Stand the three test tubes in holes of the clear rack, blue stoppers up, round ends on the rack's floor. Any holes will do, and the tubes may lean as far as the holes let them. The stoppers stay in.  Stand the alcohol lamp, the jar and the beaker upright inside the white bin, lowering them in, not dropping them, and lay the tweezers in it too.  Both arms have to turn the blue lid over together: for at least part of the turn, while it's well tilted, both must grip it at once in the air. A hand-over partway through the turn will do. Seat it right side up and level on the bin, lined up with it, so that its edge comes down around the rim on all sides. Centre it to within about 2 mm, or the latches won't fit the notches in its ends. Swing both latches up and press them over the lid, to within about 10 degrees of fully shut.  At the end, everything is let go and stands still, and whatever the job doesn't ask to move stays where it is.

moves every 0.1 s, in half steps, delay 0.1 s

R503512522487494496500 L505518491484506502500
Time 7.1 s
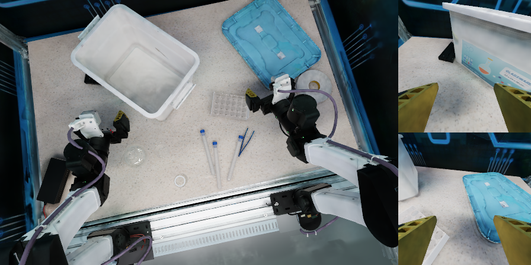C580 R547669317464539585591497540093 L422664292493540592599492511093

R507524541477488491500 L512536480470510502500
R515522569472484489500 L517542472460516503500
R520518578472480487500 L521526471460520503500
R513522553474480489500 L518504484472518504500
R516522544477480491495 L516490484474518505500
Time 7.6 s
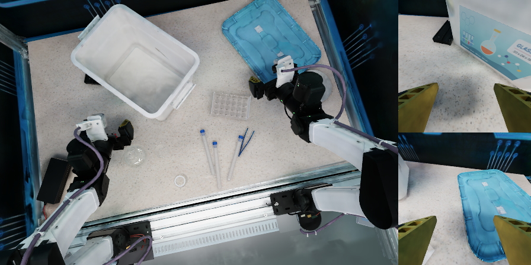C580 R551669329463548580590498543093 L424673287497558581600494508093

R520522544477482493495 L516484480472520505500
R527518557479484493492 L518474480472520505500
R536512562483486494490 L523464473470522506495
R540514559483486494490 L526464463468522504495
R541518553481486494490 L528468454466522504500
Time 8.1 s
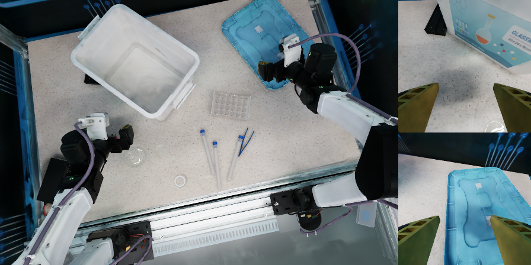C580 R559670343462557572588498548079 L426670283501574568600499500089

R545520551481486494490 L535460443468524504490
R546522549481486494490 L544452436468526504495
R546524545479486497490 L548446433470526506490
R547526540479486497490 L550438431473526507490
R549526536480486499490 L547438428475526507490
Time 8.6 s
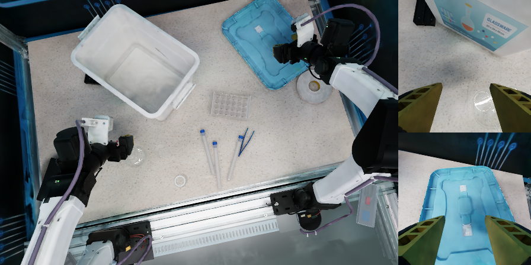C580 R571670357462564567586498551060 L432663274506584553599500487073

R549528534480486499490 L545436422477526509490
R533526520482486500490 L530450438483520508490
R533524522484488500490 L525458428479520511490
R534522526486488500490 L521466423475520513490
R539516537488488500490 L522466419475522513490
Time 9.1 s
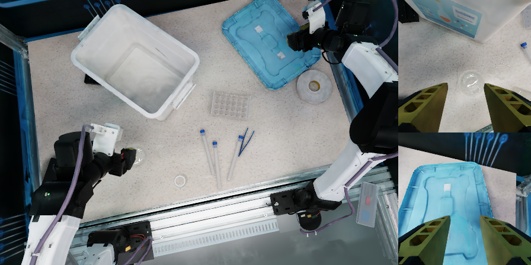C580 R580672366462569562585498553042 L440656263510591541597501474055

R531518524490490501490 L514466436483518510492
R528520513488490502490 L504474455489510507500
R519522508486490502490 L499480474495506507500
R516520514488490502491 L500482486499504504500
R515522508490492503495 L501478492502504504500
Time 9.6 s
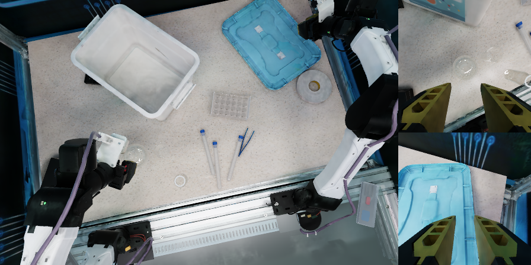C580 R587671374463570561583496555024 L442654256509594532595501468048

R514524500488492503500 L501478496502504504500
R512524498488492503500 L501478496504504503500
R510520501490492503500 L500480498504504501500
R508520499491492505500 L500486498
R508520499491492505500 L500494498
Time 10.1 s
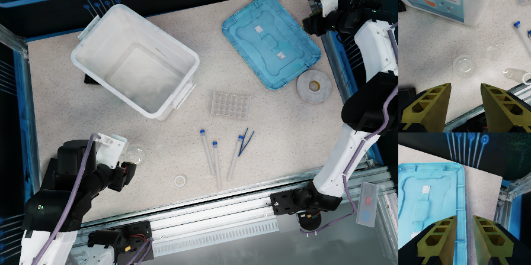C580 R591671377463572559583496556023 L442651256509594534594503466048

R506522499493494505500
R503522494491494505500
R498522488491494505500
R497520490493494505500
R497520490493494505500
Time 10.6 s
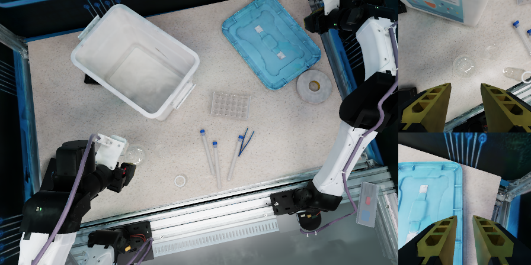C580 R592672378463572558582496557023 L442651255509594533594503466048

R497518490495494505500
R499516492495496505500
R499512492497498504500
R499506496
hold
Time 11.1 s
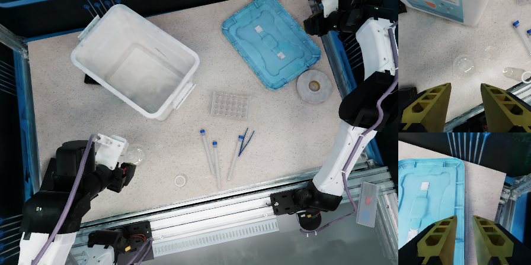C580 R592674377460573556581500558023 L442651255509594533594503466048

hold
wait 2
L502528514498500502500
L505554526
L508578535496500502500
L510584529494500501500
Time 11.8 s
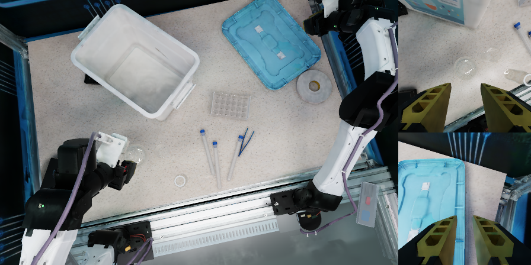C580 R592674377460573556581500559023 L442655258508594533594504466048

L509568525
L507552523500498500500
L509546521
L506540513
R501496504 L504532503
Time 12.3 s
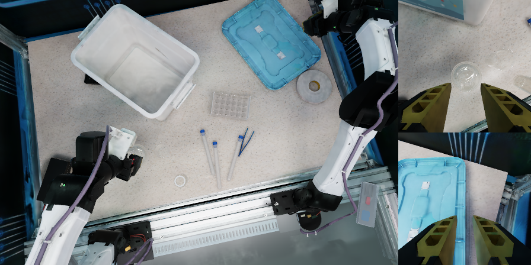C580 R592674376460573555581501559023 L443664262508594532593504465048

R501496504 L504524499
R501496504 L503524496
R501496504 L503526494494496501495
R501496504 L503526492494496501495
R501496504 L501522492494498501490
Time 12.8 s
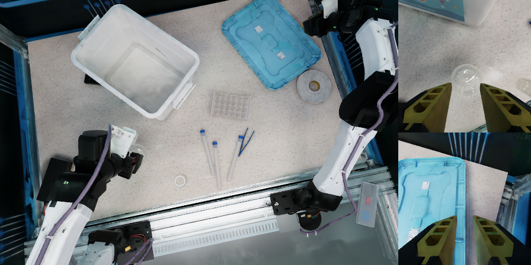C580 R592674376460573555581501559023 L444665263508594532594504465043

R501496504 L499512496496498501490
R500496502 L500504500500498500490
R500496502 L500502500500500500490
L500500500500500500490
L500500498500500500490
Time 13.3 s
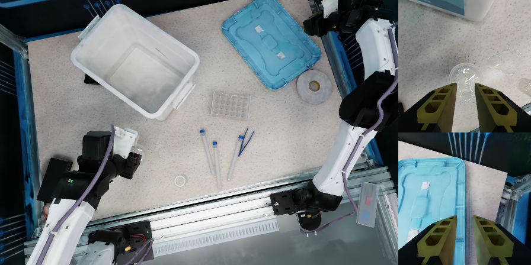C580 R592674377460573555581500559023 L444667262507595531594504466026

L500500498500500500490
L500500498500500500490
L500500498500500500495
L500500498500500500495
L500464498500500500495
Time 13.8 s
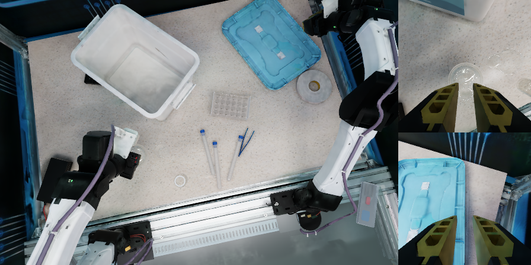C580 R592674377460573556581500559023 L444667262507595531594504466022

L500430498500500500505
L500430498
L501438504
L500462500
L499472496
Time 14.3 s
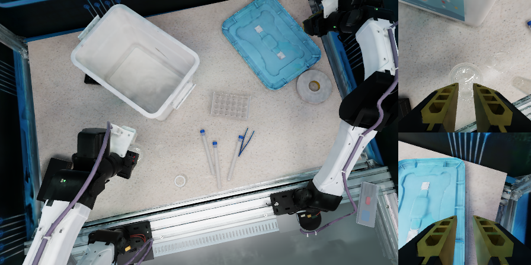C580 R592674377460573556581500559023 L444662262507595529594503466022

L500472502
L501472506506502499500
L501476508506500499500
L501488506
hold
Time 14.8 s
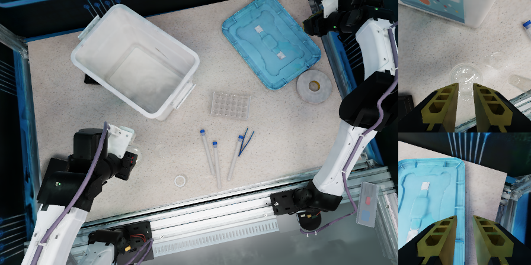C580 R592674377460573556581500559023 L444658262507595530594504466022

hold
hold
L499458504502508498500
L497412506504514498500
L497378525510516497500
L498372532511516495500
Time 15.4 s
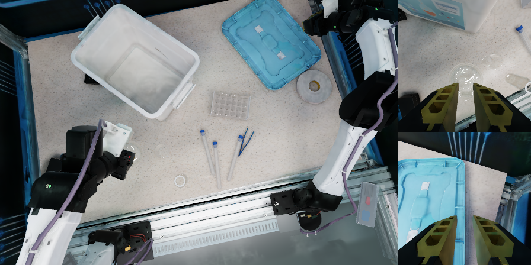C580 R592674377460573556581500559023 L443645265507593536593506464022

L503390536507514493500
L505408542501514494500
L513422557501514496500
L517424568505516495500
L527434585508516497500
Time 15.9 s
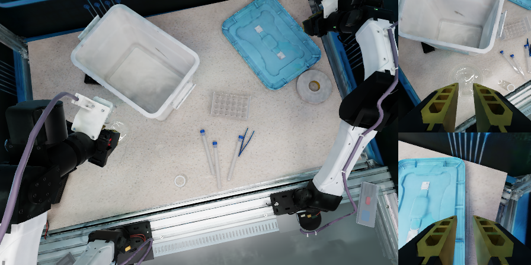C580 R592674377460573555581500558023 L444619276510588546591511459022

L537444598508518497500
L543472599506518497500
L546496595504518498500
L547512585502518498500
L549524585502518498500
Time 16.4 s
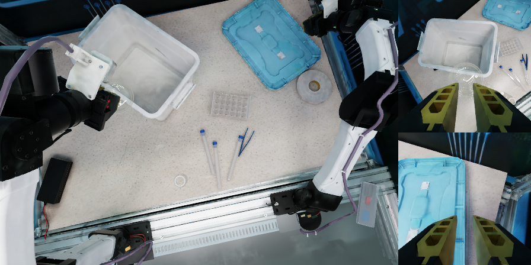C580 R592674377460573555581500558023 L449610294513585552588514454022

L549532589504518499500
L551540588506518499500
L549552589506518499500
L547560589506518499500
L545564587506518499500
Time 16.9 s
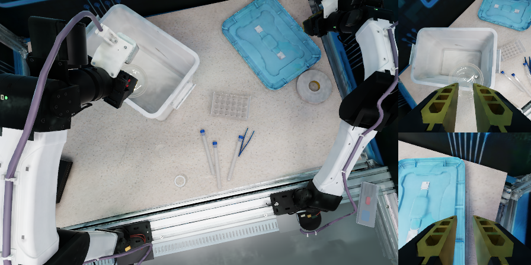C580 R592674377460573555581500558023 L456617306515586549584515448022

L542574579504518499500
L539582570502518500500
L536588560500520498500
L532604546494520499500
L529620535488520500500
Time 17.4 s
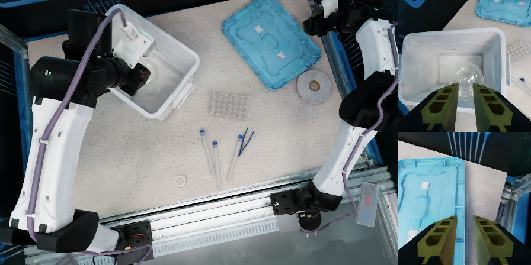C580 R592674377460573555581500558023 L460628315517587547580516442022

L527630525484518500500
L524630515478518501500
L521626507476518501500
L518618502476518499500
L516600496480516499500
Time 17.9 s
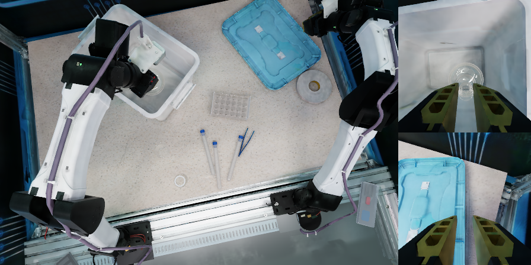C580 R592674377460573555581500558023 L461646317516592535575511435022

L516592500484512498500
L515584506485510496500
L516582512487508496500
L516580512489508495500
L515570510491508495500
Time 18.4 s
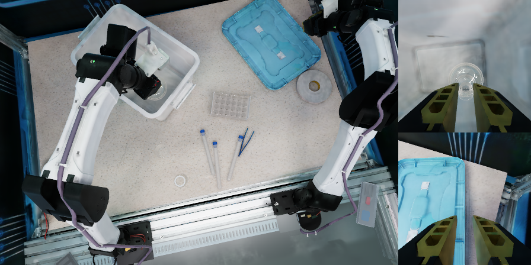C580 R592674377460573555581500558023 L461655318516595528574508433022

L515560508495508495500
L515560506493506495500
L514566502493506495500
L514570498491506495500
L514570496491506495500
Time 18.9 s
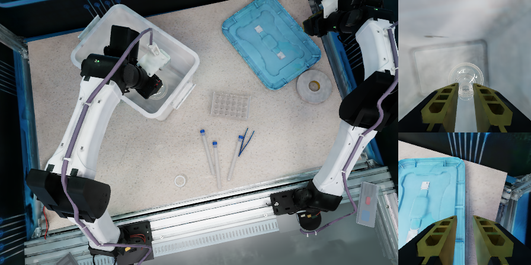C580 R592674377460573555581500558023 L462657319516594529573509432022

L514560498491506495500
L514552500493506495500
L514550500493506495500
L514550498491506495500
L514550496491506495500
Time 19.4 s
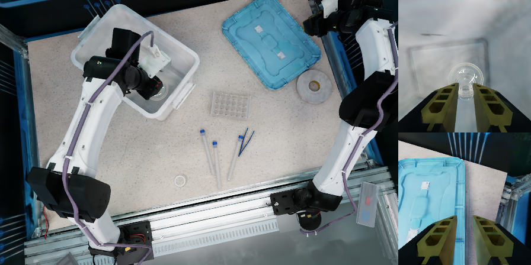C580 R592674377460573555581500558023 L462659319516594529573508432022

L511546495491506495500
L509532495494504497500
L508510499
L504500501
hold
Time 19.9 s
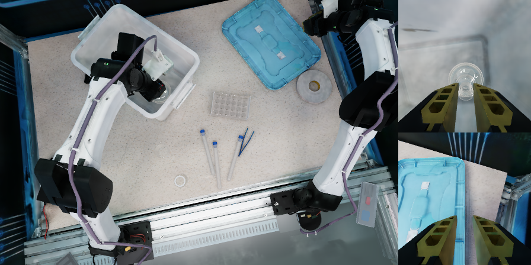C580 R592674377460573555581500558023 L463665319519595525572504430022

hold
hold
hold
L498500498500500500518
L498500498500500500518
L498500498498500500512
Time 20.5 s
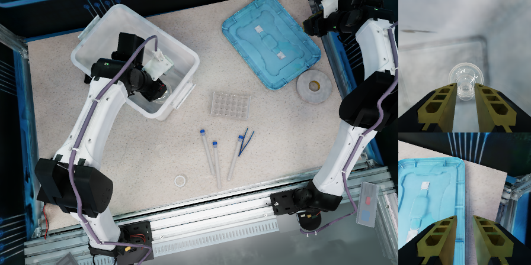C580 R592674377460573555581500558023 L464665319519595526571504430033

hold
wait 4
L493468493498494500500
L486434488496488501500
L476402485504472498500
L467382480509458495500
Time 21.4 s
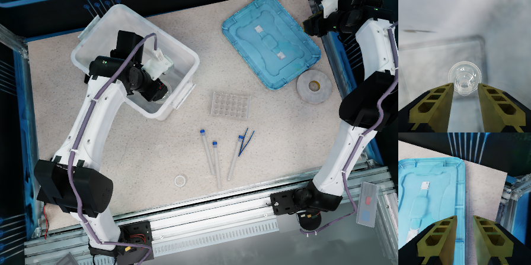C580 R592674377460573555581500558023 L464661319519595525573503431038

L458366457513450494500
L450338442522444495500
L454364453520456497506
L460380441522452497506
L466404424520448497500
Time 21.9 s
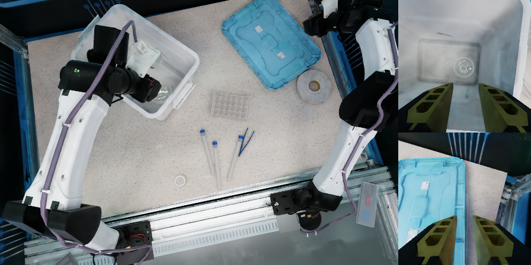C580 R592674377460573555581500558023 L460641311518592535585503448043

L478436406518448498509
L491438414526450497509
L508442422532454496505
L505454457528464496500
L502474466526464497508
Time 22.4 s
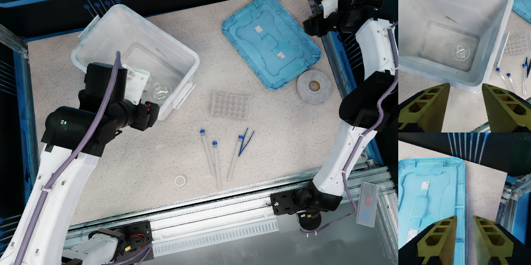C580 R592674377460573555581500558023 L460635289510590542595503469052

L504492465526466495508
L509508444524466495500
L507488459526472495500
L504486471528476495506
L501498474526478495506
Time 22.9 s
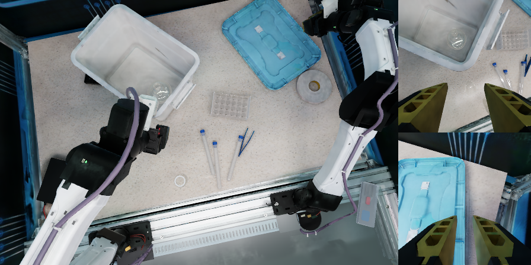C580 R592674377460573555581500558023 L464640278507589545598503480063

L503520459520480497500
L500510470518484498500
L497510476520484497500
L495516476522484497500
L494528467520484497500
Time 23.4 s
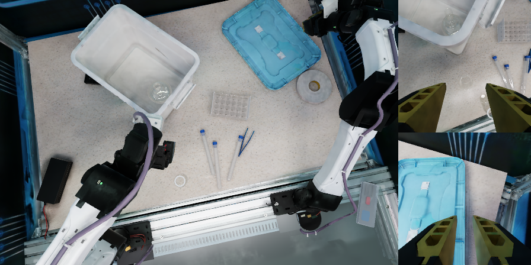C580 R592674377460573555581500558023 L466650268505590544598503483065

L495518476518486498500
L491510489520484497500
L490504497522484497500
L489506495522484497500
L490502497520486497500
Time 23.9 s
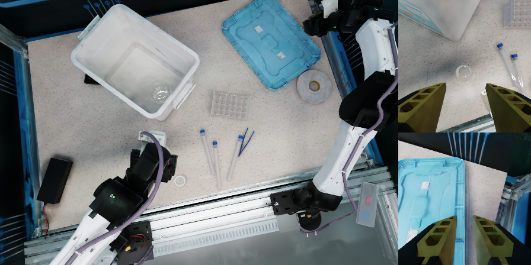C580 R592674377460573555581500558023 L466659260503590543599505484065

L490496503520486496500
L489492507520488496500
L489490507520488496500
L491490507520488497500
L491490507520488497500
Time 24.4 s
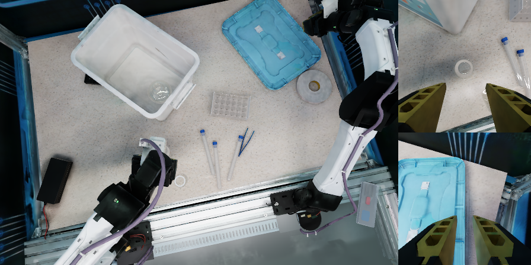C580 R592674377460573555581500558023 L466663258502590543599504486065

L491492507520490497500
L489488509520490497500
L489482511520490497500
L492478515520490497500
L490476515518490498500
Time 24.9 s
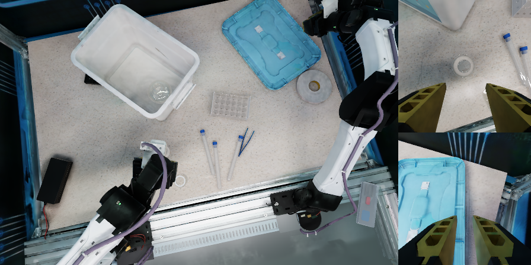C580 R592674377460573555581500558023 L466665256502590544599504486065

L490478515518490498500
L490478513518490498500
L492482513516492498500
L493488509510494501500
L497494506504496501500
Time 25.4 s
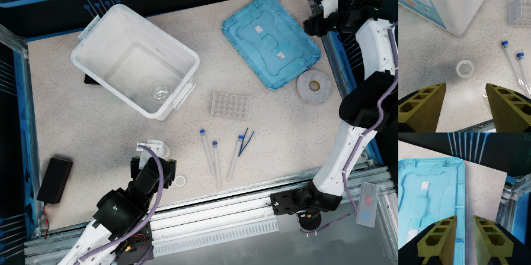C580 R592674377460573555581500558023 L465662258501587550599504490065

hold
hold
hold
hold
L504526514
L506552530
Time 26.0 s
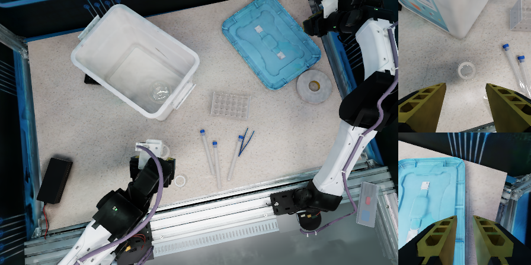C580 R592674377460573555581500558023 L465662258500586551600504492065

L507572537
L504568534
L504546532
L508528531505504495500
L507530527503504496500
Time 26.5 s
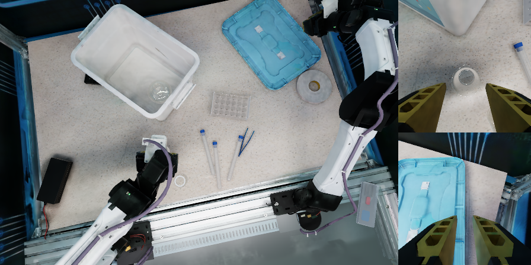C580 R592674377460573555581500558023 L466672264499586551600505493065

L504528518
L501522510496504499500
L501514504496506499500
L500512500496506499500
L500514498494506499495
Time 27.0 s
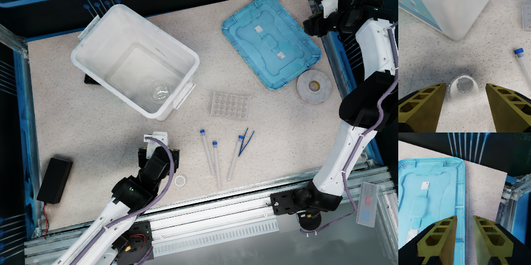C580 R592674377460573555581500558023 L466674266500585553600505493065

L499514496494504499495
L499514496494504499490
L499512496496504501490
L499508496498502500490
L500502498498500500490
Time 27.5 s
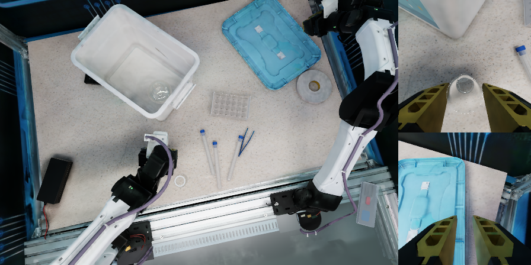C580 R592674377460573555581500558023 L466676266501586551599504490050

L500500500500500500490
L500498500500500500490
L500498500500500500495
L500498500500500500495
L500464500500500500495
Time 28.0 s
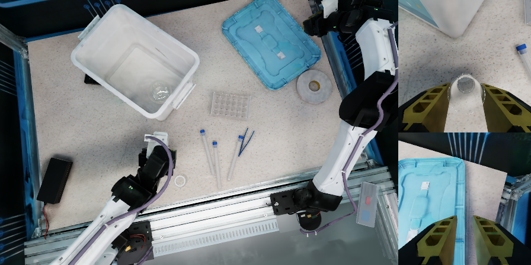C580 R592674377460573555581500558023 L466676265501586551599504490046

L500428500500500500505
L500430500
L501436504
L498462500
L496480497
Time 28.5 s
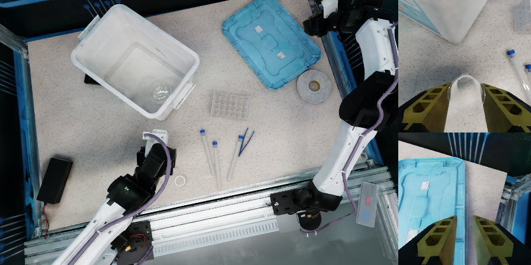C580 R592674377460573556581500558023 L466670266501586550599504490046

L498478500
L501476504
L501474506
L503476508506498497500
L503486506
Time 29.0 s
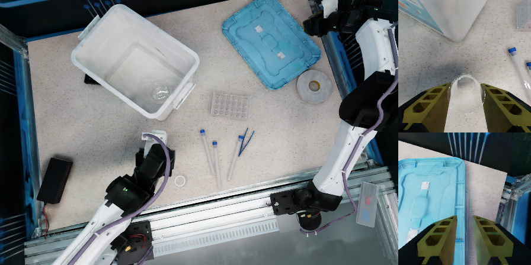C580 R592674377460573556581500558023 L466668265501587550599505490046

hold
hold
hold
L503456490493494507500
L507412479485488512500
L519376494489488511500
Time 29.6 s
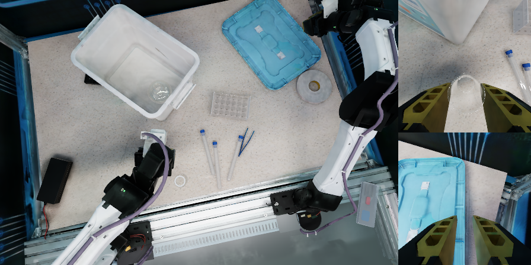C580 R592674377460573556581500558023 L467661266500587549600505492046

L526374499493490511500
L517402508490492513500
L512422519486494516500
L507430543490494513500
L506430564493496509500
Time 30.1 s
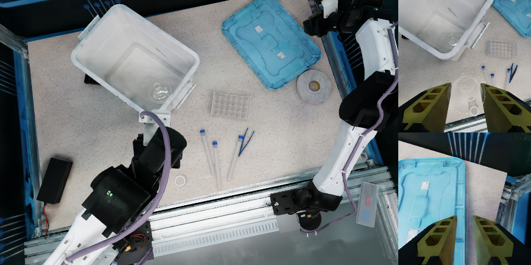C580 R592674377460573556581500558023 L475632272501585552600502494046

L493454573497496506500
L481478577495496507500
L481500573493498507500
L495512553493502505500
L493520557494502503500
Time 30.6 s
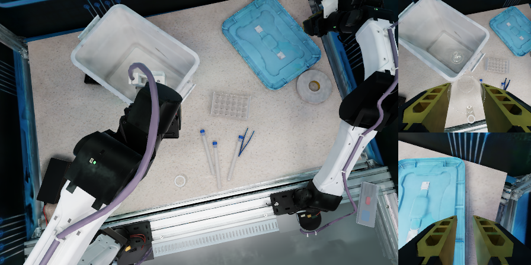C580 R592674377460573556581500558023 L474619287498583556600502500046

L488522564494502503500
L480520585496500501500
L487524570
L484536567496502501500
L485540570498502500500
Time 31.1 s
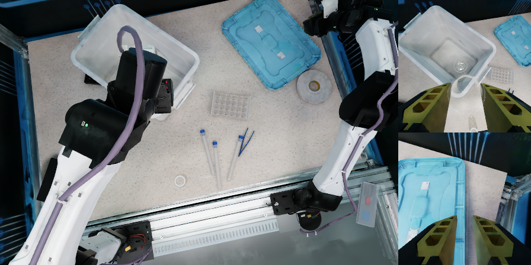C580 R592674377460573556581500558023 L469618299496583556600503503046

L479540587500500500500
L486536578
L486542578502502498500
L484546579502502498500
L477548590504500498500
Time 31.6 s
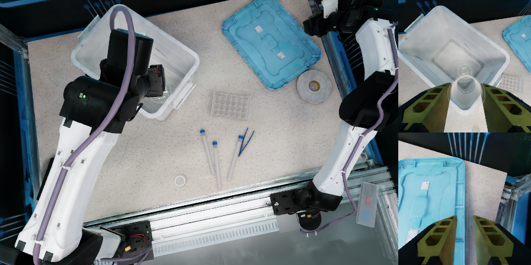C580 R592674377460573556581500558023 L462624310494584554600504506046

L483544577
L483552575502500498500
L483556575
L477562586504500498500
L481556573
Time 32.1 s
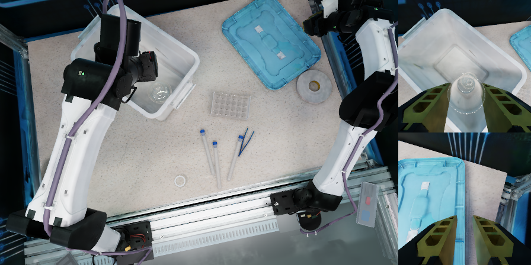C580 R592674377460573556581500558023 L455630321492584554599504510046

L479562571502500498500
L481564571502500498500
L474570580
L480564567502500498500
L478574563502498498500
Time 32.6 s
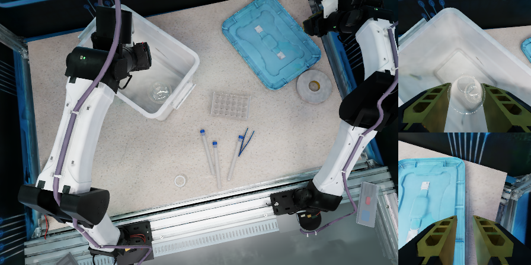C580 R592674377460573556581500558023 L448639331489584553599504513046

L480576563502498498500
L475582572504498498500
L480572563
L477582555500498498500
L478584553500496498500
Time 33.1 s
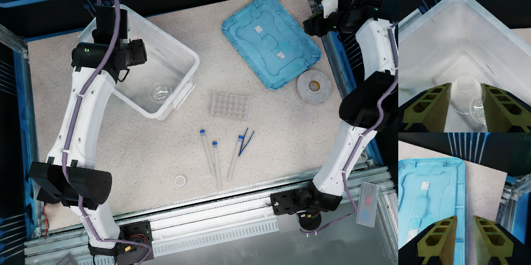C580 R592674377460573556581500558023 L442650338487585552598504518046

L477590559500496498500
L482584551
L487586538498496498500
L494580529
L500574528500498498500
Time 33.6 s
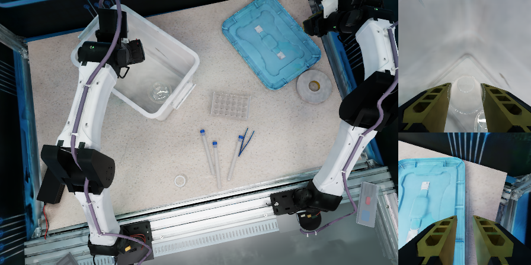C580 R592674377460573556581500558023 L438660344485585550598505520046

L497576527
L497576521
L496574517
L496570515
L497572510496498499500
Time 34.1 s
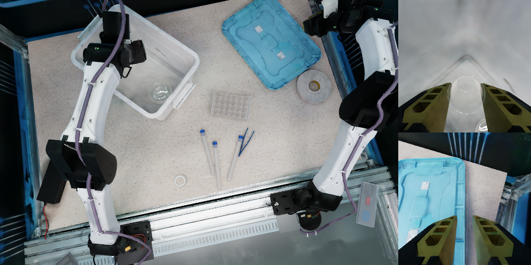C580 R592674377460573556581500558023 L439663346486584552598504520046

L497580506492498499500
L497586504490498499500
L496588502492498499500
L497576504494498499500
L497566504494498499500
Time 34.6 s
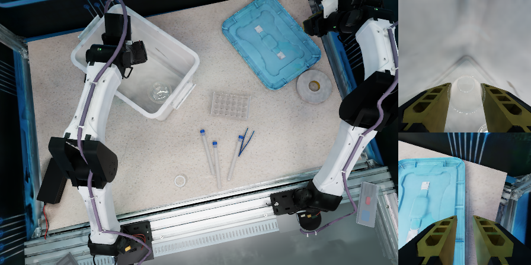C580 R592674377460573556581500558023 L439666347486585551598504520046

L497558504
L497558504
L497558504
L497558504
L496552502
L496534501
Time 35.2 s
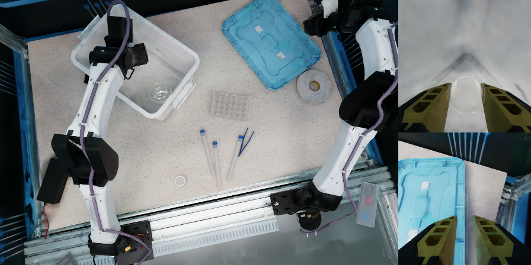C580 R592674377460573556581500558023 L438673348485586549598505521046

L498514500
hold
hold
L504500498
L504498498
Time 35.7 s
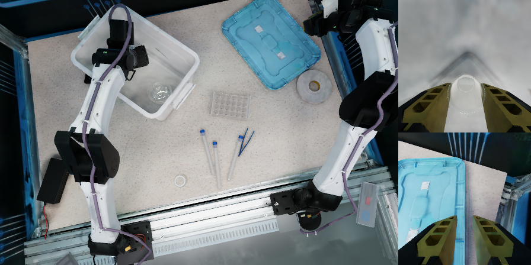C580 R592674377460573556581500558023 L438675348485586549598505521046

L502498498
L502498498
L502498498
L502498498
L502498498
L502498498
hold
L502498498
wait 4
L502498498500500500517
L500498498500500500517
L500498498500500500511
L502492500
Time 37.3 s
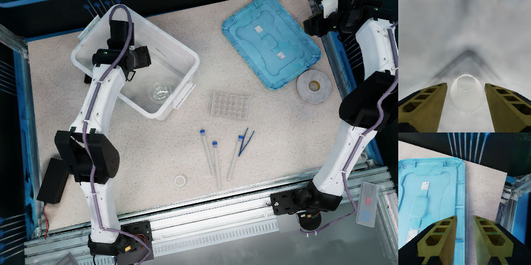C580 R592674377460573556581500558023 L438675347485586548598505521062

L500492502
L500492502
L502492502
L502492502
L507466477494506501500
L512440450486510500500
L528404438486516500500
L541366438490520501500
L563352442496522501500
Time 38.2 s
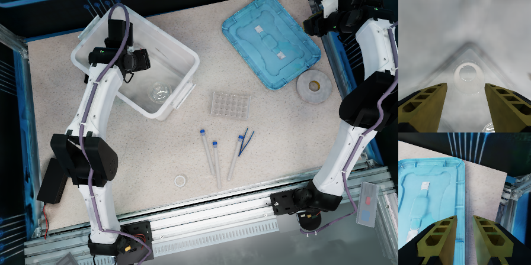C580 R592674377460573556581500558023 L438671342486590542598506519062

L586356443500524500500
L603372435498524500500
L604386428496522501500
L602396427498520500500
L597402421498518500500
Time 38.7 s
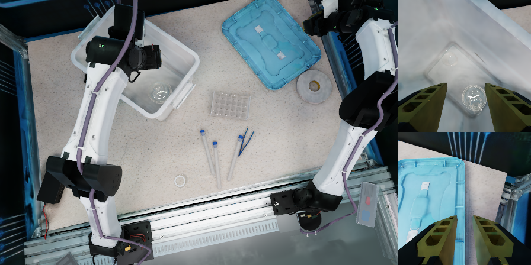C580 R592674377460573556581500558022 L457647332493590543600506504062

L585412425500514500495
L577418436504510499495
L569428441504508499500
L565436443506506499494
L566442445506506499495
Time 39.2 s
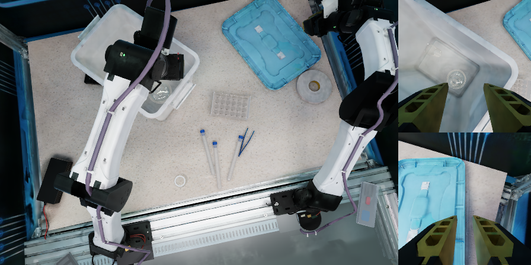C580 R592674377460573556581500558022 L475638321499591542600504493055

L565444443508506499500
L563456442506506499495
L563468442506506501495
L561480442504506501500
L564492448504506501495
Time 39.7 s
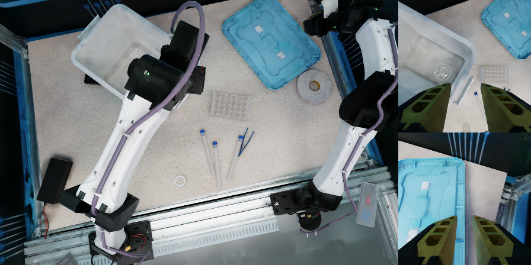C580 R592674377460573556581500558022 L491633309505591542599502485048

L564498452506506501495
L565498458508504499500
L543490474510502499500
L544490480512502497500
L546498478512502498500
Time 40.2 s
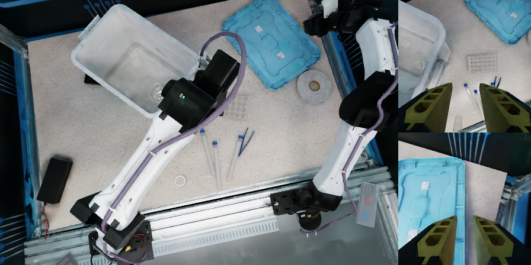C580 R592674377460573556581500558022 L503637300507592539598502478044

L555506469510504499500
L568516463510506499495
L568522465508508497495
L563524470508506497494
L541506487510502497500
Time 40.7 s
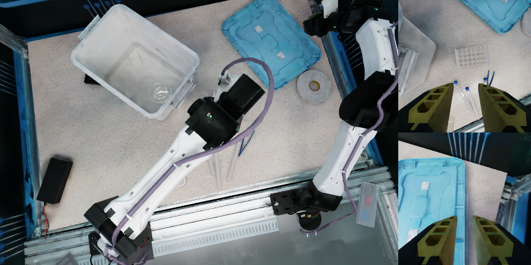C580 R592674377460573556581500558022 L514645291509593537596502472039

L541514489510502499500
L545528486506504501500
L552546477504506503500
L542540485502504504500
L545556486501504506500
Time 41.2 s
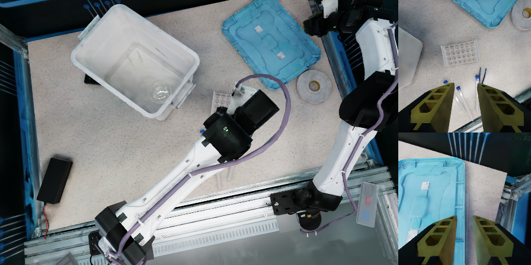C580 R592674377460573556581500558022 L524648285513592537594500466036

L547572488499502508500
L551588488499504508500
L543578489499504510500
L537568491501502508500
L532558498501500506500
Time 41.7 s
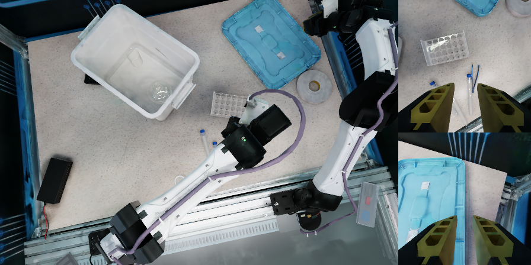C580 R592674377460573556581500558022 L531656281513593534593501462036

L530556500501500506500
L530556500501500506500
L528548500503502506500
L529538502
L527530503
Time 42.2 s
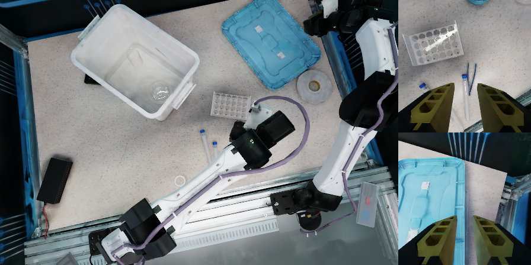C580 R592674377460573556581500558022 L535663279512594532592502461036

L525532505
L523534505502500504500
L523534505
L519528508
L517522506
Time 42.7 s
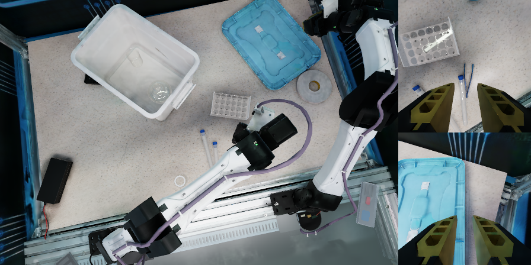C580 R592674377460573556581500558022 L537666279512594532592502460036

L515516506
L515516506
L515516508
L515516508
L511516507
L502512504
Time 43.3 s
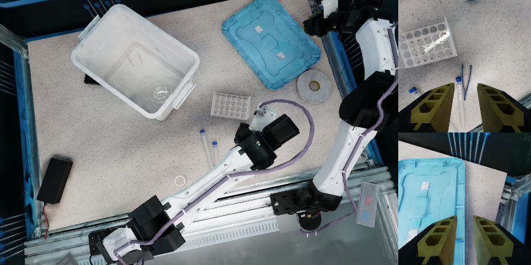C580 R592674377460573556581500558022 L539668279512594532592502460036

L499504504
L499498504
L501498504
hold
hold
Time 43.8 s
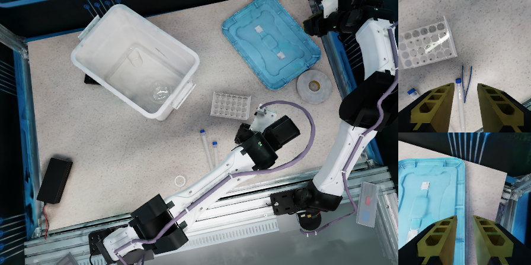C580 R592674377460573556581500558022 L539668279511594534592503461036

hold
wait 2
L505528511494500503500
L513554523489502505500
L514576530483502508500
L500578512481502510500
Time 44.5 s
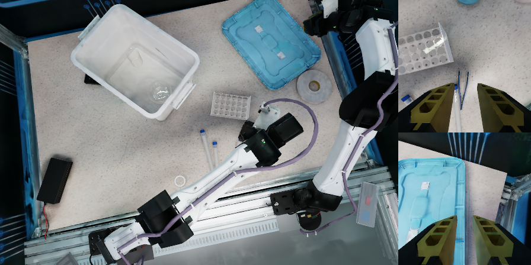C580 R592674377460573556581500558022 L544673283512593534592503460036

L484566500479502511500
L477546491481504508500
L485532492484504504500
L487522492488504503500
L487516492488504503500
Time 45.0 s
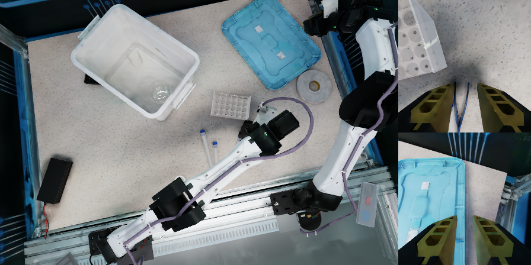C580 R592674377460573556581500558022 L544683284507596529592504461036

L487512494490504503500
L487512494490504503500
L487512492490504503495
L485512492490504503495
L487512492490504503490
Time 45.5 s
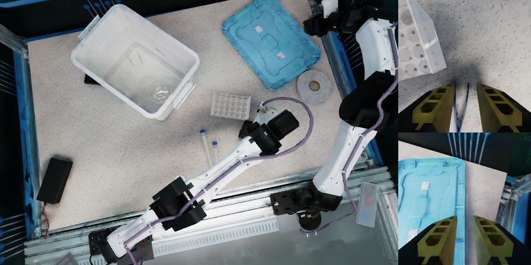C580 R592674377460573556581500558022 L544683284508596528592504460033

L487512492492502503490
L491510491492502503490
L495510491494502501490
L497508488494502501490
L498510488494500501491
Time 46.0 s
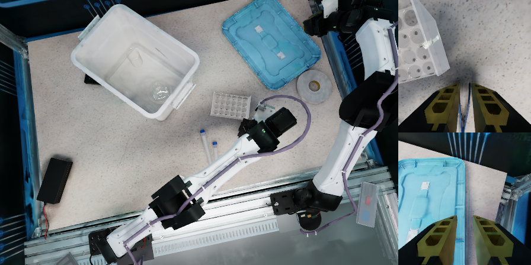C580 R592674377460573556581500558022 L542683285507596527591504460013

L498510488494500501493
L499508490496500502495
L497506494500500502495
hold
L498504498
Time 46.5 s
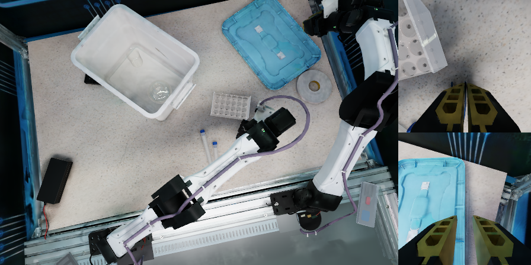C580 R592674377460573556581500558022 L542684284508597523591503459001

L496504501
L496504501
L495468493502498502505
L496434484
L494434487
L501434494
L508444499507498495500
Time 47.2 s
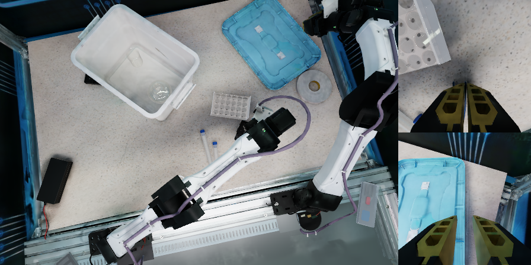C580 R592674377460573556581500558022 L540683282504598521591505459001

L512444502509498493500
L515446504509498491500
L517446506509498491500
L515448506509498491500
L513456506509500493500
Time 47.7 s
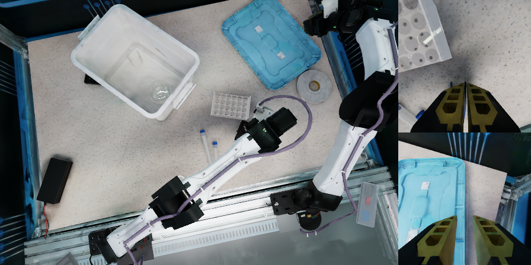C580 R592674377460573556581500558022 L541681282505598521591504459001

L504470503505500495500
L501476506506500497500
L499482506
L497490506
L496500502
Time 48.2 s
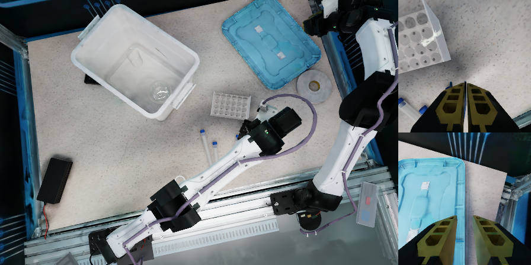C580 R592674377460573556581500558022 L542676282508597524591503459001

L496506501
L496508501
L496508501
L498506498
L498508498
L498506500
L498506500
L498506500
L498506500
L498506500
L500506500
L498506500
L466472504502496500500
L435438510506494497500
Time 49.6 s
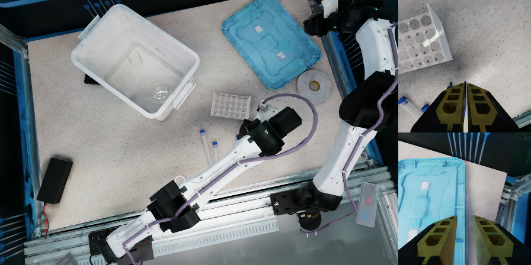C580 R592674377460573556581500558022 L541676281506597523591504459001

L411404513509492495500
L409366530517490488500
L408358540520488485500
L406374534517490490500
L401398529511490495500
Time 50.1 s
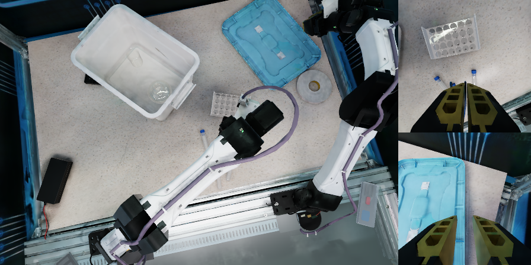C580 R592674377460573556581500558022 L521655282506596529594504467001

L396412525508492499500
L389418528506490499500
L385414531506490499500
L386416541506488497500
L389418548505488495500
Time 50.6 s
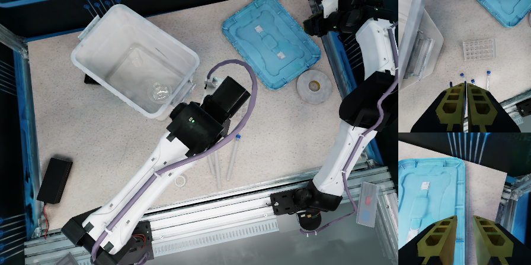C580 R592674377460573556581500558022 L502640289505594534597503476001

L410428554507490493500
L426438554507492489500
L442448550507494489500
L468466534503498490500
L471482542503498490500
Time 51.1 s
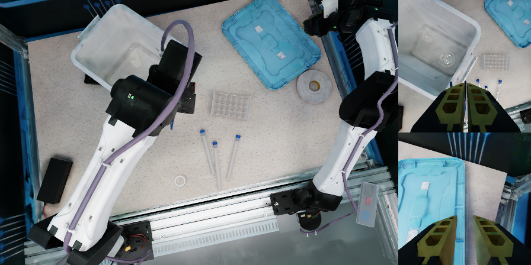C580 R592674377460573556581500558022 L482627299502592540599503488001

L468502552501496492500
L458510570501492490500
L470516562499494492500
L474526566499494492500
L476534568499494492500
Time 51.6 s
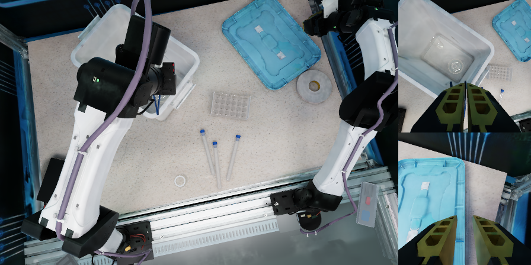C580 R592674377460573556581500558022 L472623308502590544600500496001

L470536578501490492500
L474532568501492492500
L472540568503492492500
L475544570503490492500
L472550584507488489500
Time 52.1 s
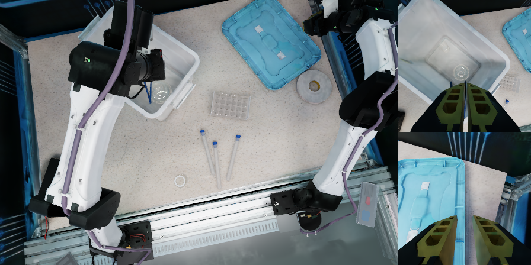C580 R592674377460573556581500558022 L463627317499590544600499505001

L481548577505492489500
L479556575505490489500
L479556573507488489500
L474560580511484489500
L480554569509488489500
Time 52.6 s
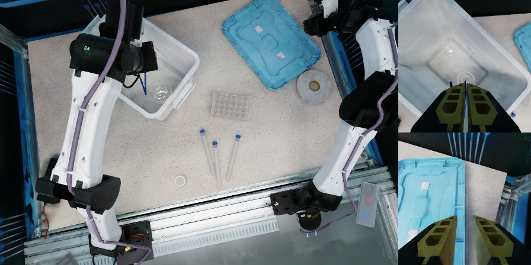C580 R592674377460573556581500558022 L457635326496590544599498513001

L476572564505486491500
L471588558501484492500
L465604557497482492500
L470590550499484494500
L467594542497482494500
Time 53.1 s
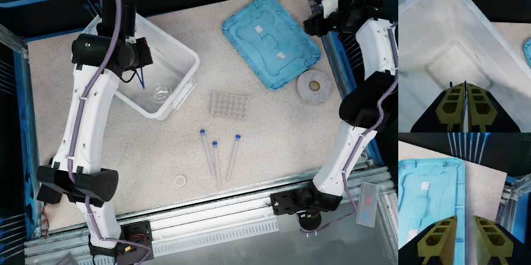C580 R592674377460573556581500558022 L451644332494590544598496521001

L464594533496480497500
L458604534496476499500
L463592529496480499500
L462600517492478501500
L461602507488478502500
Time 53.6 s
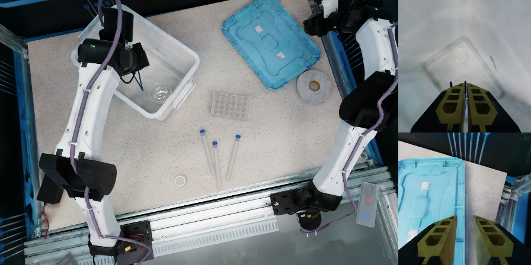C580 R592674377460573556581500558022 L444657333490592538595497532001

L460604501486476504500
L464596503486480502500
L471596508488482502500
L479588513492486501500
L486584514494488503500
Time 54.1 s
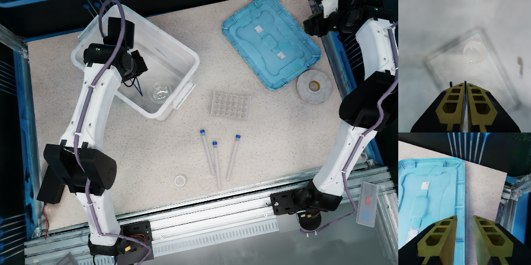C580 R592674377460573556581500558022 L440667331485594531592501540001

L488578516494490503500
L490566513496492501500
L492562513496494501500
L492554513
L492556513
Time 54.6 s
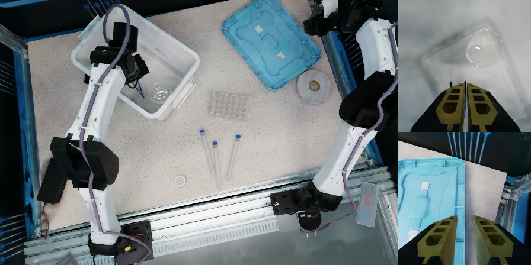C580 R592674377460573556581500558022 L439673332483595528590503543001

L492560513
L491566509
L491564509
L491560507
L491554507
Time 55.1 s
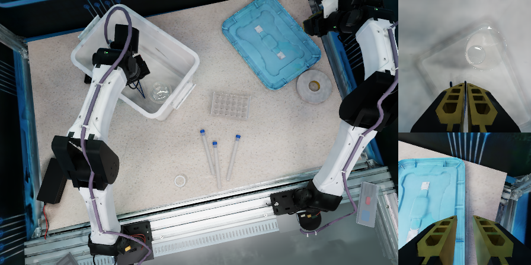C580 R592674377460573556581500558022 L439676332483594529590503543001

L491550507
L491548507
L491548507
L491548507
L493542505
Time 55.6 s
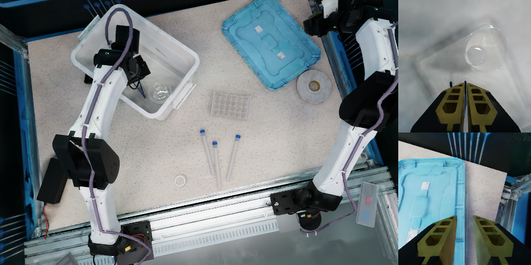C580 R592674377460573556581500558022 L439678333483594529590503543001

L492526503
L494506503
L496502502
hold
hold
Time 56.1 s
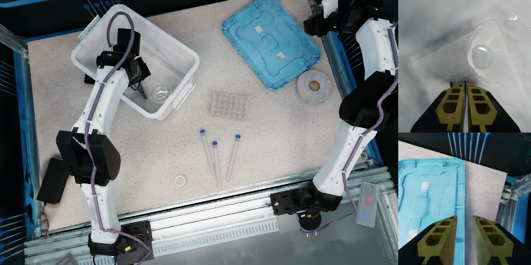C580 R592674377460573556581500558022 L438682333483595528589503545001

L500504498
L502504498
hold
L500504498
L500504498
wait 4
L502502498498500500517
L500502498498500500517
L500500498498500500511
L502492500
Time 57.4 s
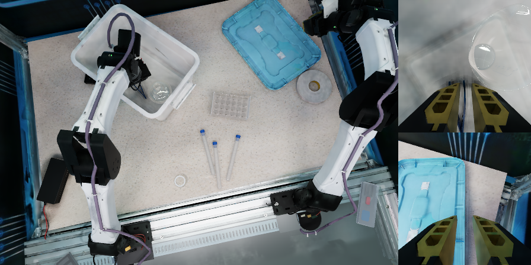C580 R592674377460573556581500558022 L438683333482595527589504545016

L502492500
L502492500
L502494500
L502494500
L502458484496496501500
L502422466494490501500
L522382465500488502500
L542350468508490501500
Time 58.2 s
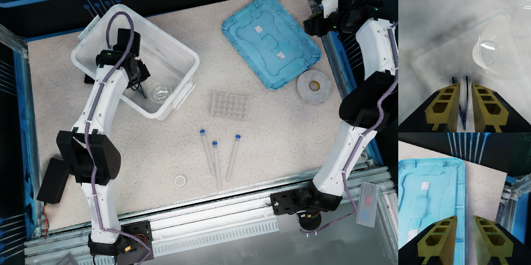C580 R592674377460573556581500558022 L437681330481596522588507547017

L538360481514492500500
L562342480522500499500
L548368482520500499500
L558352479522502499500
L568340465526504499500
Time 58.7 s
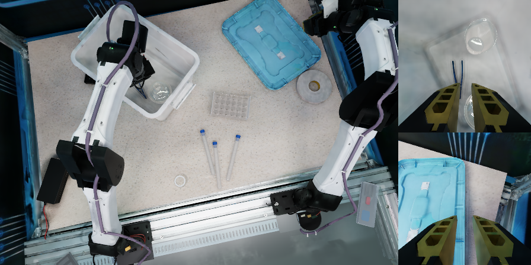C580 R592674377460573556581500558022 L445667327479595524587507549017

L555360469524504499500
L565348454526506499500
L564356431522508499511
L569368407518510500511
L564384397514514500513
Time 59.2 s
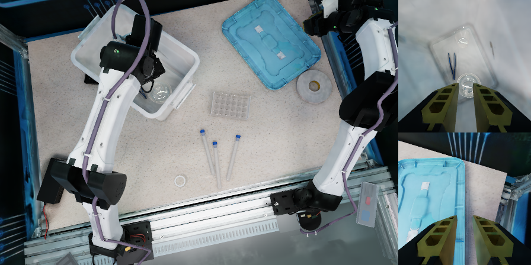C580 R592674377460573556581500558022 L457648319480592533589504545027

L554396402516512498507
L541408410516510498500
L522428435514506498500
L522436435514508498507
L525440426514510498507
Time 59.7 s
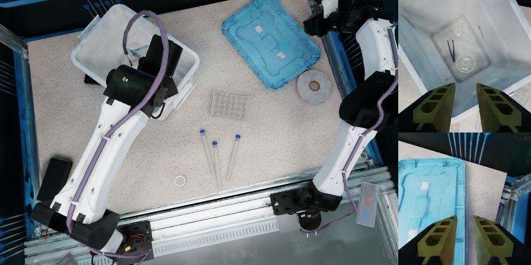C580 R592674377460573556581500558022 L466639305482591537592503539035

L531438411514514498500
L530434432518512496500
L528436432521512493508
L521448427519512494508
L525458414517514494500
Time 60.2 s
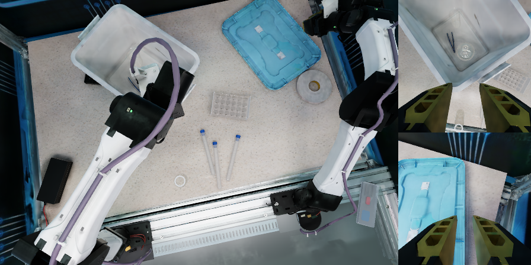C580 R592674377460573556581500558022 L470635289483591538595505530048

L526454436519512492500
L524458438521514491508
L520468433519514492508
L522478417517518492500
L522472437519516490500
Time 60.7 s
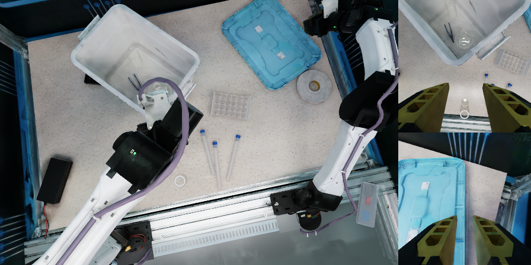C580 R592674377460573556581500558022 L475636274486590541598506520055

L521476441519516490507
L519486439519518490507
L521500425517522490500
L517492441517518488500
L516496448517516488500
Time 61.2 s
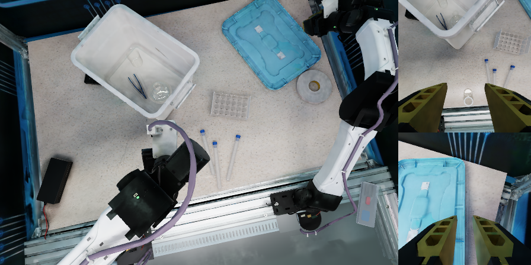C580 R592674377460573556581500558022 L477639261491589544600506508062

L514504448517518488500
L514520432513522490500
L512508448513518488500
L510510454513518488500
L510518454513520488500
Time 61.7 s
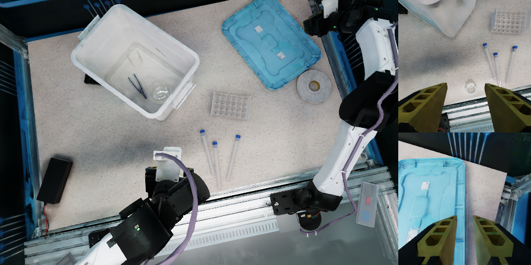C580 R592674377460573556581500558022 L479646250496589546600507495062

L509530442511524491500
L508520455511520489500
L510512466510518487500
L511510474512516486500
L513510474510516487500
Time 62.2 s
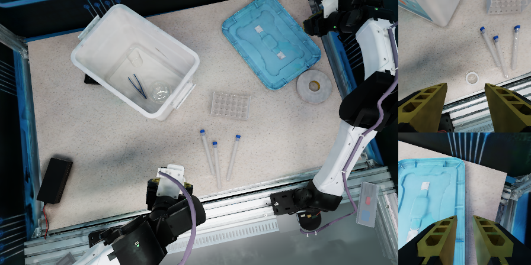C580 R592674377460573556581500558022 L478655240501589546598508482062

L511508476511516489500
L512502484510512487500
L510498487510512487500
L511496489509510489500
L511494489509510489500
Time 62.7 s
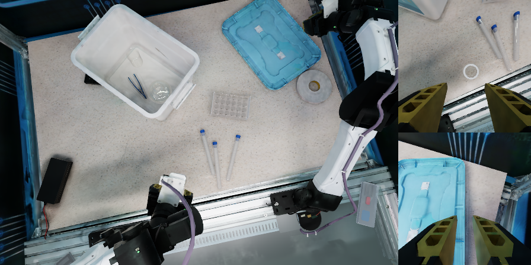C580 R592674377460573556581500558022 L478659236504588546597508476062

L511496489509510489500
L509498489509510489500
L507494491509508489500
L510488497509508489500
L510484499509506489500
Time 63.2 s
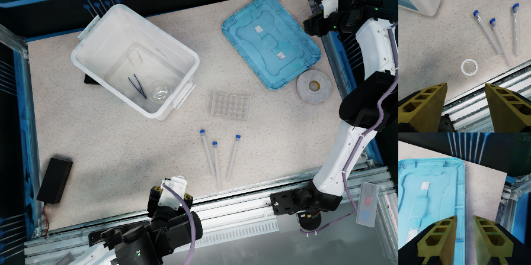C580 R592674377460573556581500558022 L479662234506588546596508473062

L508484501509506489500
L508484499509506489500
L508484499507506489500
L506486499507504491500
L504492501503502494500
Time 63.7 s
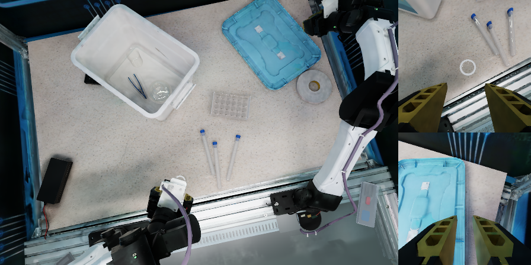C580 R592674377460573556581500558022 L479660234509587548596505471062

hold
hold
hold
hold
L506524515
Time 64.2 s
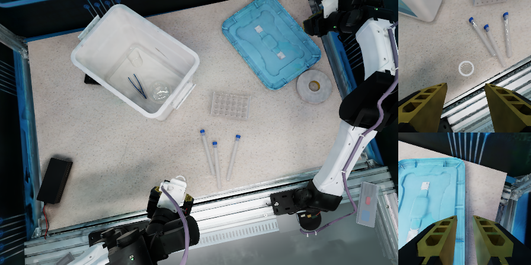C580 R592674377460573556581500558022 L480660234511586549595504470062

L510550531
L515570540500500500500
L519564538
L528548529
L531532524499504492500
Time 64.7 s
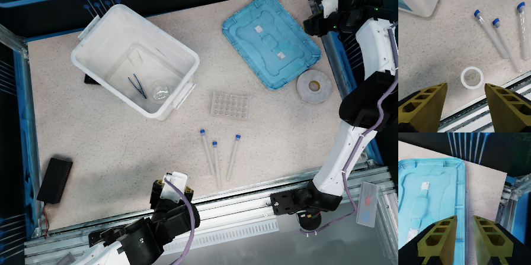C580 R592674377460573556581500558022 L480670239508586551596507472062

L527530523497504492500
L518526514496502497500
L513518506496502497500
L510512501496502497500
L508512497494502499500
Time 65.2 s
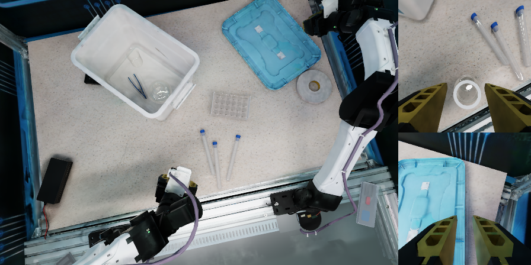C580 R592674377460573556581500558022 L482672242511585552595506471062

L504512498494502499495
L503512496494502499495
L504510498494502499490
L501510496494500501490
L500506498496500501490
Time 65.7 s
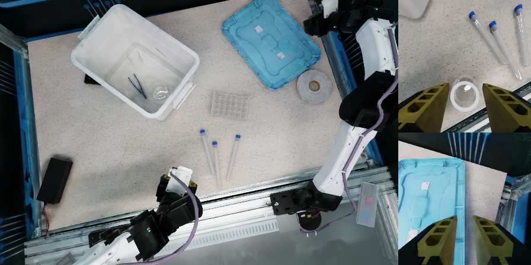C580 R592674377460573556581500558022 L483673242512585551595504470052

L500502500498500500490
L500498500500500500490
L500498500500500500490
L500498500500500500495
L500498500500500500495
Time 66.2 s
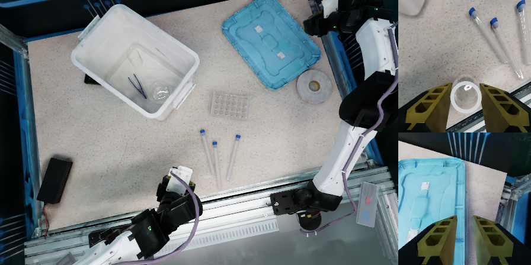C580 R592674377460573556581500558022 L483674242512586549595504470043

L500462500500500500495
L500428500500500500505
L500430500
L502440504
L496468501
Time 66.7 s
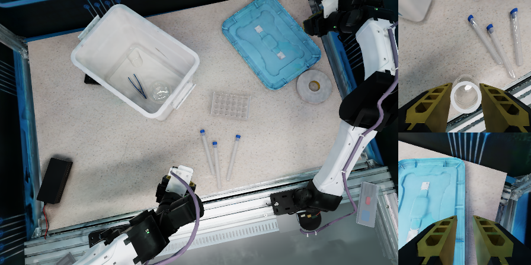C580 R592674377460573556581500558022 L484667242513586549595503470043

L494484499
L498480500
L501480504
L505478505
L507480505505500495500
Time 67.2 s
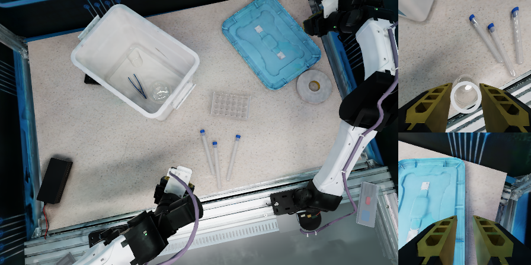C580 R592674377460573556581500558022 L482667241511587548595505469043

L504486503
L500496502
hold
hold
hold
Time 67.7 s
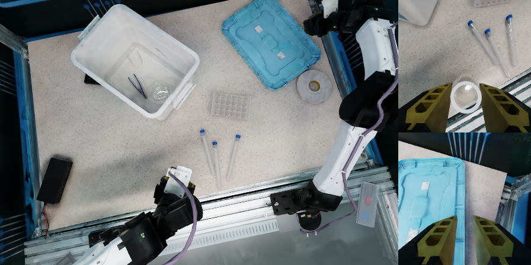C580 R592674377460573556581500558022 L483665242512586549595504470043

R498522500 L492474515501492504490
R498542500 L485448528501486508490
R498560500500502500500 L481424539499480510490
R500552502 L480444533500482512490
R499536510 L477462529496484515490
R498524518 L478470531494484515490
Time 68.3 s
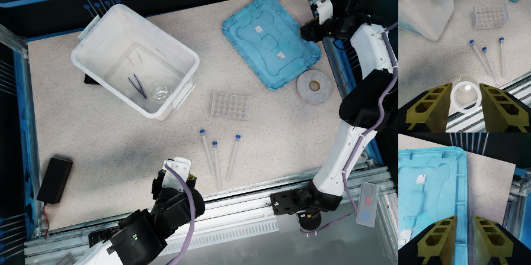C580 R591681375460574554581501558022 L484652248510585552597503476042

R496528519 L483456542495482511490
R496532515 L489460538499486506490
R494540515 L489462540499488506490
R490546515 L485466544497488508490
R488552518 L487458556497486506490
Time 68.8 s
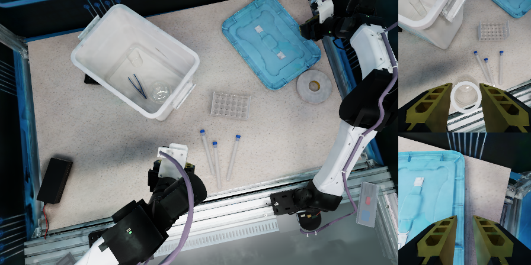C580 R592680377460572557581499558022 L482641255505584553599504485042

R490552517 L492468545499490506490
R492546515 L490472546499490504490
R495538511 L488476550497490504490
R497532510 L486470566497488504490
R497532510 L491478554496492502490
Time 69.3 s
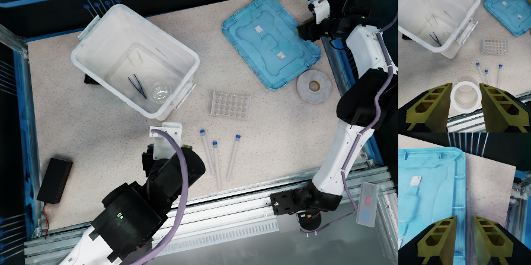C580 R591683378460572556581500558022 L480630266501583556600503494042

R497532510 L491484554494492503490
R497530508 L487490558494492503490
R497524504 L485486574494490501490
R500512500 L491496558494494501490
R499512496 L491502558494494499490
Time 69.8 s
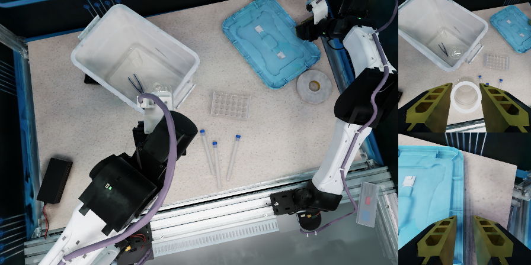C580 R590685380461572557582499557022 L476621280495581559600503504042

R499512494 L490506562492494499490
R499512494 L484504581494492497490
R499512494 L488510566494494497490
R499512494496500501478 L488518564494496497490
R499512494496500499478 L488522568494496497490
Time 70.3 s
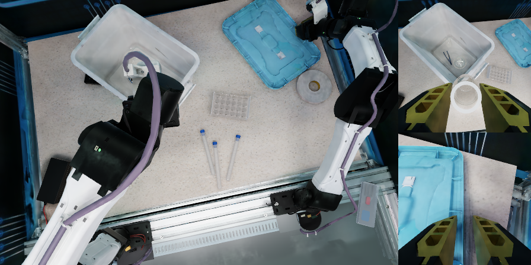C580 R590685380461572557582499557009 L471618292492581558599502511042

R501512494496500499492 L484522585496494497490
R503510494 L487526570496494497490
R503510494 L486534568494494497490
R503510494 L487538572496496497490
R503510496 L483538587497494494490
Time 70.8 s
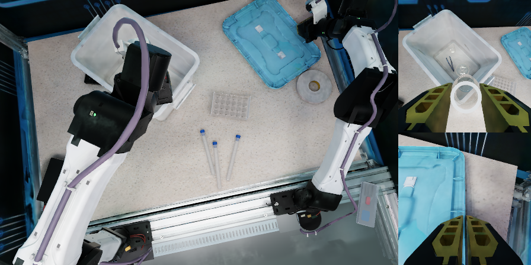C580 R590685380460572557582499557002 L467618304489581558599502517042

R501510494 L487542570497496494490
R501510494 L489548572497494494490
R501510494 L489552576499496494490
R501510494 L487554592503494494490
R501510494 L489552576503494494490
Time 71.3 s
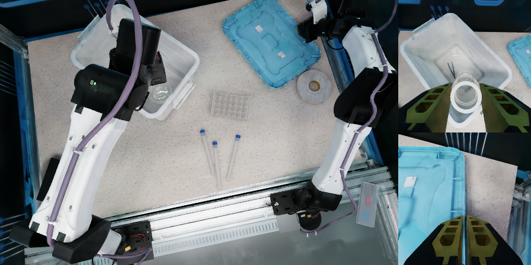C580 R590685380460572557582499557002 L461623315485581556597502523042

R501508496 L489560574503494494490
R501508496 L491564574503494494490
R502508498 L486572584505494493490
R501508496 L489564572503494494490
R499496496 L490574566501494494490
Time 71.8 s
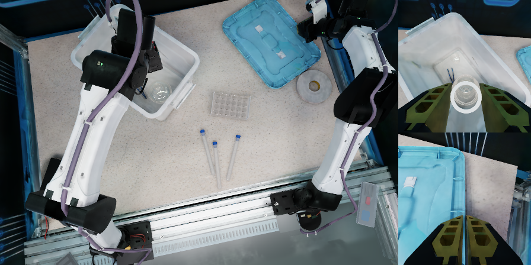C580 R590685380460572557582499557002 L456634327482582555596502529042

R499484496 L492578562503494494490
R498474496 L490586566503492494490
R497472494 L493578555503494494490
R495462495 L490596546497492494490
R494450497 L490604535493492495490
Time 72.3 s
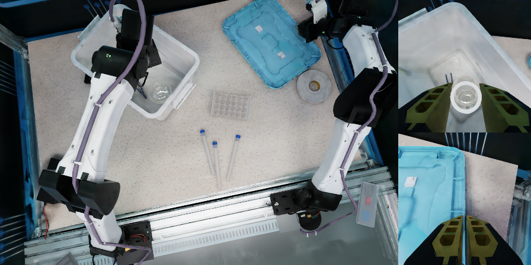C580 R590685380461573556582500557002 L453644334480581554595502532042

R494440497 L490618532491490495490
R494440499 L491616525490490497490
R492432501506500501499 L492616519488492498490
R491424505508498503499 L494606515490492497490
R491416507510498503499 L494598513492492497490
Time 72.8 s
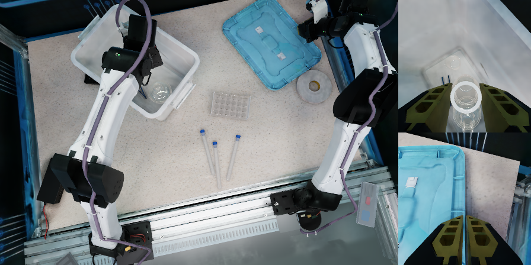C580 R590684378462575554582501557002 L452654337479583551594503534042

R489412507510498503499 L493594511492492499490
R489412511514498502499 L493588509492494499490
R488414514516498502499 L491584507492494499490
R488416516517498504499 L491580505494494499490
R488416516517498504499 L491576505494494499490
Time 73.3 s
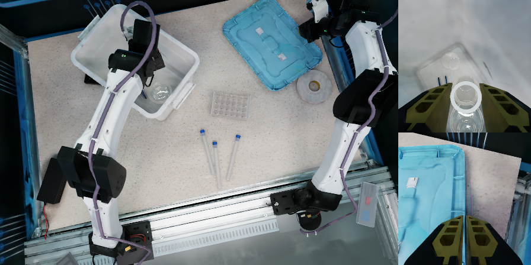C580 R590683377463577551583503556002 L452661338478584549594504535042

R488416516517498504499 L491578505494494499490
R488416518519498504499 L493576505494494499490
R488416518519498504499 L493578505494494499490
R488418518518498502499 L490574503494494499490
R490420517516498502499 L490568501494494499490
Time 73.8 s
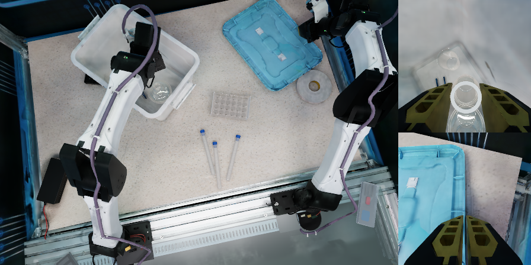C580 R590683377462577551583503556002 L452664338478584549594504535042

R492422515516498502499 L490562501494494499490
R498430514514498502499 L492558501494494499490
R501450508512500502499 L492558501494494499490
R501476506507500505499 L492558501494494499490
L492554499494496499490
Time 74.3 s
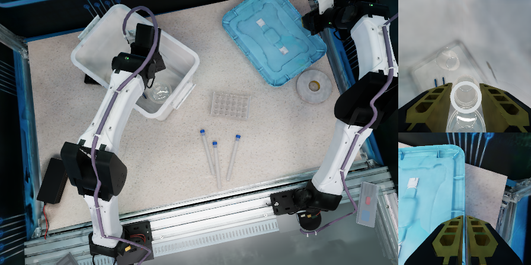C580 R589671379463573557582498557002 L452668339478585548593504536042

R502522500 L494538497
R502526500 L498514500
R500526500 L502496504
R500526500 L504496501
R502524500 L504498499
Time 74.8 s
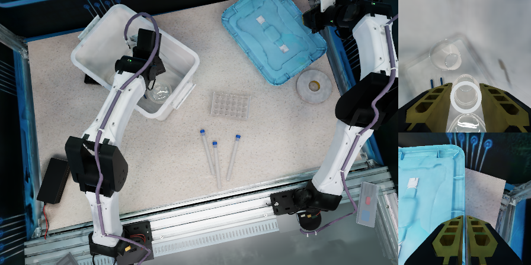C580 R588670379461572557582499558002 L450673338477586546593504538042

R502522500 L504498499
R502520500
R502520500
R502518500
R502518500
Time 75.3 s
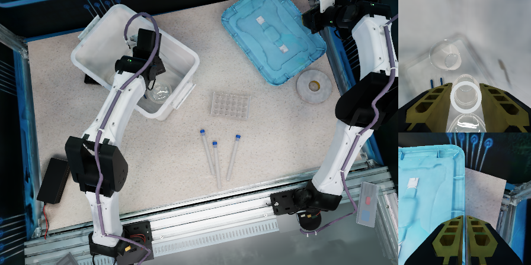C580 R588671379461572557582499558002 L450673338477586546593504538042

R502516500
R502514500
R502504500
hold
R502494500
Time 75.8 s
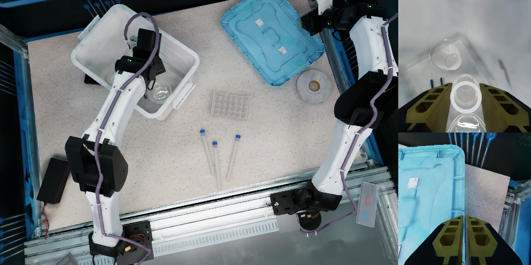C580 R588674379460573556582500558002 L450673338477586546593504538042

R502494500
R502494500
R502494500
R502494500 L500498500500500500518
R500494500 L500498500500500500518
R500494500 L500498500500500500514
R502496500
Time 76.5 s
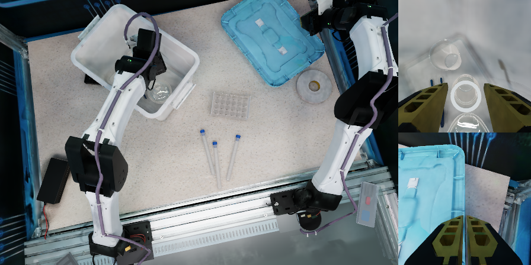C580 R588674379460573556582500558002 L450673338477586546593504538059

R500496500
R500496500
R478474501509494507499
R456454500516488516499
R445442499518486518499
R423398498527482525499 L507466493500504500500
R405352502538480529499 L514432486500506498500
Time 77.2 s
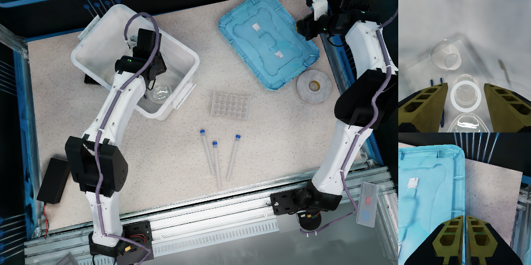C580 R584678377453570554580507560002 L450673338477586546593504538059

R416354505536482526499 L512434486502506498500
R399344499538480527499 L520398485511514495500
R392350489534480530499 L530368482521524491500
R382356475530482532499 L536332469533532490500
R407378483527486525499 L531354478531526490500
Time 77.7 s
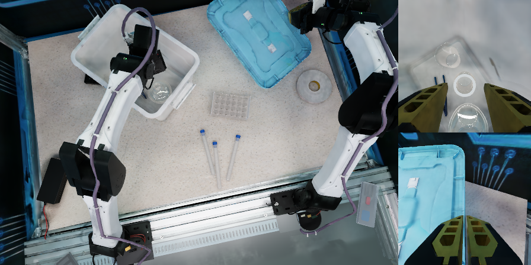C580 R569661375438553558573511567002 L452662336483585549595501532059

R405368484530486527499 L534350480537528489500
R407358482532488528499 L528358470541530489500
R398348473534490532499 L523364445541534489500
R419366478529492525499 L519386457535528490495
R412354475534492526499 L511364458545528488495
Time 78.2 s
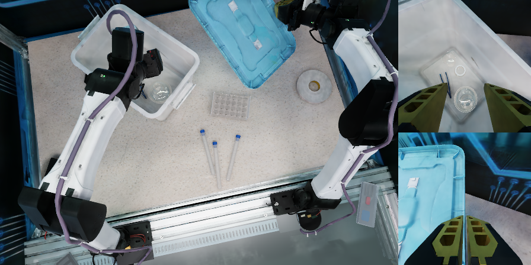C580 R552647371428536559567515573002 L455641327497577564598490517058

R410350471536492528499 L504362449549530486500
R402348460536494532499 L496368420549532486500
R424368469533496524499 L493384444541524489500
R421358466536498526499 L495374444547524490500
R423352461538500529499 L500378436549528490495
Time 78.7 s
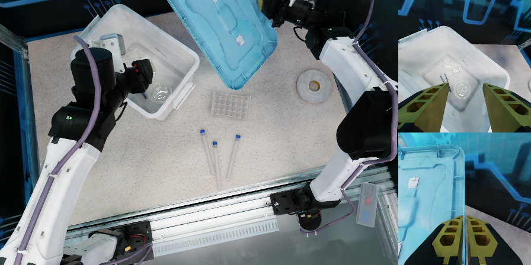C580 R536632366421518558560516578002 L454622315511561579598481501055

R413344452540504533499 L494386408549532488495
R437364464536506528499 L497398432541524491500
R434358458540508529499 L499384430547524490500
R437354451543510535499 L504386421549526492500
R437364447541512535499 L497404410545524492500
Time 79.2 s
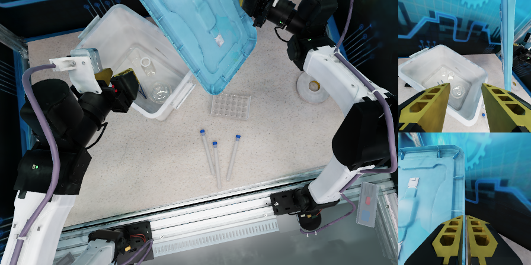C580 R521620359417501555555514582002 L452610302524545586596475487051

R436370444541512535499 L497398410547522492500
R438376441538512533499 L502396417548522494500
R468392458532514528499 L507424443538518497500
R475396459530514528499 L507432445536518497500
R472398455530514528499 L509434440536518497500
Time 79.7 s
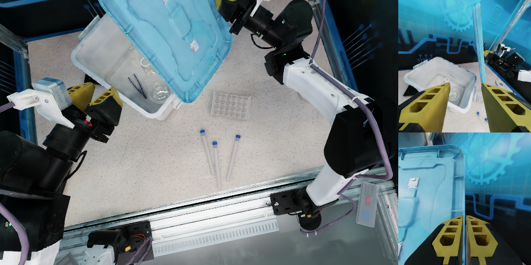C580 R505611349416482552551510586002 L450595288534524591592474472051

R465402450530514530499 L504432433536516497500
R470408451526512527499 L506432439534514498500
R476412455526512527499 L509446457528512498500
R490416465524514527499 L509468475518510500500
R496420472522516528499 L506486485512506500500
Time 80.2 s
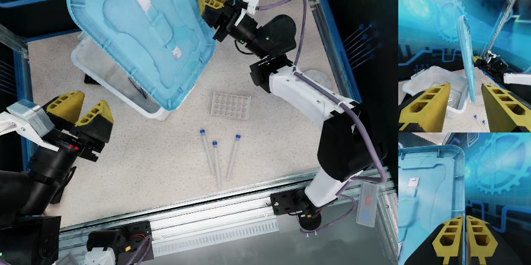C580 R496606342418471549549506587002 L450587280539512591590477464051

R499428474519516526499 L502490488510504501500
R499438478517516522499 L503490490510504501500
R502448482513514521499 L503488490510504501500
R502452486510516519499 L502486488510502501500
R502456488510516519499 L501484490508502499500
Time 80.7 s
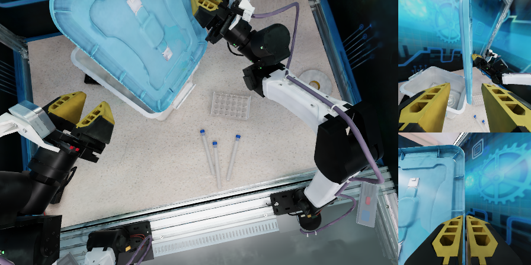C580 R493600338420461546550502587002 L450587280541510591590477462051

R500460488510514517499 L501488492506500499500
R503462490510514517499 L500494498
R507466495508514515499
R510470501506516513499 L498506502
R510474503505516511499 L498506502
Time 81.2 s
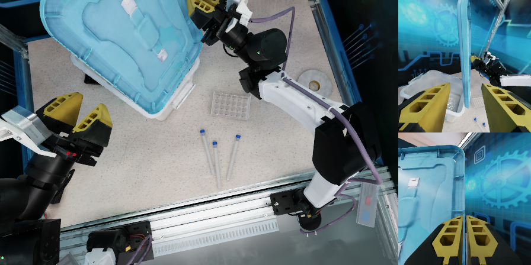C580 R491597336422457545549501587002 L450585278541506591590479461051

R511476505503514512499 L500506502
R510478503503514512499 L500506502
R510478503503514512499 L500506502
R508480503503512510499 L498504502
R509484505503510508499
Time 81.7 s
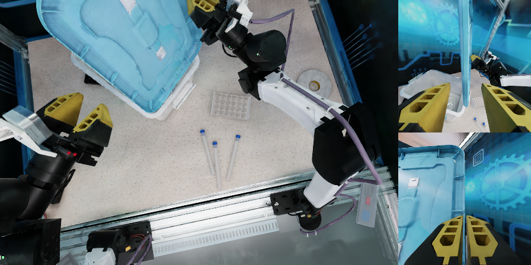C580 R491596336424455546551502586002 L450585278541507591589479461051

R509490507502510504499
R509494505500506502499
R504498503
hold
hold
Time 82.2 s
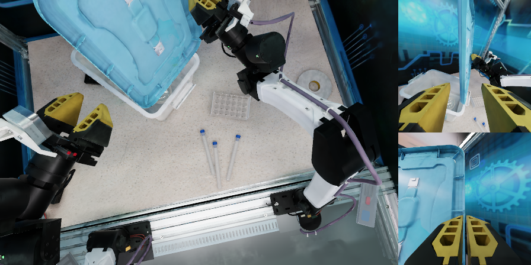C580 R492595337427453550555503583002 L450585278541507591589479461051

hold
L510506529500500502500
L519512556502498502500
L515508555
L517496556508496503495
L512482549512496502495
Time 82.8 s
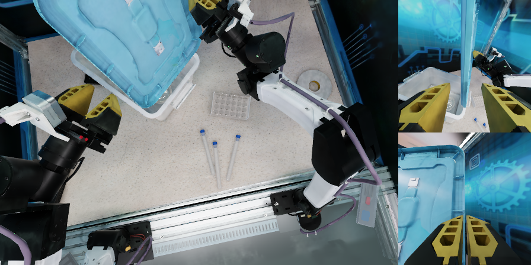C580 R492595337427453550555503583002 L452592286541512590589476462049

L513466537516496502500
L515462536516498502494
L514456532516498502494
L514452530518498502500
L511456523516498502500
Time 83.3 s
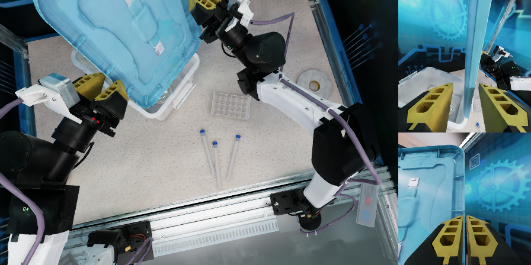C580 R492595337427453550555503583002 L455593292541512590590477462041

L508460519516498502495
L508460519514498502494
L511460521514498502500
L513462523514498502500
L513464521514498502500
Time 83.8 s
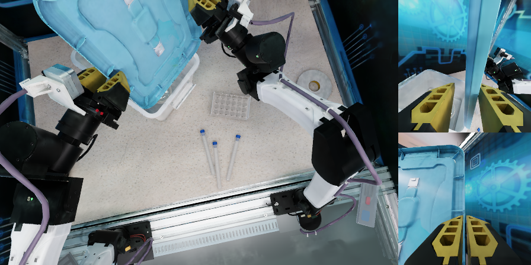C580 R492595337427453549555502584002 L456592296541511591590478462036

L510464519514498500500
L508462513514498500500
L505460509514498500500
L505460507512500500500
L505460505512500500500
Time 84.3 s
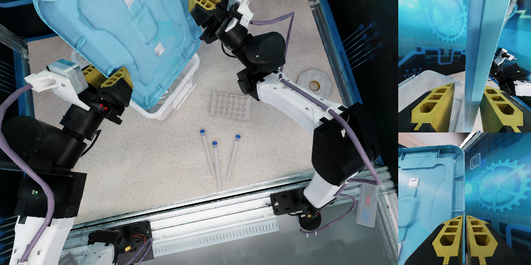C580 R492595337427453549555502584002 L457592298540511591590478463036

L505464505512500500500
L505468505510500501500
L505474505510500501464
L502482504508500501464
L500490502504498501486
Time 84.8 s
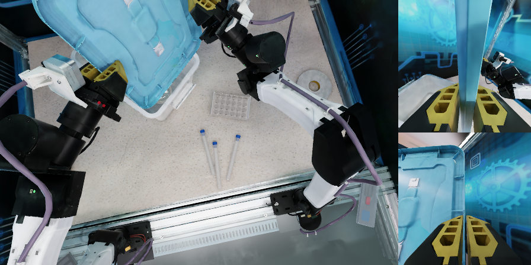C580 R492595337427453549555502584002 L457589298540508591590479462014

L502492500504500501487
L502492500504500501487
L502492500504500501487
L500492500
L500492500
L500492500
L500492500
L500492498
L500492498
L500494498
L500494498
L500494498
L500494498
L498494500
L498494500
L498496498
L498496500
L498496500
L498496500
L500496500
L500496500
L500496500
hold
L498496500
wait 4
R498502500500500500521
R498502500500500500521
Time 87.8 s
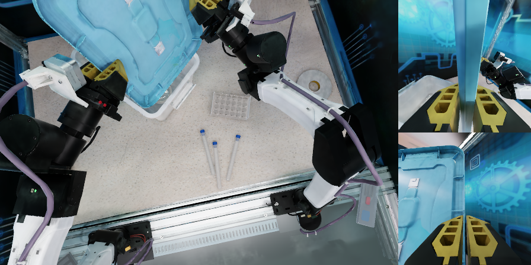C580 R492594337427453549555502584004 L458589299540507591590481462013

R498502500500500500516
L500510500493500495490
L502518500489502495490
L502518500489502495490
L502518500489502495490
L502518498490502497490
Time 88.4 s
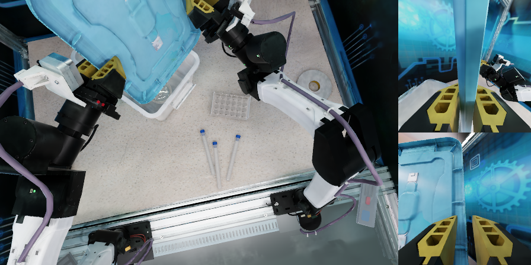C580 R492594337427453549554503584022 L458586299540503592591483461013

R515512492 L502516498492502497490
R530522482 L502514500494502499490
R543528472502502500508 L502508500
R552516465506502501508 L502504498
R543498456495506509511 L500498500510500513490
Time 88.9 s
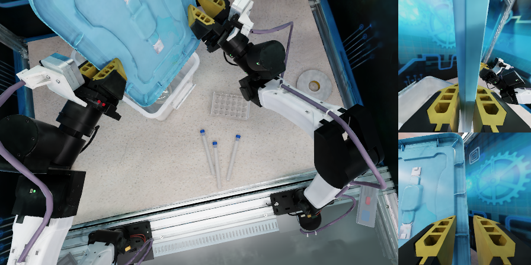C580 R494603333425458551554505584029 L458588299540506592590480462013

R532490450482510514507 L498492500521500526490
R519488445468514518510 L496490501531500536490
R510494448458518519506 L494488503540500543490
R507514457450520516509 L490494503542500547490
R510534470443522513506 L487506506542500549490
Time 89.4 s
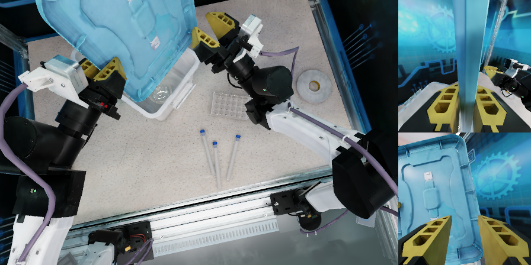C580 R496599320431460561557523579043 L458585299540500592592500460013

R511548476439524512510 L481512508541498551490
R511552476437524510507 L481516510541498553490
R509552475437524510509 L479518513541498553490
R511552472437526510506 L477520513541498553490
R512556470437526510509 L473524513541498553490
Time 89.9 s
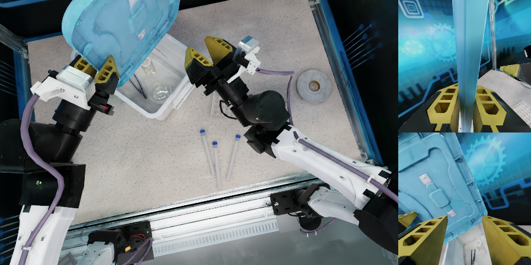C580 R494602310440479577560552561058 L454587301540492591587534465013

R512562468437526508507 L471526514539498554490
R514564468437526508510 L470530516539500556490
R514560468438526508506 L470534516539500556490
R514548466438526508509 L468540518537500556490
R512534464441526511506 L468546518537498556490
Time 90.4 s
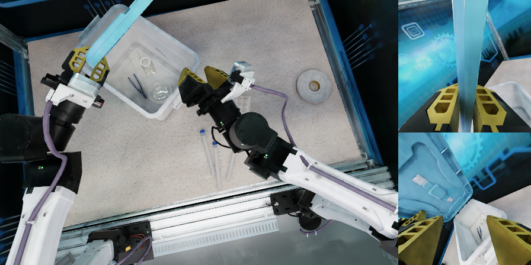C580 R493609301448504585562570535071 L448590304542487590575561474013

R513528460443526511510 L468550518535498556490
R515534458443526511507 L466554518535498556490
R517542456441526509509 L468558518534498558490
R519544455440526508506 L470562516532498559490
R516546454440526508509 L477564513530498559490
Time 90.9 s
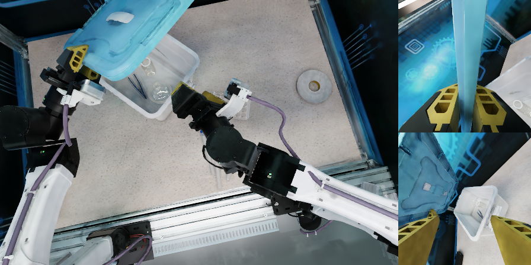C580 R492611291456531584556583499086 L441599310546484587549586490013

R516552452442526505507 L483566510530500559490
R514554468455520498500 L491574507528500559490
R512556486471516492500 L497582506526502559490
R512548500484512488500 L502584502521502552490
R507534505491508489500 L504582498518504544490
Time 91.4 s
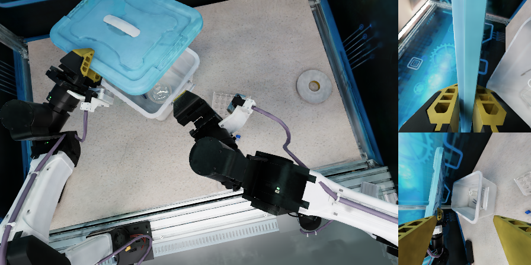C580 R493614285460548578550583475092 L441609312553486584519598504013

R503524508495506491500 L503576494513502537490
R499520508497504492500 L501566494510502529490
R499516508499504494500 L499558492504500520490
R501506506 L495554495502500512490
R503498506 L495554495499500508490
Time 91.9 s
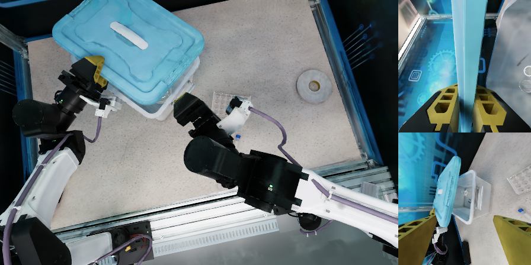C580 R493618285463552577553580472092 L442617312556489582504599511013

R503494506 L493554495
R502496504 L493552493
L493550493
L493546493
L493540495
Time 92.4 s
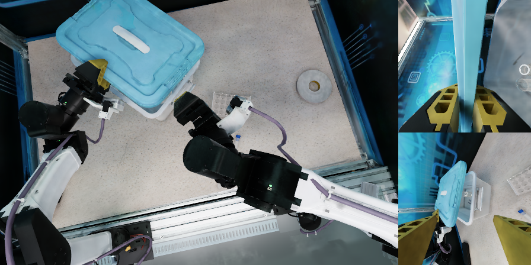C580 R494617286464551578552580472092 L442620312557489582503599512013

L493536493
L493534493
L493534493494496501490
L493536493494496501490
L496530497494498501490
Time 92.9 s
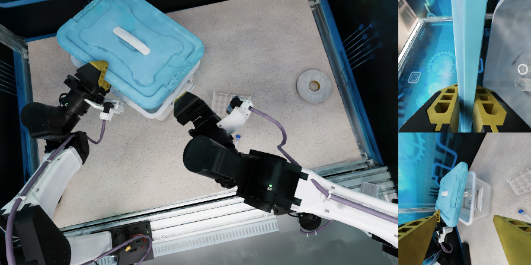C580 R494617286464551578552580472092 L442622312557489582503599511013

L496516499
L498506500
hold
hold
hold
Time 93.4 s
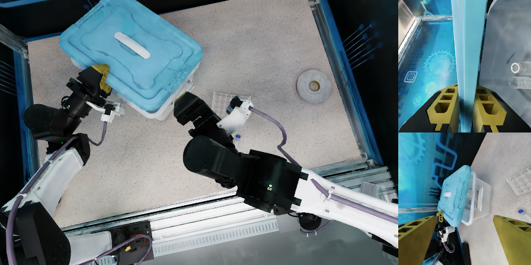C580 R494617286464551578552580472092 L441625311556491582502600510013

L500510498
L499518496498498500490
L499526496
L498526498
L498522500
L498518502
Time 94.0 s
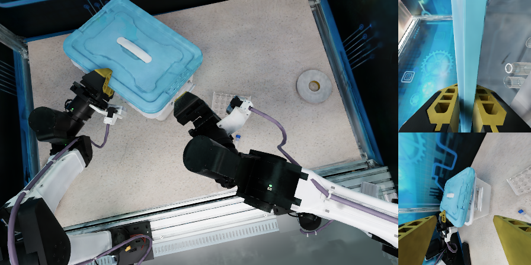C580 R494617286464551578552580472092 L441629310556492582502600508013

L498510500
L498502502
L498494500500500502514
L498490500500500500508
L493490491500500500506
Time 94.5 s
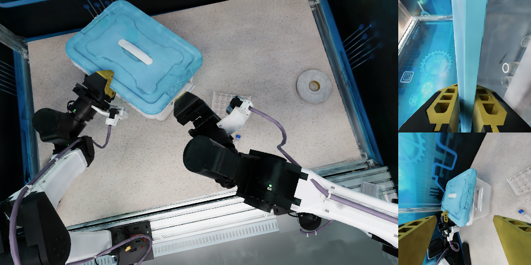C580 R493617286464551578552581472092 L441631310556492582501600509023

L486496484
L479500474
L480500468
L484506466
L488514467
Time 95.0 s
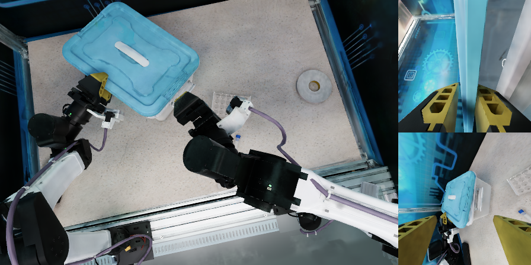C580 R493617286464551578552581472092 L438631308555491583500599511021

L490520467496504499500
L490514471
L490512471
L489516473
L488522471496504497500
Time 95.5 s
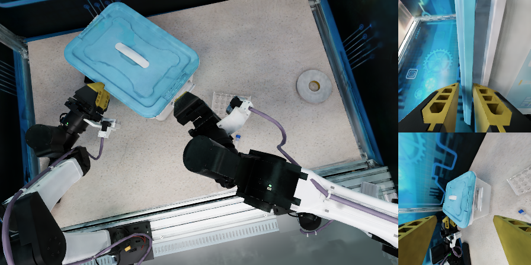C580 R493617286464551578552581472092 L434635303555491583500599511020

L487528473494504497500
L494534481493504495479
L499540490491504493479
L506544497489504493493
L506538499489504493500
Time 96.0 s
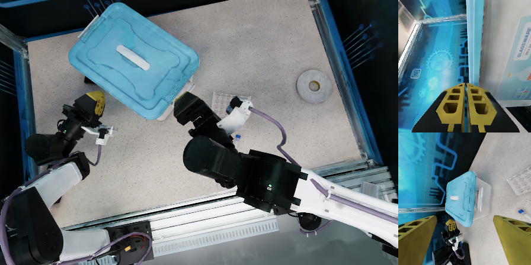C580 R493617286464551578552581472092 L432638299555489583498599514000

L506528501489504493500
L508522503489504493500
L511520507487504492500
L513520508487504492500
L512520513487502492500
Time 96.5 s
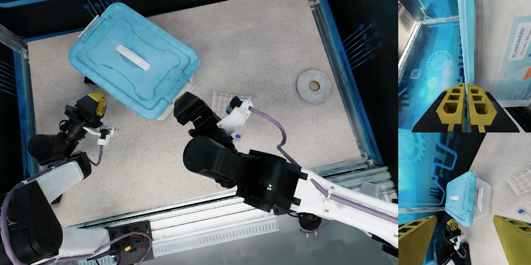C580 R493617286464551578552581472092 L432639299555489583498599515000

L512520515487502492500
L514518512487504492500
L512516513489502493500
L507514511489502493500
L507514511489502493500
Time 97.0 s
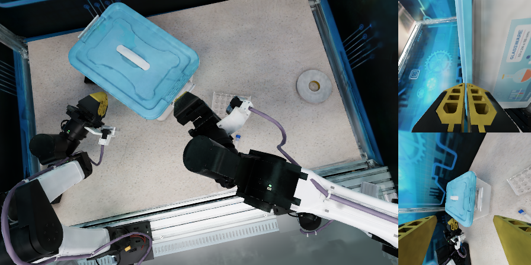C580 R493617286464551578552581472092 L433640299556489582498599514000

L507514511489502493500
L507514511489502493500
L505512511489500493500
L501510510491500493500
L497508506491498495500
L497506504496498497500
L496502502
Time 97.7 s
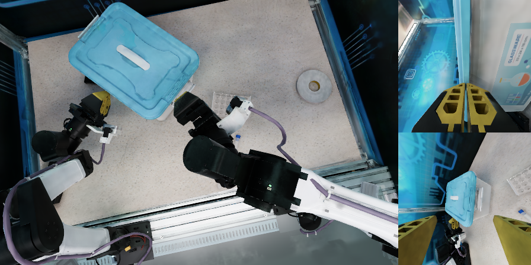C580 R493617286464551578552581472092 L434642300557492582501600509000

hold
hold
L500498502
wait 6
L502498502
hold
hold
hold
hold
R481502508500492512500 L485492476491502489514
R464506515501484524500 L468486452481502476510
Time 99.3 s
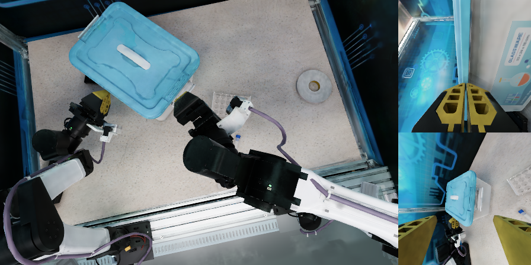C580 R493617286463551578552581472092 L434642301556492582502600509001

R464504515501484524500 L470486451483502476507
R454488518504478532500 L480484456461506444510
R442470517507474541500 L500484472441512415511
R439482528508468547500 L509484475423516389519
R440492534510466549500 L509484477414516376513
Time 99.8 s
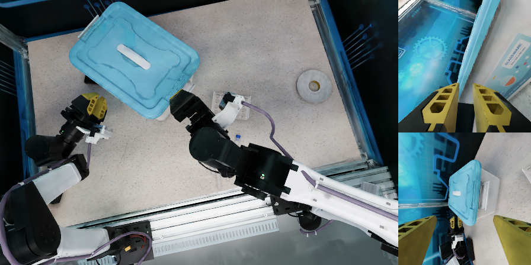C580 R487622289448544573543588477092 L428641299553494585538591483026

R448512539512462551500 L507484477409516368519
R453524540514458551500 L507486477406516363512
R459516525511466539500 L507488479431514400507
R470518518510470533500 L505488479438512411513
R481514510508472531500 L505488479443512416513
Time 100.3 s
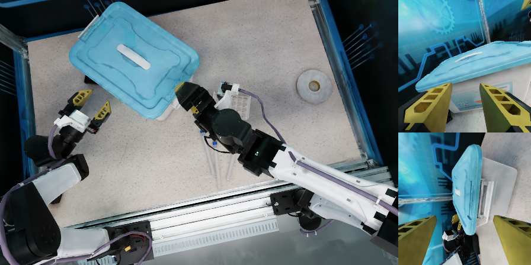C580 R486632297432531566527595483092 L426642300553497584582528449050

R494532515507472527500 L505488479441512413507
R492550531502478518500 L489488493446512426500
R478552537500482514500 L475488509454512439500
R458520534502484514500 L461488523460510451500
R447494529504486514500 L452496532460510455500
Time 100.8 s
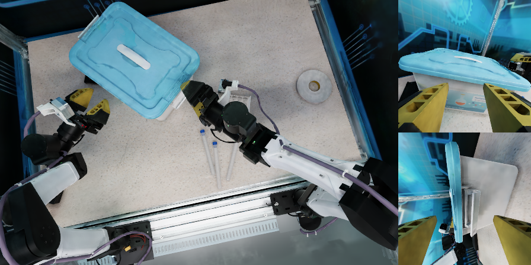C580 R487644302425528560523596483092 L424641302555497583581480445057

R452468522508490515500 L452512532456512453500
R464454517510492517500 L454520532454512453500
R481454506508494513500 L454520532454512453505
R488456500505494509500 L453514530456512455505
R492450497503494510500 L453514530456512455500
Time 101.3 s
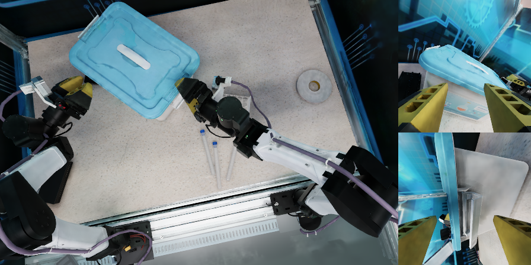C580 R484645304423526558521596484092 L414641313558501581568446451061

R495440495503494510500 L451514530456512455500
R497430494503494508500 L451516528456512455500
R497424494503494508500 L451516528456512455500
R494426499503494508500 L451516528456512455500
R492430499503494508500 L451516528458512455500
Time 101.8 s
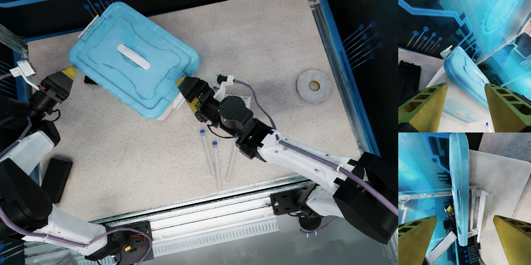C580 R485640303422525558520597485092 L406642321562503579552423462061

R490432501503496506500 L453514528458512455505
R486424504503496508500 L451516526456512455505
R487426506505496509500 L451514528456512455500
R489428505508496513500 L454514532456512455500
R488430503510496515500 L466516547458512455500
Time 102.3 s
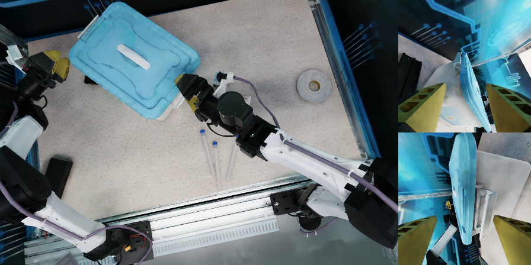C580 R484638303423530557524596482093 L397643331566503575529407479066

R490434501508496515500 L477522559456512453500
R490436503508496513500 L504524564465510464500
R490436503508496513500 L526524563472508473500
R490440503508496513500 L543522553482508484500
R492454501507496511500 L552516558489506489500
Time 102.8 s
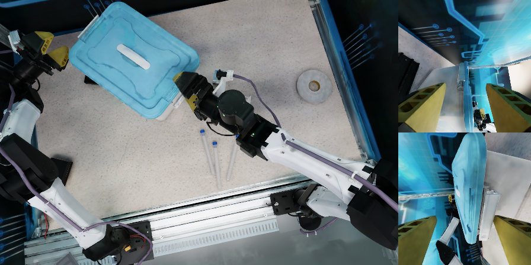C580 R484633303422527556521596484093 L396646344570502571508400496066

R494470501505498509500 L546516563491502493500
R496476502505498507500 L524516547493498495500
R496476502505500507500 L520518546494496497500
R498478502505500507500 L522518546494496497500
R517474490505500505500 L527514555496496499500
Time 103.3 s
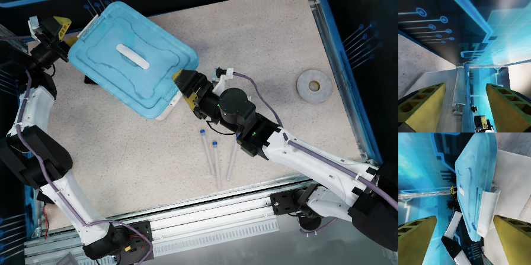C580 R483632303421526556520597485093 L405646355572502570506400497066

R535470475503500506500 L538516558496496499500
R552460463 L527518541494498497500
R563480456496502497500 L511522521494496497500
R552532463486502486500 L493522507494496499500
R546564468477502475500 L488512500494496499500
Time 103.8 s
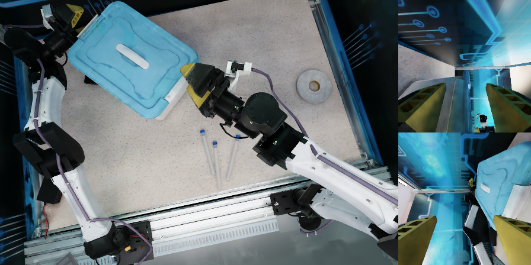C580 R491608298418506557505600497093 L413645362572501569505400497066

R543584472472500467500 L489506495
R543586472469500466500 L491500495
R532590480472500469500 L491498493
R515602488472500469500 L493486491
R502614498472500469500 L495476489
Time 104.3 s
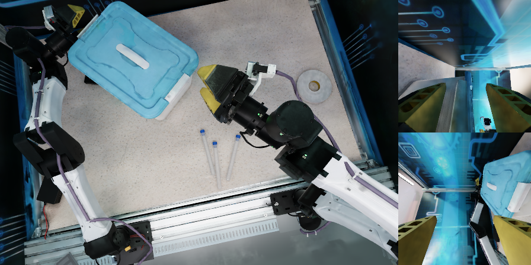C580 R498599292418505558504600498093 L413647362571502570504400499066

R498618502472502469500 L495462489
R498610502474502473500 L492444487
R498606502476502473500 L492430487506498503500
R498600502479502476500 L492422487509498505500
R498588502481502478500 L494418485509498505500
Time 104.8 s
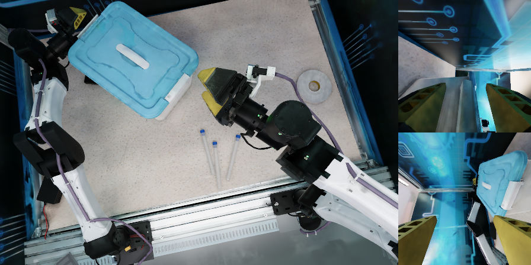C580 R499604292419511557509599494093 L413649362571504570502400503066

R498566502486500484500 L494418485509498505500
R500534502491500491500 L496418484509498505500
R502508500 L496422484509500505500
L496430484509500505500
R500496500 L496438486509500505500
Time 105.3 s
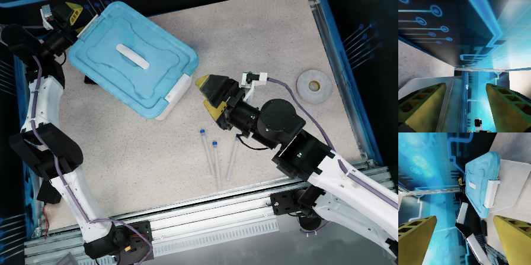C580 R498615293420523556518597486093 L413644362571504570503400503066

R500494500 L496438486509500505500
R500494500 L496438486509500505500
R500494500 L496438486511500505500
R500494500 L496436486511500505500
R500494500 L496440486511500505500
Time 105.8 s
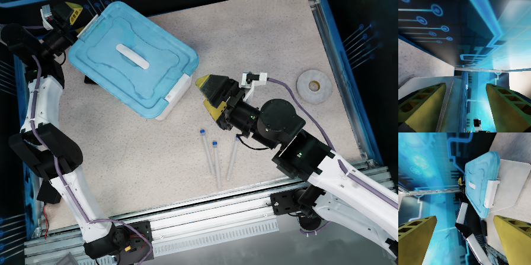C580 R498615293420523556518597486093 L413643362571504570503400504066

R500494502 L498452488509500505500
R500494500 L501462490509500505500
R500494502 L501472494506500503500
R500494502 L502484498
R500494502 L500494500
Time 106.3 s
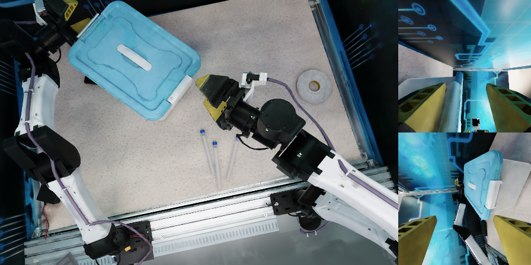C580 R498615293420523556518597486093 L413637361570503571504400501066

R500494502
R500496502
R500496502
R500496502 L500508502
R500494500 L500512502
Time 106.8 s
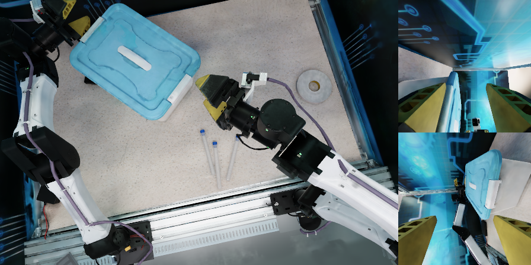C580 R498615293420523556518597486093 L413635360570503571505400499066

R500496500 L500512502
R500496500 L500512502
R500496500 L500512502
R500496500 L498512502
L498512502
L498512502
L500512502
L500512502
L500510502
R499524494500496486500 L486510502
R498548488498492470500 L472510504
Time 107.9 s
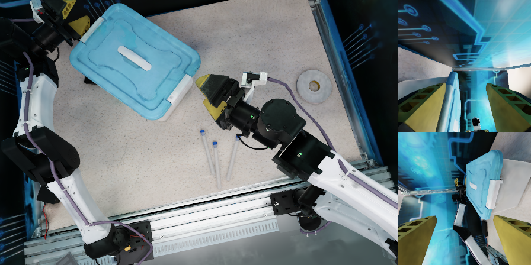C580 R498614293420522556518597486093 L413635360570502571505400499066

R500570482498486456500 L454510484
R499588476497484444500 L435528462494500499500
R495588474497480442500 L424544441487500496500
R495586474497480442500 L426530427490500497500
R493570475496482452500 L451486434
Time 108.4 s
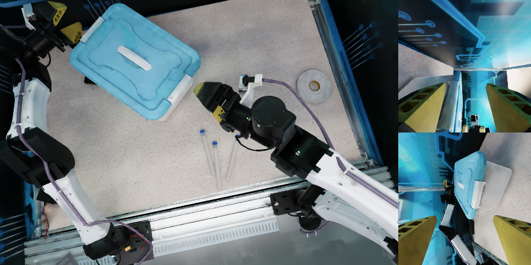C580 R498625291425541551540590487093 L402643355569505572502400505066

R496568472496482452500 L463442432511504507500
R498566472496480452500 L465424428515506508500
R499560476496482456500 L469436433511506507500
R503568473498482452495 L478458452507506505500
R506576469497480446495 L488478469
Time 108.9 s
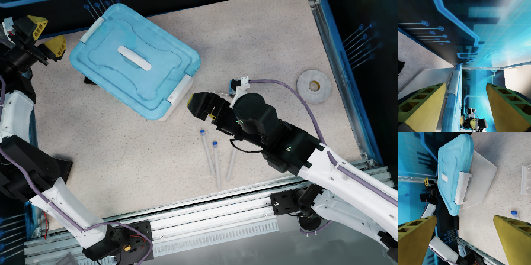C580 R496635288430557543559580490091 L393635345569503572504400500066

R510580465496478440490 L502490482
R514582464496478436490 L508490487
R520584463498478436490 L509490489
R526584463498476434490 L509490489
R529584462496476434490 L507490491
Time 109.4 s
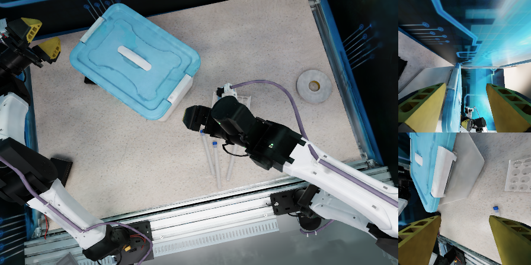C580 R495648282445576535580560497074 L393636343571503571504400501066

R533580462496476434490 L505486493
R533578460496476434490 L503488496
R533578456495474432490 L500494498
R533574458496474436490
R535568461496476440490 L498508502
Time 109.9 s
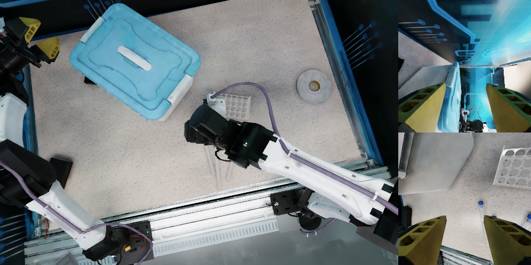C580 R495659277463589528593536507058 L393633342571503570505400499066

R538558465497480446490 L498508502
R535540475499484458490 L498508502
R533534478499486462490 L498508502
R534530480499488464490 L498508502
R531532478497488464490 L500508502
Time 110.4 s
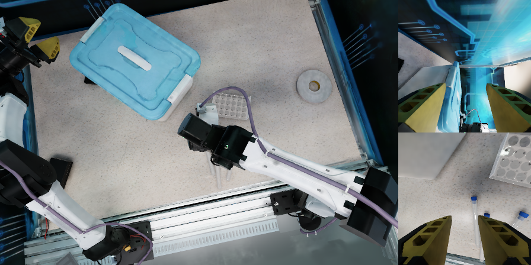C580 R497667273478594525597519515037 L393633342571503570506400499066

R533534476497488462492 L500506502
R533532476497488462495 L498506502
R533530478497488464500 L498506500
R534526480498488466500 L498506500
R534522482496490470500 L500506502
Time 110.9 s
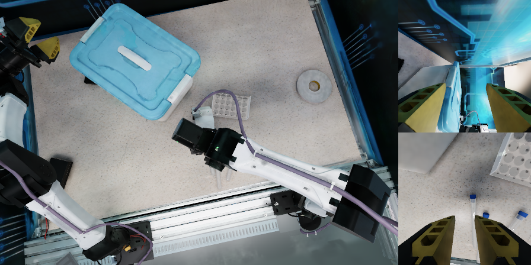C580 R497671271484596525598511518029 L393633342571503570505400499066

R534516486496492472500 L500506502
R532514486497492474500 L498506500
R530514486497492476500 L498506500
R530514486497492476500 L498504500
R529514486497494478500 L500504502
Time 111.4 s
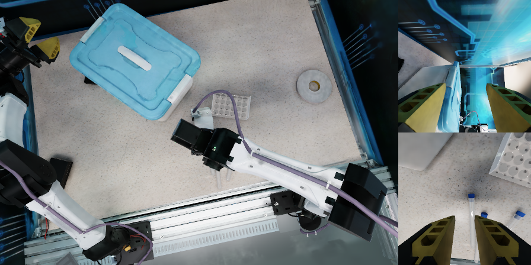C580 R498672271488596524598507521029 L393633342571503570505400499066

R527510487498496482500 L500504502
R523506491498498488500 L500504500
R515502494497500492500 L498504500
R510502497 L498504500
R504500498 L500504500
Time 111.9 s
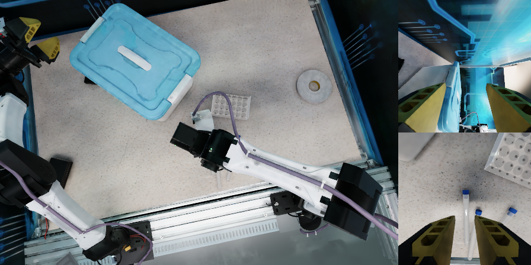C580 R501674269495597523597499523029 L393633342571503570505400499066

hold
hold
hold
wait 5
R498518500486500498500
R498536500471500494500
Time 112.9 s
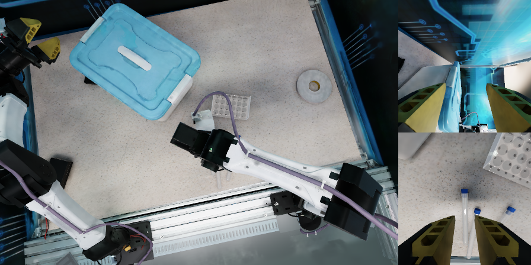C580 R501674269496597522597499523029 L394634342571503570505400500066

R498550498456498489500
R505558495450496486500
R509548489456494489500
R510538483463494493500
R510532481469494494500
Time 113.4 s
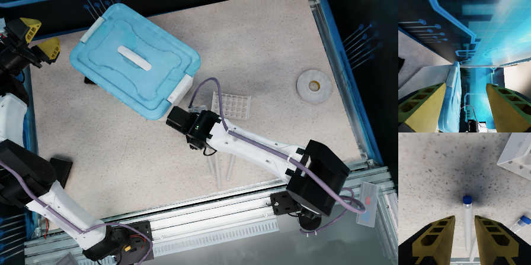C580 R499683271502600502597498522029 L394634342571503570505400500066

R506530487473496495500
R509522489479496497500
R513512488486498498500
R512502486488498498500
R510502487490498497500
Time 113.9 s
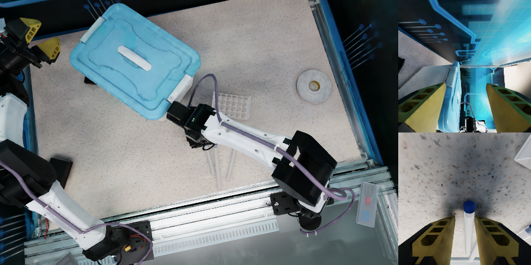C580 R499687271503600494597498524029 L394634342571503570505400500066

R511502489490498497495
R511504489492498497495
R511504491494500497490
R507504493496500499490
R505504495496500499490
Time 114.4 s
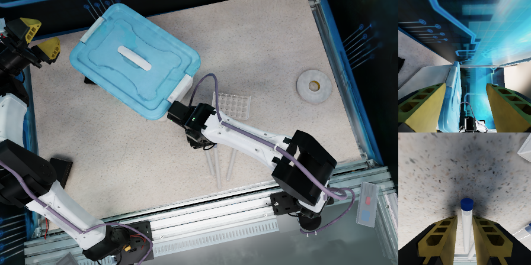C580 R500687270504599491597499524019 L394634342571503570505400500066

R506504497498500498492
R506504497500500498493
R504502498500500498494
R504504498500500498495
R504502498500500498505
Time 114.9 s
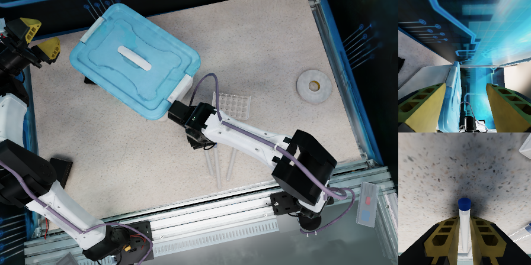C580 R500686270504599490597499524013 L394634342571503570505400500066

R506472487512500500500
R509440477523500505500
R509440479521500505500
R497442490521502509500
R487454508517504510500
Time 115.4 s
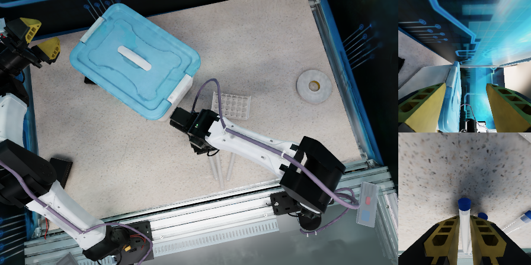C580 R503684266506600492596497526013 L394634342571503570505400500066

R491468511515506508500
R491472511513506508500
R491470509511506509500
R489472507511504509500
R487478508509502507500
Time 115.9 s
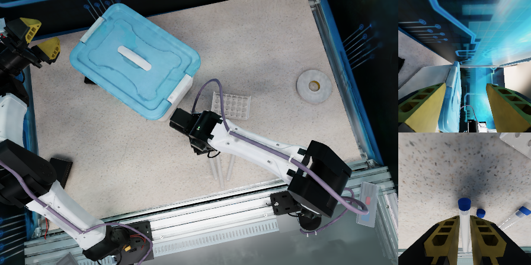C580 R503681267505600496597497524013 L394634342571503570505400500066

R491490505505500505500
R492500503
R495502505
R494502503
R496502502
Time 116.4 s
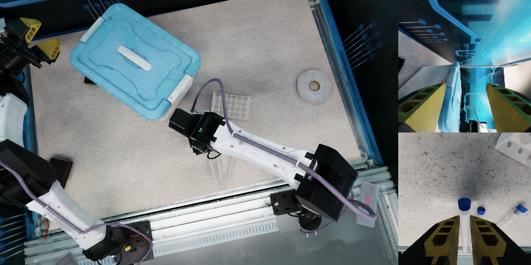C580 R502679267502600499597498524013 L394634342571503570505400500066

hold
hold
hold
R505482524516500500500
R510462545532500502500
R510440563547500504500
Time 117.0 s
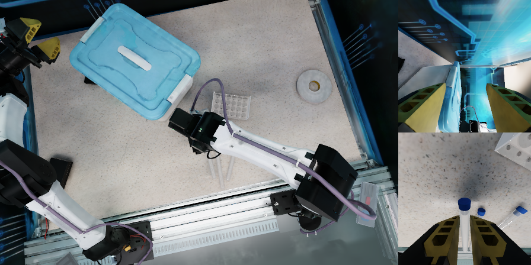C580 R502678269502600503597497524013 L394634342571503570505400500066

R511424573554500509500
R510420577558500511500
R512426577558500511500
R512430577558500511500
R510432577560500513500
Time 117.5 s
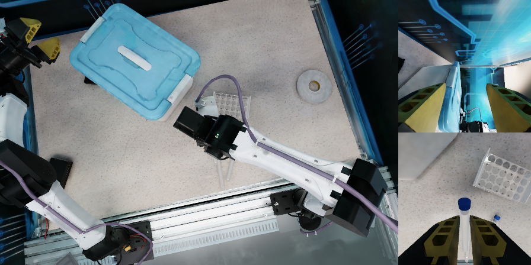C580 R504666280495594534598497522013 L394634342571503570505400500066

R512430579560502513500
R514428581562502514500
R516424581565504516500
R518420578565504516500
R520414576565506518500
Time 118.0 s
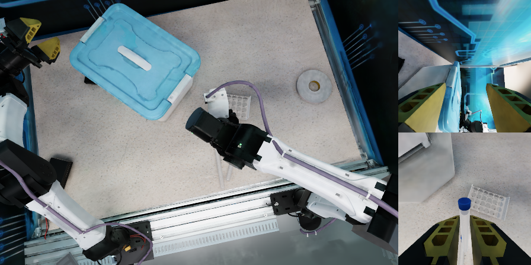C580 R508658289490580559598498521013 L394634342571503570505400500066

R519408574567506518500
R525404567567508520500
R524398563567508520500
R525394557567510522500
R525390551568510524500
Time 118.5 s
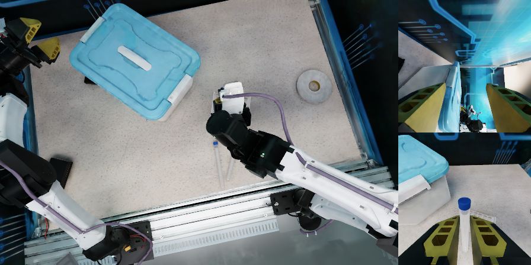C580 R514647300485552584598500518013 L394634342571503570505400500066

R528394543566512526500
R529394537566512528500
R532428526564514526500
R535460518564514524500
R526488511548512516500
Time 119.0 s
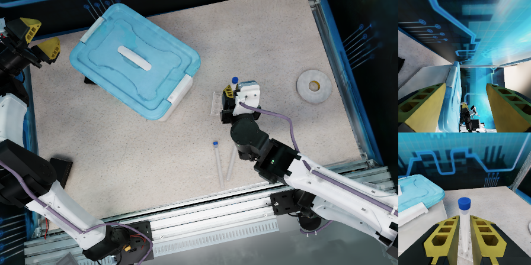C580 R519640304485524596599504514013 L394634342571503570505400500066

R512498513534510510500
R503492512523506509500
R501490510517504508500
R503496506511504505500
R503506506508502503500
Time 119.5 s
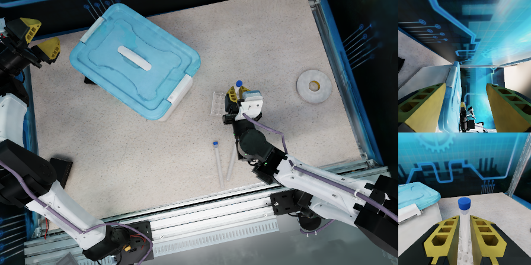C580 R521643306488510599599505512013 L394634342571503570505400500066

R503512506506502501500
R501518504
R501518506
R503514506
R502514504
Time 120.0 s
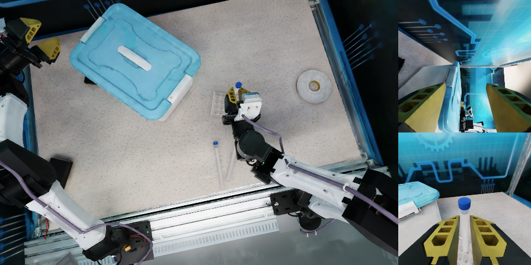C580 R521646306488509599599506511013 L394634342571503570505400500066

R502508504
R502504504
R501500504
R501502504
R502504504
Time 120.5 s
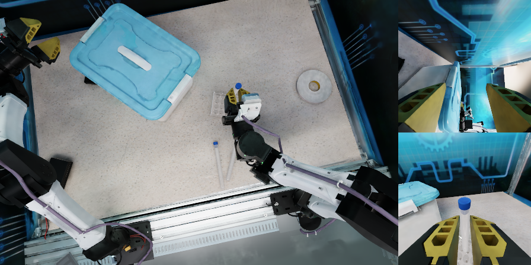C580 R521647306488509599599507511013 L394634342571503570505400500066

R502504504
R502502504
R502498504
R502496504
hold
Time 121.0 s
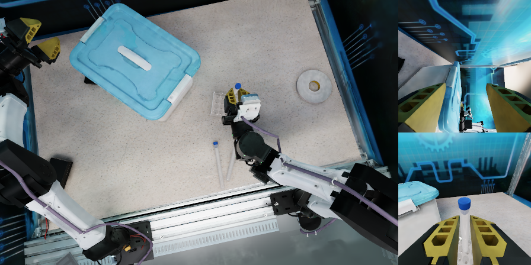C580 R521647306488507599599506511013 L394634342571503570505400500066

hold
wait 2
R500510502498500496500
R500514502
R500522502495500495500
R496526502495500495500
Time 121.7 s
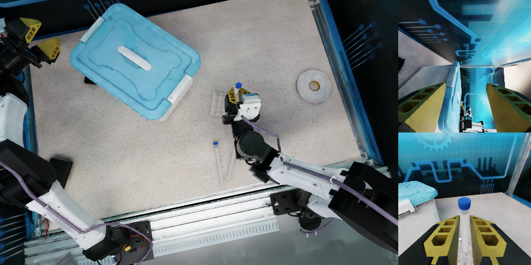C580 R521648307489508599599505511013 L394634342571503570505400500066

R496526502
R496526502
R496522502498500498500
R496518502
R496512501
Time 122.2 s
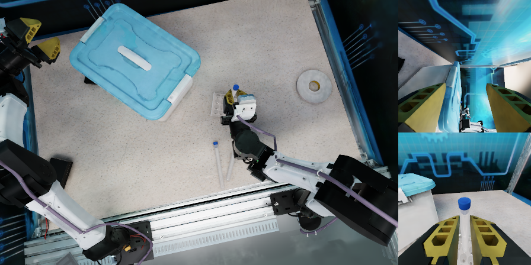C580 R521654307489511599599502510013 L394634342571503570505400500066

R496510501
R496510501500500500500
R496510501
R498512500
R496512502
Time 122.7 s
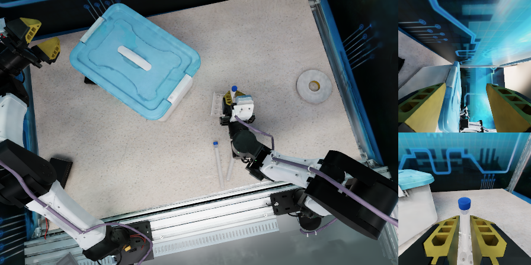C580 R520657307490512599599500510013 L394634342571503570505400500066

R496510501
R498506500
R498504500
R498504498
R498504498
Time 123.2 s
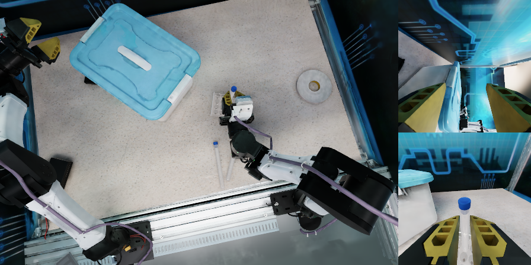C580 R520658308490511599599501510013 L394634342571503570505400500066

R498504498
R498504498
R498504498
R498504500
R498504498
R498504498
R498504498
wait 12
R500502500498500498518
R500502500498500498518
R500500500498500498513
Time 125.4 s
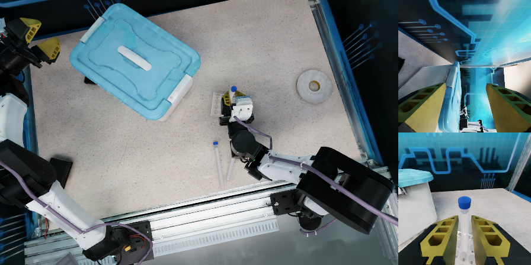C580 R520659308490512599600500510024 L394634342571503570505400500066

R500494502
R500490502
R498488500503500506500
R498488500503498506500
R498488500503500506500
R507496473498502500500
R515504444491502493500
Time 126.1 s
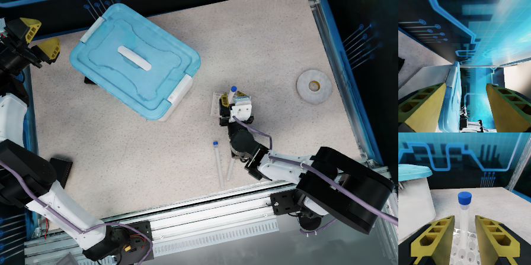C580 R521660307490513599599498510031 L394634342571503570505400500066

R519504443491504491500
R521510443479504495500
R524522449469506494500
R519536443457504495500
R509546442451502496500
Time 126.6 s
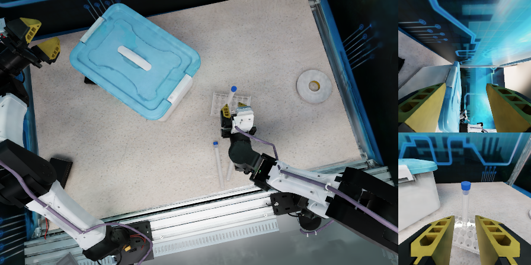C580 R522661295488526596599500513031 L394634342571503570505400500066

R499556448447502495500
R490562449445500493500
R489560445444500491500
R491556441444500491500
R496548436444502489500
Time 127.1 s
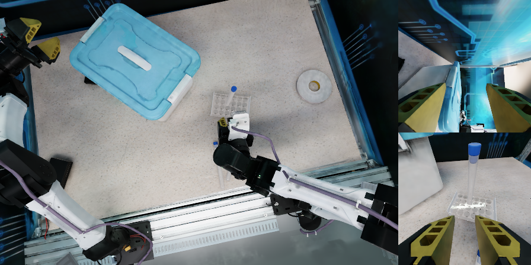C580 R518669286488554583599503513031 L394634342571503570505400500066

R499546432444502487500
R503540425443502483500
R506538421443502481500
R504528417441502481500
R500520417443504483500
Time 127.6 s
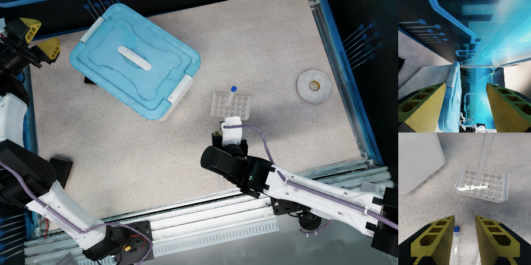C580 R514672274489578562599505512031 L394634342571503570505400500066

R506514437458502485500
R507514441462502485500
R507514445464502484500
R499510448466502484500
R498508456472500487500
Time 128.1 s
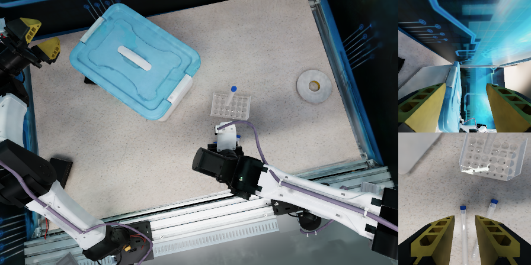C580 R511672265491590543599505510031 L394634342571503570505400500066

R507510461476500487500
R512510464478500485500
R510510466480502484500
R506508469480500486500
R508508469480500486500
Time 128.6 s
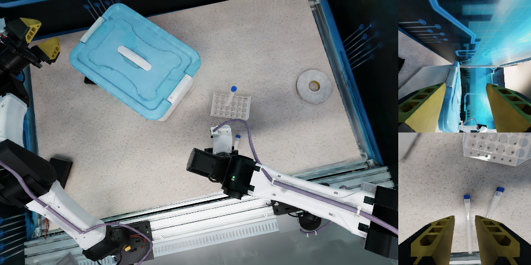C580 R510673260493595532600504508031 L394634342571503570505400500066

R508508471480500486500
R509508475484500488500
R512506480489500489500
R514504484493500489500
R513504488495500489500
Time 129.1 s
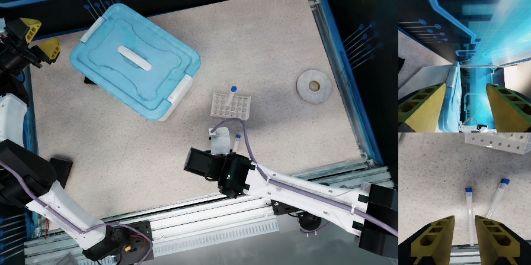C580 R509673257495597525600504508031 L394634342571503570505400500066

R513502490497498488500
R511502491497498490500
R511502491497498490500
R509502493497498492500
R507502495497500494500
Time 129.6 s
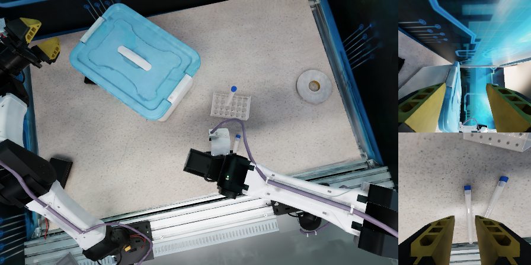C580 R510673256497597524600501508031 L394634342571503570505400500066

R506502497
hold
hold
hold
hold
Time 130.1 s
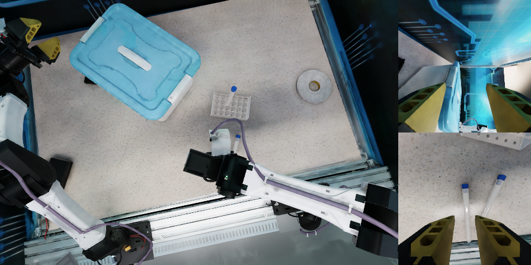C580 R511674256499597523600499508031 L394634342571503570505400500066

R500512500488498498500
R502524500473496495500
R504534499461492495500
R508538503455490496500
R508536497455488496500
R505534493453486498500
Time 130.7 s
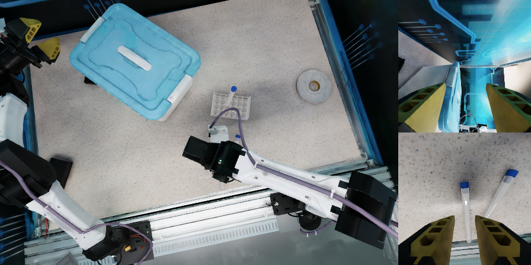C580 R511679256502600505600498507031 L394634342571503570505400500066

R503532492462486499500
R503530494468488498500
R503528496472490500500
R504526498474492499500
R506516499480494501500
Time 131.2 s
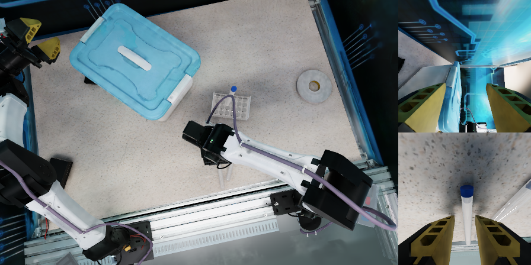C580 R511685256504599486599497511031 L394634342571503570505400500066

R508508497486494500500
R507502495492494501500
R509504495494494499500
R510504497494496499495
R510504497494496499495
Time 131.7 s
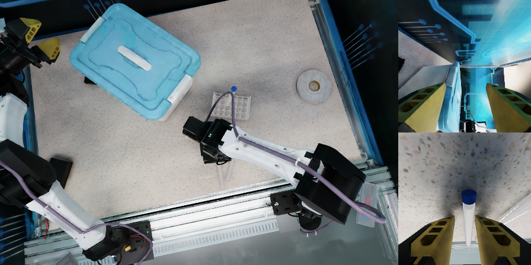C580 R510686256504598481599498513030 L394634342571503570505400500066

R510502497496498499490
R510502499496498499490
R508502499498498498490
R506502499498500498491
R504502498500500498492
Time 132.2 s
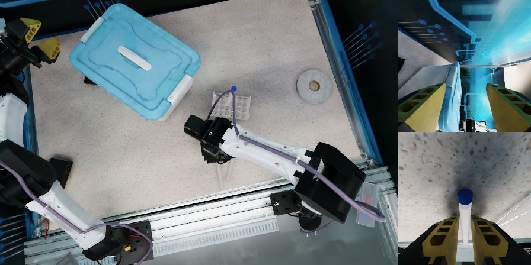C580 R511686256504598479599499514015 L394634342571503570505400500066

R502502498500500498493
R502502498500500498495
R502502498500500498495
R504470487512500500505
R505440477525500503500
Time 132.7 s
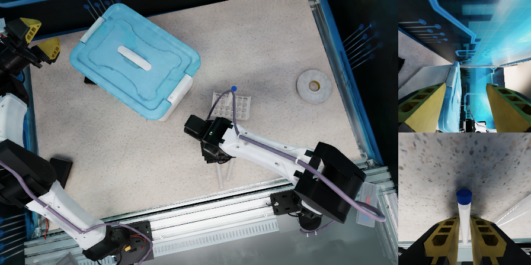C580 R511686256504598479599499514013 L394634342571503570505400500066

R507440479523502503500
R502446488519504506500
R499464506515506504500
R503482510510508503500
R501484508510506503500
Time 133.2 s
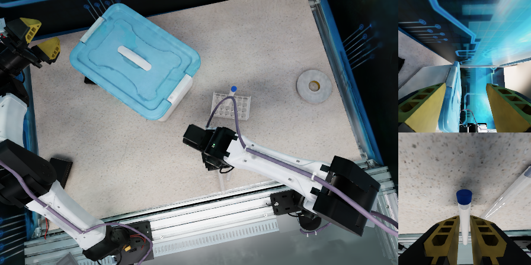C580 R512681252505599484599498517013 L394634342571503570505400500066

R499484508511506505500
R497482506509504505500
R497484506507504505500
R495490505504502503500
R496498502
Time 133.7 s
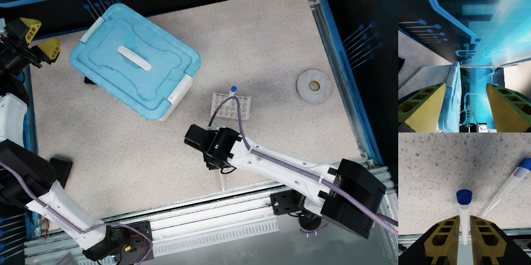C580 R512679253504599488599498513013 L394634342571503570505400500066

hold
R496502501
R496502501
R496500501
hold
R496500501
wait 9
R507480521514500498500
R517456540530500496500
R521436558544500498500
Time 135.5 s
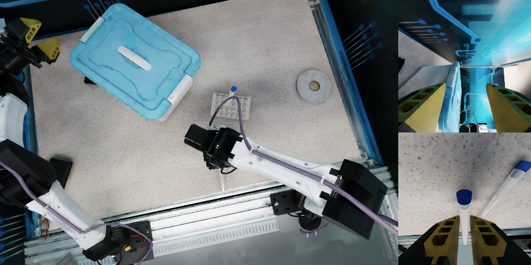C580 R513678255505600492599496513013 L394634342571503570505400500066

R523418568550502500500
R521414572555502503500
R519420572555502503500
R523432574555504503500
R522436576555504505500
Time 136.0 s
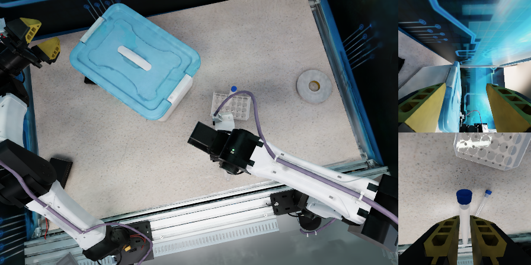C580 R515665267501598522599496511013 L394634342571503570505400500066

R522442580557504507500
R524448582558502509500
R529450583559502507500
R529448589562504508500
R530442591562506510500
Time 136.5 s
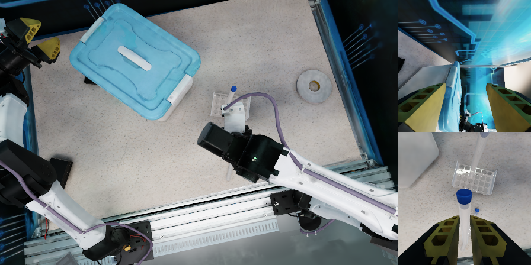C580 R519657278497587550599497510013 L394634342571503570505400500066

R532440591564506510500
R531432589564506512500
R533428587564506512500
R531422583564508514500
R530416579567508516500
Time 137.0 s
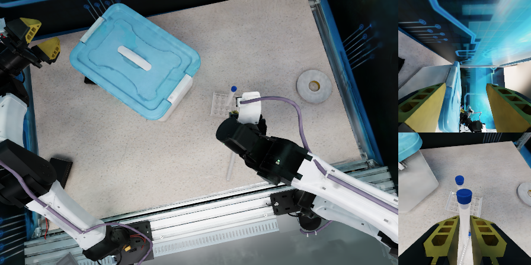C580 R526650291495567574600500508013 L394634342571503570505400500066

R529414571567510518500
R530410565565512520500
R531410557565514522500
R533412550566514524500
R535450536563514518500
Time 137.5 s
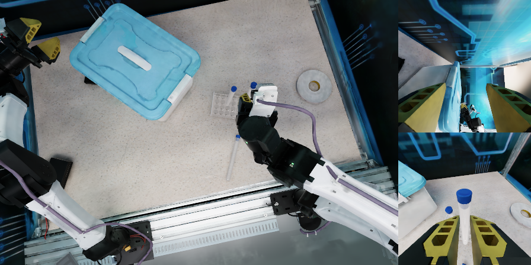C580 R531643301494540591600504505013 L394634342571503570505400500066

R535480524556514515500
R528488517546512512500
R520490516534510510500
R514488514526510511500
R513494508517508510500
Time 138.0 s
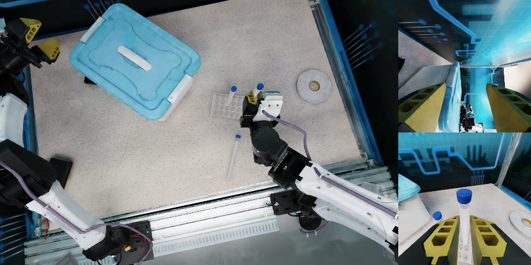C580 R534646304496522598600505503013 L394634342571503570505400500066

R513504506513508506500
R513506504511506505500
R511508505509504505500
R510508503508504503500
R510508503507504505500
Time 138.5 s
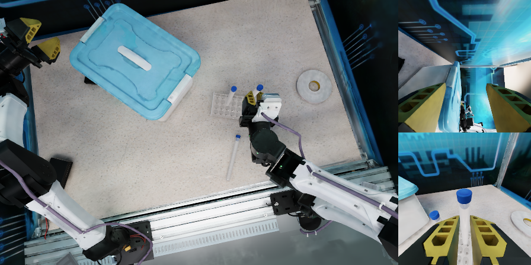C580 R535649304497520598600506502013 L394634342571503570505400500066

R510510503506504503500
R512508502506504503500
R512504502507504505500
R510498503507504505500
R510494503507504505500
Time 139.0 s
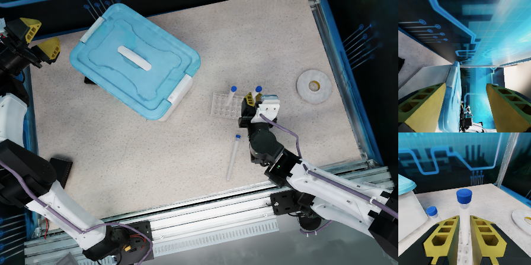C580 R535651304497520598600505502013 L394634342571503570505400500066

R510496503506504503500
R510496503506504503500
R510496503506504503500
R510496503506504503500
R508492503504504503500
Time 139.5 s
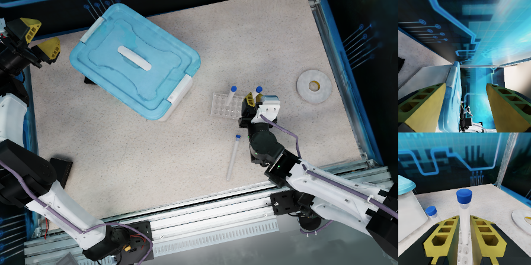C580 R535652304498519598600506501013 L394634342571503570505400500066

R506492503
R502494502
hold
hold
hold
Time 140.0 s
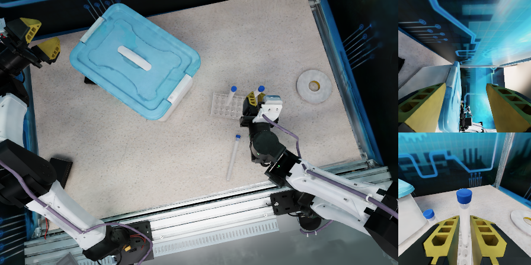C580 R536651305499517599600507500013 L394634342571503570505400500066

hold
R500506502
R501512504498500496500
R499520506
R497528504495500495500
R495530505495500495500
R494526503495500495500
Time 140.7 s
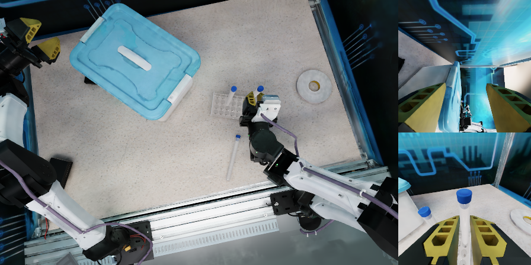C580 R536654305500519598600504499013 L394634342571503570505400500066

R494524503
R494524503498500496500
R494516503
R494516503
R494514503
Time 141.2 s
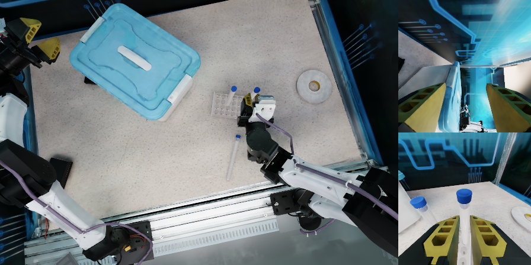C580 R536658306501521598600502499013 L394634342571503570505400500066

R494516503498500498500
R494518503
R494516503
R494516503
R496510501
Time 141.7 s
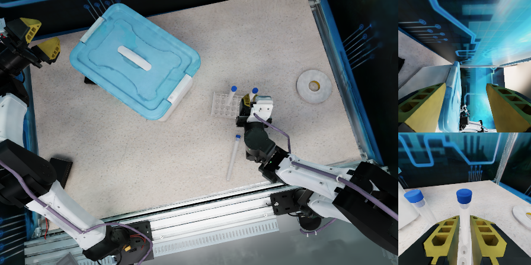C580 R535661306501522598600501498013 L394634342571503570505400500066

R496504501
R498502500
R498504500
R498504500
R498504500
R498504500
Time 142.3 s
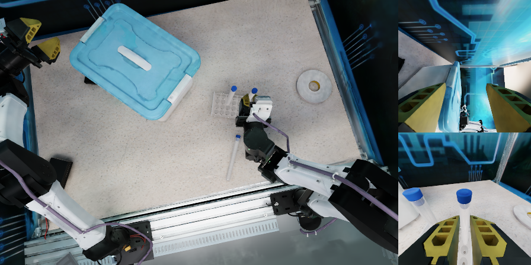C580 R535662306501522598600501498013 L394634342571503570505400500066

R498504500
hold
hold
hold
hold
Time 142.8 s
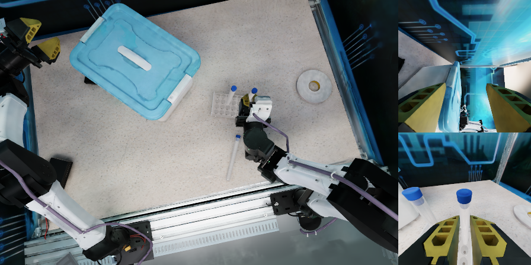C580 R535662307501521598600501498013 L394634342571503570505400500066

hold
R498502498498498498518
R498502498498498498518
R498502498498498498512
hold
hold
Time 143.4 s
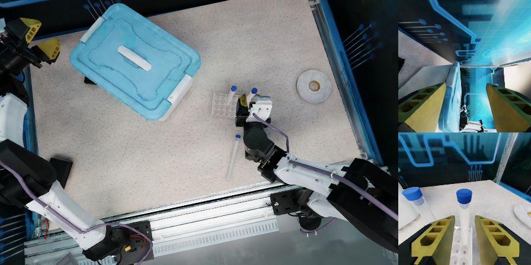C580 R535662307501521598600501498030 L394634342571503570505400500066

hold
hold
hold
R507506473493502495500
R515514446489504491500
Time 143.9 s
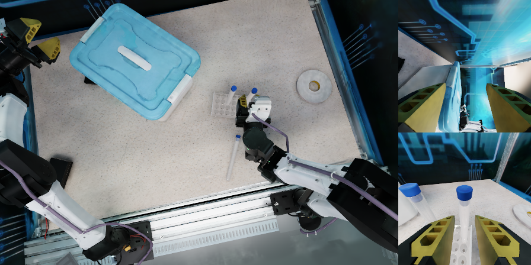C580 R535663306502523597600499499030 L394634342571503570505400500066

R522514437487508490500
R524518434477510497500
R527524440466512502500
R518530447457512509500
R504528455453512514500
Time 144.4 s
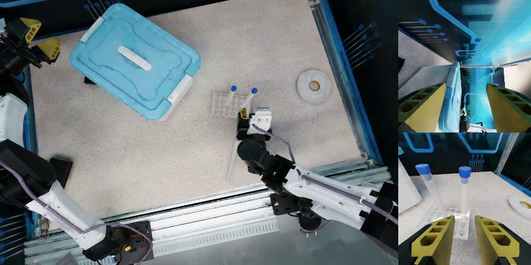C580 R536665294501537593600499499030 L394634342571503570505400500066

R497542458449512512500
R498554454445512509500
R504552449444512505500
R503550443442514503500
R502544435441514499500
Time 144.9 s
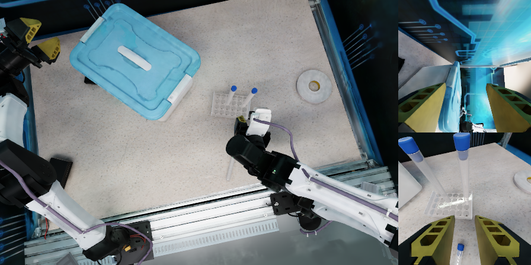C580 R533668289501561579600506494030 L394634342571503570505400500066

R501538429441514499500
R498528422441514499500
R496520418441516499500
R490516419445514497500
R491514427451514496500
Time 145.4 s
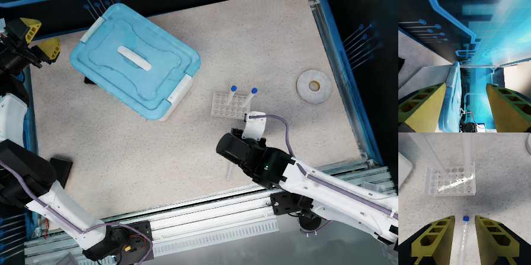C580 R528671276501585553599508485030 L394634342571503570505400500066

R498514436459512493500
R506512451469510492500
R507512459473510493500
R505510463477508493500
R504510467479508493500
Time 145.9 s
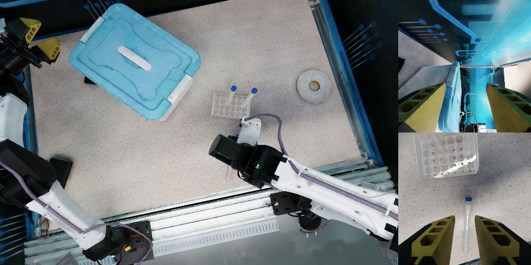C580 R526672268502594535598506479030 L394634342571503570505400500066

R502510469481506492500
R502508471481506492500
R502508471481506492500
R505506473483506492500
R507506479487504492500
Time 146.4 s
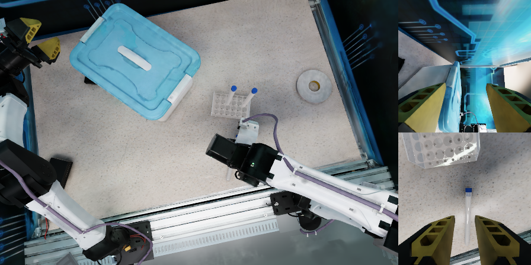C580 R524673265502597526597504476030 L394634342571503570505400500066

R510506485491504491500
R509504489495502491500
R509504491497502490500
R509502493497502490500
R509502495497502492500
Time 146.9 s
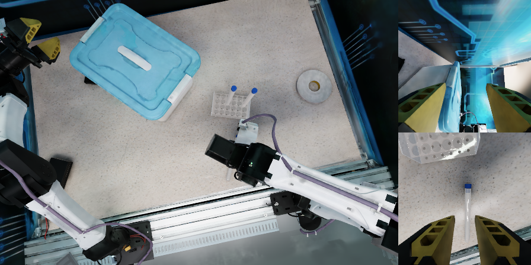C580 R524673263503597524597503475030 L394634342571503570505400500066

R509502495497502492500
R508500497
R506500497
hold
hold
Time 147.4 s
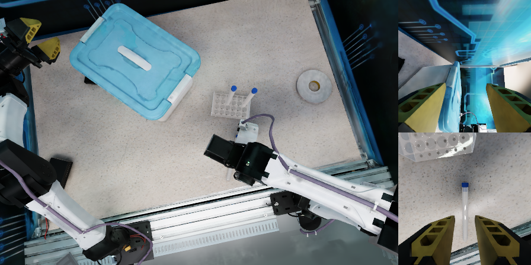C580 R525674263507597522597499474030 L394634342571503570505400500066

hold
hold
R501518504486500504500
R501536504473500507500
R499552504459500511500
R495558505454498516500
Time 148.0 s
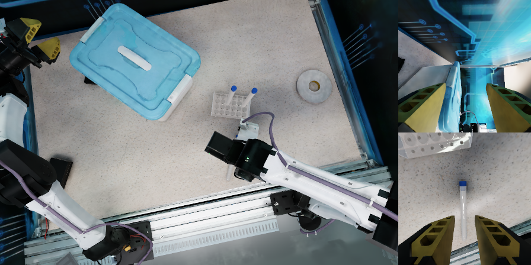C580 R527677263508599512596496471030 L394634342571503570505400500066

R486552504460494517500
R482542502470490518500
R478536503478490519500
R481534506482492518500
R483524508488494516500
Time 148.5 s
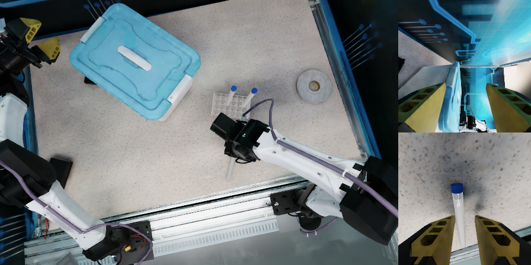C580 R527685263504600492596494472030 L394634342571503570505400500066

R487516506494494513500
R486508504497494510500
R489506505497494510500
R491506505499494508495
R491506505499496508495
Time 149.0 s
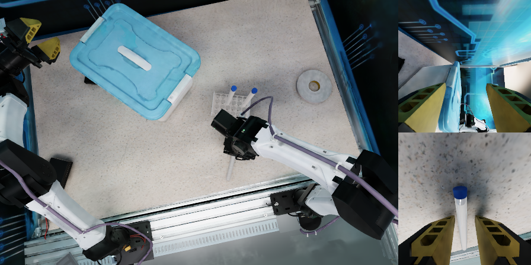C580 R527686264501599489596496473029 L394634342571503570505400500066

R495506505499498506490
R498506502499498504490
R502506500498498502490
R504504498498500500491
R505504495500500498492
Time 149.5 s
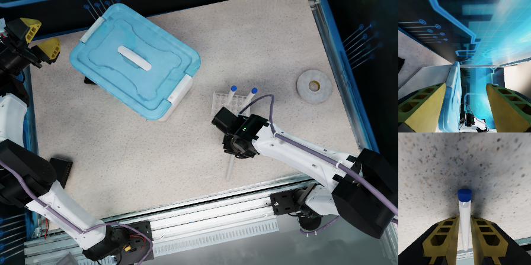C580 R525686265498599489597499475014 L394634342571503570505400500066

R505504495500500498493
R505504495500500498495
R505504495500500498495
R502472484511500495505
R499440474523500491500
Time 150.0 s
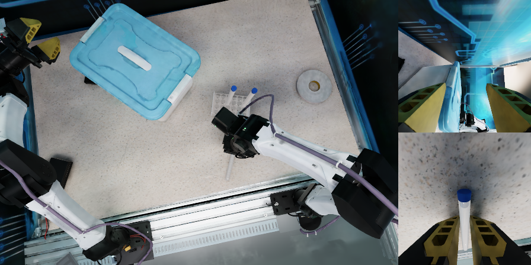C580 R525686265498599489597499475013 L394634342571503570505400500066

R501440476521502493500
R506448487517506494500
R514466502511510495500
R517478506507510493500
R513478504505508495500
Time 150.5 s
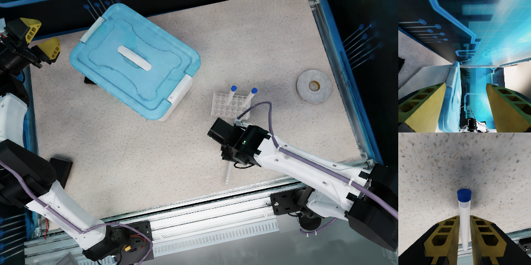C580 R524682261499600496597500478013 L394634342571503570505400500066

R511478505505506495500
R509480505506506497500
R501480506506504501500
R497486506
R493492505
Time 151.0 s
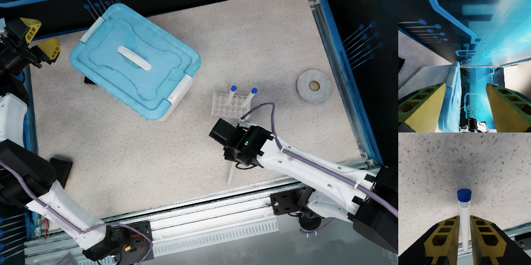C580 R526680261502600498597498474013 L394634342571503570505400500066

R492496503
R494500503
hold
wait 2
R502494518514496496500
R505484536530492494500
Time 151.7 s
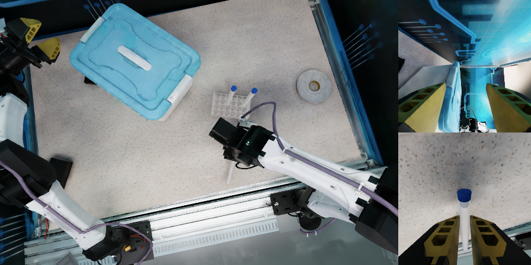C580 R525679262501600499597499474013 L394634342571503570505400500066

R505472552544490494500
R500462561552488495500
R494456565558486499500
R494456567560484498500
R496456567560486498500
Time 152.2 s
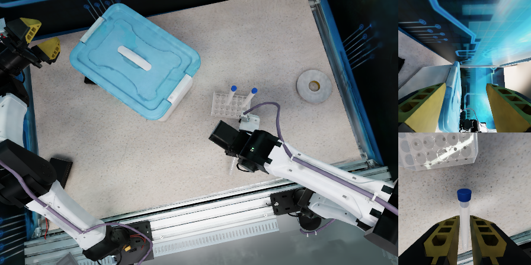C580 R526673271504596526598502478013 L394634342571503570505400500066

R500456564560486496500
R502454564560488496500
R500450566562490496500
R500442566562492498500
R500436566564494498500
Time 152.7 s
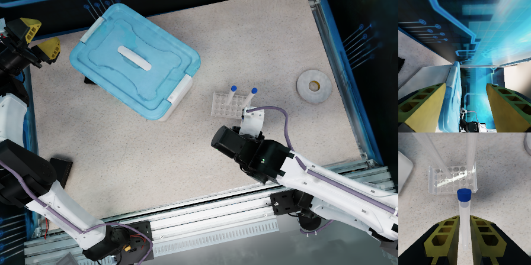C580 R528666279504585553599505484013 L394634342571503570505400500066

R500428564564496498500
R500422563566498498500
R500414561566502498500
R501410556566504498500
R500406550564506500500
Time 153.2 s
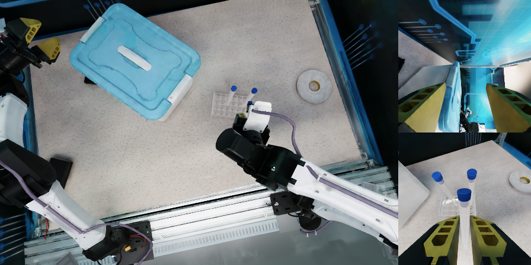C580 R530653290505559580599508488013 L394634342571503570505400500066

R500404544564508500500
R499404536565510504500
R498404529565512506500
R504436518563514502500
R507464509563516500500
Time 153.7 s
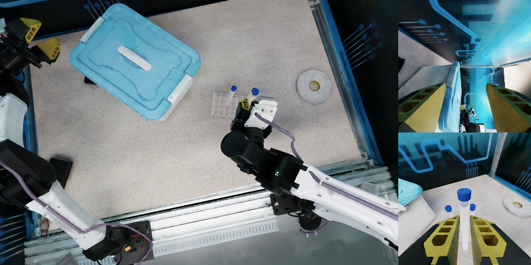C580 R530641297509529595599510488013 L394634342571503570505400500066

R508496503546514498500
R502512502532510498500
R500514500520506501500
R500508498515504504500
R500502498511502507500
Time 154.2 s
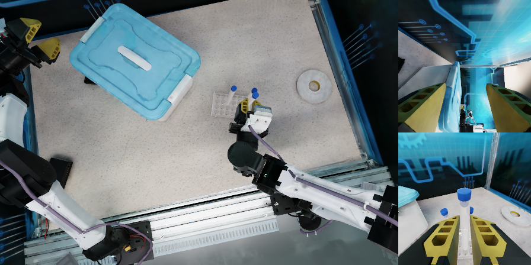C580 R531645298515512598599506484013 L394634342571503570505400500066

R501512496508502503500
R501518496
R501524496
R501524496
R499522494
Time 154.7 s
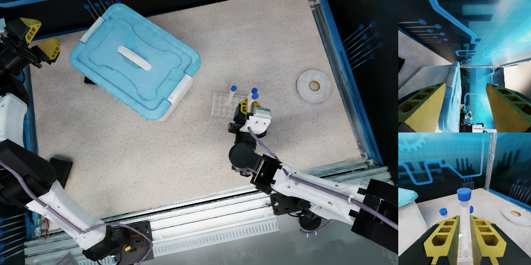C580 R531647299516510598598507483013 L394634342571503570505400500066

R499520494
R501516494
R501512496
R501510496
R501510496
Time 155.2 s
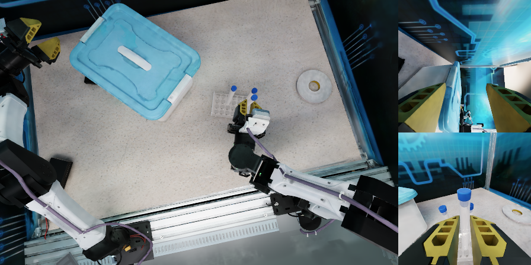C580 R531649298516510598598508483013 L394634342571503570505400500066

R501510496
R503510496
R501508496
hold
R498496498
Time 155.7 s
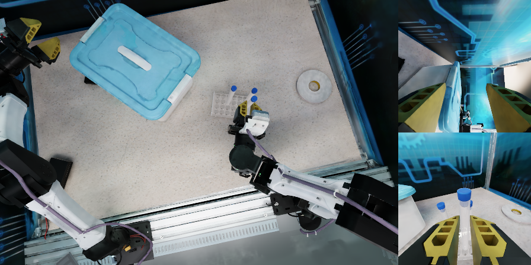C580 R531651298516509598598507483013 L394634342571503570505400500066

R500496500
hold
hold
hold
hold
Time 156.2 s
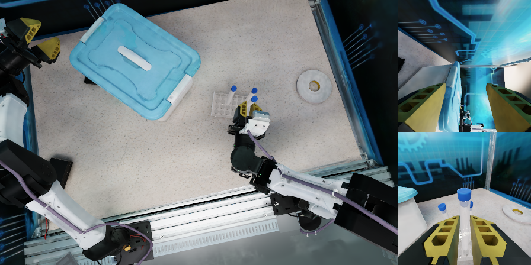C580 R531650298516509598598509484013 L394634342571503570505400500066

R498508500498500496500
R496514501495500495500
R496522501495500493500
R494528503495500493500
R492530503495500493500
R492526503
R492520503498500500500
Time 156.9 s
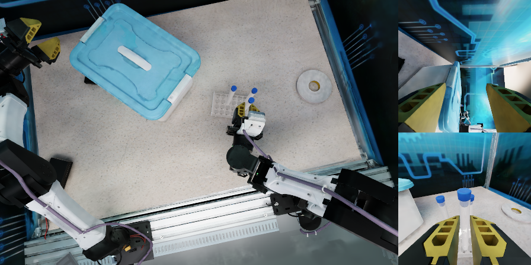C580 R531655298516510598599502484013 L394634342571503570505400500066

R492520503498500500500
R494516503
R494512503
R494510503501500504500
R492512503
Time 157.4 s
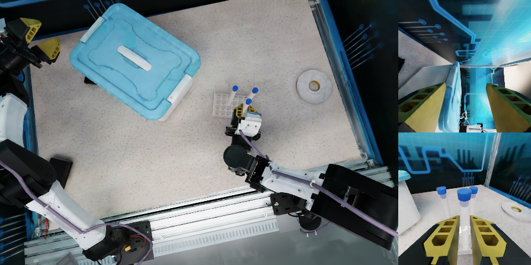C580 R531659298516512598599499484013 L394634342571503570505400500066

R492512503
R492512503
R492508503501500506500
R494504503
R494502503
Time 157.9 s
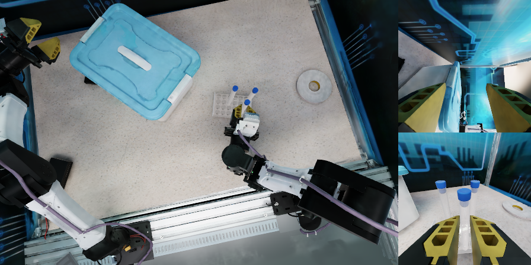C580 R530661298517512598599499483013 L394634342571503570505400500066

R494502503
R494502503
R494502503
R494502503
R494502503
R494502503
R494502503
R494502501
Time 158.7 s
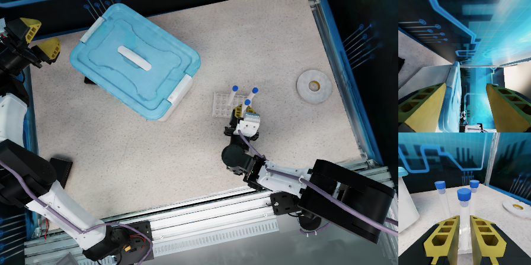C580 R530661298517511598598501482013 L394634342571503570505400500066

R494502501
R496502501
hold
hold
hold
R500502500499498496518
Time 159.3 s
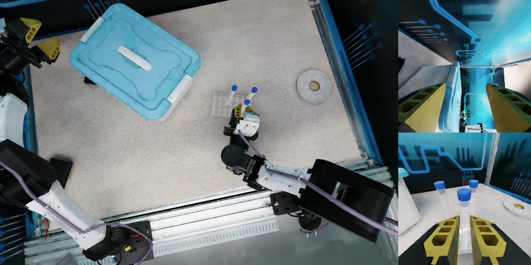C580 R530661299517512598598502483013 L394634342571503570505400500066

R500502500500498498518
R502500500500500498513
R504496499
R506496499
R506496499
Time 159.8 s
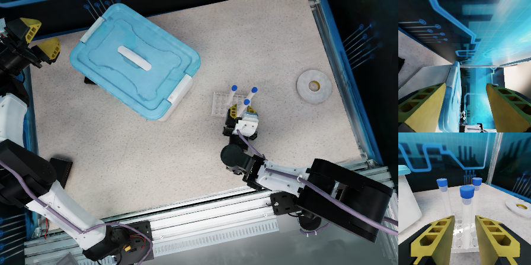C580 R529662299515513598599501485031 L394634342571503570505400500066

R506496499
R506496499
R501486474
R498478454
R497474446
R504472449502504504500
R511480458502508502500
R510484465502508500500
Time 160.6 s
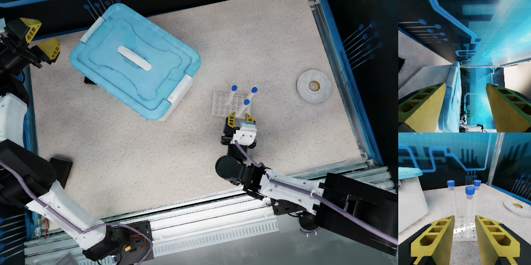C580 R527660290513512598599499487031 L394634342571503570505400500066

R506482471502508502500
R507480475502506504500
R507480479503506506500
R509480479502506504500
R508480481504506503500
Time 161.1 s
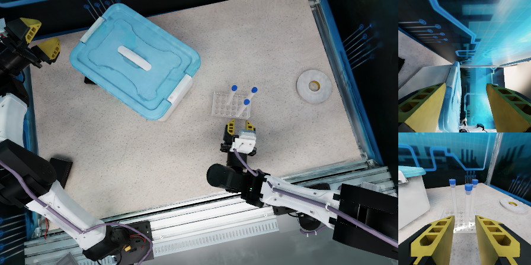C580 R526659285514514598599498486031 L394634342571503570505400500066

R507478479504506503500
R510480485504506503500
R511480491504506503500
R515484494506504503500
R513482494506504503500
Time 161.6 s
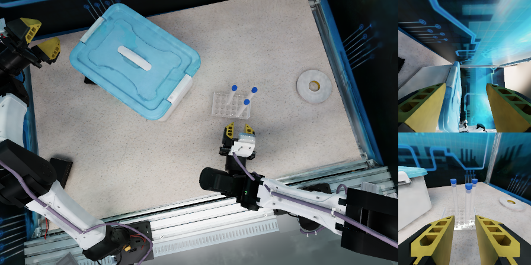C580 R526658283515515598599498485031 L394634342571503570505400500066

R511482495506504503500
R511482495506504503500
R508484497506504503500
R504488499
R500492500
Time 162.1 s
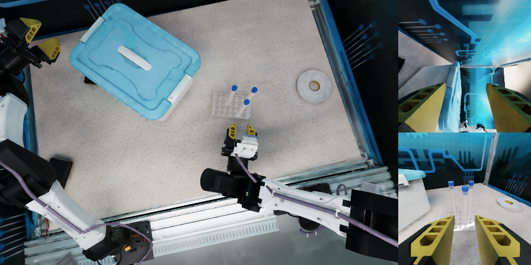C580 R527656283516512598599500484031 L394634342571503570505400500066

R498496500
R496496501
R496498501
hold
hold
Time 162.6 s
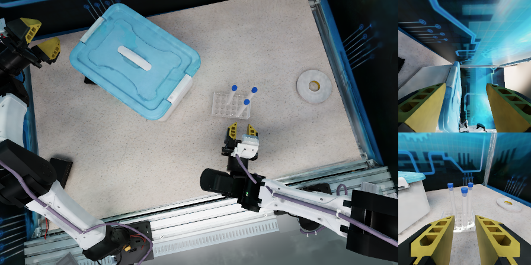C580 R527656283517511598599501483031 L394634342571503570505400500066

hold
hold
hold
hold
hold
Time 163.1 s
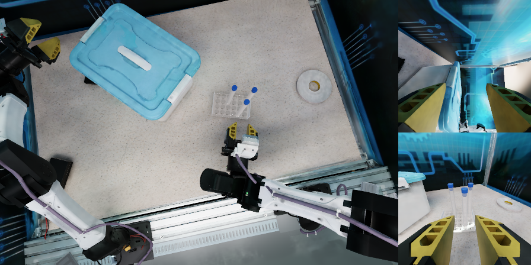C580 R527656283517511598599501483031 L394634342571503570505400500066

hold
hold
hold
hold
hold
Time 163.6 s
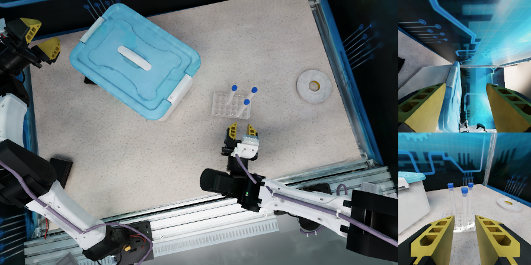C580 R527656283517511598599501483031 L394634342571503570505400500066

hold
hold
hold
hold
hold
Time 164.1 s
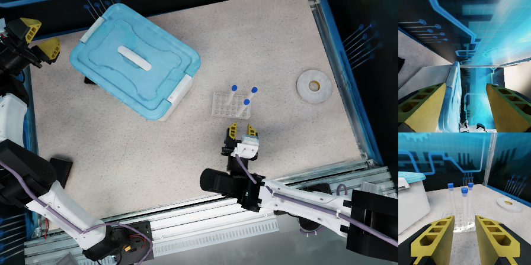C580 R527656283517511598599501483031 L394634342571503570505400500066

done
